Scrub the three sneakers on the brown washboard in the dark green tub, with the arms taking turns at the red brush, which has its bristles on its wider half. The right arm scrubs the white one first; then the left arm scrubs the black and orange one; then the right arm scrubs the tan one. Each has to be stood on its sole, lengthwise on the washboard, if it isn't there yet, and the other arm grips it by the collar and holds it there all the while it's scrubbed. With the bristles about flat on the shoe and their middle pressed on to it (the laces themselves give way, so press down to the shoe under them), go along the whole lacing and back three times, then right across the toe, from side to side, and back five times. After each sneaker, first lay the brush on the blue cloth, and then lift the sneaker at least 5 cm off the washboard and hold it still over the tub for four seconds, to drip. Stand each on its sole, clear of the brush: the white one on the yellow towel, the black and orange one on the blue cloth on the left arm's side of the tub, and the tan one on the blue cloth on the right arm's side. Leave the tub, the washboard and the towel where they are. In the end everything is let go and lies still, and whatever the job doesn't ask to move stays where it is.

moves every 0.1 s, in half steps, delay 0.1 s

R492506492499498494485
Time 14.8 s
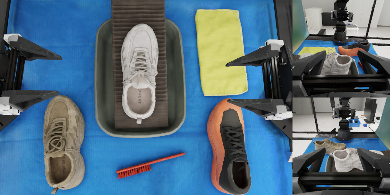C577 R546619285400501497497498600067 L463621288600497503503494400067

R483512484498494489485
R467522467499488477476
R454522458499484471483
R464510469499490479490
R465514467501490480492 L508502494499502504480
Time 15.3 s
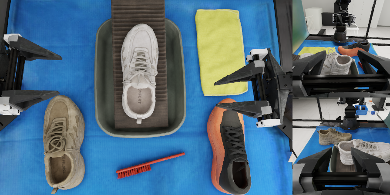C577 R540627280402519490489499599038 L463621288600497503503494400067

R460518460500488473493 L515506489500504508480
R468514463499490479500 L515504487500506508488
R468518462501490478500 L528498478499510514500
R464524461502490474500 L543500467499512522500
R471516466501492480500 L538498472500510516500
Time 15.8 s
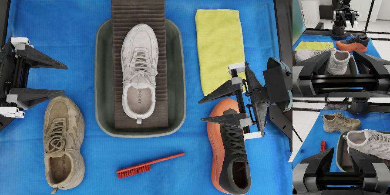C577 R534635273409538485483500599031 L466624286600507500500493400047

R472520464501492478500 L542496469501510521500
R469528460503492472500 L551496469500510525500
R475518465501492478500 L541494473499508520500
R476522463501494478500 L543492473501506521500
R474532461504496474500 L550490471502504527500
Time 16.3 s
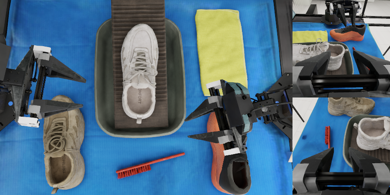C577 R529646265421559481477500597031 L475628280596527494496494400047

R477522468505496481500 L541490475501504521500
R479524466509496480500 L542492477505502522500
R477534466510498476500 L550492479508498525500
R483522469509498481500 L542490481508498518500
R483526469511498480500 L543492484510496519500
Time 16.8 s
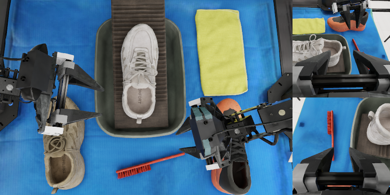C577 R526658258437576484474499597031 L484631276588547495497496400047

R483534467514500477500 L551494485511494523500
R486524472510500482500 L542492487508494516500
R488526472512500482500 L544502488511490515500
R486536472517502479500 L551516492513486515500
R487524476514500485500 L541510491512490511500
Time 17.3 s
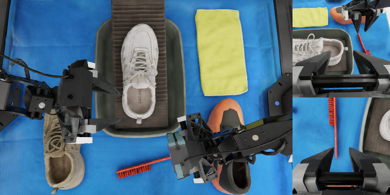C577 R525672252456590495473492596031 L494636275577564507505504400047

R489522477513500487500 L543516494513488507500
R488524481513502489500 L548522495515484506500
R490524481513504489500 L547526493518486504500
R490510483509502496500 L541518491516490500500
R488498489504502499500 L536510494513490497500
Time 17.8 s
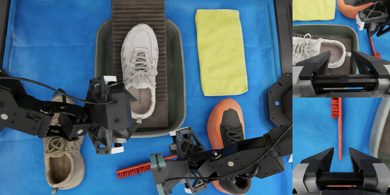C577 R525682248468595506471485595031 L502645274569569521515515402047

R487490493 L532504495511492496500
R487486495 L526498494509494496500
R487484493499502506500 L522492493508494494500
R488480491499502506500 L518486494506496493500
R488476491499500506500 L516486494504498493500
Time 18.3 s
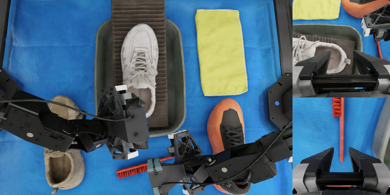C577 R525685248471595509471483594031 L507652274566568531520523405047

R487474493498502508500 L514484495502498492500
R487472495496502507500 L514486495502498492500
R487472495496502507500 L514486495502498492500
R487472495496500507500 L512482495502500492500
R491476496497500505500 L510476494499500494500
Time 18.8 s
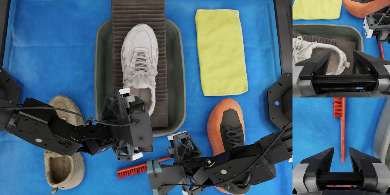C577 R525685247471595509471482594031 L508655275566567534522526406047

R493478496497500505500 L508472494499500494500
R494482499 L506472493499500494500
R496490499 L506472493499500494500
R498496501 L506472493499502494500
L505474495499502494500
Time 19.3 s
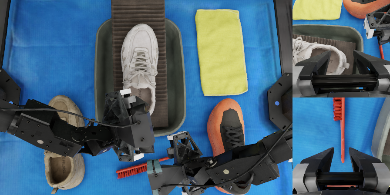C577 R524682247469595508472483594031 L509655274566567534523526406047

L502480499
L500482498
L500488498
L500494498
hold
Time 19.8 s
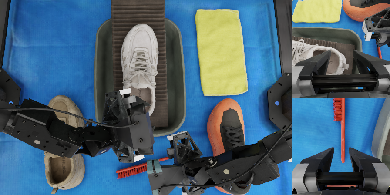C577 R524682247469595507472483594031 L509652274568566534522525406047

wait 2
R495510503 L500510502
R492522506502502500500 L499522506
R492534508 L496534509
R498542510 L493546513
R501544506 L492550515
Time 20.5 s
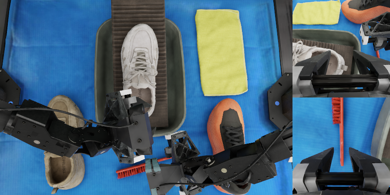C577 R522684247467594507472483594031 L510653273570564532522524405047

R504542507 L492550515501498506500
R508538508 L492546517501496506500
R510538509 L492544517502496507500
R510538509 L491544519502496507500
R514540510503502495500 L490546518502498507500
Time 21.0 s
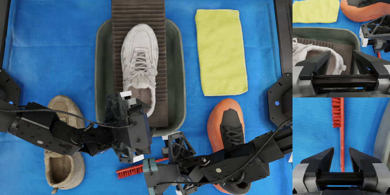C577 R520687247466594507472483595031 L510657273570564532522523405047

R514540510503502495500 L490544518502498507500
R516534510503502495500 L490536518502496507500
R515528508504502493500 L492532517502496507500
R517526508504500493500 L492530517502496507500
R517524508504500493500 L490530516502496507500
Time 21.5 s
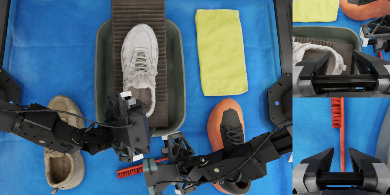C577 R520690247466594507473483595031 L510659274571563532521523405047

R513522507503500495500 L490528514501496506500
R513522507503502495500 L490528514501496506500
R511516505 L493520513501496504500
R509510504 L496512509
R505506503 L499504504
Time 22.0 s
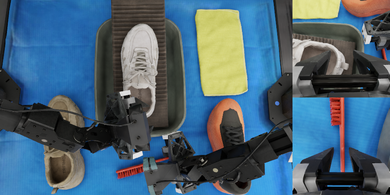C577 R521692248467594508473482595031 L509662275569565533522524406047

R502504500
hold
hold
hold
hold
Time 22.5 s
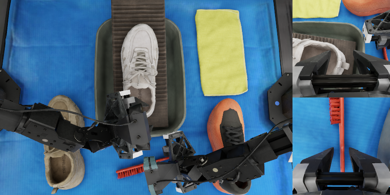C577 R522693248468594509473482595031 L509663276568565533523524406047

R500500498500500500469 L500500500500500500460
R500500498500498500469 L498502500500500500460
R502500499500498500483 L499502498500500500467
R500500500500500500495 L500500492500502500486
R500500500500500500495 L500500492500504500488
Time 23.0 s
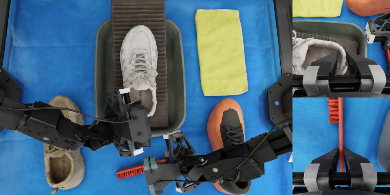C577 R522693248468594509473482595006 L509663277568565534524524406012

R500500498500498500495 L500498492500504500489
L499500494500502500489
R500496500504500501495 L501498496
R500494498510500500495 L500498498
R501490494522500503495
R498484491532500505495
R495478488537498507495
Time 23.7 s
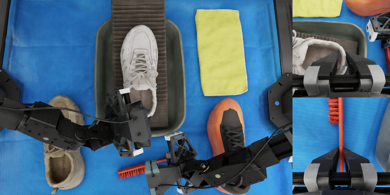C577 R523692249467592520474471592006 L509663277568565534524524406011

R491474486541498508495
R490472483541498508495
R490470481541498510495
R491472479541496510495
R491474477541496510495
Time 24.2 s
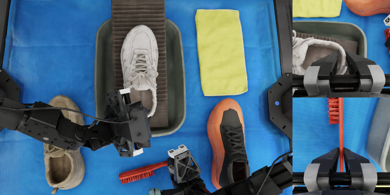C577 R524689247464582544473445579006 L509663277568565534524524406011

R492474473539498509495
R493474470541498510495
R494476472539498509495
R494480472535498510495
R495484478527498508495
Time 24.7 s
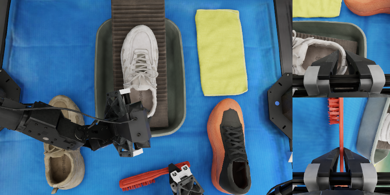C577 R524687242460563566473423557006 L509663277568565534523524406011

R494486480522498509495
R494486480524496510495
R497486479522496509495
R496488481519498509495
R496488481517498508495
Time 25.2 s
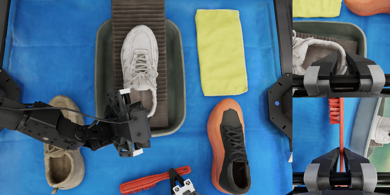C577 R524686240456548576476412541006 L509663277568565534523524406011

R495488486511498507495
R496490489503498505495
R496490491
R496490491
R496490491
R496490491
R496490493
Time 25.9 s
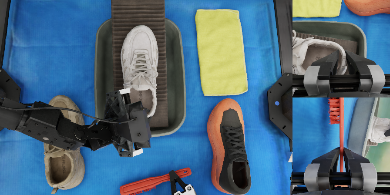C577 R524686238454542578477409536006 L509663277568565534524524406011

R495492497
R496494499
R498494500
R498496501
hold
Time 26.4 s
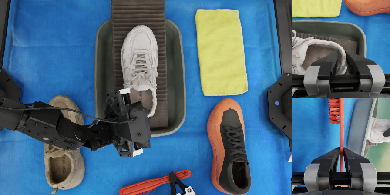C577 R524685238454542578478409536006 L509663277568565534524524406011

hold
R500498502500500500540
R498496500500500500540
R498498500500500500540
R500500502500500500533
R500498500500500500520
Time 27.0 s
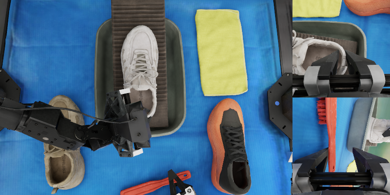C577 R524685237454542578478409536053 L509663277568565534524524406011

R501500502500502500508
hold
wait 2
R500502502494500499500
R500502500488500497500
R500502498477500494500
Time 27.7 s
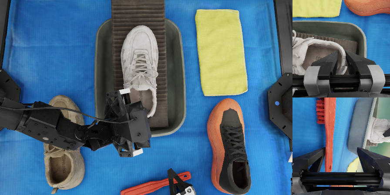C577 R524685237454544577477410538066 L509663277568565534524524406011

R501502502469500491500
R501502502462498489500
R503504503460498488500
R506506501460498488500
R504510499460498486500
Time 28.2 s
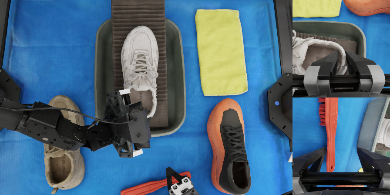C577 R523686236457565563472424559066 L509663276568565533523524406011

R506514501460498486500
R506514501458498488500
R506512501458498488500
R505512497460498488500
R491500494461498493500
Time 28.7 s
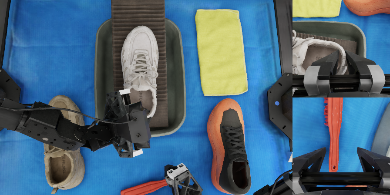C577 R523687236463585539466449579066 L509663276568565533523524406011

R480488489459500498500
R463476483459500507492
R449472480460502511492
R444484478462502513488
R442490476463502516492
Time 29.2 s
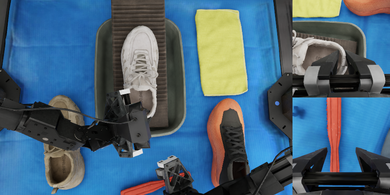C577 R515684233461592511469476592056 L509663276568565533523524406011

R452492478472500514495
R460496480477500511494
R463500481479500509494
R468506480482498508500
R473510485486498505500
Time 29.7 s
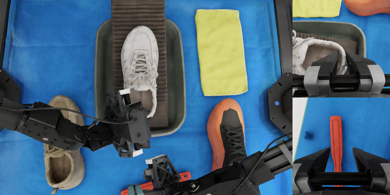C577 R507682230454589496472490595047 L509663276568565533523524406011

R478512489489500504500
R483510492491500502500
R484512490491498502500
R482512490491498504500
R480510489491500504500
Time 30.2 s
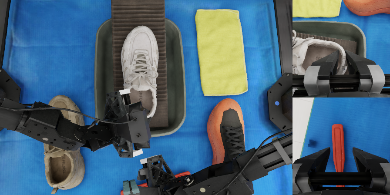C577 R504682228451587490473496596047 L509663276568565533523524406011

R483512492493498502500
R489510493
R493510494
R495510497
R497510495
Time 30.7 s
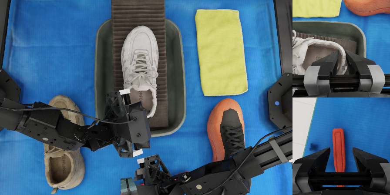C577 R502682227450586487473499596047 L509663276568565533523524406011

R495510495
R497508497
R498504500
hold
hold
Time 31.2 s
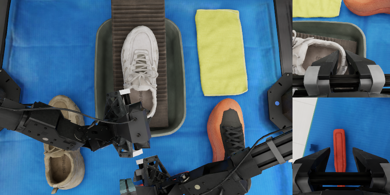C577 R501683227450586486472499596047 L509663276568565533523524406011

hold
R499510496500498500500
R498516493500496500500
R500524492
R499524494500496500500
R499522496
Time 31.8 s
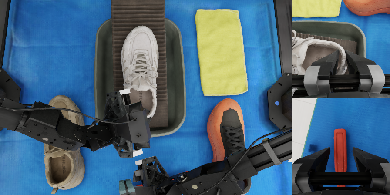C577 R501686226451586485470500596047 L509663276568565533523524406011

R500520498
R502516499
R502516499
R504518501
R504520499
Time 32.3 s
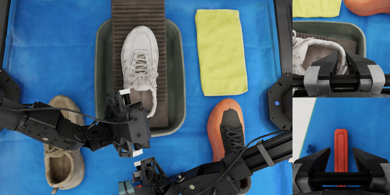C577 R500690226450585484469499595047 L509663276568565533523524406011

R504514501
R506508501
R506504501
R506504501
R508506502
R508506502
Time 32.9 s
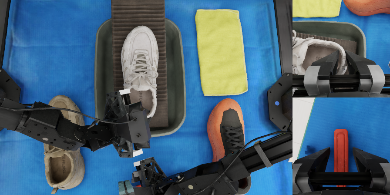C577 R500691225450585484469499595047 L509663276568565533523524406011

R505504503
R505506503
R503502503
hold
hold
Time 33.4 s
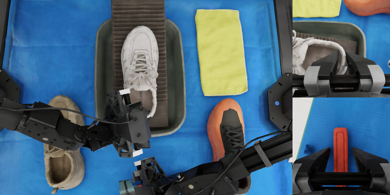C577 R501692226451586485469499595047 L509663276568565533523524406011

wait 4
R500498498500500500460
R500500498500500500460
R500498500500500502468
R500500500500500500475
R500500500500500500475
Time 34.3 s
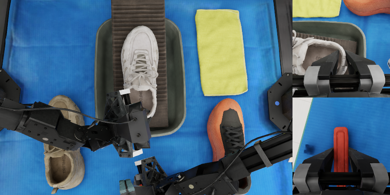C577 R501692226451586485470499595026 L509663276568565533523524406011

R500500500502498500475
R502488500 L500498502
R504476499 L500498508
R517450496 L499498506
R527426490 L501498506
R526426486 L501498506
R537430484 L499498504
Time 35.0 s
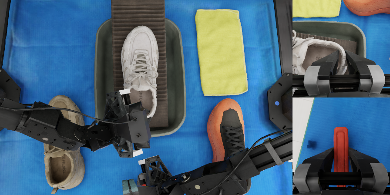C577 R504686227451586486470499595026 L509663276568565533523524406011

R544428488 L499498504
R551422485 L499498506
R534444488 L499498504
R536448494 L501498504
R546444505 L501498504
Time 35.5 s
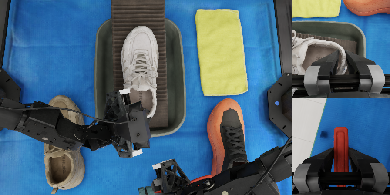C577 R512673225451586486469498595026 L509663276568565533523524406011

R554434505 L501498504
R558432508497500503490 L501498504
R560438514 L501500504
R563442521498502501490
R542462512
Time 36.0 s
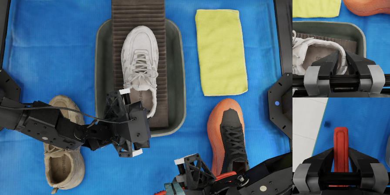C577 R524660228450586486470499595026 L509663276568565533523524406011

R541466516
R548462524500502500490
R554452531
R555454538500504500490
R554456542
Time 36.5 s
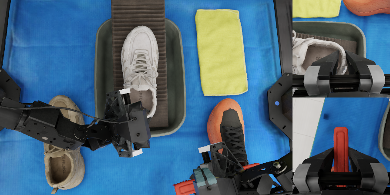C577 R534650235449585486472499596026 L509663276568565533523524406011

R553460546500502498490
R534476529
R528480538500504498490
R529478550
R533470561500506500490
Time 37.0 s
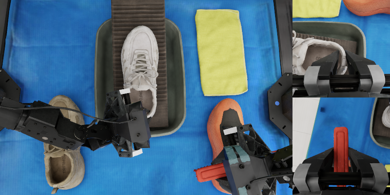C577 R544642244449585486474500597026 L509663276568565533523524406011

R527472566500506500490
R520474571502506499490
R515478574503508497490
R504484577501508496490
R496486577500506498490
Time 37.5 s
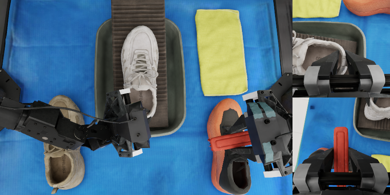C577 R549634259448585489479500598026 L509663276568565533523524406011

R490490576499508498490
R476496574499508496490
R467500570499508496490
R457498568499508498490
R445496565498506500490
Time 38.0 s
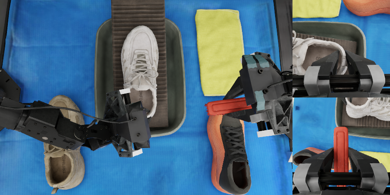C577 R547632277448585492484500599026 L509663276568565533523524406011

R438500563498506500490
R434502562498506500490
R428504559498506501490
R427508557498506501490
R425508554
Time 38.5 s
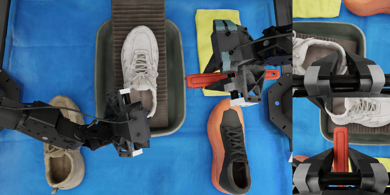C577 R534634292449586494489500599026 L509663276568565533523524406011

R447506535
R444506536498504501490
R433510539
R423514547500504502490
R444508536
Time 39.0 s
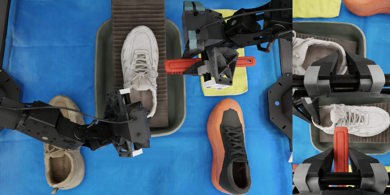C577 R523636301449586495491501600026 L509663276568565533523524406011

R444510536
R435514540500502502490
R426518550498504501490
R446512536
R446514538500504502490
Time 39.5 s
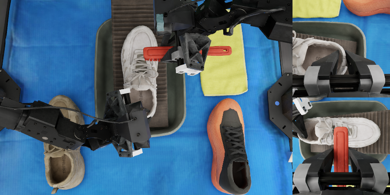C577 R513640308449586495494502600026 L509663276568565533523524406011

R441516539
R443520540500504502490
R453512534
R461510528
R463508524
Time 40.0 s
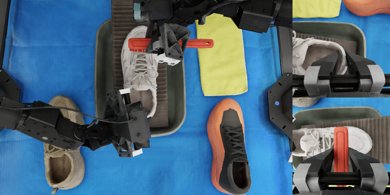C577 R504645315449586496496502600026 L509663276568565533523524406011

R469506519
R476508515
R481508510
R484512506
R486512507
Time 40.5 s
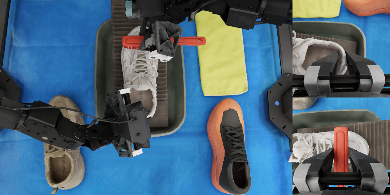C577 R501647318449586496496502600026 L509663276568565533523524406010

R488516507
R490518508
R493516504
R495512503
R495508503
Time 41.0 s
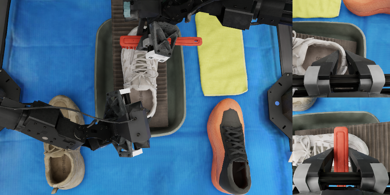C577 R499649318448585497496501600026 L509663276568565533523524406010

R498508501
R498508501
R498508501
R497504503
R498504501
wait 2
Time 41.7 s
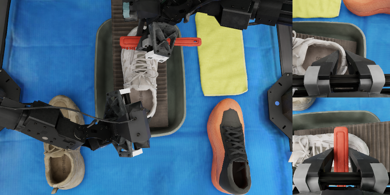C577 R499650319448585496496502600026 L509663276568565533523524406010

hold
R496512507500508500490
R493526513500516502490
R496530509500514500490
R499528504500506500490
R503516486496502501490
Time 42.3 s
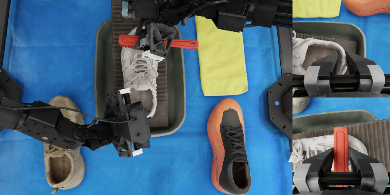C577 R498654321447585500503502600026 L509663276568565533523524406010

R507508469493500502490
R508506440481500502490
R507506411469498499490
R503510410472494495490
R505500401477492494490
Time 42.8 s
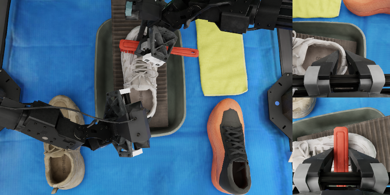C577 R499655316445583493506513599026 L509663276568565533523524406010

R506486399480494497490
R507476386480494497490
R505480401486492499490
R512478400490490498490
R518474399494492499490
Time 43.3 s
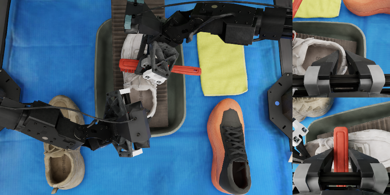C577 R499652303446582483506524597026 L509663276568565533523524406010

R511482427496492499490
R503494464498492500490
R496508516
R490514549500498498490
R485516572
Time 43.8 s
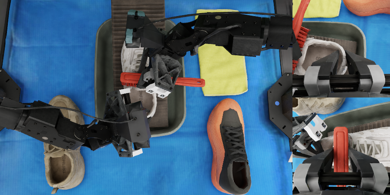C577 R500650295447582479502527596026 L509663276568565533523524406010

R490516566
R495520571513502499490
R496522569523500499490
R494524575529500501490
R492514586533500502490
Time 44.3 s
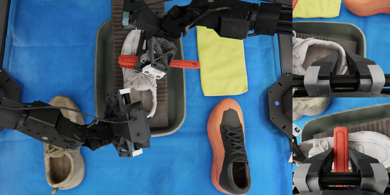C577 R499654308447583485503520598026 L509663276568565533523524406010

R493504597533500500490
R494496579525502500490
R505498530510502500490
R516504494500504500490 L499500494
R517506457486502499490 L499500494
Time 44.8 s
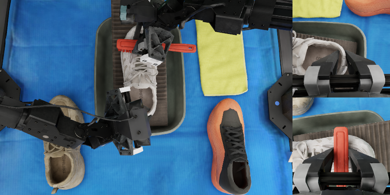C577 R497655318446584497502505600026 L509663277568565534523524406010

R513504427474500498490 L498502493
R508504424472500497490 L499500494
R507496411476496496490 L499500494
R508484397478496497490 L499500494
R508476379478494497490 L499502496
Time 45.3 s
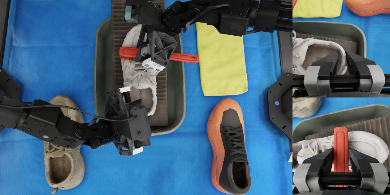C577 R499655312445583488507518598026 L509663277568565533523524406010

R506480399486490499490 L500498500
R511478404492490498490
R517474403495494497490
R513482427497492497490
R504492464500492500490
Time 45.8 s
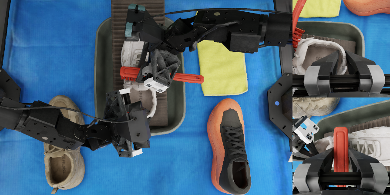C577 R500650296446582481506526596026 L509663276568565533523524406010

R496504518
R492512550
R487516573
R490516566
R495520571513502499490
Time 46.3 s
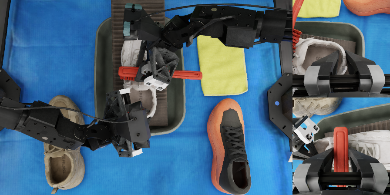C577 R499651301447582479503526596026 L509663276568565533523524406010

R494520568523500499490
R493522572529500501490
R492512586531500501490
R491500597533502502490
R494494579525502500490
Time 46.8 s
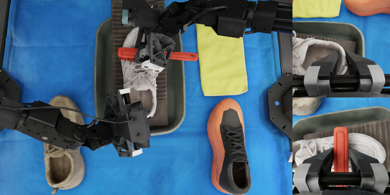C577 R498655314446584492502511599026 L509663277568565533523524406010

R505496530512502501490
R516504492500502500490 L499500496
R516504452486502499490
R512502425472500497490 L501500496
R508504424472500497490 L499500496
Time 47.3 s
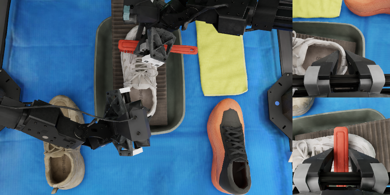C577 R498655316445584494504510599026 L509663277568565533523524406010

R507494411476496496490
R508484399480496497490 L501500496
R508474383480494497490
R506482399486492499490
R511478402492490498490
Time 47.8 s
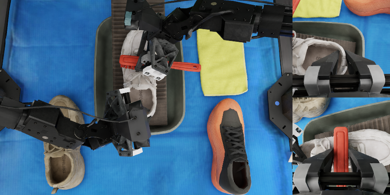C577 R499652303446582484506523597026 L509663277568565533523524406010

R519474404494492499490
R513482429496492499490
R504494466499492498490
R496508518
R490512549
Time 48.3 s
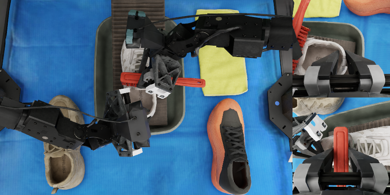C577 R501650294447582480504526597026 L509663277568565533523524406010

R485516572502500500490
R490516566
R494520568513504499490
R494520568522500501490
R493522572529498501490
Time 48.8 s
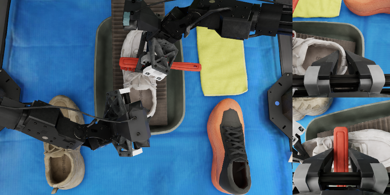C577 R499653306447583483504523597026 L509663277568565533523524406010

R492512586531500501490
R493502597533502500490
R494494577525502500490
R497494549514502501490
R501500529508504502490
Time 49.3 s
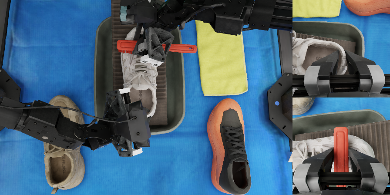C577 R497655318447584497502505600026 L509663277568565533523524406010

R511476523510490502490
R520450521514476503490
R526446521514468501490
R524446520514466503490
R519452509512464503490
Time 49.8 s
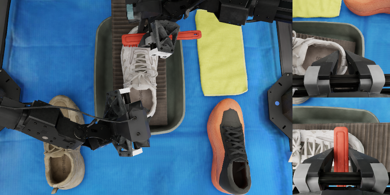C577 R501653323448586496486497599026 L509663277568565533523524406010

R518458504512464503490
R516462502512464503490
R518464502511464505490
R517478506512466503490
R517490508510466500490
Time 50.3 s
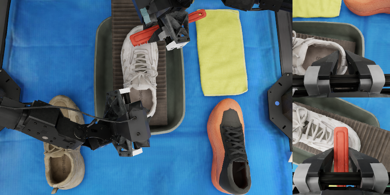C577 R506650324453587488457489590026 L509663277568565533523524406010

R518502502509466498490
R518512500507472498490
R515518497505478497490
R511514496501486496490
R511492490499494498490
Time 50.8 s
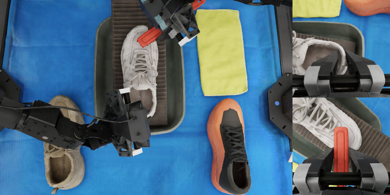C577 R510652325457589483437484576026 L509663277568565533523524406010

R512468486
R506468491
R501468494
R499474498
R499476498
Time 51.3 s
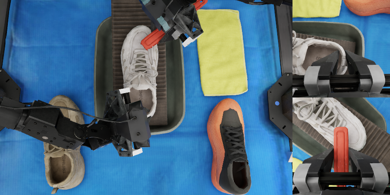C577 R512651324459589481436487576026 L509663277568565533523524406010

R499476498
R497476497
R498480500
R498488500
R498494500
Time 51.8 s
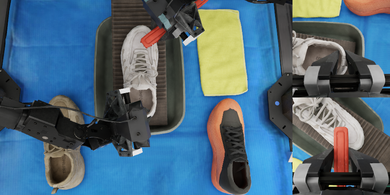C577 R511649324458589482436485576026 L509663277568565533523524406010

hold
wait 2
R502530499496500499490 L500500498
R503560495494498499490 L499500496
R507578496493498496490 L499502494
R509566496493500494490 L501502496
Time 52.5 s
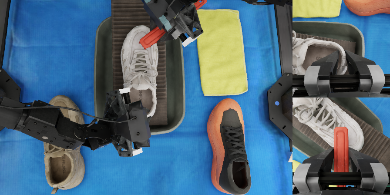C577 R511651323456588481436484576026 L509663277568565533523524406010

R509544498493500494490 L501502496
R479528493497502485490 L499502496
R451524490500504475490 L499502496
R451518488501500478490 L499502496
R446530485500498475490 L499502494
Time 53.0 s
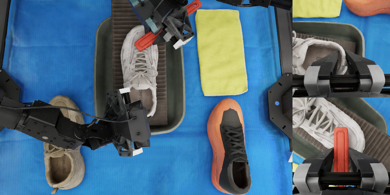C577 R506655323462590481438490578026 L509663277568565533523524406010

R437534489501500471490 L499502494
R448532492502500476490 L499502494
R447540498502500476490 L499504498
R437542507500500475490 L499504498
R449542506501500480490 L499504498
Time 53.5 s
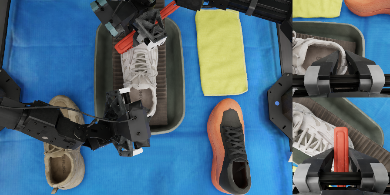C577 R493656322475595483439498579026 L509662277568565534524524406010

R504528509500496498490
R551514512498494516490
R564506515497496520490 L501502496
R580508517497498522490
R591514524497498528490
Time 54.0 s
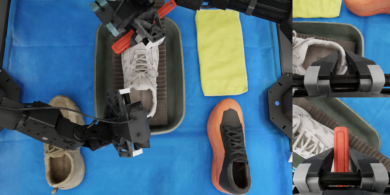C577 R494655322467593481436493576026 L509663276568565533523524406010

R571516521498498518490
R573524511496502507490
R581528495
R572528492
R515524489499504487490
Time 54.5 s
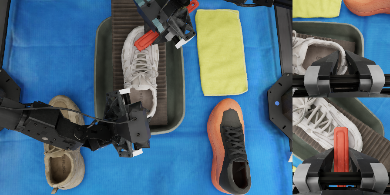C577 R509655324455587480436485575026 L509663276568565533523524406010

R466518488499504477490
R450518486500502475490
R436526483501500471490
R429530487501500469490
R447530487502498476490
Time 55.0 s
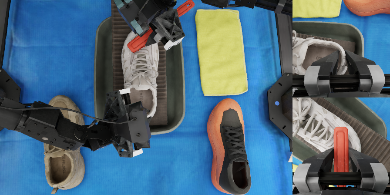C577 R501655323467593482438493578026 L509663276568565533523524406010

R447536498501500478490
R438542508499500477490
R451542509501500480490
R504528511500496498490
R548514514500494516490
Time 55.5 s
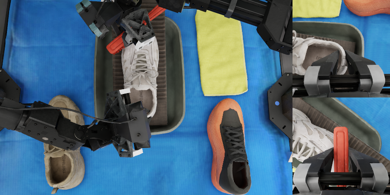C577 R490657323478596483438500579026 L509663276568565533523524406010

R562506515497496520490
R580508519497498522490
R591516522496496526490
R573516522498498518490
R573524511498504508490
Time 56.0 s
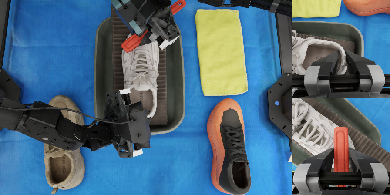C577 R502654324458588480435486575026 L509663276568565533523524406010

R581528495
R572530492497500497490
R517524490497502485490
R468522488498504475490
R450518486500502475490
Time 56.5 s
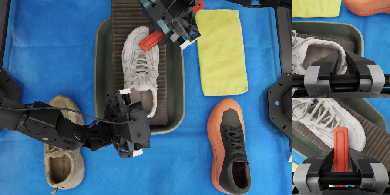C577 R510655324458589481438487577026 L509663276568565533523524406010

R436526483500500473490
R430532485499500469490
R447530489500500475490
R447536498501500478490
R438544508502500476490
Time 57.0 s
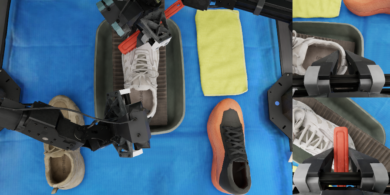C577 R496655322473594482439497579026 L509663276568565533523524406010

R451542509501500480490
R504528511500496498490
R550514514500494516490
R563504513499496520490
R584508520497498522490
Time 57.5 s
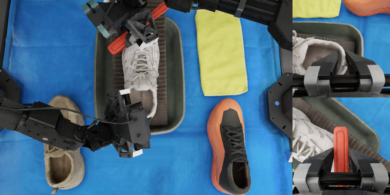C577 R492656322471594482437495577026 L509663276568565533523524406010

R591514522495496528490
R571518521498498518490
R573524511499502506490
R581528497498502501490
R571528494
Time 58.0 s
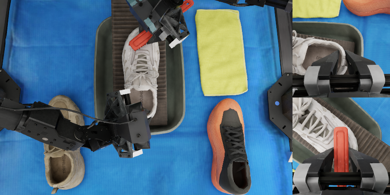C577 R506655324456587480436484575026 L509663276568565533523524406010

R516524492497504485490
R466522488498504475490
R450520486498502475490
R438528483501500471490
R430532483501500469490
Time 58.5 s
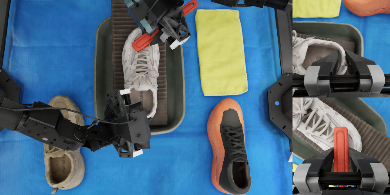C577 R505655323464591482438491578026 L509663276568565533523524406010

R447532487500498475490
R447538498501498478490
R438542508502500476490
R449542506501500480490
R504528509499498498490
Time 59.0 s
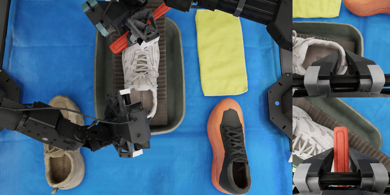C577 R490657323479596483439500579026 L509663276568565533523524406010

R550514514498496516490
R563506513499496520490
R580508517497496522490
R591516524496496526490
R573516524498498518490
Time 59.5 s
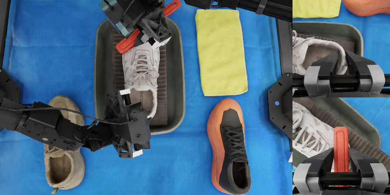C577 R497655323463591480435490576026 L509663276568565533523524406010

R575524512498504508490
R581528497
R571530494497502497490
R516526492497502485490
R468522488498502475490
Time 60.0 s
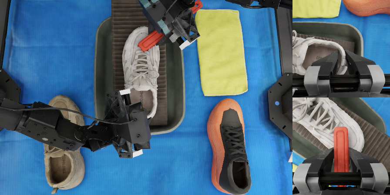C577 R510655324456588481437485576026 L509663276568565533523524406010

R452520486500502475490
R436526483500500473490
R430532483499500469490
R448532485500500473490
R447538498501500478490
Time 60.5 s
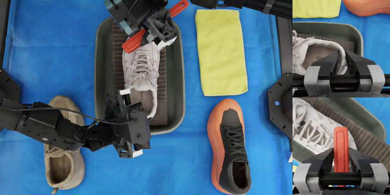C577 R498655322472594482438497579026 L509663276568565533523524406010

R437542507501500478490
R449542508500500482490
R504530511500496498490
R551514512501494515490
R563506513499494520490
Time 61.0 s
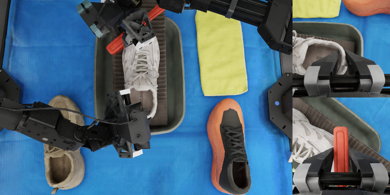C577 R490657323475595483438498578026 L509663276568565533523524406010

R582508518497496522490
R591516522496496526490
R571516523496500518490
R573524511496504507490
R579528498
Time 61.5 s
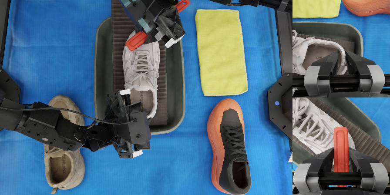C577 R503655324457588480436485575026 L509663276568565533522524406010

R573530495
R546524497
R521522497
R509504498499500496490
R507488498
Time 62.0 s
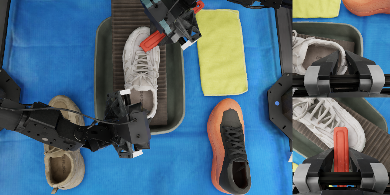C577 R511655324456587480437485576026 L509663276568565533522524406010

R504480499
R500476502
R498478501500500502490
R500480502
R498482501
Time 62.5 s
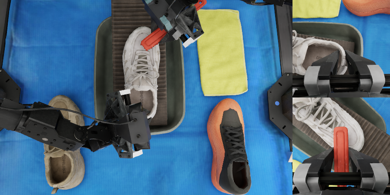C577 R512651323457588480436486576026 L509663276568565533523524406010

R496484501
R498484501
R500486502
R501494502
hold
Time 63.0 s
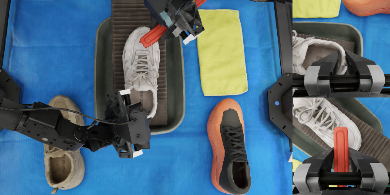C577 R511648323456588480436486576026 L509663276568565533523524406010

hold
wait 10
R508494485500502500490
R515486471500506500490
R531478450498510500490
R537478431496510499490
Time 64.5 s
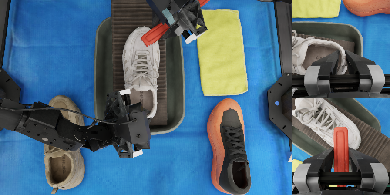C577 R512645322455587482440485578026 L509663276568565533523524406010

R539480425496510499490
R541484423497510497490
R545486424497512497490
R547490423497512497490
R531498446497506497490
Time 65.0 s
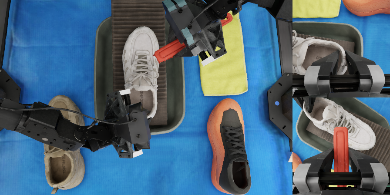C577 R521637308452586485449487585026 L509663276568565533523524406010

R531504446497506495490
R535508439497512495490
R539504421497512495490
R526508442499506496490
R524512444499506496490
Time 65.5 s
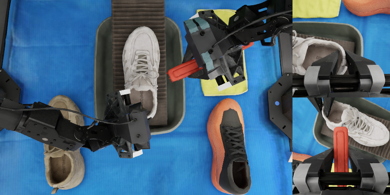C577 R528633295450586487457489590026 L509663276568565533523524406010

R525516438497512495490
R529516421497514495490
R521516439499506496490
R514522442499506496490
R511526437497512495490
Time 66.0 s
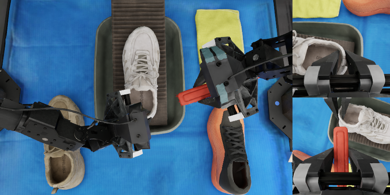C577 R532632282449585490467492594026 L509663276568565533523524406010

R511528418497514495490
R509526438501506494490
R501530443503506495490
R494538439501512494490
R490544422499514494490
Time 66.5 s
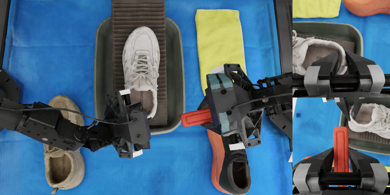C577 R534634267448585493481496598026 L509663276568565533523524406010

R494536441503506497490
R484536447503506497490
R475538443502510499490
R470546427501512496490
R479534443
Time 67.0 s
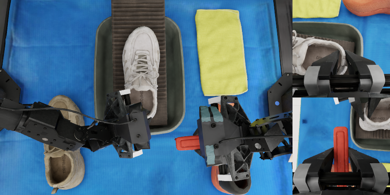C577 R531640254450586497492499600026 L509663276568565533523524406010

R473538448502504499490
R463544448502508500490
R458554436502510499490
R472540452
R471544458504504499490
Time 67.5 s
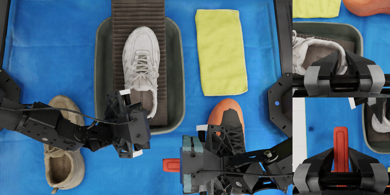C577 R526647244450587499500501600026 L509663276568565533523524406010

R461552458502506500490
R454562450502506500490
R468546462
R467548467502502499490
R460556470502504500490
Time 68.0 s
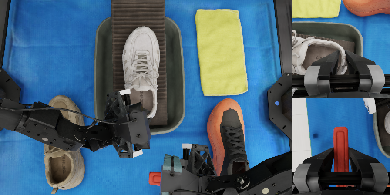C577 R518655236450587502507502600026 L509663276568565533523524406010

R452570468502504499490
R467550476
R470554487
R465564492
R458578494
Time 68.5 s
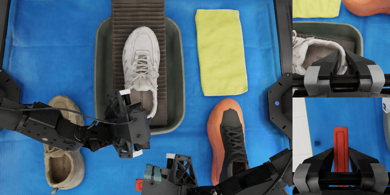C577 R510668231451587503509502600026 L509663276568565533523524406010

R456580504
R463576510
R471566510
R480554507
R485544505
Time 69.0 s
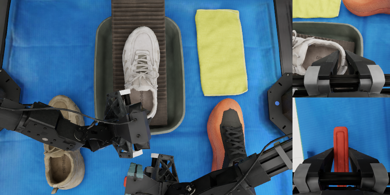C577 R503681232451587503510502599026 L509663276568565533523524406010

R489540504
R493536502
R495530503
R495526503
R497524503
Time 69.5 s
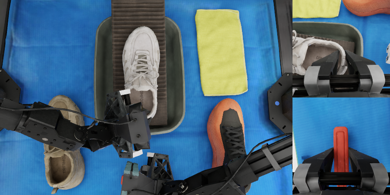C577 R501687233451587503510502600026 L509663276568565533523524406010

R500526502
R500524502
R500522500
R502518500
R501514502
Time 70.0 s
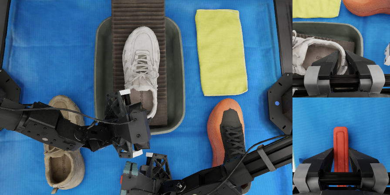C577 R501690233450587503510502600026 L509663276568565533523524406010

R503514503
R503512503
R503512503
R503512503
R503510503
R504508501
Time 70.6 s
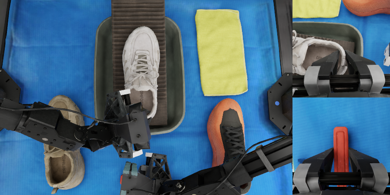C577 R500691233450587503509502600026 L509663276568565533523524406010

R504506501
R504502501
hold
R504504501
R502500500
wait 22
R500500500500500500521
R500500502500500500521
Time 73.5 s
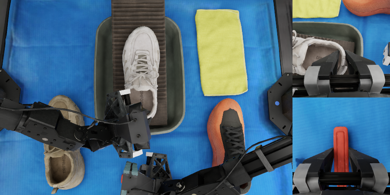C577 R501692233451587504509501600027 L509663276568565533523524406010

R500500500500500500517
hold
hold
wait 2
R500490500
R500480500
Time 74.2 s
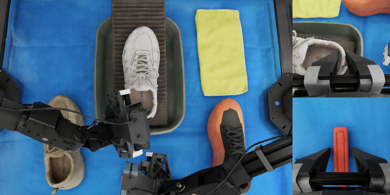C577 R501692233451587504509501600045 L509663276568565533523524406010

R511454498
R519430496
R540424495499502504500 L500494502
R556432491501502504500 L499484504498500501491
R561444486501502504500 L499480504
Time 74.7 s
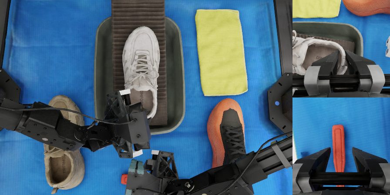C577 R506680234451587505511500599045 L509663276568566533522525406010

R575440489501504502500 L500450508492500498491
R588436492501504502500 L502428511488500497491
R590446493501504502500 L504414509487500495491
R587460490501504502500 L506412499487502493490
R578474492501504502500 L506418493490504491490
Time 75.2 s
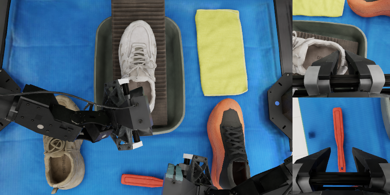C577 R522669233449586507515501599045 L508655280565569531524519405010

R578480494501504502500 L506420491490506491490
R581484495502504500500 L508418494489506493491
R581488495502504500500 L507418496489506493490
R581490495502504500500 L507420496490504491490
R581490495504504501500 L505420495490504491490
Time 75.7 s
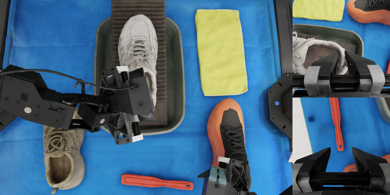C577 R541663231448585509521502598045 L508642281565572525525511404010

R575492495 L506422493492506492491
R552498496504502501500 L506438491496506491491
R543502500 L509450490496506491490
R539504501 L507456489498506491490
R539504499504502501500 L507458489498506491490
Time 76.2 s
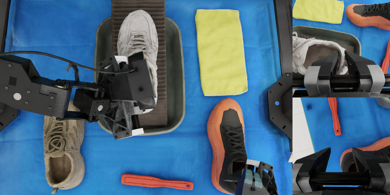C577 R553661231448585511523502597045 L508635282565573522525506403010

R533506498 L506458491500506492490
R527506498 L506460491500506492490
R523506499 L508462492500506492491
R518508500 L507464489500506492491
R516510500504500501500 L507466489500506490490
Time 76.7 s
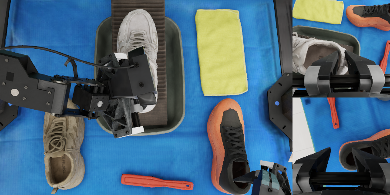C577 R559661230448585511524502597045 L507634282565573521525505403010

R516512500 L507466487500506490490
R516514500 L507468487502506490491
R513512499 L507470487502506492491
R506510499 L507474489502506492491
R504510501 L504482491501504494490
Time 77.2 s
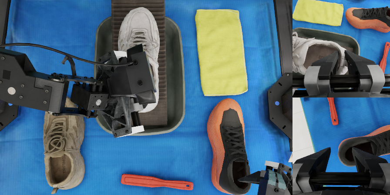C577 R561662230448584511525502597045 L508631282567572521525505403010

R502508500 L502492492
R502508500 L501496494
R502508499 L501500496
R502508499
R502508500
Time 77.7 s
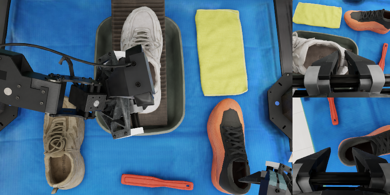C577 R562662230447584512525502597045 L508630281568570520524505403010

R500506500
R500504500
hold
hold
hold
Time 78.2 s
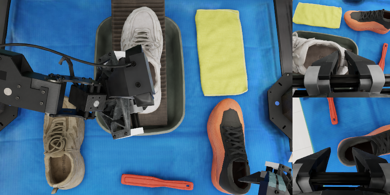C577 R562663230447584513524501597045 L508629281568570520524505403010

hold
hold
hold
hold
hold
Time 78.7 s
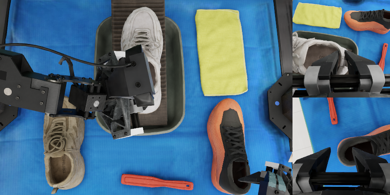C577 R562663230447584513524501597045 L508629281568570520524505403010

hold
hold
hold
hold
hold
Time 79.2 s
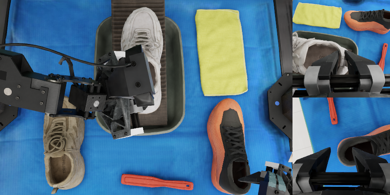C577 R562663230447584513524501597045 L508629281568570520524505403010

hold
hold
hold
hold
hold
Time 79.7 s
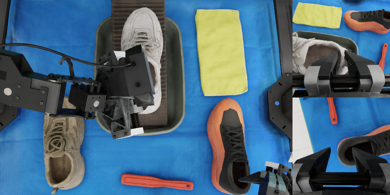C577 R562663230447584513524501597045 L508629281568570520524505403010

hold
hold
hold
hold
hold
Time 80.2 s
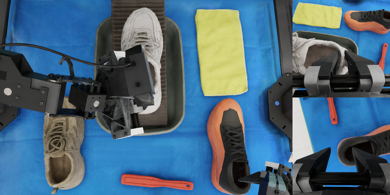C577 R562663230447584513524501597045 L508629281568570520524505403010

hold
hold
hold
hold
hold
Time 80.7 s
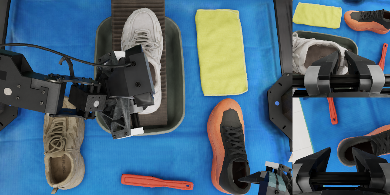C577 R562663230447584513524501597045 L508629281568570520524505403010

hold
hold
hold
hold
hold
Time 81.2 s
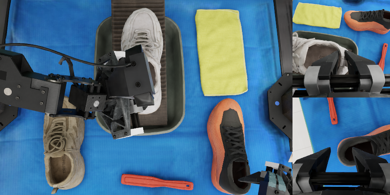C577 R562663230447584513524501597045 L508629281568570520524505403010

hold
hold
hold
hold
hold
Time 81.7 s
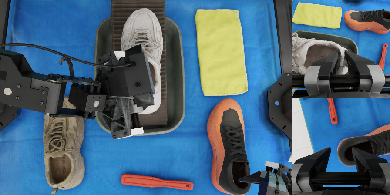C577 R562663230447584513524501597045 L508629281568570520524505403010

hold
hold
hold
hold
hold
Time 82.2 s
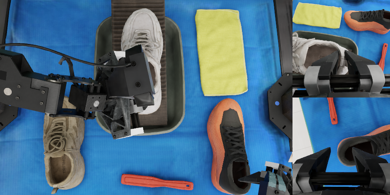C577 R562663230447584513524501597045 L508629281568570520524505403010

hold
hold
R500508502 L517504508500502500491
R502518500 L533506516
R501528502 L556514526501504502491
R505540505 L569522537503504505490
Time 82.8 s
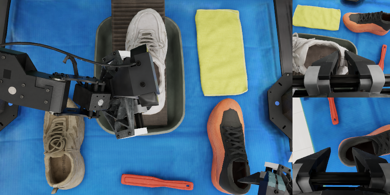C577 R562663230447584512525502597045 L512629282569570519522505403010

R507542506 L576522543503504505490
R507536506 L576520543503504503490
R505528505 L577518539
R504526507 L578518537501504502490
R504520507 L553514527
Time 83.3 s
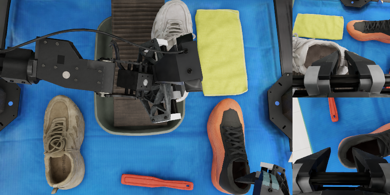C577 R562669230447584512525502597045 L528633289568571519518509402010

R504514507 L553514529501504502490
R504510507 L560514533
R505508505 L573516540502506500490
R502508507 L550510532
R503506505 L546518532
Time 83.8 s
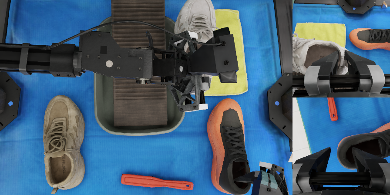C577 R562671230447584512524501597045 L542637296568572518514511402010

R501502502 L555526530500502500490
R501502502 L562536531501504502490
L560544533501504502490
L555548536502504500490
L553550535
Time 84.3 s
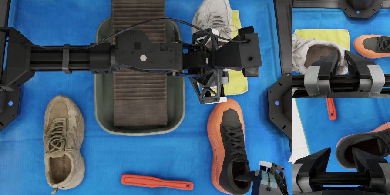C577 R563672230447584513524501597045 L554645301567573517511513401010

L537532525
L538530523500502498490
L543532525
L549540528500504498490
L532526522
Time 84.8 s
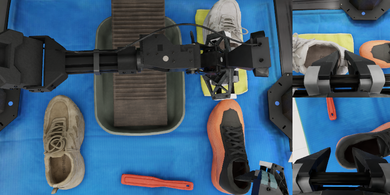C577 R563672230447584513524501597045 L564657305566573517509514401010

L522520522
L519520517
L519522517500502498490
L514510512
L506504510
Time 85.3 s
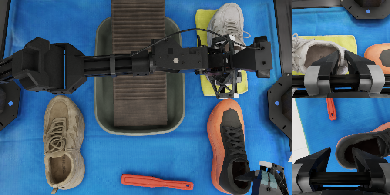C577 R563672230447584513524501597045 L569666308566574516507515401010

L502498509
L502504509
L500506508
L498508508
L496512509
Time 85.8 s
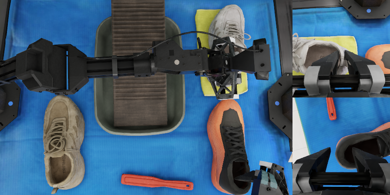C577 R563672230447584513524501597045 L570669308567573516507515401010

L496512507
L498506508
L496502507
L494502507
L494502507
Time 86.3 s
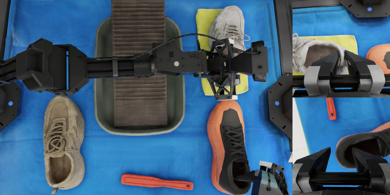C577 R563672230447584513524501597045 L570671308567572516506516402010

L494502507
L494500507
L494500507
L494500507
L494500509
L494500507
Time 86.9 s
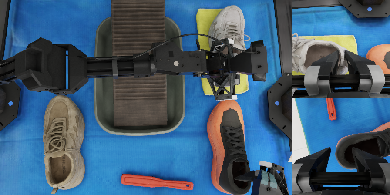C577 R563672230447584513524501597045 L570671308567572516506515401010

L497498505
L498500508
L499502506
L499498504
L499498506
L499500504
L499500504
L499500504
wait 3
R498498500500500500460 L500498502500498500536
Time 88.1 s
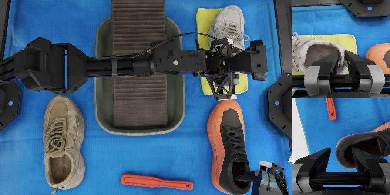C577 R563672230447584513524501597045 L569671308567573515507515401010

R499498498500498500460 L500498502500498500537
R500500500500498500469 L502500500500500498528
R500500500500500500480 L503498486499502498509
R498498500500500500481 L506498477
R498498500500500500481 L505494479
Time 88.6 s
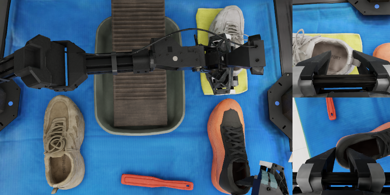C577 R563672231447584513525501597020 L569672312566573517508516402045

L504494482
L502482482
L499470487
L496438493
L490418498
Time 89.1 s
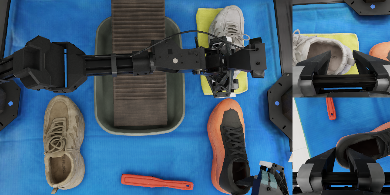C577 R563672231447584513525501597020 L568671310566574516507515401045

L478418482499502498500
L467426467
R500492500 L456462444498504501500
R500484500 L451492431497504505500
R498476500 L447510428497504505500
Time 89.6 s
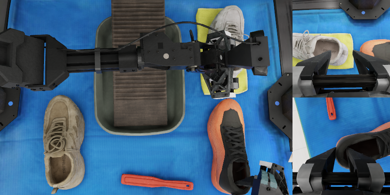C577 R563672231448584513524500597020 L561657302566574514507513401045

R498478500 L462512452499504504500
R497464497 L463510456499504504500
R499448498 L456514452499504506500
R497438497 L447516446499502506500
R497450497 L462514452
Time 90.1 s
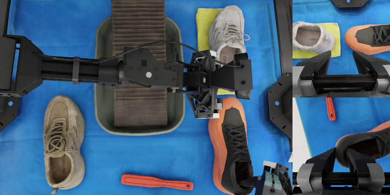C577 R563665231448585514524499597019 L551658291564576511504511401045

R496448499 L461518448499504504500
R496442501 L455518448499504506500
R493432502 L448520442497504505500
R494446501 L462518454499504506500
R487446511500500502490 L462518452499504506500
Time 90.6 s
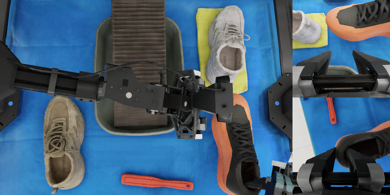C577 R563657231449585514524499597019 L543659280563577508502509400045

R480440522 L454520450499504506500
R473430528501500504490 L447524440498504508500
R478444522 L460522451499504506500
R473448526501502504490 L460526451501504506500
R465448533503500503490 L454530450501504506500
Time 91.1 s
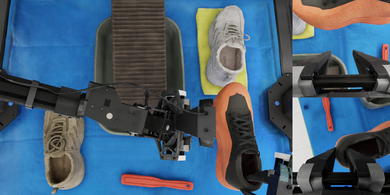C577 R559647236449584515523497597019 L534660268561579505499507400045

R456442545 L448534442498504508500
R467454535 L462526452501504506500
R461466536503500505490 L461536456501504506500
R453476540505498505490 L457546457501504506500
R441478550507500506490 L450552449500504508500
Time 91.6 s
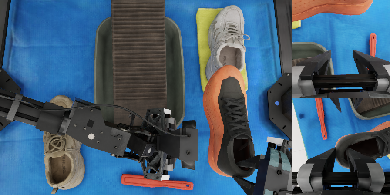C577 R552641244449584519523492597019 L525663257559580502498504400045

R451480540503502505490 L463544458501504506500
R450484537505500505490 L463546458501504506500
R443486540507498504490 L459550457501504506500
R435488550509498504490 L452556450500504508500
R449488539505500505490 L462546460502506507500
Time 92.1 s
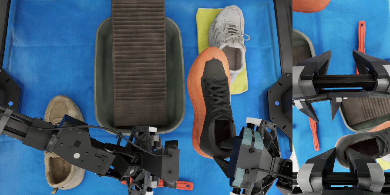C577 R542639254449583522522488597019 L516670247557582499496502400045

R448488539505500505490 L462548460502506507500
R441490541507498506490 L460554462502504507500
R430490551509498504490 L455560454500504508500
R448490539507500506490 L465550465502504507500
R445496532507500506490 L474550479504504507500
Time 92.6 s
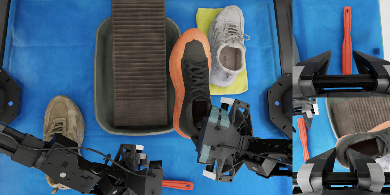C577 R530640264449582527522483596019 L508676236556583496493499400045

R437502530507498506490 L483552492504502507500
R425506538509498506490 L482558496504500507500
R445498532505500505490 L484554496504502507500
R444500528505500505490 L485548501506502508500
R437506524507498506490 L489540504506502508500
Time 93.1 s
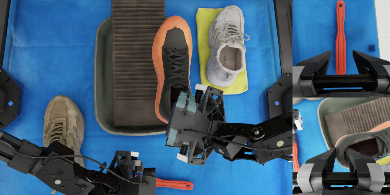C577 R518644272449580531523478595019 L506678233557582494493498400045

R426512527509496506490 L490540506506500508500
R443504523507498506490 L490540506506502508500
R450502521506498508490 L490540506506502508500
R455502518504498507490 L493530504504502507500
R456502514504498507490 L496518501
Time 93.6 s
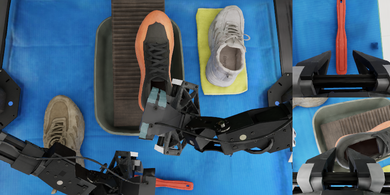C577 R508650276448579534521474594019 L505682234554584496493500400045

R459496515504498507490 L498510501
R464492514504498507490
R469490509502498507490
R478486507502498507490
R480488506501498506490
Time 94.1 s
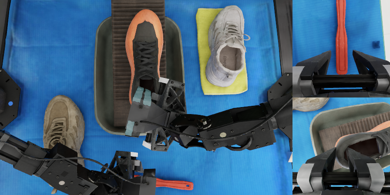C577 R503653279448578535521472594019 L505683234553584496492500400045

R480488506502500507490
R480490507502500507490
R480490506501500506490
R483486504501500506490
R487480503500500508490
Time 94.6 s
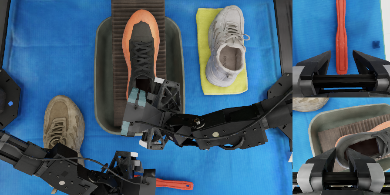C577 R501656280448578536520470593019 L505683234553584496492500400045

R489480502500500508490
R490478500500500508490
R492478500499500506490
R492480500
R494482501
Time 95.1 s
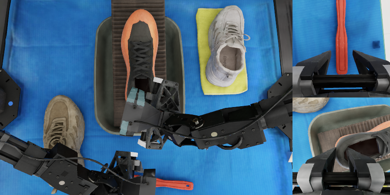C577 R500655280448577536521470593019 L505683234553585496492500400045

R496484501
R496486501
R498488501
R498490501
R500492500
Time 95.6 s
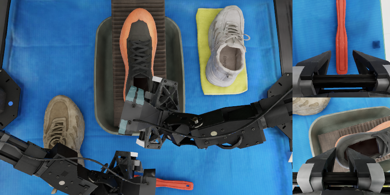C577 R499654280447577536521471593019 L505683234553585496492500400045

R500494498
R500496498
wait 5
R500508500498502500490 L500506500
R500518498496502499490 L500516500
R500526498 L500526500
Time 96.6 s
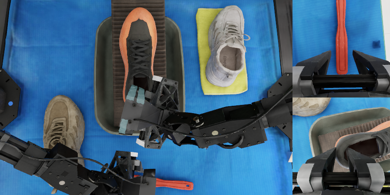C577 R499653280446576536521472593019 L505684234553585496492501400045

R502534499495502497490 L500528500
R506538501497502495490 L498526500
R509544504498504493490 L498522500
R509544504498504491490 L500516502
R509546504500502492490 L500516500
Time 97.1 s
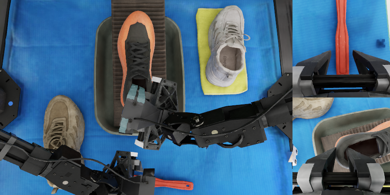C577 R498654279444576533522475594019 L505689234553585496491501400045

R509548504500502492490 L500516500
R509546504502502492490 L498518500
R509540504502502492490 L498512500
R509538504502502492490 L498506500
R509538504502502492490
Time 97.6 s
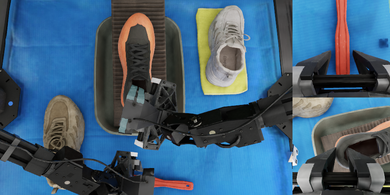C577 R498656279445576533523475594019 L505692234553585496491501400045

R510536502502502492490
R511536505500502492490
R510534502500500492490
R507528504499502494490
R505516503
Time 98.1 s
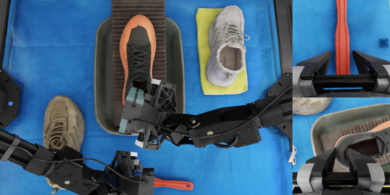C577 R499659279446577533522475594019 L504692234553585496492501400045

R503508503
hold
hold
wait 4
L500498500500500500460
L500498498500500500460
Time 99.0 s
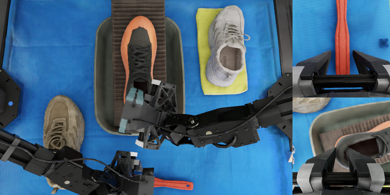C577 R499660279447578534522475594019 L504692234553585496492500400032

L500500500500500500468
L500500500500500500474
L500498500500500500474
L500500500500500500474
L498488500
L496476499
L481452495
L467428490
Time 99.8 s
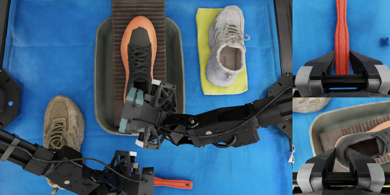C577 R499660279447578534522475594019 L503691235552586497493501400027

L468428486
L459430482
L450432484
L445424483
L460444486
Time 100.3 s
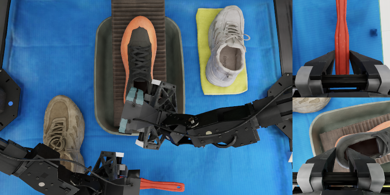C577 R499660279447578534522475594019 L494677233552585497493501400027

L458448494
L448448504
L439436504
L435438507
L431444514
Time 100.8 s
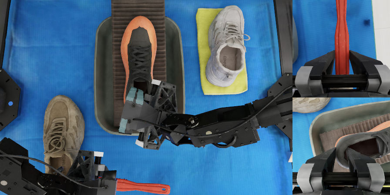C577 R499661279447578534522475594019 L483667234553585497492501400027

L432446519499498498490
L454464512
L455466516
L450462527
L441456531498500500490
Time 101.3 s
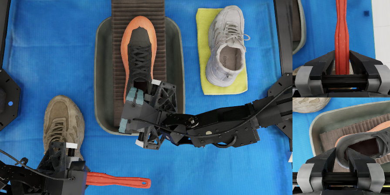C577 R499661279447578534522475594019 L471658239554584497495500400027

L458470519
L459474523
L453472534502500500490
L447464543
L462476528
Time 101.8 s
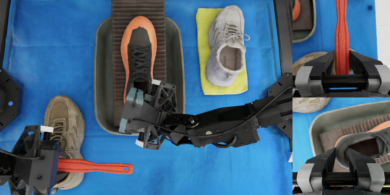C577 R499661279447578534522475594019 L461651246554584497496499400027

L467478533
L465476545500500500490
L459470558
L476482541
L484486548501496502490
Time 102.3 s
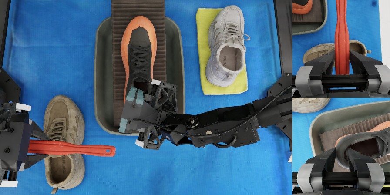C577 R499661279447578534522475594019 L453644255555584496497498400027

L486484558
L484478574501494502490
L490486551
L502492552
L511492558501498502490
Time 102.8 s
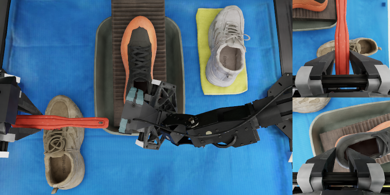C577 R499661279447578534522475594019 L449639267554584497499497400027

L516486578500494502490
L527488578498492501490
L538486575496492501490
L547482571496494499490
L556484567497494497490
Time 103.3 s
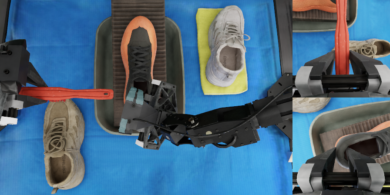C577 R499661279447578534522475594019 L452638284553585499502498400027

L563488562497496497490
L568490561
L551492543
L554492542497496497490
L564494544
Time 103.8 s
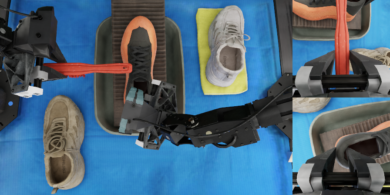C577 R499661279447578534522475594019 L462637296552585499505497400027

L573494555499496498490
L554494542
L557496538
L566498543499498498490
L578498554
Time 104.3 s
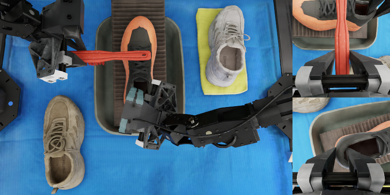C577 R499661279447578534522475594019 L472638304552586499506496400027

L558496541
L556498540
L565498544499498496490
L573502555499496496490
L556496540499496496490
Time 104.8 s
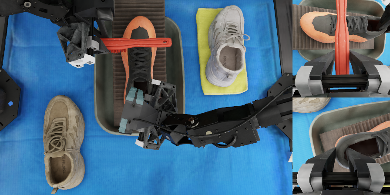C577 R499661279447578534522475594019 L484640313551586499508495400027

L556500542
L560502543
L561504547
L548498538501496494490
L542498533499498494490
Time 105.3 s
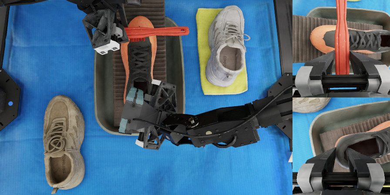C577 R499661279447578534522475594019 L495643322551586500510494401027

L537498527
L531496524
L524500518
L520500513
L516504512
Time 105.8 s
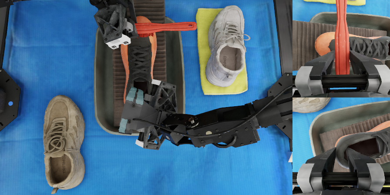C577 R499661279447578534523475594019 L500646326551586499510493401027

L514504512
L512506511
L510510509
L508506508
L505504505
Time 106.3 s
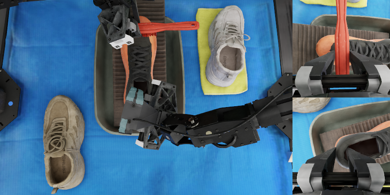C577 R499661279447578534523475594019 L501647327553585500509494401027

L503502503
L503498503
L503500505
L503500503
L503500503
L501498502
hold
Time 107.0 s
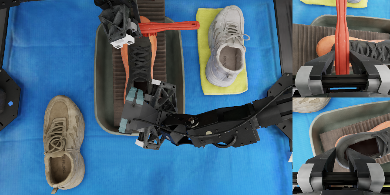C577 R499661279447578534523475594019 L502648327553585500510494401027

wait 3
L505514503500504500490
L507530506500508502490
L505536503500506502490
L502534500
L496516481
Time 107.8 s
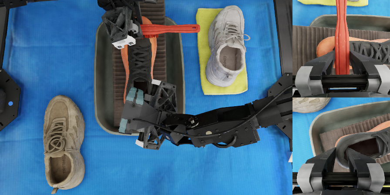C577 R499661279447578534523475594019 L503652328553585498506494400027

L492504463500500498490
L495500437499500498490
L499498409
L503500392496504501490
L503504410496508501490
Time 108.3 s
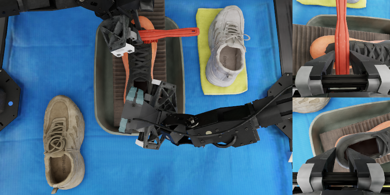C577 R499661279447578534523475594019 L502651322555583500510494401027

L501504412498508501490
L497502409
L497500392
L496502413498506501490
L495496417498506501490
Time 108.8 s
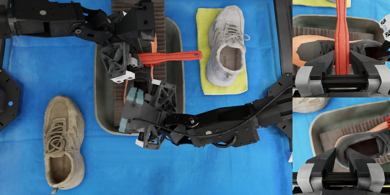C577 R499661279447578534523475594019 L503651306556583499508493401027

L493494416
L492492420
L496504458
L496516501501502504490
L493510548
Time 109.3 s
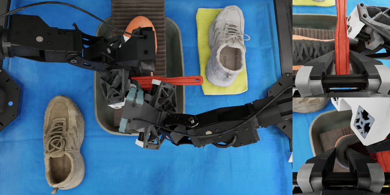C577 R499661279447578534523475594019 L503650293555583496506492401027

L491506574
L489504596502496500490
L491506590502492500490
L495508598503490503490
L506508579
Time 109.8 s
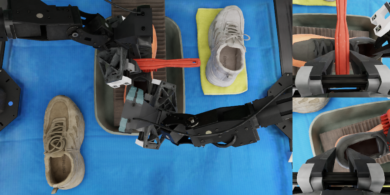C577 R499661280447578534523475594019 L502651306555583497506492400027

L512508577
L507506567
L499508574
L497508580503498503490
L495508589
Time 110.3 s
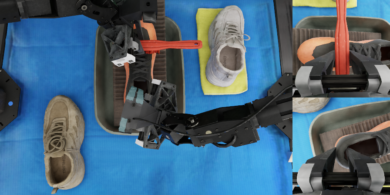C577 R499661280447578534523475594019 L504651319555584496505493400027

L489508547
L486508497
L492508449
L494502421498500501490
L500500397496504501490
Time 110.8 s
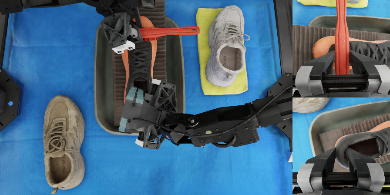C577 R499661280447578534523475594019 L502652325555583500509495401027

L503504412496508501490
L501502412498508501490
L497500409
L495500394
L496502413498506501490
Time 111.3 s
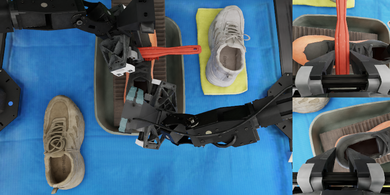C577 R499661280447578534523475594019 L503651310556583499509493401027

L495498417
L495492417
L494492422
L496502458501506502490
L497514503501502504490
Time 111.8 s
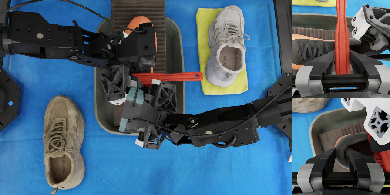C577 R499661279447578534523475594019 L503650293555583496506492400027

L492512550
L491508572500500500490
L489502596
L488506592502492500490
L496506596501488502490
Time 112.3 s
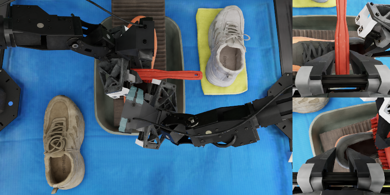C577 R499661280447578534523475594019 L502650301556583495503492400027

L506508578
L512506579503500503490
L507504563
L499506572
L498508578
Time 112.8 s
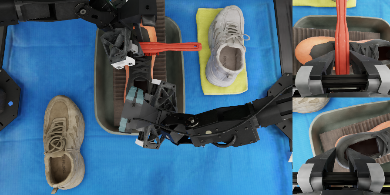C577 R499661280447578534523475594019 L503651317555584497505493400027

L495508589501498502490
L489508547
L487508495
L492506447
L497500419498500501490
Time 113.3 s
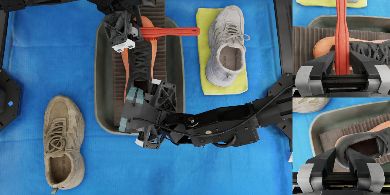C577 R499661280447578534523475594019 L502652326555583500508494400027

L502502396
L502502414496506501490
L500502414498506501490
L495500410
L496498394498504501490
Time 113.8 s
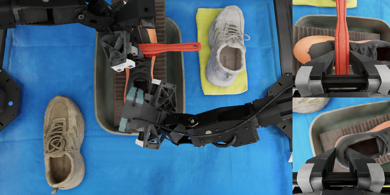C577 R499661280447578534523475594019 L503651312555583499509493401027

L495500417498506500490
L495496419498506500490
L493492418
L494492421
L498502458501506502490
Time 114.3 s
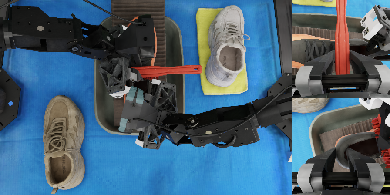C577 R499661280447578534523475594019 L503650295556583497507492401027

L497514503501502504490
L493512548
L491508572
L490504594502498500490
L489504590502492500490
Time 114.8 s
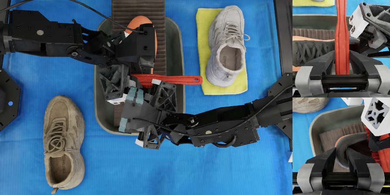C577 R499661280447578534523475594019 L503650298555583493501491400027

L495506598501490502490
L506508578
L512506577501500502490
L507506563
L499506572
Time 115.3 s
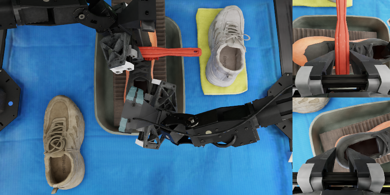C577 R499661280447578534523475594019 L503651314555584496505492400027

L498506578503498503490
L496506587
L493508570
L496506544
L490482524504512499490
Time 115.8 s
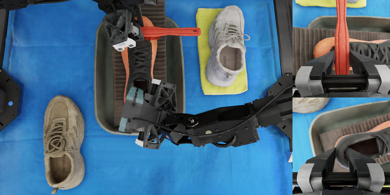C577 R499661280447578534523475594019 L503652328554584497505493400027

L481458518507528496490
L477464519505534495490
L480472516501536496490
L481474510501536494490
L482478506501538494490
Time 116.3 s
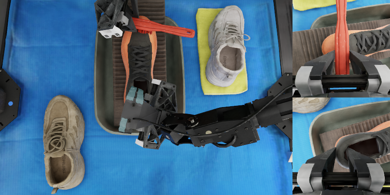C577 R499661280447578534523475594019 L499649331553584488482497402027

L482488508501538494490
L482492508501538496490
L482504508501536496490
L486510507501532496490
L489510504499524498490
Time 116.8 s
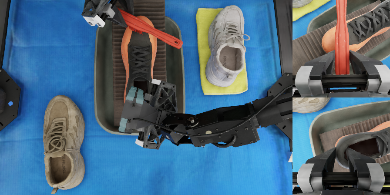C577 R499661280447578534523475594019 L494649334549583474453500412027

L489488493496512499490
L488468483
L494470484
L496472489
L500478492
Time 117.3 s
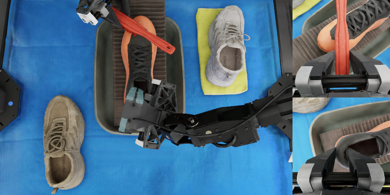C577 R499661280447578534523475594019 L491649333546583469446499416027

L499482494
L499482494
L502482492
L501486494
L501490494
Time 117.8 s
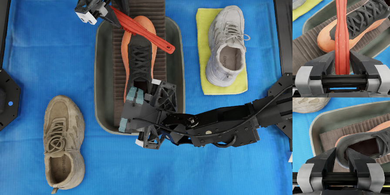C577 R499661280447578534523475594019 L491648332547583469446499416027

L502492499
hold
hold
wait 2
L499530496498500501490
L497560495494500499490
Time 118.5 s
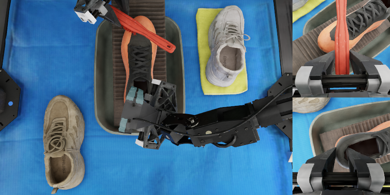C577 R499661280447578534523475594019 L491647332548582469447499415027

L494576492492502500490
L493558496493500502490
L492534498495500505490
L520524494496500516490
L549524491498502526490
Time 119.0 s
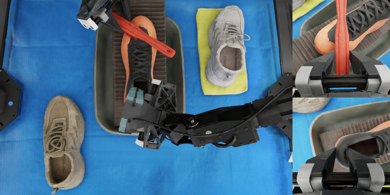C577 R499661280447578534523475594019 L492652331548581467447498415027

L545524492499502522490
L552530488501506523490
L564538491499504529490
L556538489498504526490
L558546499498506524490
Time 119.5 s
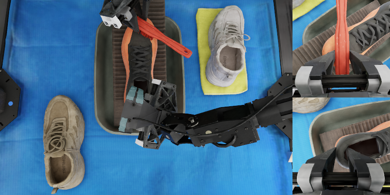C577 R499661280447578534523475594019 L503652332537587468449490415027

L563550511498506524490
L549546510499506520490
L494526507500504500490
L450500511502500482490
L438490512501498478490
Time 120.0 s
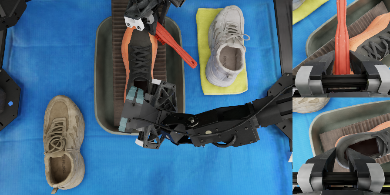C577 R499661279447578533521474594019 L511657332532588466446487417027

L422494518502496476490
L410504522501494471490
R501500504 L424512519501494480490
L420520508499494494490
L412526491498498500490
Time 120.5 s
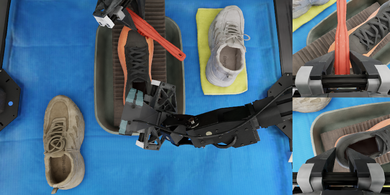C577 R499661279447578533521474594019 L499652333550580468446500416027

L423528488
L480526489496500516490
L534524488496500526490
L554520488498504526490
L569526486500506527490
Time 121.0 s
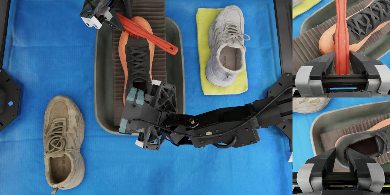C577 R499660279447578534523475594019 L494652332546583468448496415027

L576532485499506531490
L559534487498506526490
L557540501498506524490
L562548515498504524490
L546544515500504518490
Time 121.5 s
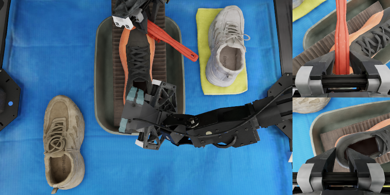C577 R499661279447578534523475594019 L509654332531589466448486416027

L493522511502504499490
L450498513502500482490
L438488512501498478490
L422490518500494473490
L411504518501496471490
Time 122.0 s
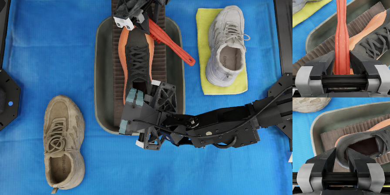C577 R499661279447578533522474594019 L508655332538586466445491417027

L424514519501496480490
L421522506500496492490
L414526490
L427524489497498503490
L482526488496500516490
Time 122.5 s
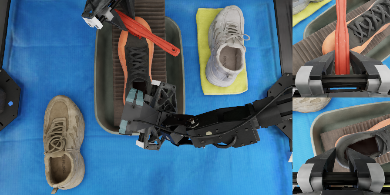C577 R499661279447578533522474594019 L493652332551580468446501416027

L534524488496502524490
L554520488498502524490
L567526485499506529490
L576532485498506533490
L560532490498506526490
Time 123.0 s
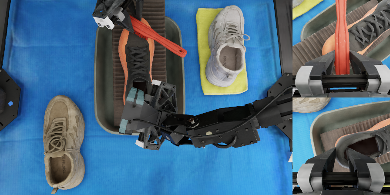C577 R499661279447578534523475594019 L501653331540586468448492415027

L557540501499506522490
L560548516499504522490
L543542517500504518490
L493522511502502500490
L450498511502500482490
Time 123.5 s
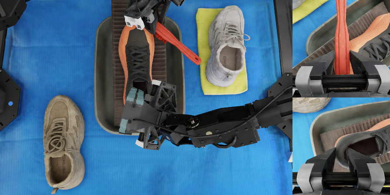C577 R499661279447578534523475594019 L513657332527590466448484416027

L440488510501498478490
L424492519500496473490
L411506518501496471490
L424512519501494480490
L421520506499494494490
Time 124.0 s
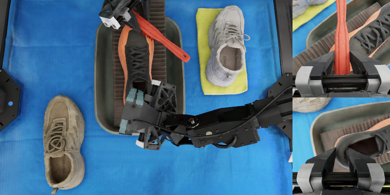C577 R499661279447578533522475594019 L502653332547582467445498417027

L414526492498496500490
L427524487
L482526488497502514490
L534522488496502524490
L554520488498504526490
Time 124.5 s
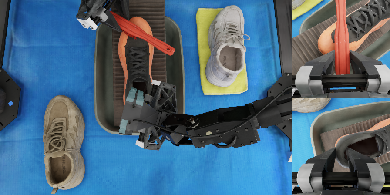C577 R499661279447578533522475594019 L492653332549581468447498415027

L569526486499506529490
L573532487499506531490
L558532489500504527490
L557540501498506524490
L560546514498506524490
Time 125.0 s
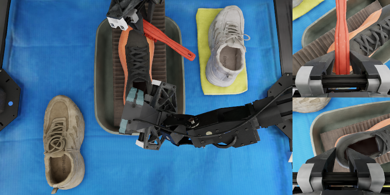C577 R499661279447578533522475594019 L506654331533588467448488415027

L543540517500504518490
L493522513500502498490
L450500511503500480490
L439492512501498478490
L422498518499496477490
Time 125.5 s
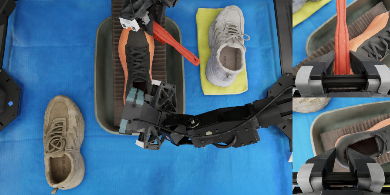C577 R499661279447578533522475594019 L510656332534588466445489417027

L411508518500496473490
L424514517501494480490
L421522506500494492490
L416524490499496498490
L427524487
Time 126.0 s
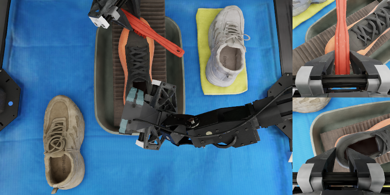C577 R499661279447578533522475594019 L496653333551580468446500416027

L482526488496500516490
L534520488496502524490
L554520488498504526490
L569526486499506529490
L575532487499506531490
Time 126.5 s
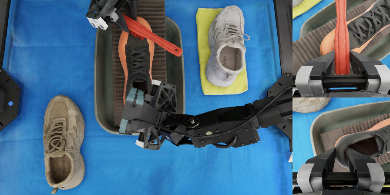C577 R499661279447578533522475594019 L499653331541585468448493415026

L558532489498506524490
L555540503499506522490
L560546516498504524490
L546542515499504520490
L493522511502504500490
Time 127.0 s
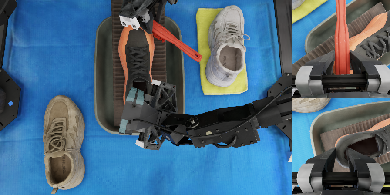C577 R499661279447578533522475594019 L511656332528590466448484416026

L453502509502502482490
L440494510501498478490
L422498516500494475490
L411508520501494471490
L424512517501496480490
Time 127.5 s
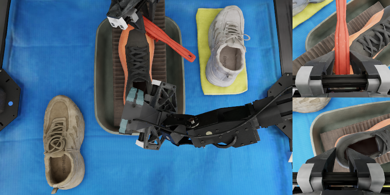C577 R499661279447578533522475594019 L505654332542584466445495417026

L421524506498496493490
L418526491498496500490
L427524487
L457524492
L484526496499502506490
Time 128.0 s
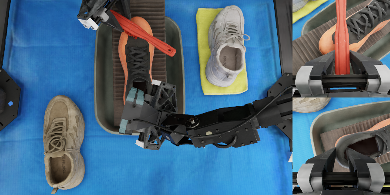C577 R499661279447578533522475594019 L492653332552580469447501415026

L498482500
L503440503500502502490
L505448505
L501472504
L497496503
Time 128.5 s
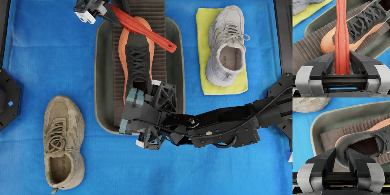C577 R499661279447578533522475594019 L492646332551580468446500416026

L497502503
L497502503
L499502504
hold
L488494491
L476486480501498502490
L457478463500494502490
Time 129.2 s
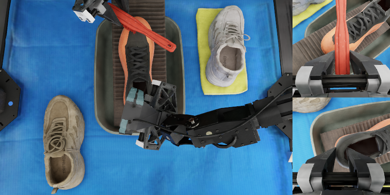C577 R499661279447578533522475594019 L491644332551580469446501416026

L444478450500494502490
L443478445498494501490
L443480445497494503490
L440484442497494503490
L438486440
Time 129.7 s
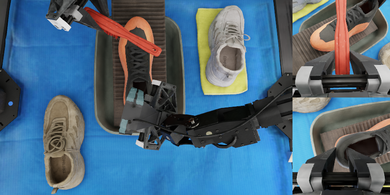C577 R499661279447578533522475594019 L478635321554580473452502412026

L456498459
L458502459497498505490
L449502455497494505490
L439496446497494505490
L458502459497498505490
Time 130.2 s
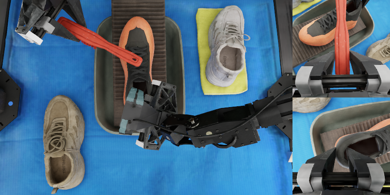C577 R499661279447578533522475594019 L467629312555580476456503410026

L459506457497498505490
L452508451494496507490
L444504443495496505490
L460510460497498505490
L464514461496496507490
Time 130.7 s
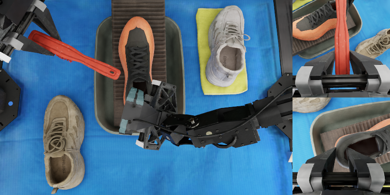C577 R499661279447578533522475594019 L458625303557579478459504409026

L458516451496494509490
L451512439496494507490
L468516455496498507490
L474520453496496507490
L472524444496492509490
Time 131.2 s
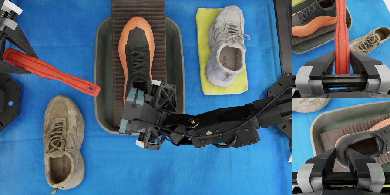C577 R499661279447578533522475594019 L449623292558579481464504407026

L469524431496494507490
L482524455498498508490
L495530453500496508490
L501538445500490508490
L502540424502496507490
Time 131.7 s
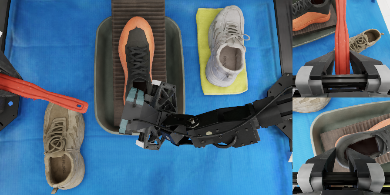C577 R499661279447578533522475594019 L443623280560578483472501404026

L514548423504498507490
L529554431507494506490
L537560433511492507490
L545562439511494507490
L551566442511496505490
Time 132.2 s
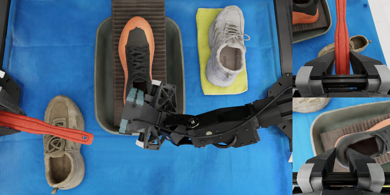C577 R499661279447578533522475594019 L446629263560578484478497402026

L555568449511494505490
L539552466511496505490
L540554469511498505490
L551556467510496502490
L560564457508496502490
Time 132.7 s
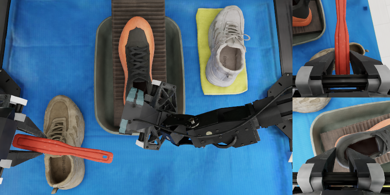C577 R499661279447578533522475594019 L456639253559580490485499401026

L545546468508500502490
L548546470508502500490
L556550470506500499490
L565560468506498499490
L546544478
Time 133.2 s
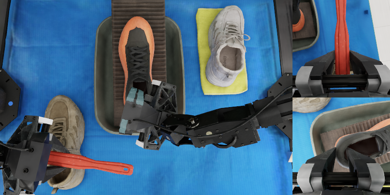C577 R499661279447578533522475594019 L465647247559580492487499401026

L549546483506498501490
L558554483506498501490
L566564481506496501490
L550548489
L549550491
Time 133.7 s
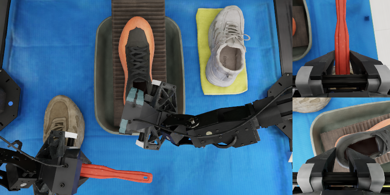C577 R499661279447578533522475594019 L475656242559581494490500401026

L556558491504500499490
L562568488
L545550492
L544554496506500499490
L548564499
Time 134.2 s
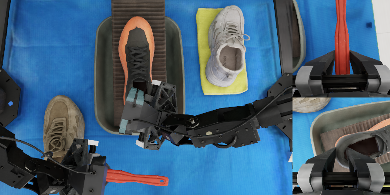C577 R499661279447578533522475594019 L485666239559580495491500400026

L553574500
L538556505
L538556503
L539560501
L536564503
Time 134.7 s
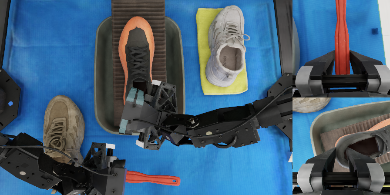C577 R499661279447578533522475594019 L494677238559580496492500400026

L530554505
L521546505
L515540506
L509538504504500501490
L509532506
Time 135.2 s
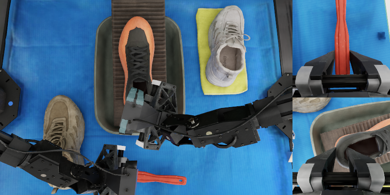C577 R499661279447578533522475594019 L499685237560580496493500400026

L507532506
L505528505
L502526507
L502526507
L501526506
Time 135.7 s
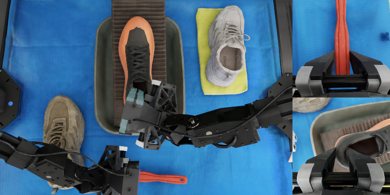C577 R499661279447578533522475594019 L500689237560580496493501400026

L501520506
L500516508
L498514508
L498514508
L498514508
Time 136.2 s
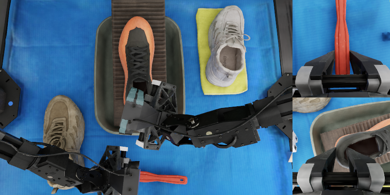C577 R499661279447578533522475594019 L500690237560580496493501400026

L499512506
L499508506
L497506503
L498502501
L498504501
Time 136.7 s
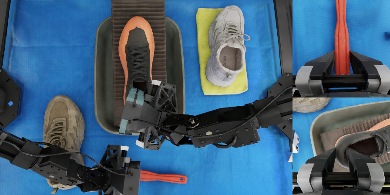C577 R499661279447578533522475594019 L500692238559580497492502400026

L497502503
L497502503
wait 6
L500500500500502500520
L500500498500502500520
L500500500500500500517
hold
hold
hold
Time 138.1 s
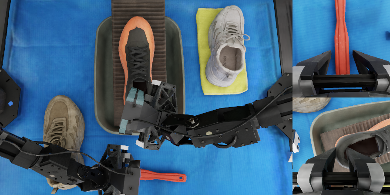C577 R499661279447578533522475594019 L500692238559581497492502400045

hold
L500488500
L500478500
L488450497499498498500
L479426493497494495500
L481438491499496496500
R500492500 L466446486499496496500
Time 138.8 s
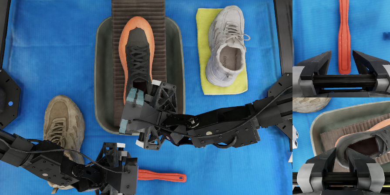C577 R499661279447578533522475594019 L498685239559580499496502400045

R500484502498498500490 L452446484499492496500
R499478504 L445438483499490494500
R497460503494500501490 L436442483499488494500
R496446507491502502490 L430448483500486492500
R492430506488502505490 L428454485500486492500
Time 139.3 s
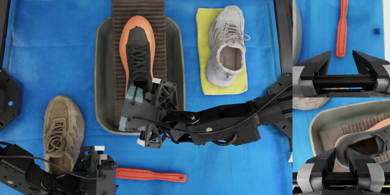C577 R500660280450580532521475595019 L488674238562578504505502400045

R489416502487500509490 L424462484502486492500
R486406490489496512490 L422468483502484492500
R484400482488494514490 L419472485502484492500
R483418475492492515490 L447482489501492494500
R485412478490492514490 L447488491501490494500
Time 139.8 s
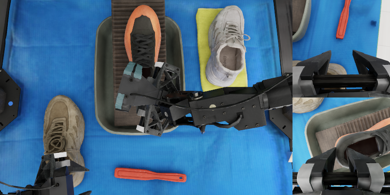C577 R501651285453584528525481595019 L471666235565575512518501402045

R486406480488492514490 L442490492501488494500
R485400484488494514490 L437490489503488495500
R485404484490494514490 L453494489503494495500
R486412482493494513490 L473500493
R486418480493492513490 L484504498502498499500
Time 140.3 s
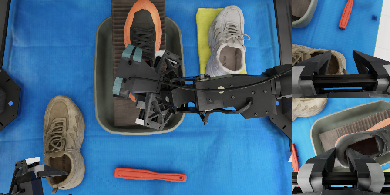C577 R501642286454586523525488596019 L461664233566573518526500403045

R487424478494492515490 L488504497
R489430479494492515490 L491502496
R489434479497492514490 L493504496500500498500
R489436479497492514490 L495502497
R489434479497494514490 L495502497
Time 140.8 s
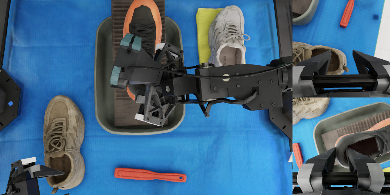C577 R501637287454587520525491597019 L459665233566572519528500404045

R489432479496492516490 L497500495
R487436478498492516490 L497502497
R487440478498492516490
R489446479499494514490
R489450477499492514490
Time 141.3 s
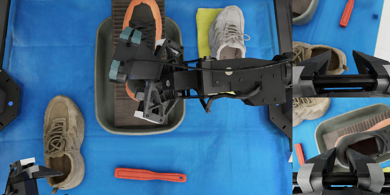C577 R500634287454587518525493597019 L458665233567572519528500404045

R489450477501492515490
R489450477501492515490
R489450477501492515490
R491460479501494513490
R495476485501494506490
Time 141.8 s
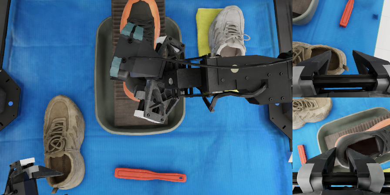C577 R500629286450585517524494597019 L458665233567572519527500404045

R498490491
R499496496
hold
hold
hold
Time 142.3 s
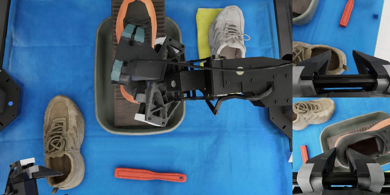C577 R499627285448584517522494597019 L458665233567572519527500404045

hold
hold
hold
hold
hold
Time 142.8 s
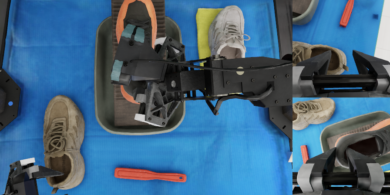C577 R499627284448584517522495597019 L458665233567572519527500404045

hold
hold
hold
hold
hold
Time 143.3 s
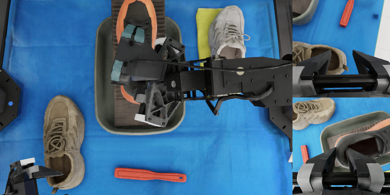C577 R499627284448584516522495597019 L458665233567572519527500404045

hold
hold
hold
hold
hold
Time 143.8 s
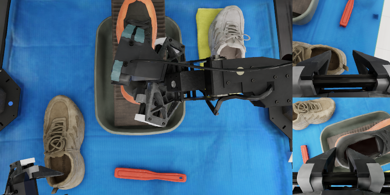C577 R499627284448584516522495597019 L458665233567572519527500404045

hold
hold
hold
hold
hold
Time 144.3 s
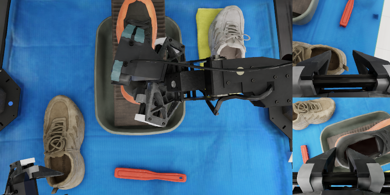C577 R499627284448584516522495597019 L458665233567572519527500404045

hold
hold
hold
hold
hold
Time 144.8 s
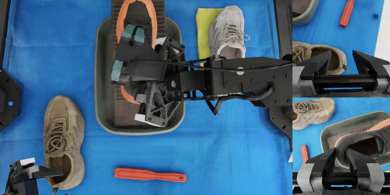C577 R499627284448584516522495597019 L458665233567572519527500404045

hold
hold
hold
hold
hold
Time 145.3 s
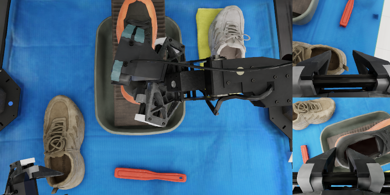C577 R499627284448584516522495597019 L458665233567572519527500404045

hold
hold
hold
hold
hold
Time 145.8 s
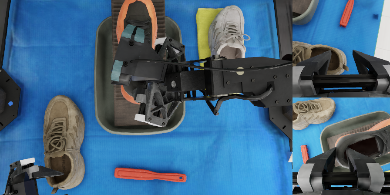C577 R499627284448584516522495597019 L458665233567572519527500404045

hold
hold
hold
hold
hold
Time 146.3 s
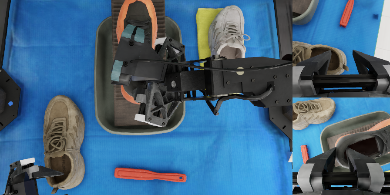C577 R499627284448584516522495597019 L458665233567572519527500404045

hold
R484504508500498502490 L500510500
R468506515500496502490 L502516500
R444514526500494502490 L502526500
R428526536500492500490 L502532500
R425532538500492500490 L500534502502498500500
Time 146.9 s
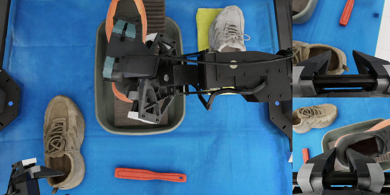C577 R492626286445582514517495598019 L458668233567572519527500404045

R423532537500492500490 L501528502
R422530535500490502490 L501524502
R419530536500490502490 L500520500
R446524526498494500490 L501512502
R446524528498494500490 L500506502
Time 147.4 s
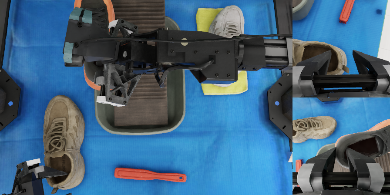C577 R478629293442581510509494599019 L459673233567572520528500404045

R437526530498492501490
R424528535498490501490 L500502502
R448524529 L499504504
R452532530498496500490 L499504504
R444540530498494500490
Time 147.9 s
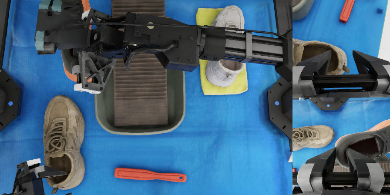C577 R465632298440580506503494600019 L458673233567572520528501404045

R444546526499492498490
R457562525498494493490
R466574523496496491490
R471580520496498491490
R473584518496498491490
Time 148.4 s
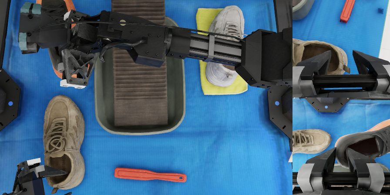C577 R455645302443582503496494600019 L458674233566572520528501404045

R475584517496498491490
R478580513496498491490
R487574513498500493490
R491560512
R494550509499500498490
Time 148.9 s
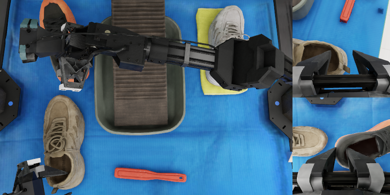C577 R450659304446584501494495600019 L458674233566572520528501404045

R498544510
R502544509497500495490
R502538509
R504536509
R504532507
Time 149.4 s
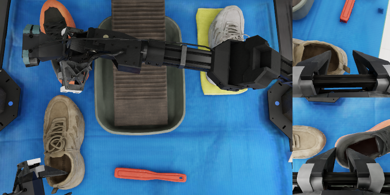C577 R450665304447585501493495600019 L458674233566572520528501404045

R505528505
R503522505
R503522505
R504518507
R505516505
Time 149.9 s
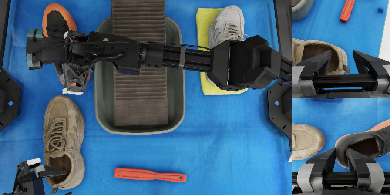C577 R450670304447585501493495600019 L458674233566572520528501404045

R505510505
R505506505
R504506507
R503504505
R503504505
R504504507
R503504505
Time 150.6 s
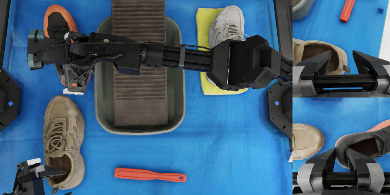C577 R450671304447585500493496600019 L458674233566572520528501404045

R503500505
R503500505
hold
R503500505
R501502502
hold
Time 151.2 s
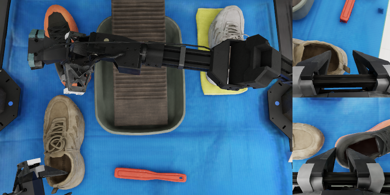C577 R450671304447585500493496600019 L458674233566572520528501404045

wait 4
R501500504500502500528 L500498498500500500460
R501500504500502500528 L502498500500498500460
R499498504500502500523 L500500500500500500469
R498500491498500500506 L502498499499500498488
R498500483 L503498497499502498493
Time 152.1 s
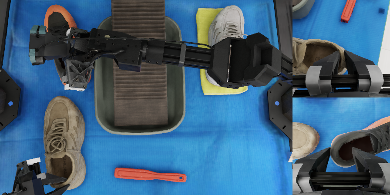C577 R451671307448586501495495600045 L458674233566572521529501404007

R497502487 L502498499500502498494
R495500486 L500498498500502500494
R496500489
R498490489
R503480495
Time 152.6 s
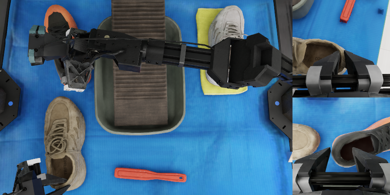C577 R450670306448585501495496600046 L458674233566572520529500404007

R509456498
R513432497
R521418482 L500488500
R528422468 L500478500
R539452448500502502500 L500460500
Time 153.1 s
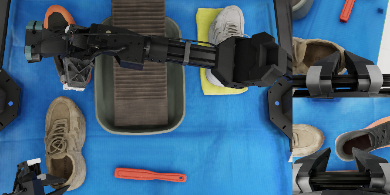C577 R453660304448585500495497600046 L458673233566572520528501404007

R545486433 L502446499
R548504429500502500500 L503438497
R548512429 L503436497
R549510432500502500500 L503434495
R551514434 L503434495
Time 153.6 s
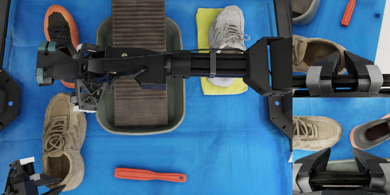C577 R462658290447585501497498600046 L458664234566572521528502404007

R535510455 L503450495
R535510457500502498500 L505450497
R543514451 L504446499
R550518438500502498500 L506436501
R536514451 L506450499
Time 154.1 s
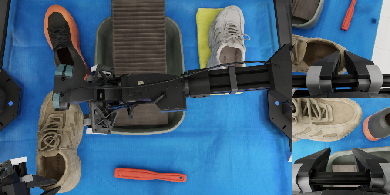C577 R470660278447585501500499600046 L458654234566572521528502404007

R534516451500500498500 L511450515500498498494
R541520450 L515446530
R548522444500504498500 L519438542502500499494
R535516455 L516454528
R536526453 L518454535
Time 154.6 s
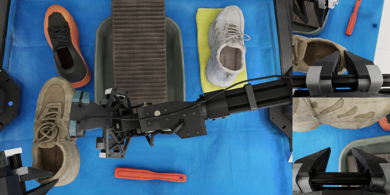C577 R477662265447585501502500600046 L459645239566572522526505404007

R540536454500500498500 L522450546500500498494
R546542447 L526440562502500499494
R535532459 L522454544
R535536459503500497500 L521456540500498498494
R537542457 L523452542503500497494
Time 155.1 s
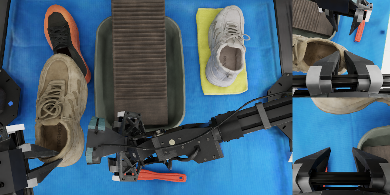C577 R484667254447585500503502600046 L462637249566572524525509404007

R543552449 L528446554505500497494
R534540461502498499500 L525456541
R534546463 L538464540501498496494
R536554463503502497500 L549468543505502497494
R538560460 L559468547505502497494
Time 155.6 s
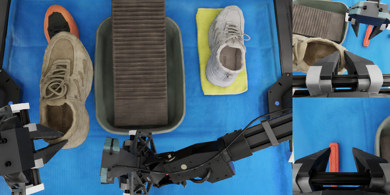C577 R490673244446584500506503600046 L467631259565571526524514404007

R535558467505498495500 L567474547505500497494
R527560482506496493500 L574482542507500496494
R520558494506498493500 L580488542507502496494
R518552504506500491500 L558486524
R515542506506498493500 L559486527503502497494
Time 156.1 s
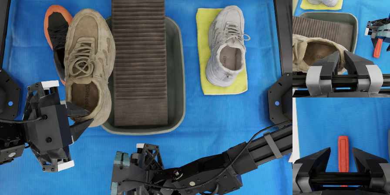C577 R494677237445583500506505600046 L479629270565569530522521405007

R515538508506498493500 L567490530507502498494
R514538510506498493500 L579488539507502496494
R512536509506500493500 L579504541507502496494
R512534509506500493500 L576520535507502496494
R511526507506498493500 L564522524505502495494
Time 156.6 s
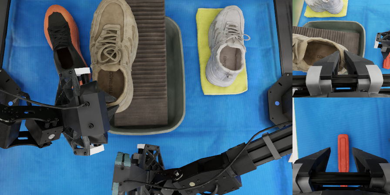C577 R495680237446584500506504600046 L492632277565569533520527406007

R507516504 L556532513503502495494
R504510501 L553540511504502493494
R502506500 L551550510504502493494
L535534508
L526534510
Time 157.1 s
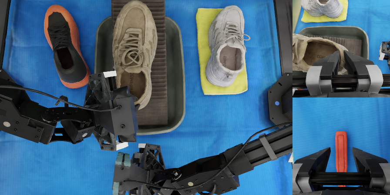C577 R496682238448585502506502600046 L502642280566567534518530406007

L524532510
L523536508
L521528507500498498494
L519522509
L517516508
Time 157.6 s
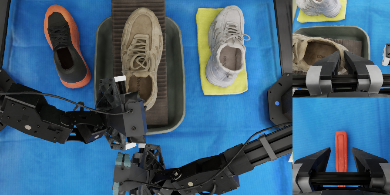C577 R496682238448585502506502600046 L506651280566566534518531407007

L513508507
L508504508
L508508508501500496494
L509510506
L509510506
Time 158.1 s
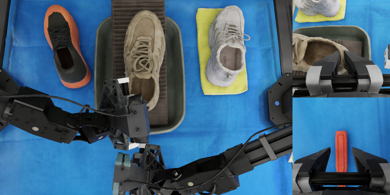C577 R496683238448585502506501600046 L507654281567566535518531407007

L509506506
L506502508
L504498507
L504496507
L504496507
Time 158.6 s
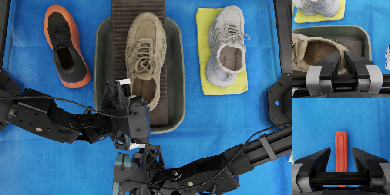C577 R496683238448585502506501600046 L508656281567566535517532407007

L504496507
L505496505
L503496503
L504496501
L502496499
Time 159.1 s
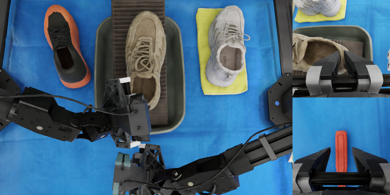C577 R496683238448585502506501600046 L508656282567565535518531407007

L502494499
hold
hold
hold
L502496499
hold
L502496499
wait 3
R500508500 L498510501500494502494
R500516500 L495518503500488502494
R502528500 L493526502499488504494
R504530501 L494524499500492502494
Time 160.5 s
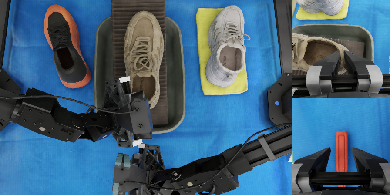C577 R495684237447585501505502600046 L508657283565566538523530408007

R503530503 L498520493
R503526503 L496520493500498502494
R503520503 L495518495
R503520503 L496518493
R505524503 L494520492
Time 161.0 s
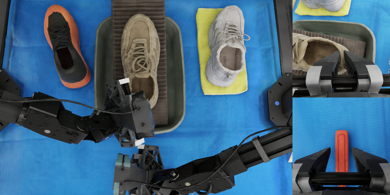C577 R495688237447585501505502600046 L508661283563566540527529408007

R505524503 L495520495
R505518503 L494516492
R505510503 L491516494
R505508503 L491514496
R506506501 L491514496
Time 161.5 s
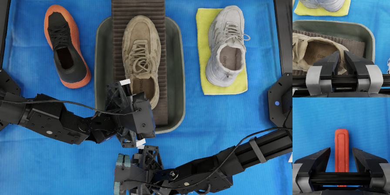C577 R495690237447585501505502600046 L509661283564566540527529408007

R505506503 L489514495
R505506503 L489514495
R503504503 L491510496
R501504502 L494506499
L496506499
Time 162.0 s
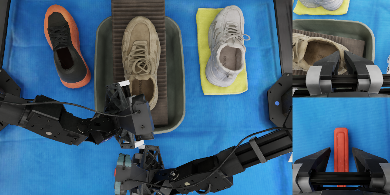C577 R496691238448585501505501600046 L508662282564566540526530408007

L496504501
L496504499
L498506501
L498502501
L496504501
hold
L498502501
hold
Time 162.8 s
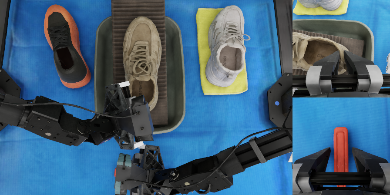C577 R496691238448585502505501600046 L508663282564566539525530408007

hold
hold
L499502504
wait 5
R500500500500500500460
R500500500500500500460
R498498500500500502468
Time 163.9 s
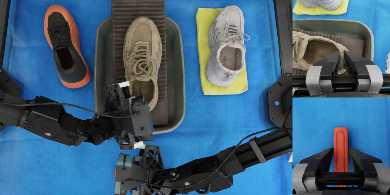C577 R496691238448585502505501600027 L508663282564566539525530408007

R500498500500500500475
R500500500500500500475
R500500500500500500475
R506488501
R515478499
R530454497
R541432491
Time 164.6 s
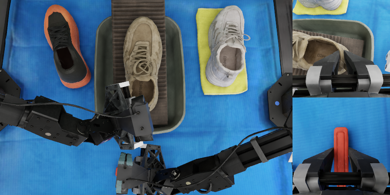C577 R498691239449586503507501600027 L508663282564566539525530408007

R536426486
R539424485
R546424490
R551420492
R533440491
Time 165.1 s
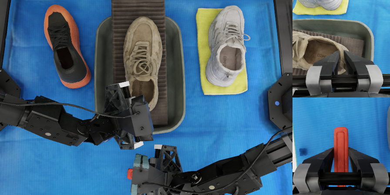C577 R506678237448586503507501600027 L508663282564566539525530408007

R537446501
R546444515
R555432521
R538452511
R539458519
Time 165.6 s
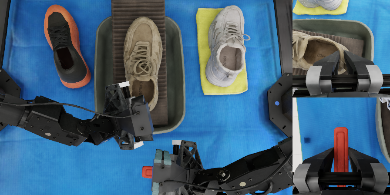C577 R516666240448585502507502600027 L508663282564566539525530408007

R546458530
R552446539
R534462529
R530466538
R535468550
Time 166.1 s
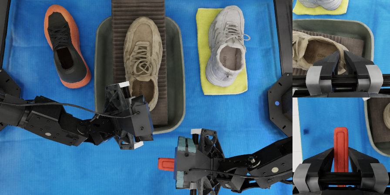C577 R525658245447585501505502600027 L508663282564566539525530408007

R541458561500500502490
R527472543
R522476546
R523476557
R526470572500500500490
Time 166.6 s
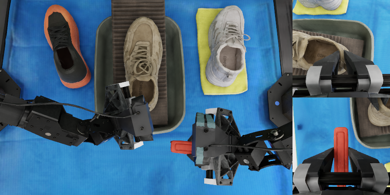C577 R531651256447585501504501600027 L508663282564566539525530408007

R516480553
R510484552
R506484559
R504480577500500500490
R501486556
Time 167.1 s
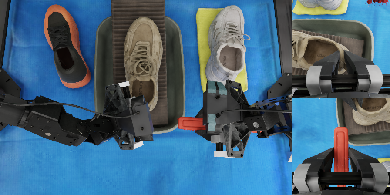C577 R534645270446584501503501600027 L508663282564566539525530408007

R493490554
R487490556
R480486575
R481484555
R469486550497502503490
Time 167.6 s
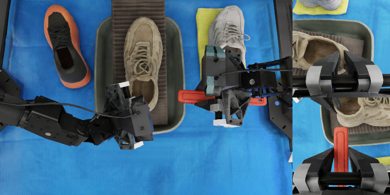C577 R534643285447585501503500600027 L508663282564566539525530408007

R458488554
R451486568
R463490551
R460492548
R449492551500498502490
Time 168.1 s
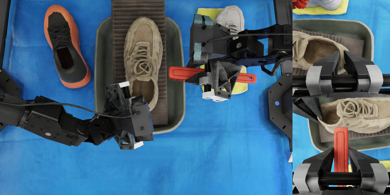C577 R528642296447585501503501600027 L508663282564566539525530408007

R439494566
R455494549
R454496547
R443494550
R436496561
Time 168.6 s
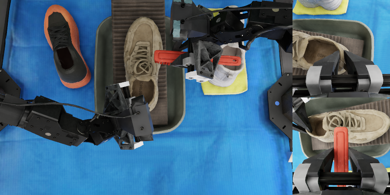C577 R519642307447585501502500600027 L508663282564566539525530408007

R451496548
R451496548
R448500547499498506490
R449502551
R458498546
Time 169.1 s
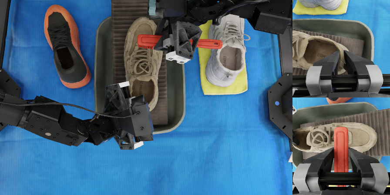C577 R509643318447585500501501600027 L508663282564566539525530408007

R464498539
R466498529
R472498524
R479502518
R483506512
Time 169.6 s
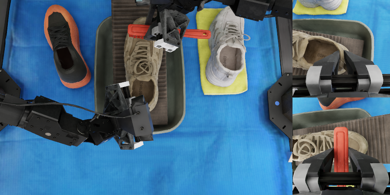C577 R504646324446584500502501600027 L508663282564566539525530408007

R485506511
R486508507
R488510507
R490510508
R494508507
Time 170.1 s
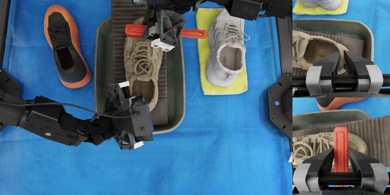C577 R502648325445584500501501600027 L508663282564566539525530408007

R497506505
R497504503
R497502503
R497504503
R497502503
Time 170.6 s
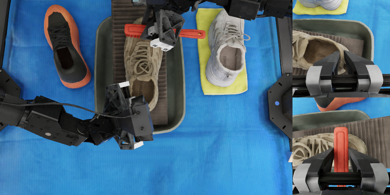C577 R502648326445584500501501600027 L508663282564566539525530408007

R498500501
hold
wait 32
R501516502500502500490
R501536502499502498490
R503540503
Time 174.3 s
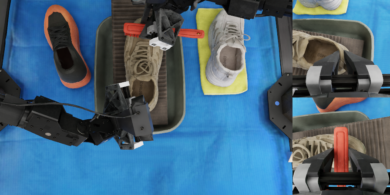C577 R501649327444583500502501600027 L508663282564566539525530408007

R506542499
R508526483494500499490
R511516470492500500490
R510514443479500501490
R505512419471498501490
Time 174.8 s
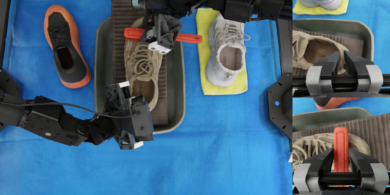C577 R502654325443582497504506600027 L508663282564566539525530408007

R504514415469496499490
R505500409476494498490
R506486407480496499490
R504480388478494497490
R504488406484492496490
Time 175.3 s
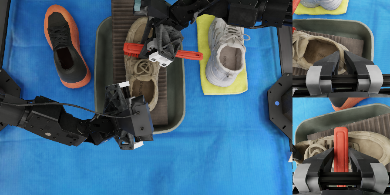C577 R501652313442580485505522598027 L508663282564566539525530408007

R511486410490492498490
R516478407495494497490
R515484419497494497490
R513496456499494498490
R510506494
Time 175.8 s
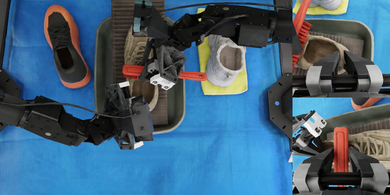C577 R502648298443580479502527596027 L508663282564566539525530408007

R505512532
R500518560
R495524581
R495520565
R496520559511502498490
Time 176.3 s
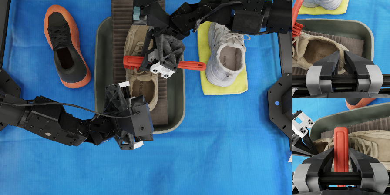C577 R502650307444580479502527596027 L508663282564566539525530408007

R496522561521500499490
R497522557521500499490
R497516555523500499490
R498516553525500500490
R501494556526500502490
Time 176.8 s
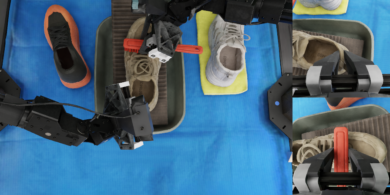C577 R501654319444582491503513599027 L508663282564566539525530408007

R507474563526500502490
R508492527512500501490
R509510488498502500490
R505512444482500500490
R504510413469496499490
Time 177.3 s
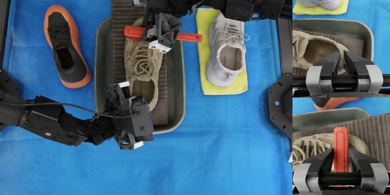C577 R502654326443582499504504600027 L508663282564566539525530408007

R503512408470494497490
R504500406474494498490
R506484407480496499490
R506480390480494499490
R505486409484494498490
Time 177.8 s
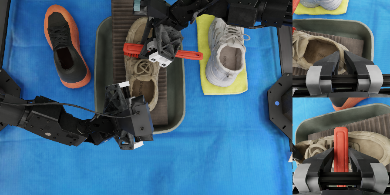C577 R501652313442580485505522598027 L508663282564566539525530408007

R511486410491494496490
R516480407495494497490
R517482420497492497490
R513494456499494498490
R510504494
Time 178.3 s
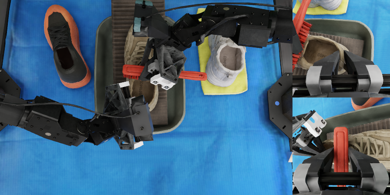C577 R502647297443579479502527596027 L508663282564566539525530408007

R504514534
R500518560
R495522581
R495520565
R498520561511502498490
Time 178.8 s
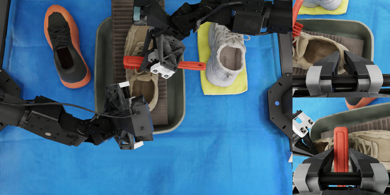C577 R502650307444580479502527596027 L508663282564566539525530408007

R496520561521500499490
R497522557521498499490
R497518555523500499490
R496516550525502500490
R501494556527500500490
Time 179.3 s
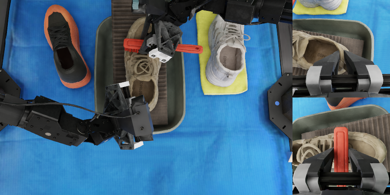C577 R501654320444582491503513599027 L508663282564566539525530408007

R506474561524500502490
R508490527510502500490
R508512485496502499490
R504514439482498500490
R503512412469498499490
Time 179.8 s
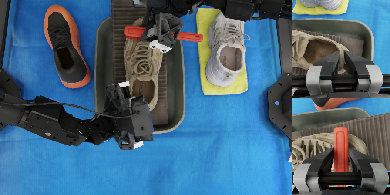C577 R502654326443582499504504600027 L508663282564566539525530408007

R503510408469496499490
R504498406474494498490
R506486407478496499490
R506480390480494499490
R505486411486494499490
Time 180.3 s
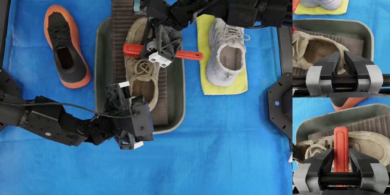C577 R501652311442580484505523597027 L508663282564566539525530408007

R511486412491494496490
R518480410493496496490
R517484422497494497490
R511496453499492498490
R508506492
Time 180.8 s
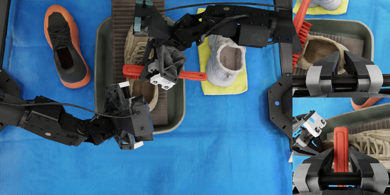C577 R502648297443579479502527596027 L508663282564566539525530408007

R505514532
R500520560
R495522583
R495518565
R496520561511502498490
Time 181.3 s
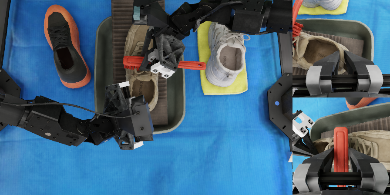C577 R502650309444580479503527596027 L508663282564566539525530408007

R496522561521500499490
R497520555523500499490
R497518555523502499490
R496516550525500500490
R501506556525500498490
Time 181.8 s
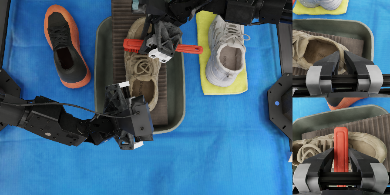C577 R501654319444582491503513599027 L508663282564566539525530408007

R507492563523500499490
R506492551515502499490
R501498531506502499490
R507480512508486500490
R515458506514470501490
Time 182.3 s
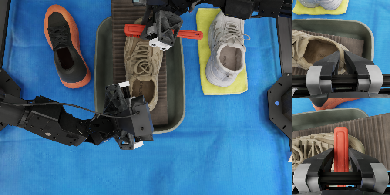C577 R502653328444583500502501600027 L508663282564566539525530408007

R522454509516464500490
R526454510514464501490
R527466507514462501490
R526472504512462501490
R524488504511462498490
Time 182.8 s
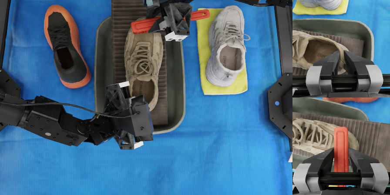C577 R507648330447584493472490596027 L508663282564566539525530408007

R523500506511462496490
R524514504509466496490
R525526500506470493490
R523532497503476495490
R518528494499484494490
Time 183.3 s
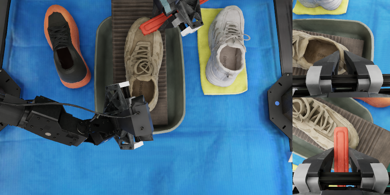C577 R512649332451586487447482583027 L508663282564566539525530408007

R515504489497494495490
R514480485
R512480486
R504480491
R501484494
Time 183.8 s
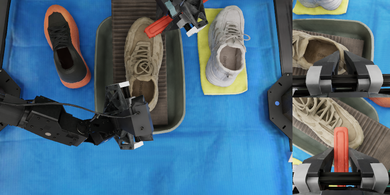C577 R514650331454588484442484580027 L508663282564566539525530408007

R501486494
R501488494
R501488494
R501492494
R499494496
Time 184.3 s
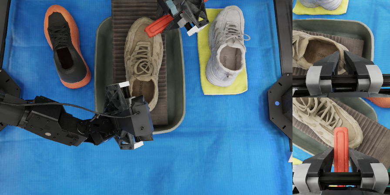C577 R514648331454587484443484580027 L508663282564566539525530408007

R499498496
hold
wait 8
R503530497499500498490
R505560495498502493490
R508578492496502491490
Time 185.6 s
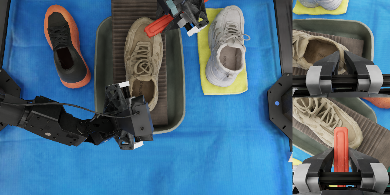C577 R514649330453587485443484581027 L508663282564566539525530408007

R508564492496500491490
R508540494498498493490
R477524494497500485490
R448520494499502477490
R450516494501500480490
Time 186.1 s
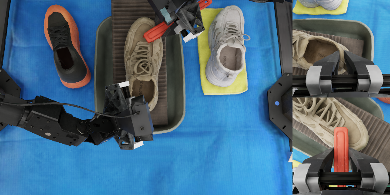C577 R512654329457589485444488582027 L508663282564566539525530408007

R444526495500498475490
R434532499499500471490
R445532499500500475490
R445538507499500477490
R438542518500502475490
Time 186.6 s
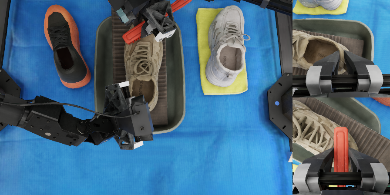C577 R499654328471594485444496583027 L507663282564566539526530408007

R455540516501500480490
R510526519502498500490
R555510521502496517490
R561502521501498521490
R579506523501500521490
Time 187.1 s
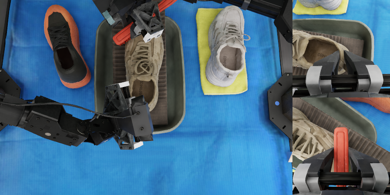C577 R495656328469594484442495582027 L507663282564566539525530408007

R592514526500500525490
R582516528502500519490
R584524518500504508490
R590528503500504502490
R582530499
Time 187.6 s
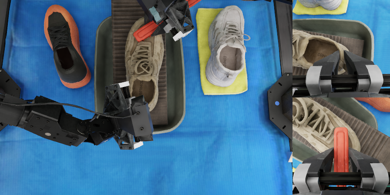C577 R509654330454587484442484580027 L507663282564566539525530408007

R527526498499502487490
R472520495497502477490
R442516494498502473490
R426522493499502471490
R421528494499500469490
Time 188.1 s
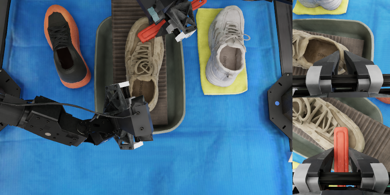C577 R508654329461591485444490583027 L507663282564566539525530408007

R443530499500500475490
R445538507502500476490
R436542518500500475490
R453540516500500482490
R510524519502498500490
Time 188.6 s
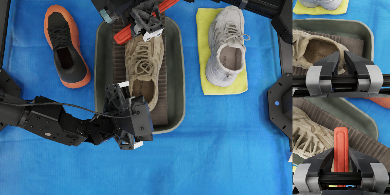C577 R493656329476596484444500583027 L507663282564566539525530408007

R555508521502496517490
R563500521501498521490
R578506525501500521490
R590514526500500525490
R582516528500502518490
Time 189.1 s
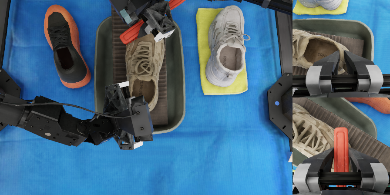C577 R500654329461591484441489580027 L507663282564566539525530408007

R584524518500504508490
R590530503
R582528499499502498490
R527526498499502487490
R476520498499504479490
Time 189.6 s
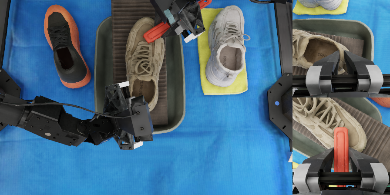C577 R514654329454587484443484581027 L507663282564566539525530408007

R444518495498504473490
R426522493499502471490
R423530494500500467490
R443532497500498473490
R445538507500500475490
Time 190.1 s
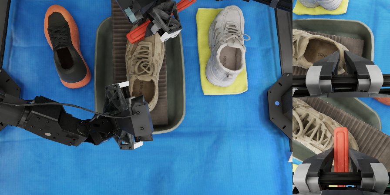C577 R501654328469594485445495583027 L507663282564566539525530408007

R438542518500502475490
R455540516500500482490
R510524517501498502490
R553508519502496519490
R561500519501496521490
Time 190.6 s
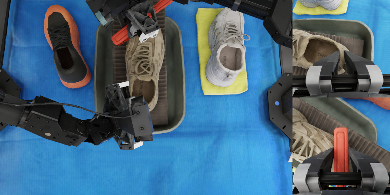C577 R493657329473595485443497582027 L507663282564566539525530408007

R578506525501500521490
R592514526501500523490
R582516528500500518490
R586524519500504508490
R590530503
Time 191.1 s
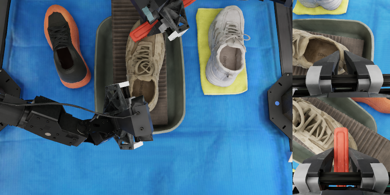C577 R506654330455588484442485580027 L507663282564566539525530408007

R582528501499504498490
R527526498499502487490
R474520498497504479490
R444518495498502473490
R427524495499502469490
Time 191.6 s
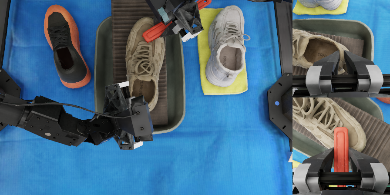C577 R510654329460590485444489582027 L507663282564566539525530408007

R421530494500500467490
R443532497500500475490
R445538507501500478490
R439542516500500475490
R455540516500500482490
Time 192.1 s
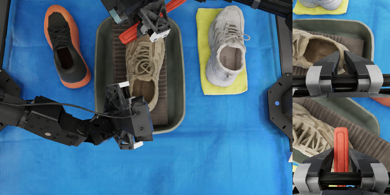C577 R496655329474595485445498583027 L507663282564566539525530408007

R510524517502498500490
R555508521502496519490
R561500519501496521490
R580506525501500521490
R592514528501500523490
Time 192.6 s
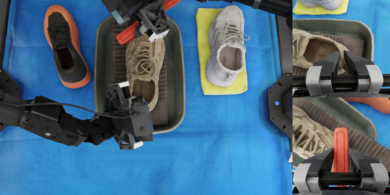C577 R497655328465592484442492581027 L507663282564566539525530408007

R582516528500502518490
R584524518500504508490
R590530503
R582530499499502498490
R527526498499502487490
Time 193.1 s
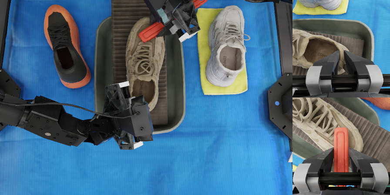C577 R513654329453587484443483580027 L507663282564566539525530408007

R474520498497504479490
R444518495498504473490
R427524495499502471490
R421530494500500467490
R443532497500500473490
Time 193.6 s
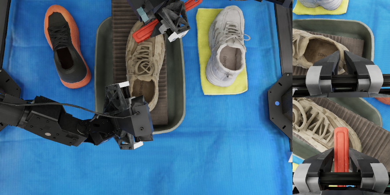C577 R503654329467593485445494583027 L507663282564566539525530408007

R445538507502498476490
R438542518500500475490
R456538514500500482490
R510524517501498502490
R553510521502496519490
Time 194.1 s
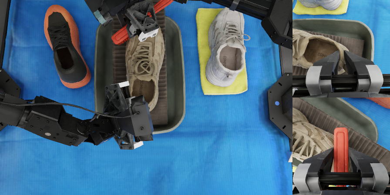C577 R492657329477596485444500583027 L507663282564566539525530408007

R561500519501498521490
R579506523501500521490
R591514524500500525490
R582516528500500518490
R584524518500504508490
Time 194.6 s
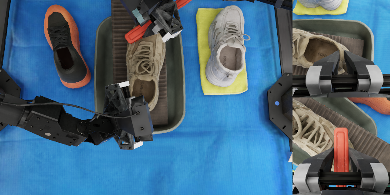C577 R503654329457589484442486580027 L507663282564566539525530408007

R588530503
R580530501499502498490
R547528501
R520522501498502493490
R505478503499502496490
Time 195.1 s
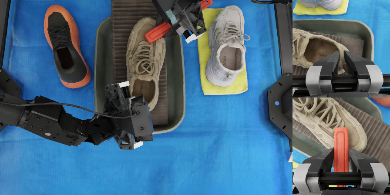C577 R514655329453587484443483581027 L507663282564566539525530408007

R499434504500500498490
R496440507
R498466508
R501494506
R501500504
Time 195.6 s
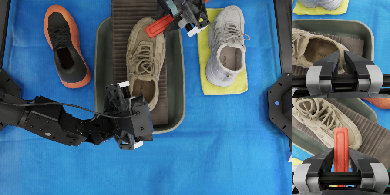C577 R514647329454587484443484581027 L507663282564566539525530408007

R501500504
R501500504
R501502504
R499500504
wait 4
R508496483500504500490
R514494468500506500490
R524492442498510500490
R531494421497510497490
R535492414496510499490
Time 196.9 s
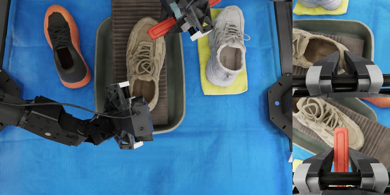C577 R517644323452587487449484585027 L507663282564566539525530408007

R537496414496510499490
R538502417497510497490
R538504417497510497490
R529508439499506498490
R529510439499506496490
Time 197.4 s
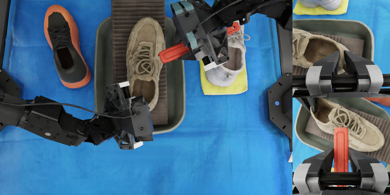C577 R524640306449586490457485589027 L507663282564566539525530408007

R532514434497510495490
R534512420497510497490
R525514440499506496490
R522516442499506496490
R524518436499510496490
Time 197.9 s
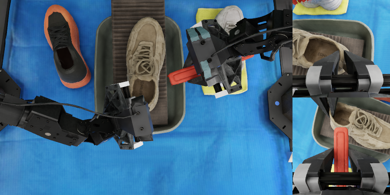C577 R528639294449585492465488593027 L507663282564566539525530408007

R526518418497512495490
R521520439499506496490
R514522440501506496490
R511524435501510496490
R511526418499512496490
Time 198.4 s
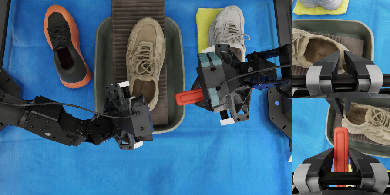C577 R532638279448585496478491597027 L507663282564566539525530408007

R511524439501504494490
R503526443503506495490
R496530439501512494490
R490532420501512496490
R490522440505504497490
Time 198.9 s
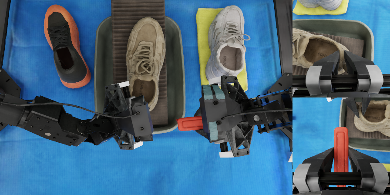C577 R533641266448586498488495599027 L507663282564566539525530408007

R483524442505506497490
R473528440502512499490
R468532427502514499490
R478526445505506497490
R471528450505506497490
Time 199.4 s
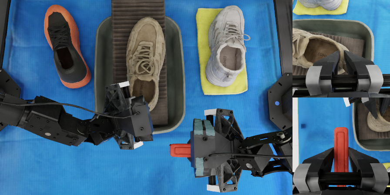C577 R529644252449586502498497600027 L507663282564566539525530408007

R459532447502510499490
R454536435500512498490
R469530449502506499490
R465534457504506499490
R453538456504510499490
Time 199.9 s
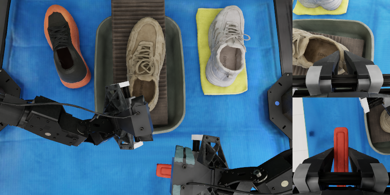C577 R522649241450586505508499600027 L507663282564566539525530408007

R444542450502512500490
R460532462502506500490
R458534467504504499490
R449540465504506499490
R439546463502508500490
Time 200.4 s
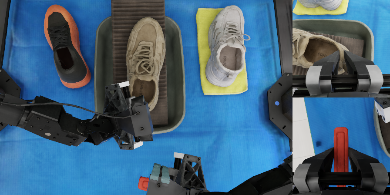C577 R511655232450586508517500599027 L507663282564566539525530408007

R457536473
R456538479504504501490
R446542483504506501490
R436552485502506500490
R453538491
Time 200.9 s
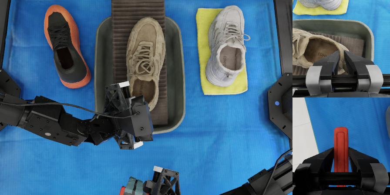C577 R499665225451587510523501597027 L507663282564566539525530408007

R452542501504504501490
R447550506
R440560510502502500490
R444566519
R451562525
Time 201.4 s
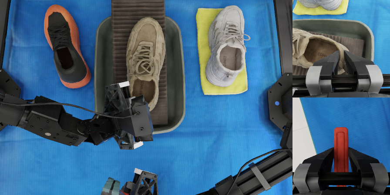C577 R490674225452587512526502597027 L507663282564566539525530408007

R459552523504496501490
R471542518506494501490
R479536511504494501490
R486530507504496501490
R488526505
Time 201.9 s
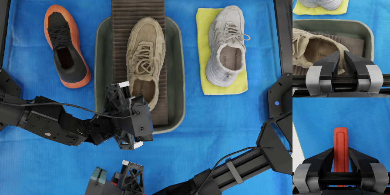C577 R483685229452587512526501597027 L507663282564566539525530408007

R490522506
R492520506
R492514508
R494514507
R496518507
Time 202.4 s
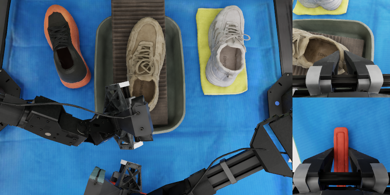C577 R482689230452587512525501597027 L507663282564566539525530408007

R497516505
R497510505
R499508506
R499506506
R499504506
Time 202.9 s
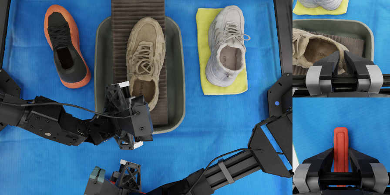C577 R481691229452587511525501597027 L507663282564566539525530408007

R499502506
R501502502
R501502504
hold
R501504502
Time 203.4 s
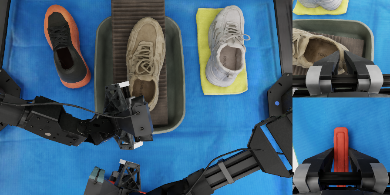C577 R481691230451586512524500597027 L507663282564566539525530408007

R502504500
R501504502
R504504501
R501504502
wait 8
R500500502500500500521
R500500502500498500521
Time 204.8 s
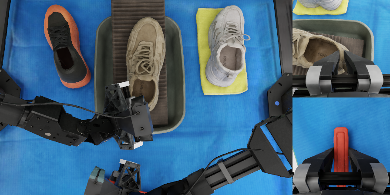C577 R481691230451586512524500597028 L507663282564566539525530408007

R500500500500498500517
hold
hold
hold
hold
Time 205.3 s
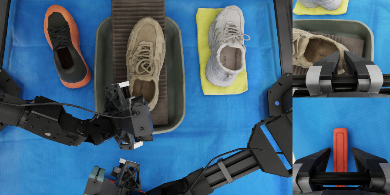C577 R481691230451586512524500597045 L507663282564566539525530408007

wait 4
L500490502
R500496498 L500478502496500499494
R500484498 L499452506492500498494
R500474498 L500426508486500497494
R516450502500496502500 L505400514485498492494
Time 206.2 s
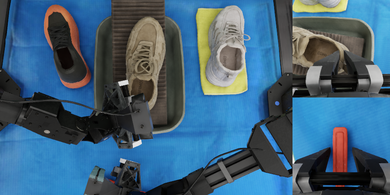C577 R482692231453587513524499597045 L505662283560571537524528407007

R528422503499492504500 L513378513484498488494
R559410504497480503500 L516364504485504484494
R587414504498472501500 L518360494486506482494
R590424501498472501500 L515370489488508483494
R582438499498474501500 L514380491490508483494
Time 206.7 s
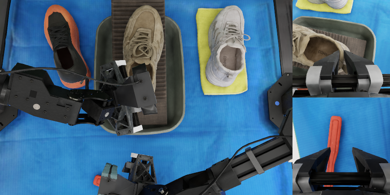C577 R493679233452587507512498599045 L505648287558575532528519406007

R578448500498476501500 L514388491490506483494
R552464498498484501500 L513404491494506482494
R552464498498484501500 L513414489498508483494
R562464498498482500500 L511418488500508482494
R572456499498478500500 L511416488498508481494
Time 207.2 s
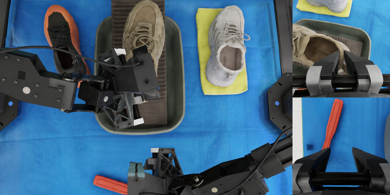C577 R508669235451587499494498600045 L505640288558577527528513405007

R550466496498484501500 L511422488500508484494
R552470496498484501500 L513428489502506484494
R562468500498482500500 L513434489502506482494
R574460499498478500500 L512440486502508482494
R552474496499484498500 L512438486502508482494
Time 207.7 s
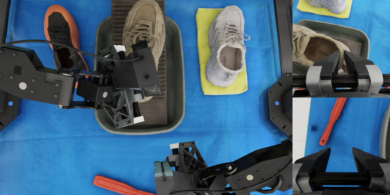C577 R521661237452587491480499598045 L505637288558577526528511405007

R554476498499486498500 L512440486504508482494
R562474500499482498500 L509450488503506486494
R574466501499478498500 L507468489502506492494
R552476498499486498500 L504486491
R554480498501486496500 L502494492
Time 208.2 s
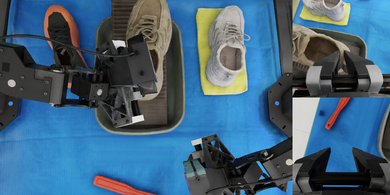C577 R533653238453587484467499595045 L507630288564572526526511404007

R564476501501480496500 L501498496
R576470502499476496500
R552482498499484496500
R552484498499486496500
R562480498501482496500
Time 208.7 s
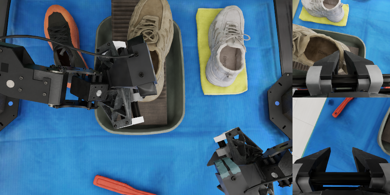C577 R544647240456587479456499590045 L507630287564572525526510404007

R574472501501478496500
R552484498501484496500
R548488499499486494500
R548490497501486494500
R548488497501484494500
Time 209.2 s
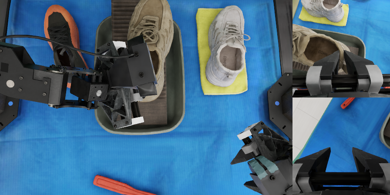C577 R556640241459587474445499584045 L507630287564572525526510404007

R542492496501486494500
R532496495501490494500
R524500495501492494500
R520502493501492494500
R518504494501494494500
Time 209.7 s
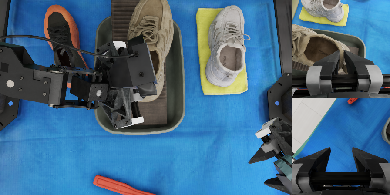C577 R564636242461587470439499579045 L507630287564572525526510404007

R518504492501494494500
R516506494501494494500
R516506494503494495500
R514506493503494495500
R510508492501496494500
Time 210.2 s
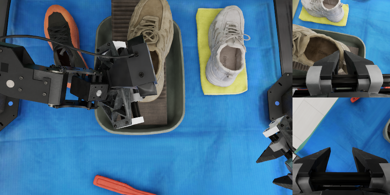C577 R567634243463587469436500577045 L507630287564572525526510404007

R504510491501496494500
R500512492
R500512492
R499512494
R499512494
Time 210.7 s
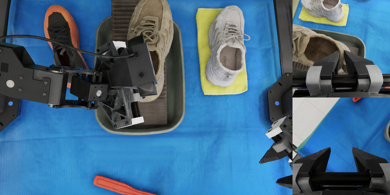C577 R569634242463588468434500576045 L507630287564572525526510404007

R498512493
R499508496
R499502496
hold
hold
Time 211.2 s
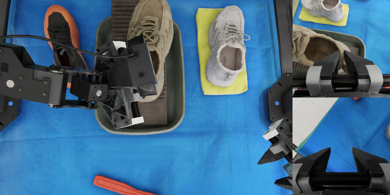C577 R568635242465589469434501576045 L507630287564572525526510404007

hold
hold
hold
hold
hold
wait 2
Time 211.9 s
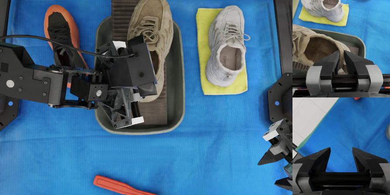C577 R569636242466589469434501575045 L507630287564572525526510404007

hold
hold
hold
hold
hold
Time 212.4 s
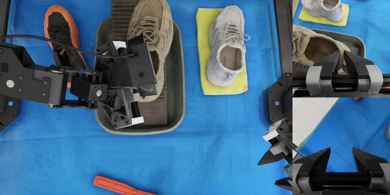C577 R568636242466589469434501575045 L507630287564572525526510404007

hold
hold
hold
hold
hold
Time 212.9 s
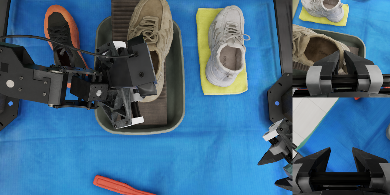C577 R568636242466589469434501575045 L507630287564572525526510404007

hold
hold
hold
hold
hold
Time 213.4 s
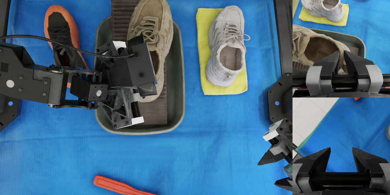C577 R568635242465589469434501575045 L507630287564572525526510404007

hold
hold
hold
hold
hold
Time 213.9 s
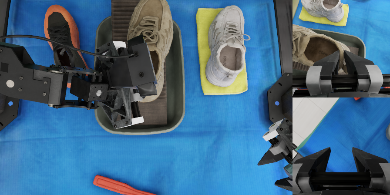C577 R568635242465589469434501575045 L507630287564572525526510404007

hold
hold
hold
hold
hold
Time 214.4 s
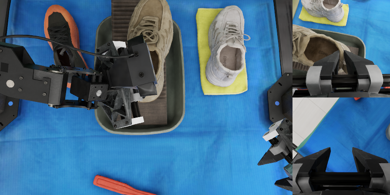C577 R568635242465589469434501575045 L507630287564572525526510404007

hold
hold
hold
hold
hold
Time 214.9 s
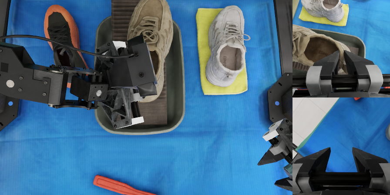C577 R568635242465589469434501575045 L507630287564572525526510404007

hold
hold
hold
hold
hold
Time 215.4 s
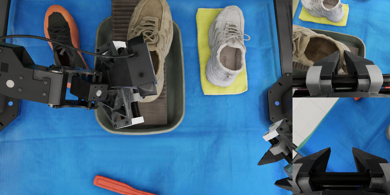C577 R568635242465589469434501575045 L507630287564572525526510404007

hold
hold
hold
L513502491
L527504480
L550514463
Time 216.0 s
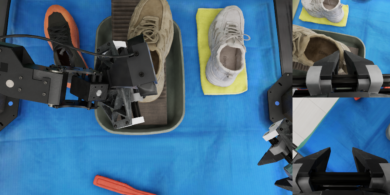C577 R568635242465589469434501575045 L509629286565572525526510404007

L561524451
L564524447501502504494
L566522448
L567522450
L569522451501500502494
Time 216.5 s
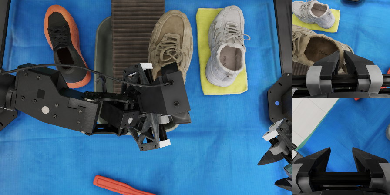C577 R568635242465589469434501575045 L521631276564572524525510404007

L548516464
L546514464
L555516460500500502494
L565518454
L543514465
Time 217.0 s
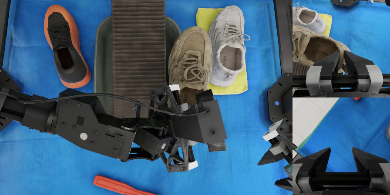C577 R568635242465589469434501575045 L535635266564573524525510404007

L541518458501502502494
L544520453
L550526446501504502494
L537536439
L524548436
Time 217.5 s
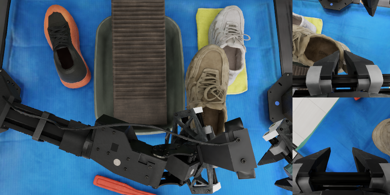C577 R568635242465589469434501575045 L544639258563574523523511403007

L517552436
L513552437
L509550438
L508552440
L506534458
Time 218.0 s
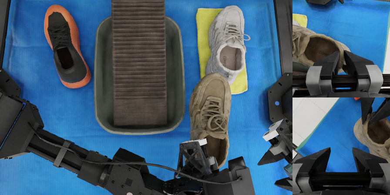C577 R568635242465589469434501575045 L547651244563574522522511403007

L503534460500500500494
L506540458
L507548452
L504530466
L501530471502502499494
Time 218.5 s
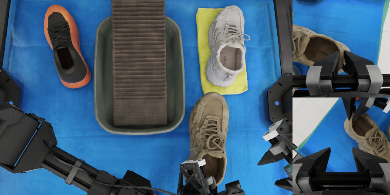C577 R568635242465589469434501575045 L548662234563575522521511403007

L503528480
L505530487
L504520493
L503514497
L502512499
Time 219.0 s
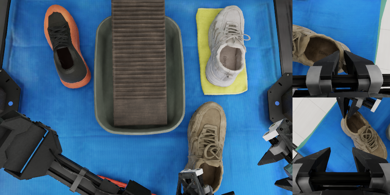C577 R568635242465589469434501575045 L549669230563575522520511403007

L502516500
L498520501
L495526503
L495526503
L495524503
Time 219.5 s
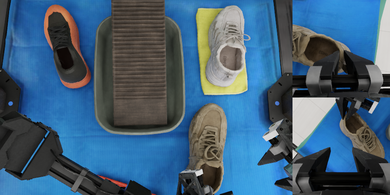C577 R568635242465589469434501575045 L549671229564574521520510403007

L495520503
L495516503
L495512503
L495508503
L495506503
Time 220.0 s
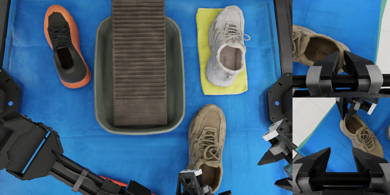C577 R568635242465589469434501575045 L549673229564574521520510403007

L495508503
L495506503
L495504503
L498502501
L498504501
L497502503
L497502503
L497504503
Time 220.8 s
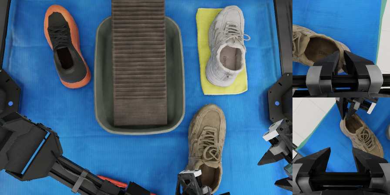C577 R568635242465589469434501575045 L549674229564573522520511403007

L497504503
hold
hold
L498504500
hold
L500502502500500502540
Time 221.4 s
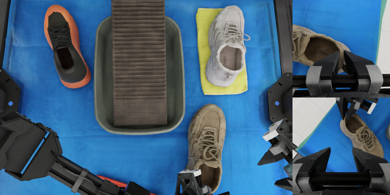C577 R568635242465589469434501575045 L549674229564573522520511403007

L500504502500500502540
L502502500500500500530
L504500499500500500511
L505498497
L505500497
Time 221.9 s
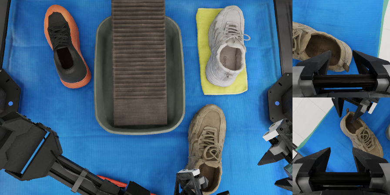C577 R568635242465589469434501575045 L548674229562575523521512403045

L505498497
L502498499
L502490499
L502480499
L498460500
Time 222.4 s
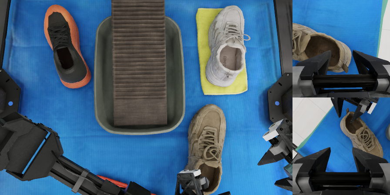C577 R568635242465589469434501575045 L549673229563574522521511403045

L495448503
L482432508
L469414511
L453400517
L440406519
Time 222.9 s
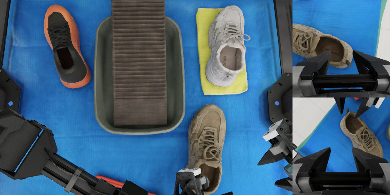C577 R568635242465589469434501575045 L546664231562575523521512403045

L449428517
L459448509
L473470500
L484482496
L489486495
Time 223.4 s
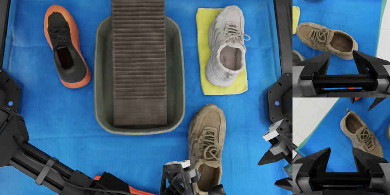C577 R568635242465589469434501575045 L538653234562575523521512403045

L491486494
L491488496
L491488496
L493488496
L497492497
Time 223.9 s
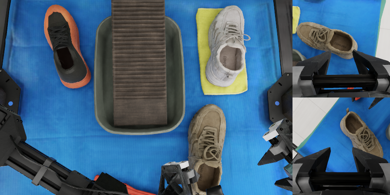C577 R568635242465589469434501575045 L537652234563575522521512403045

hold
hold
hold
hold
hold
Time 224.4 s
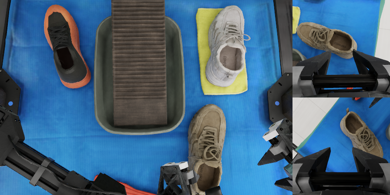C577 R568635242465589469434501575045 L537652234563574522521512403045

hold
hold
hold
hold
hold
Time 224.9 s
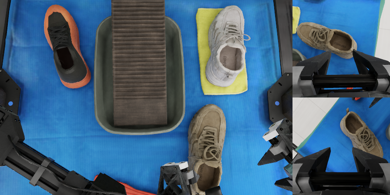C577 R568635242465589469434501575045 L537652234563574522521512403045

hold
hold
hold
hold
hold
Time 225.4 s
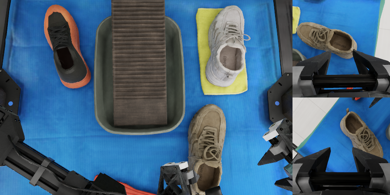C577 R568635242465589469434501575045 L537652234563574522521512403045

done
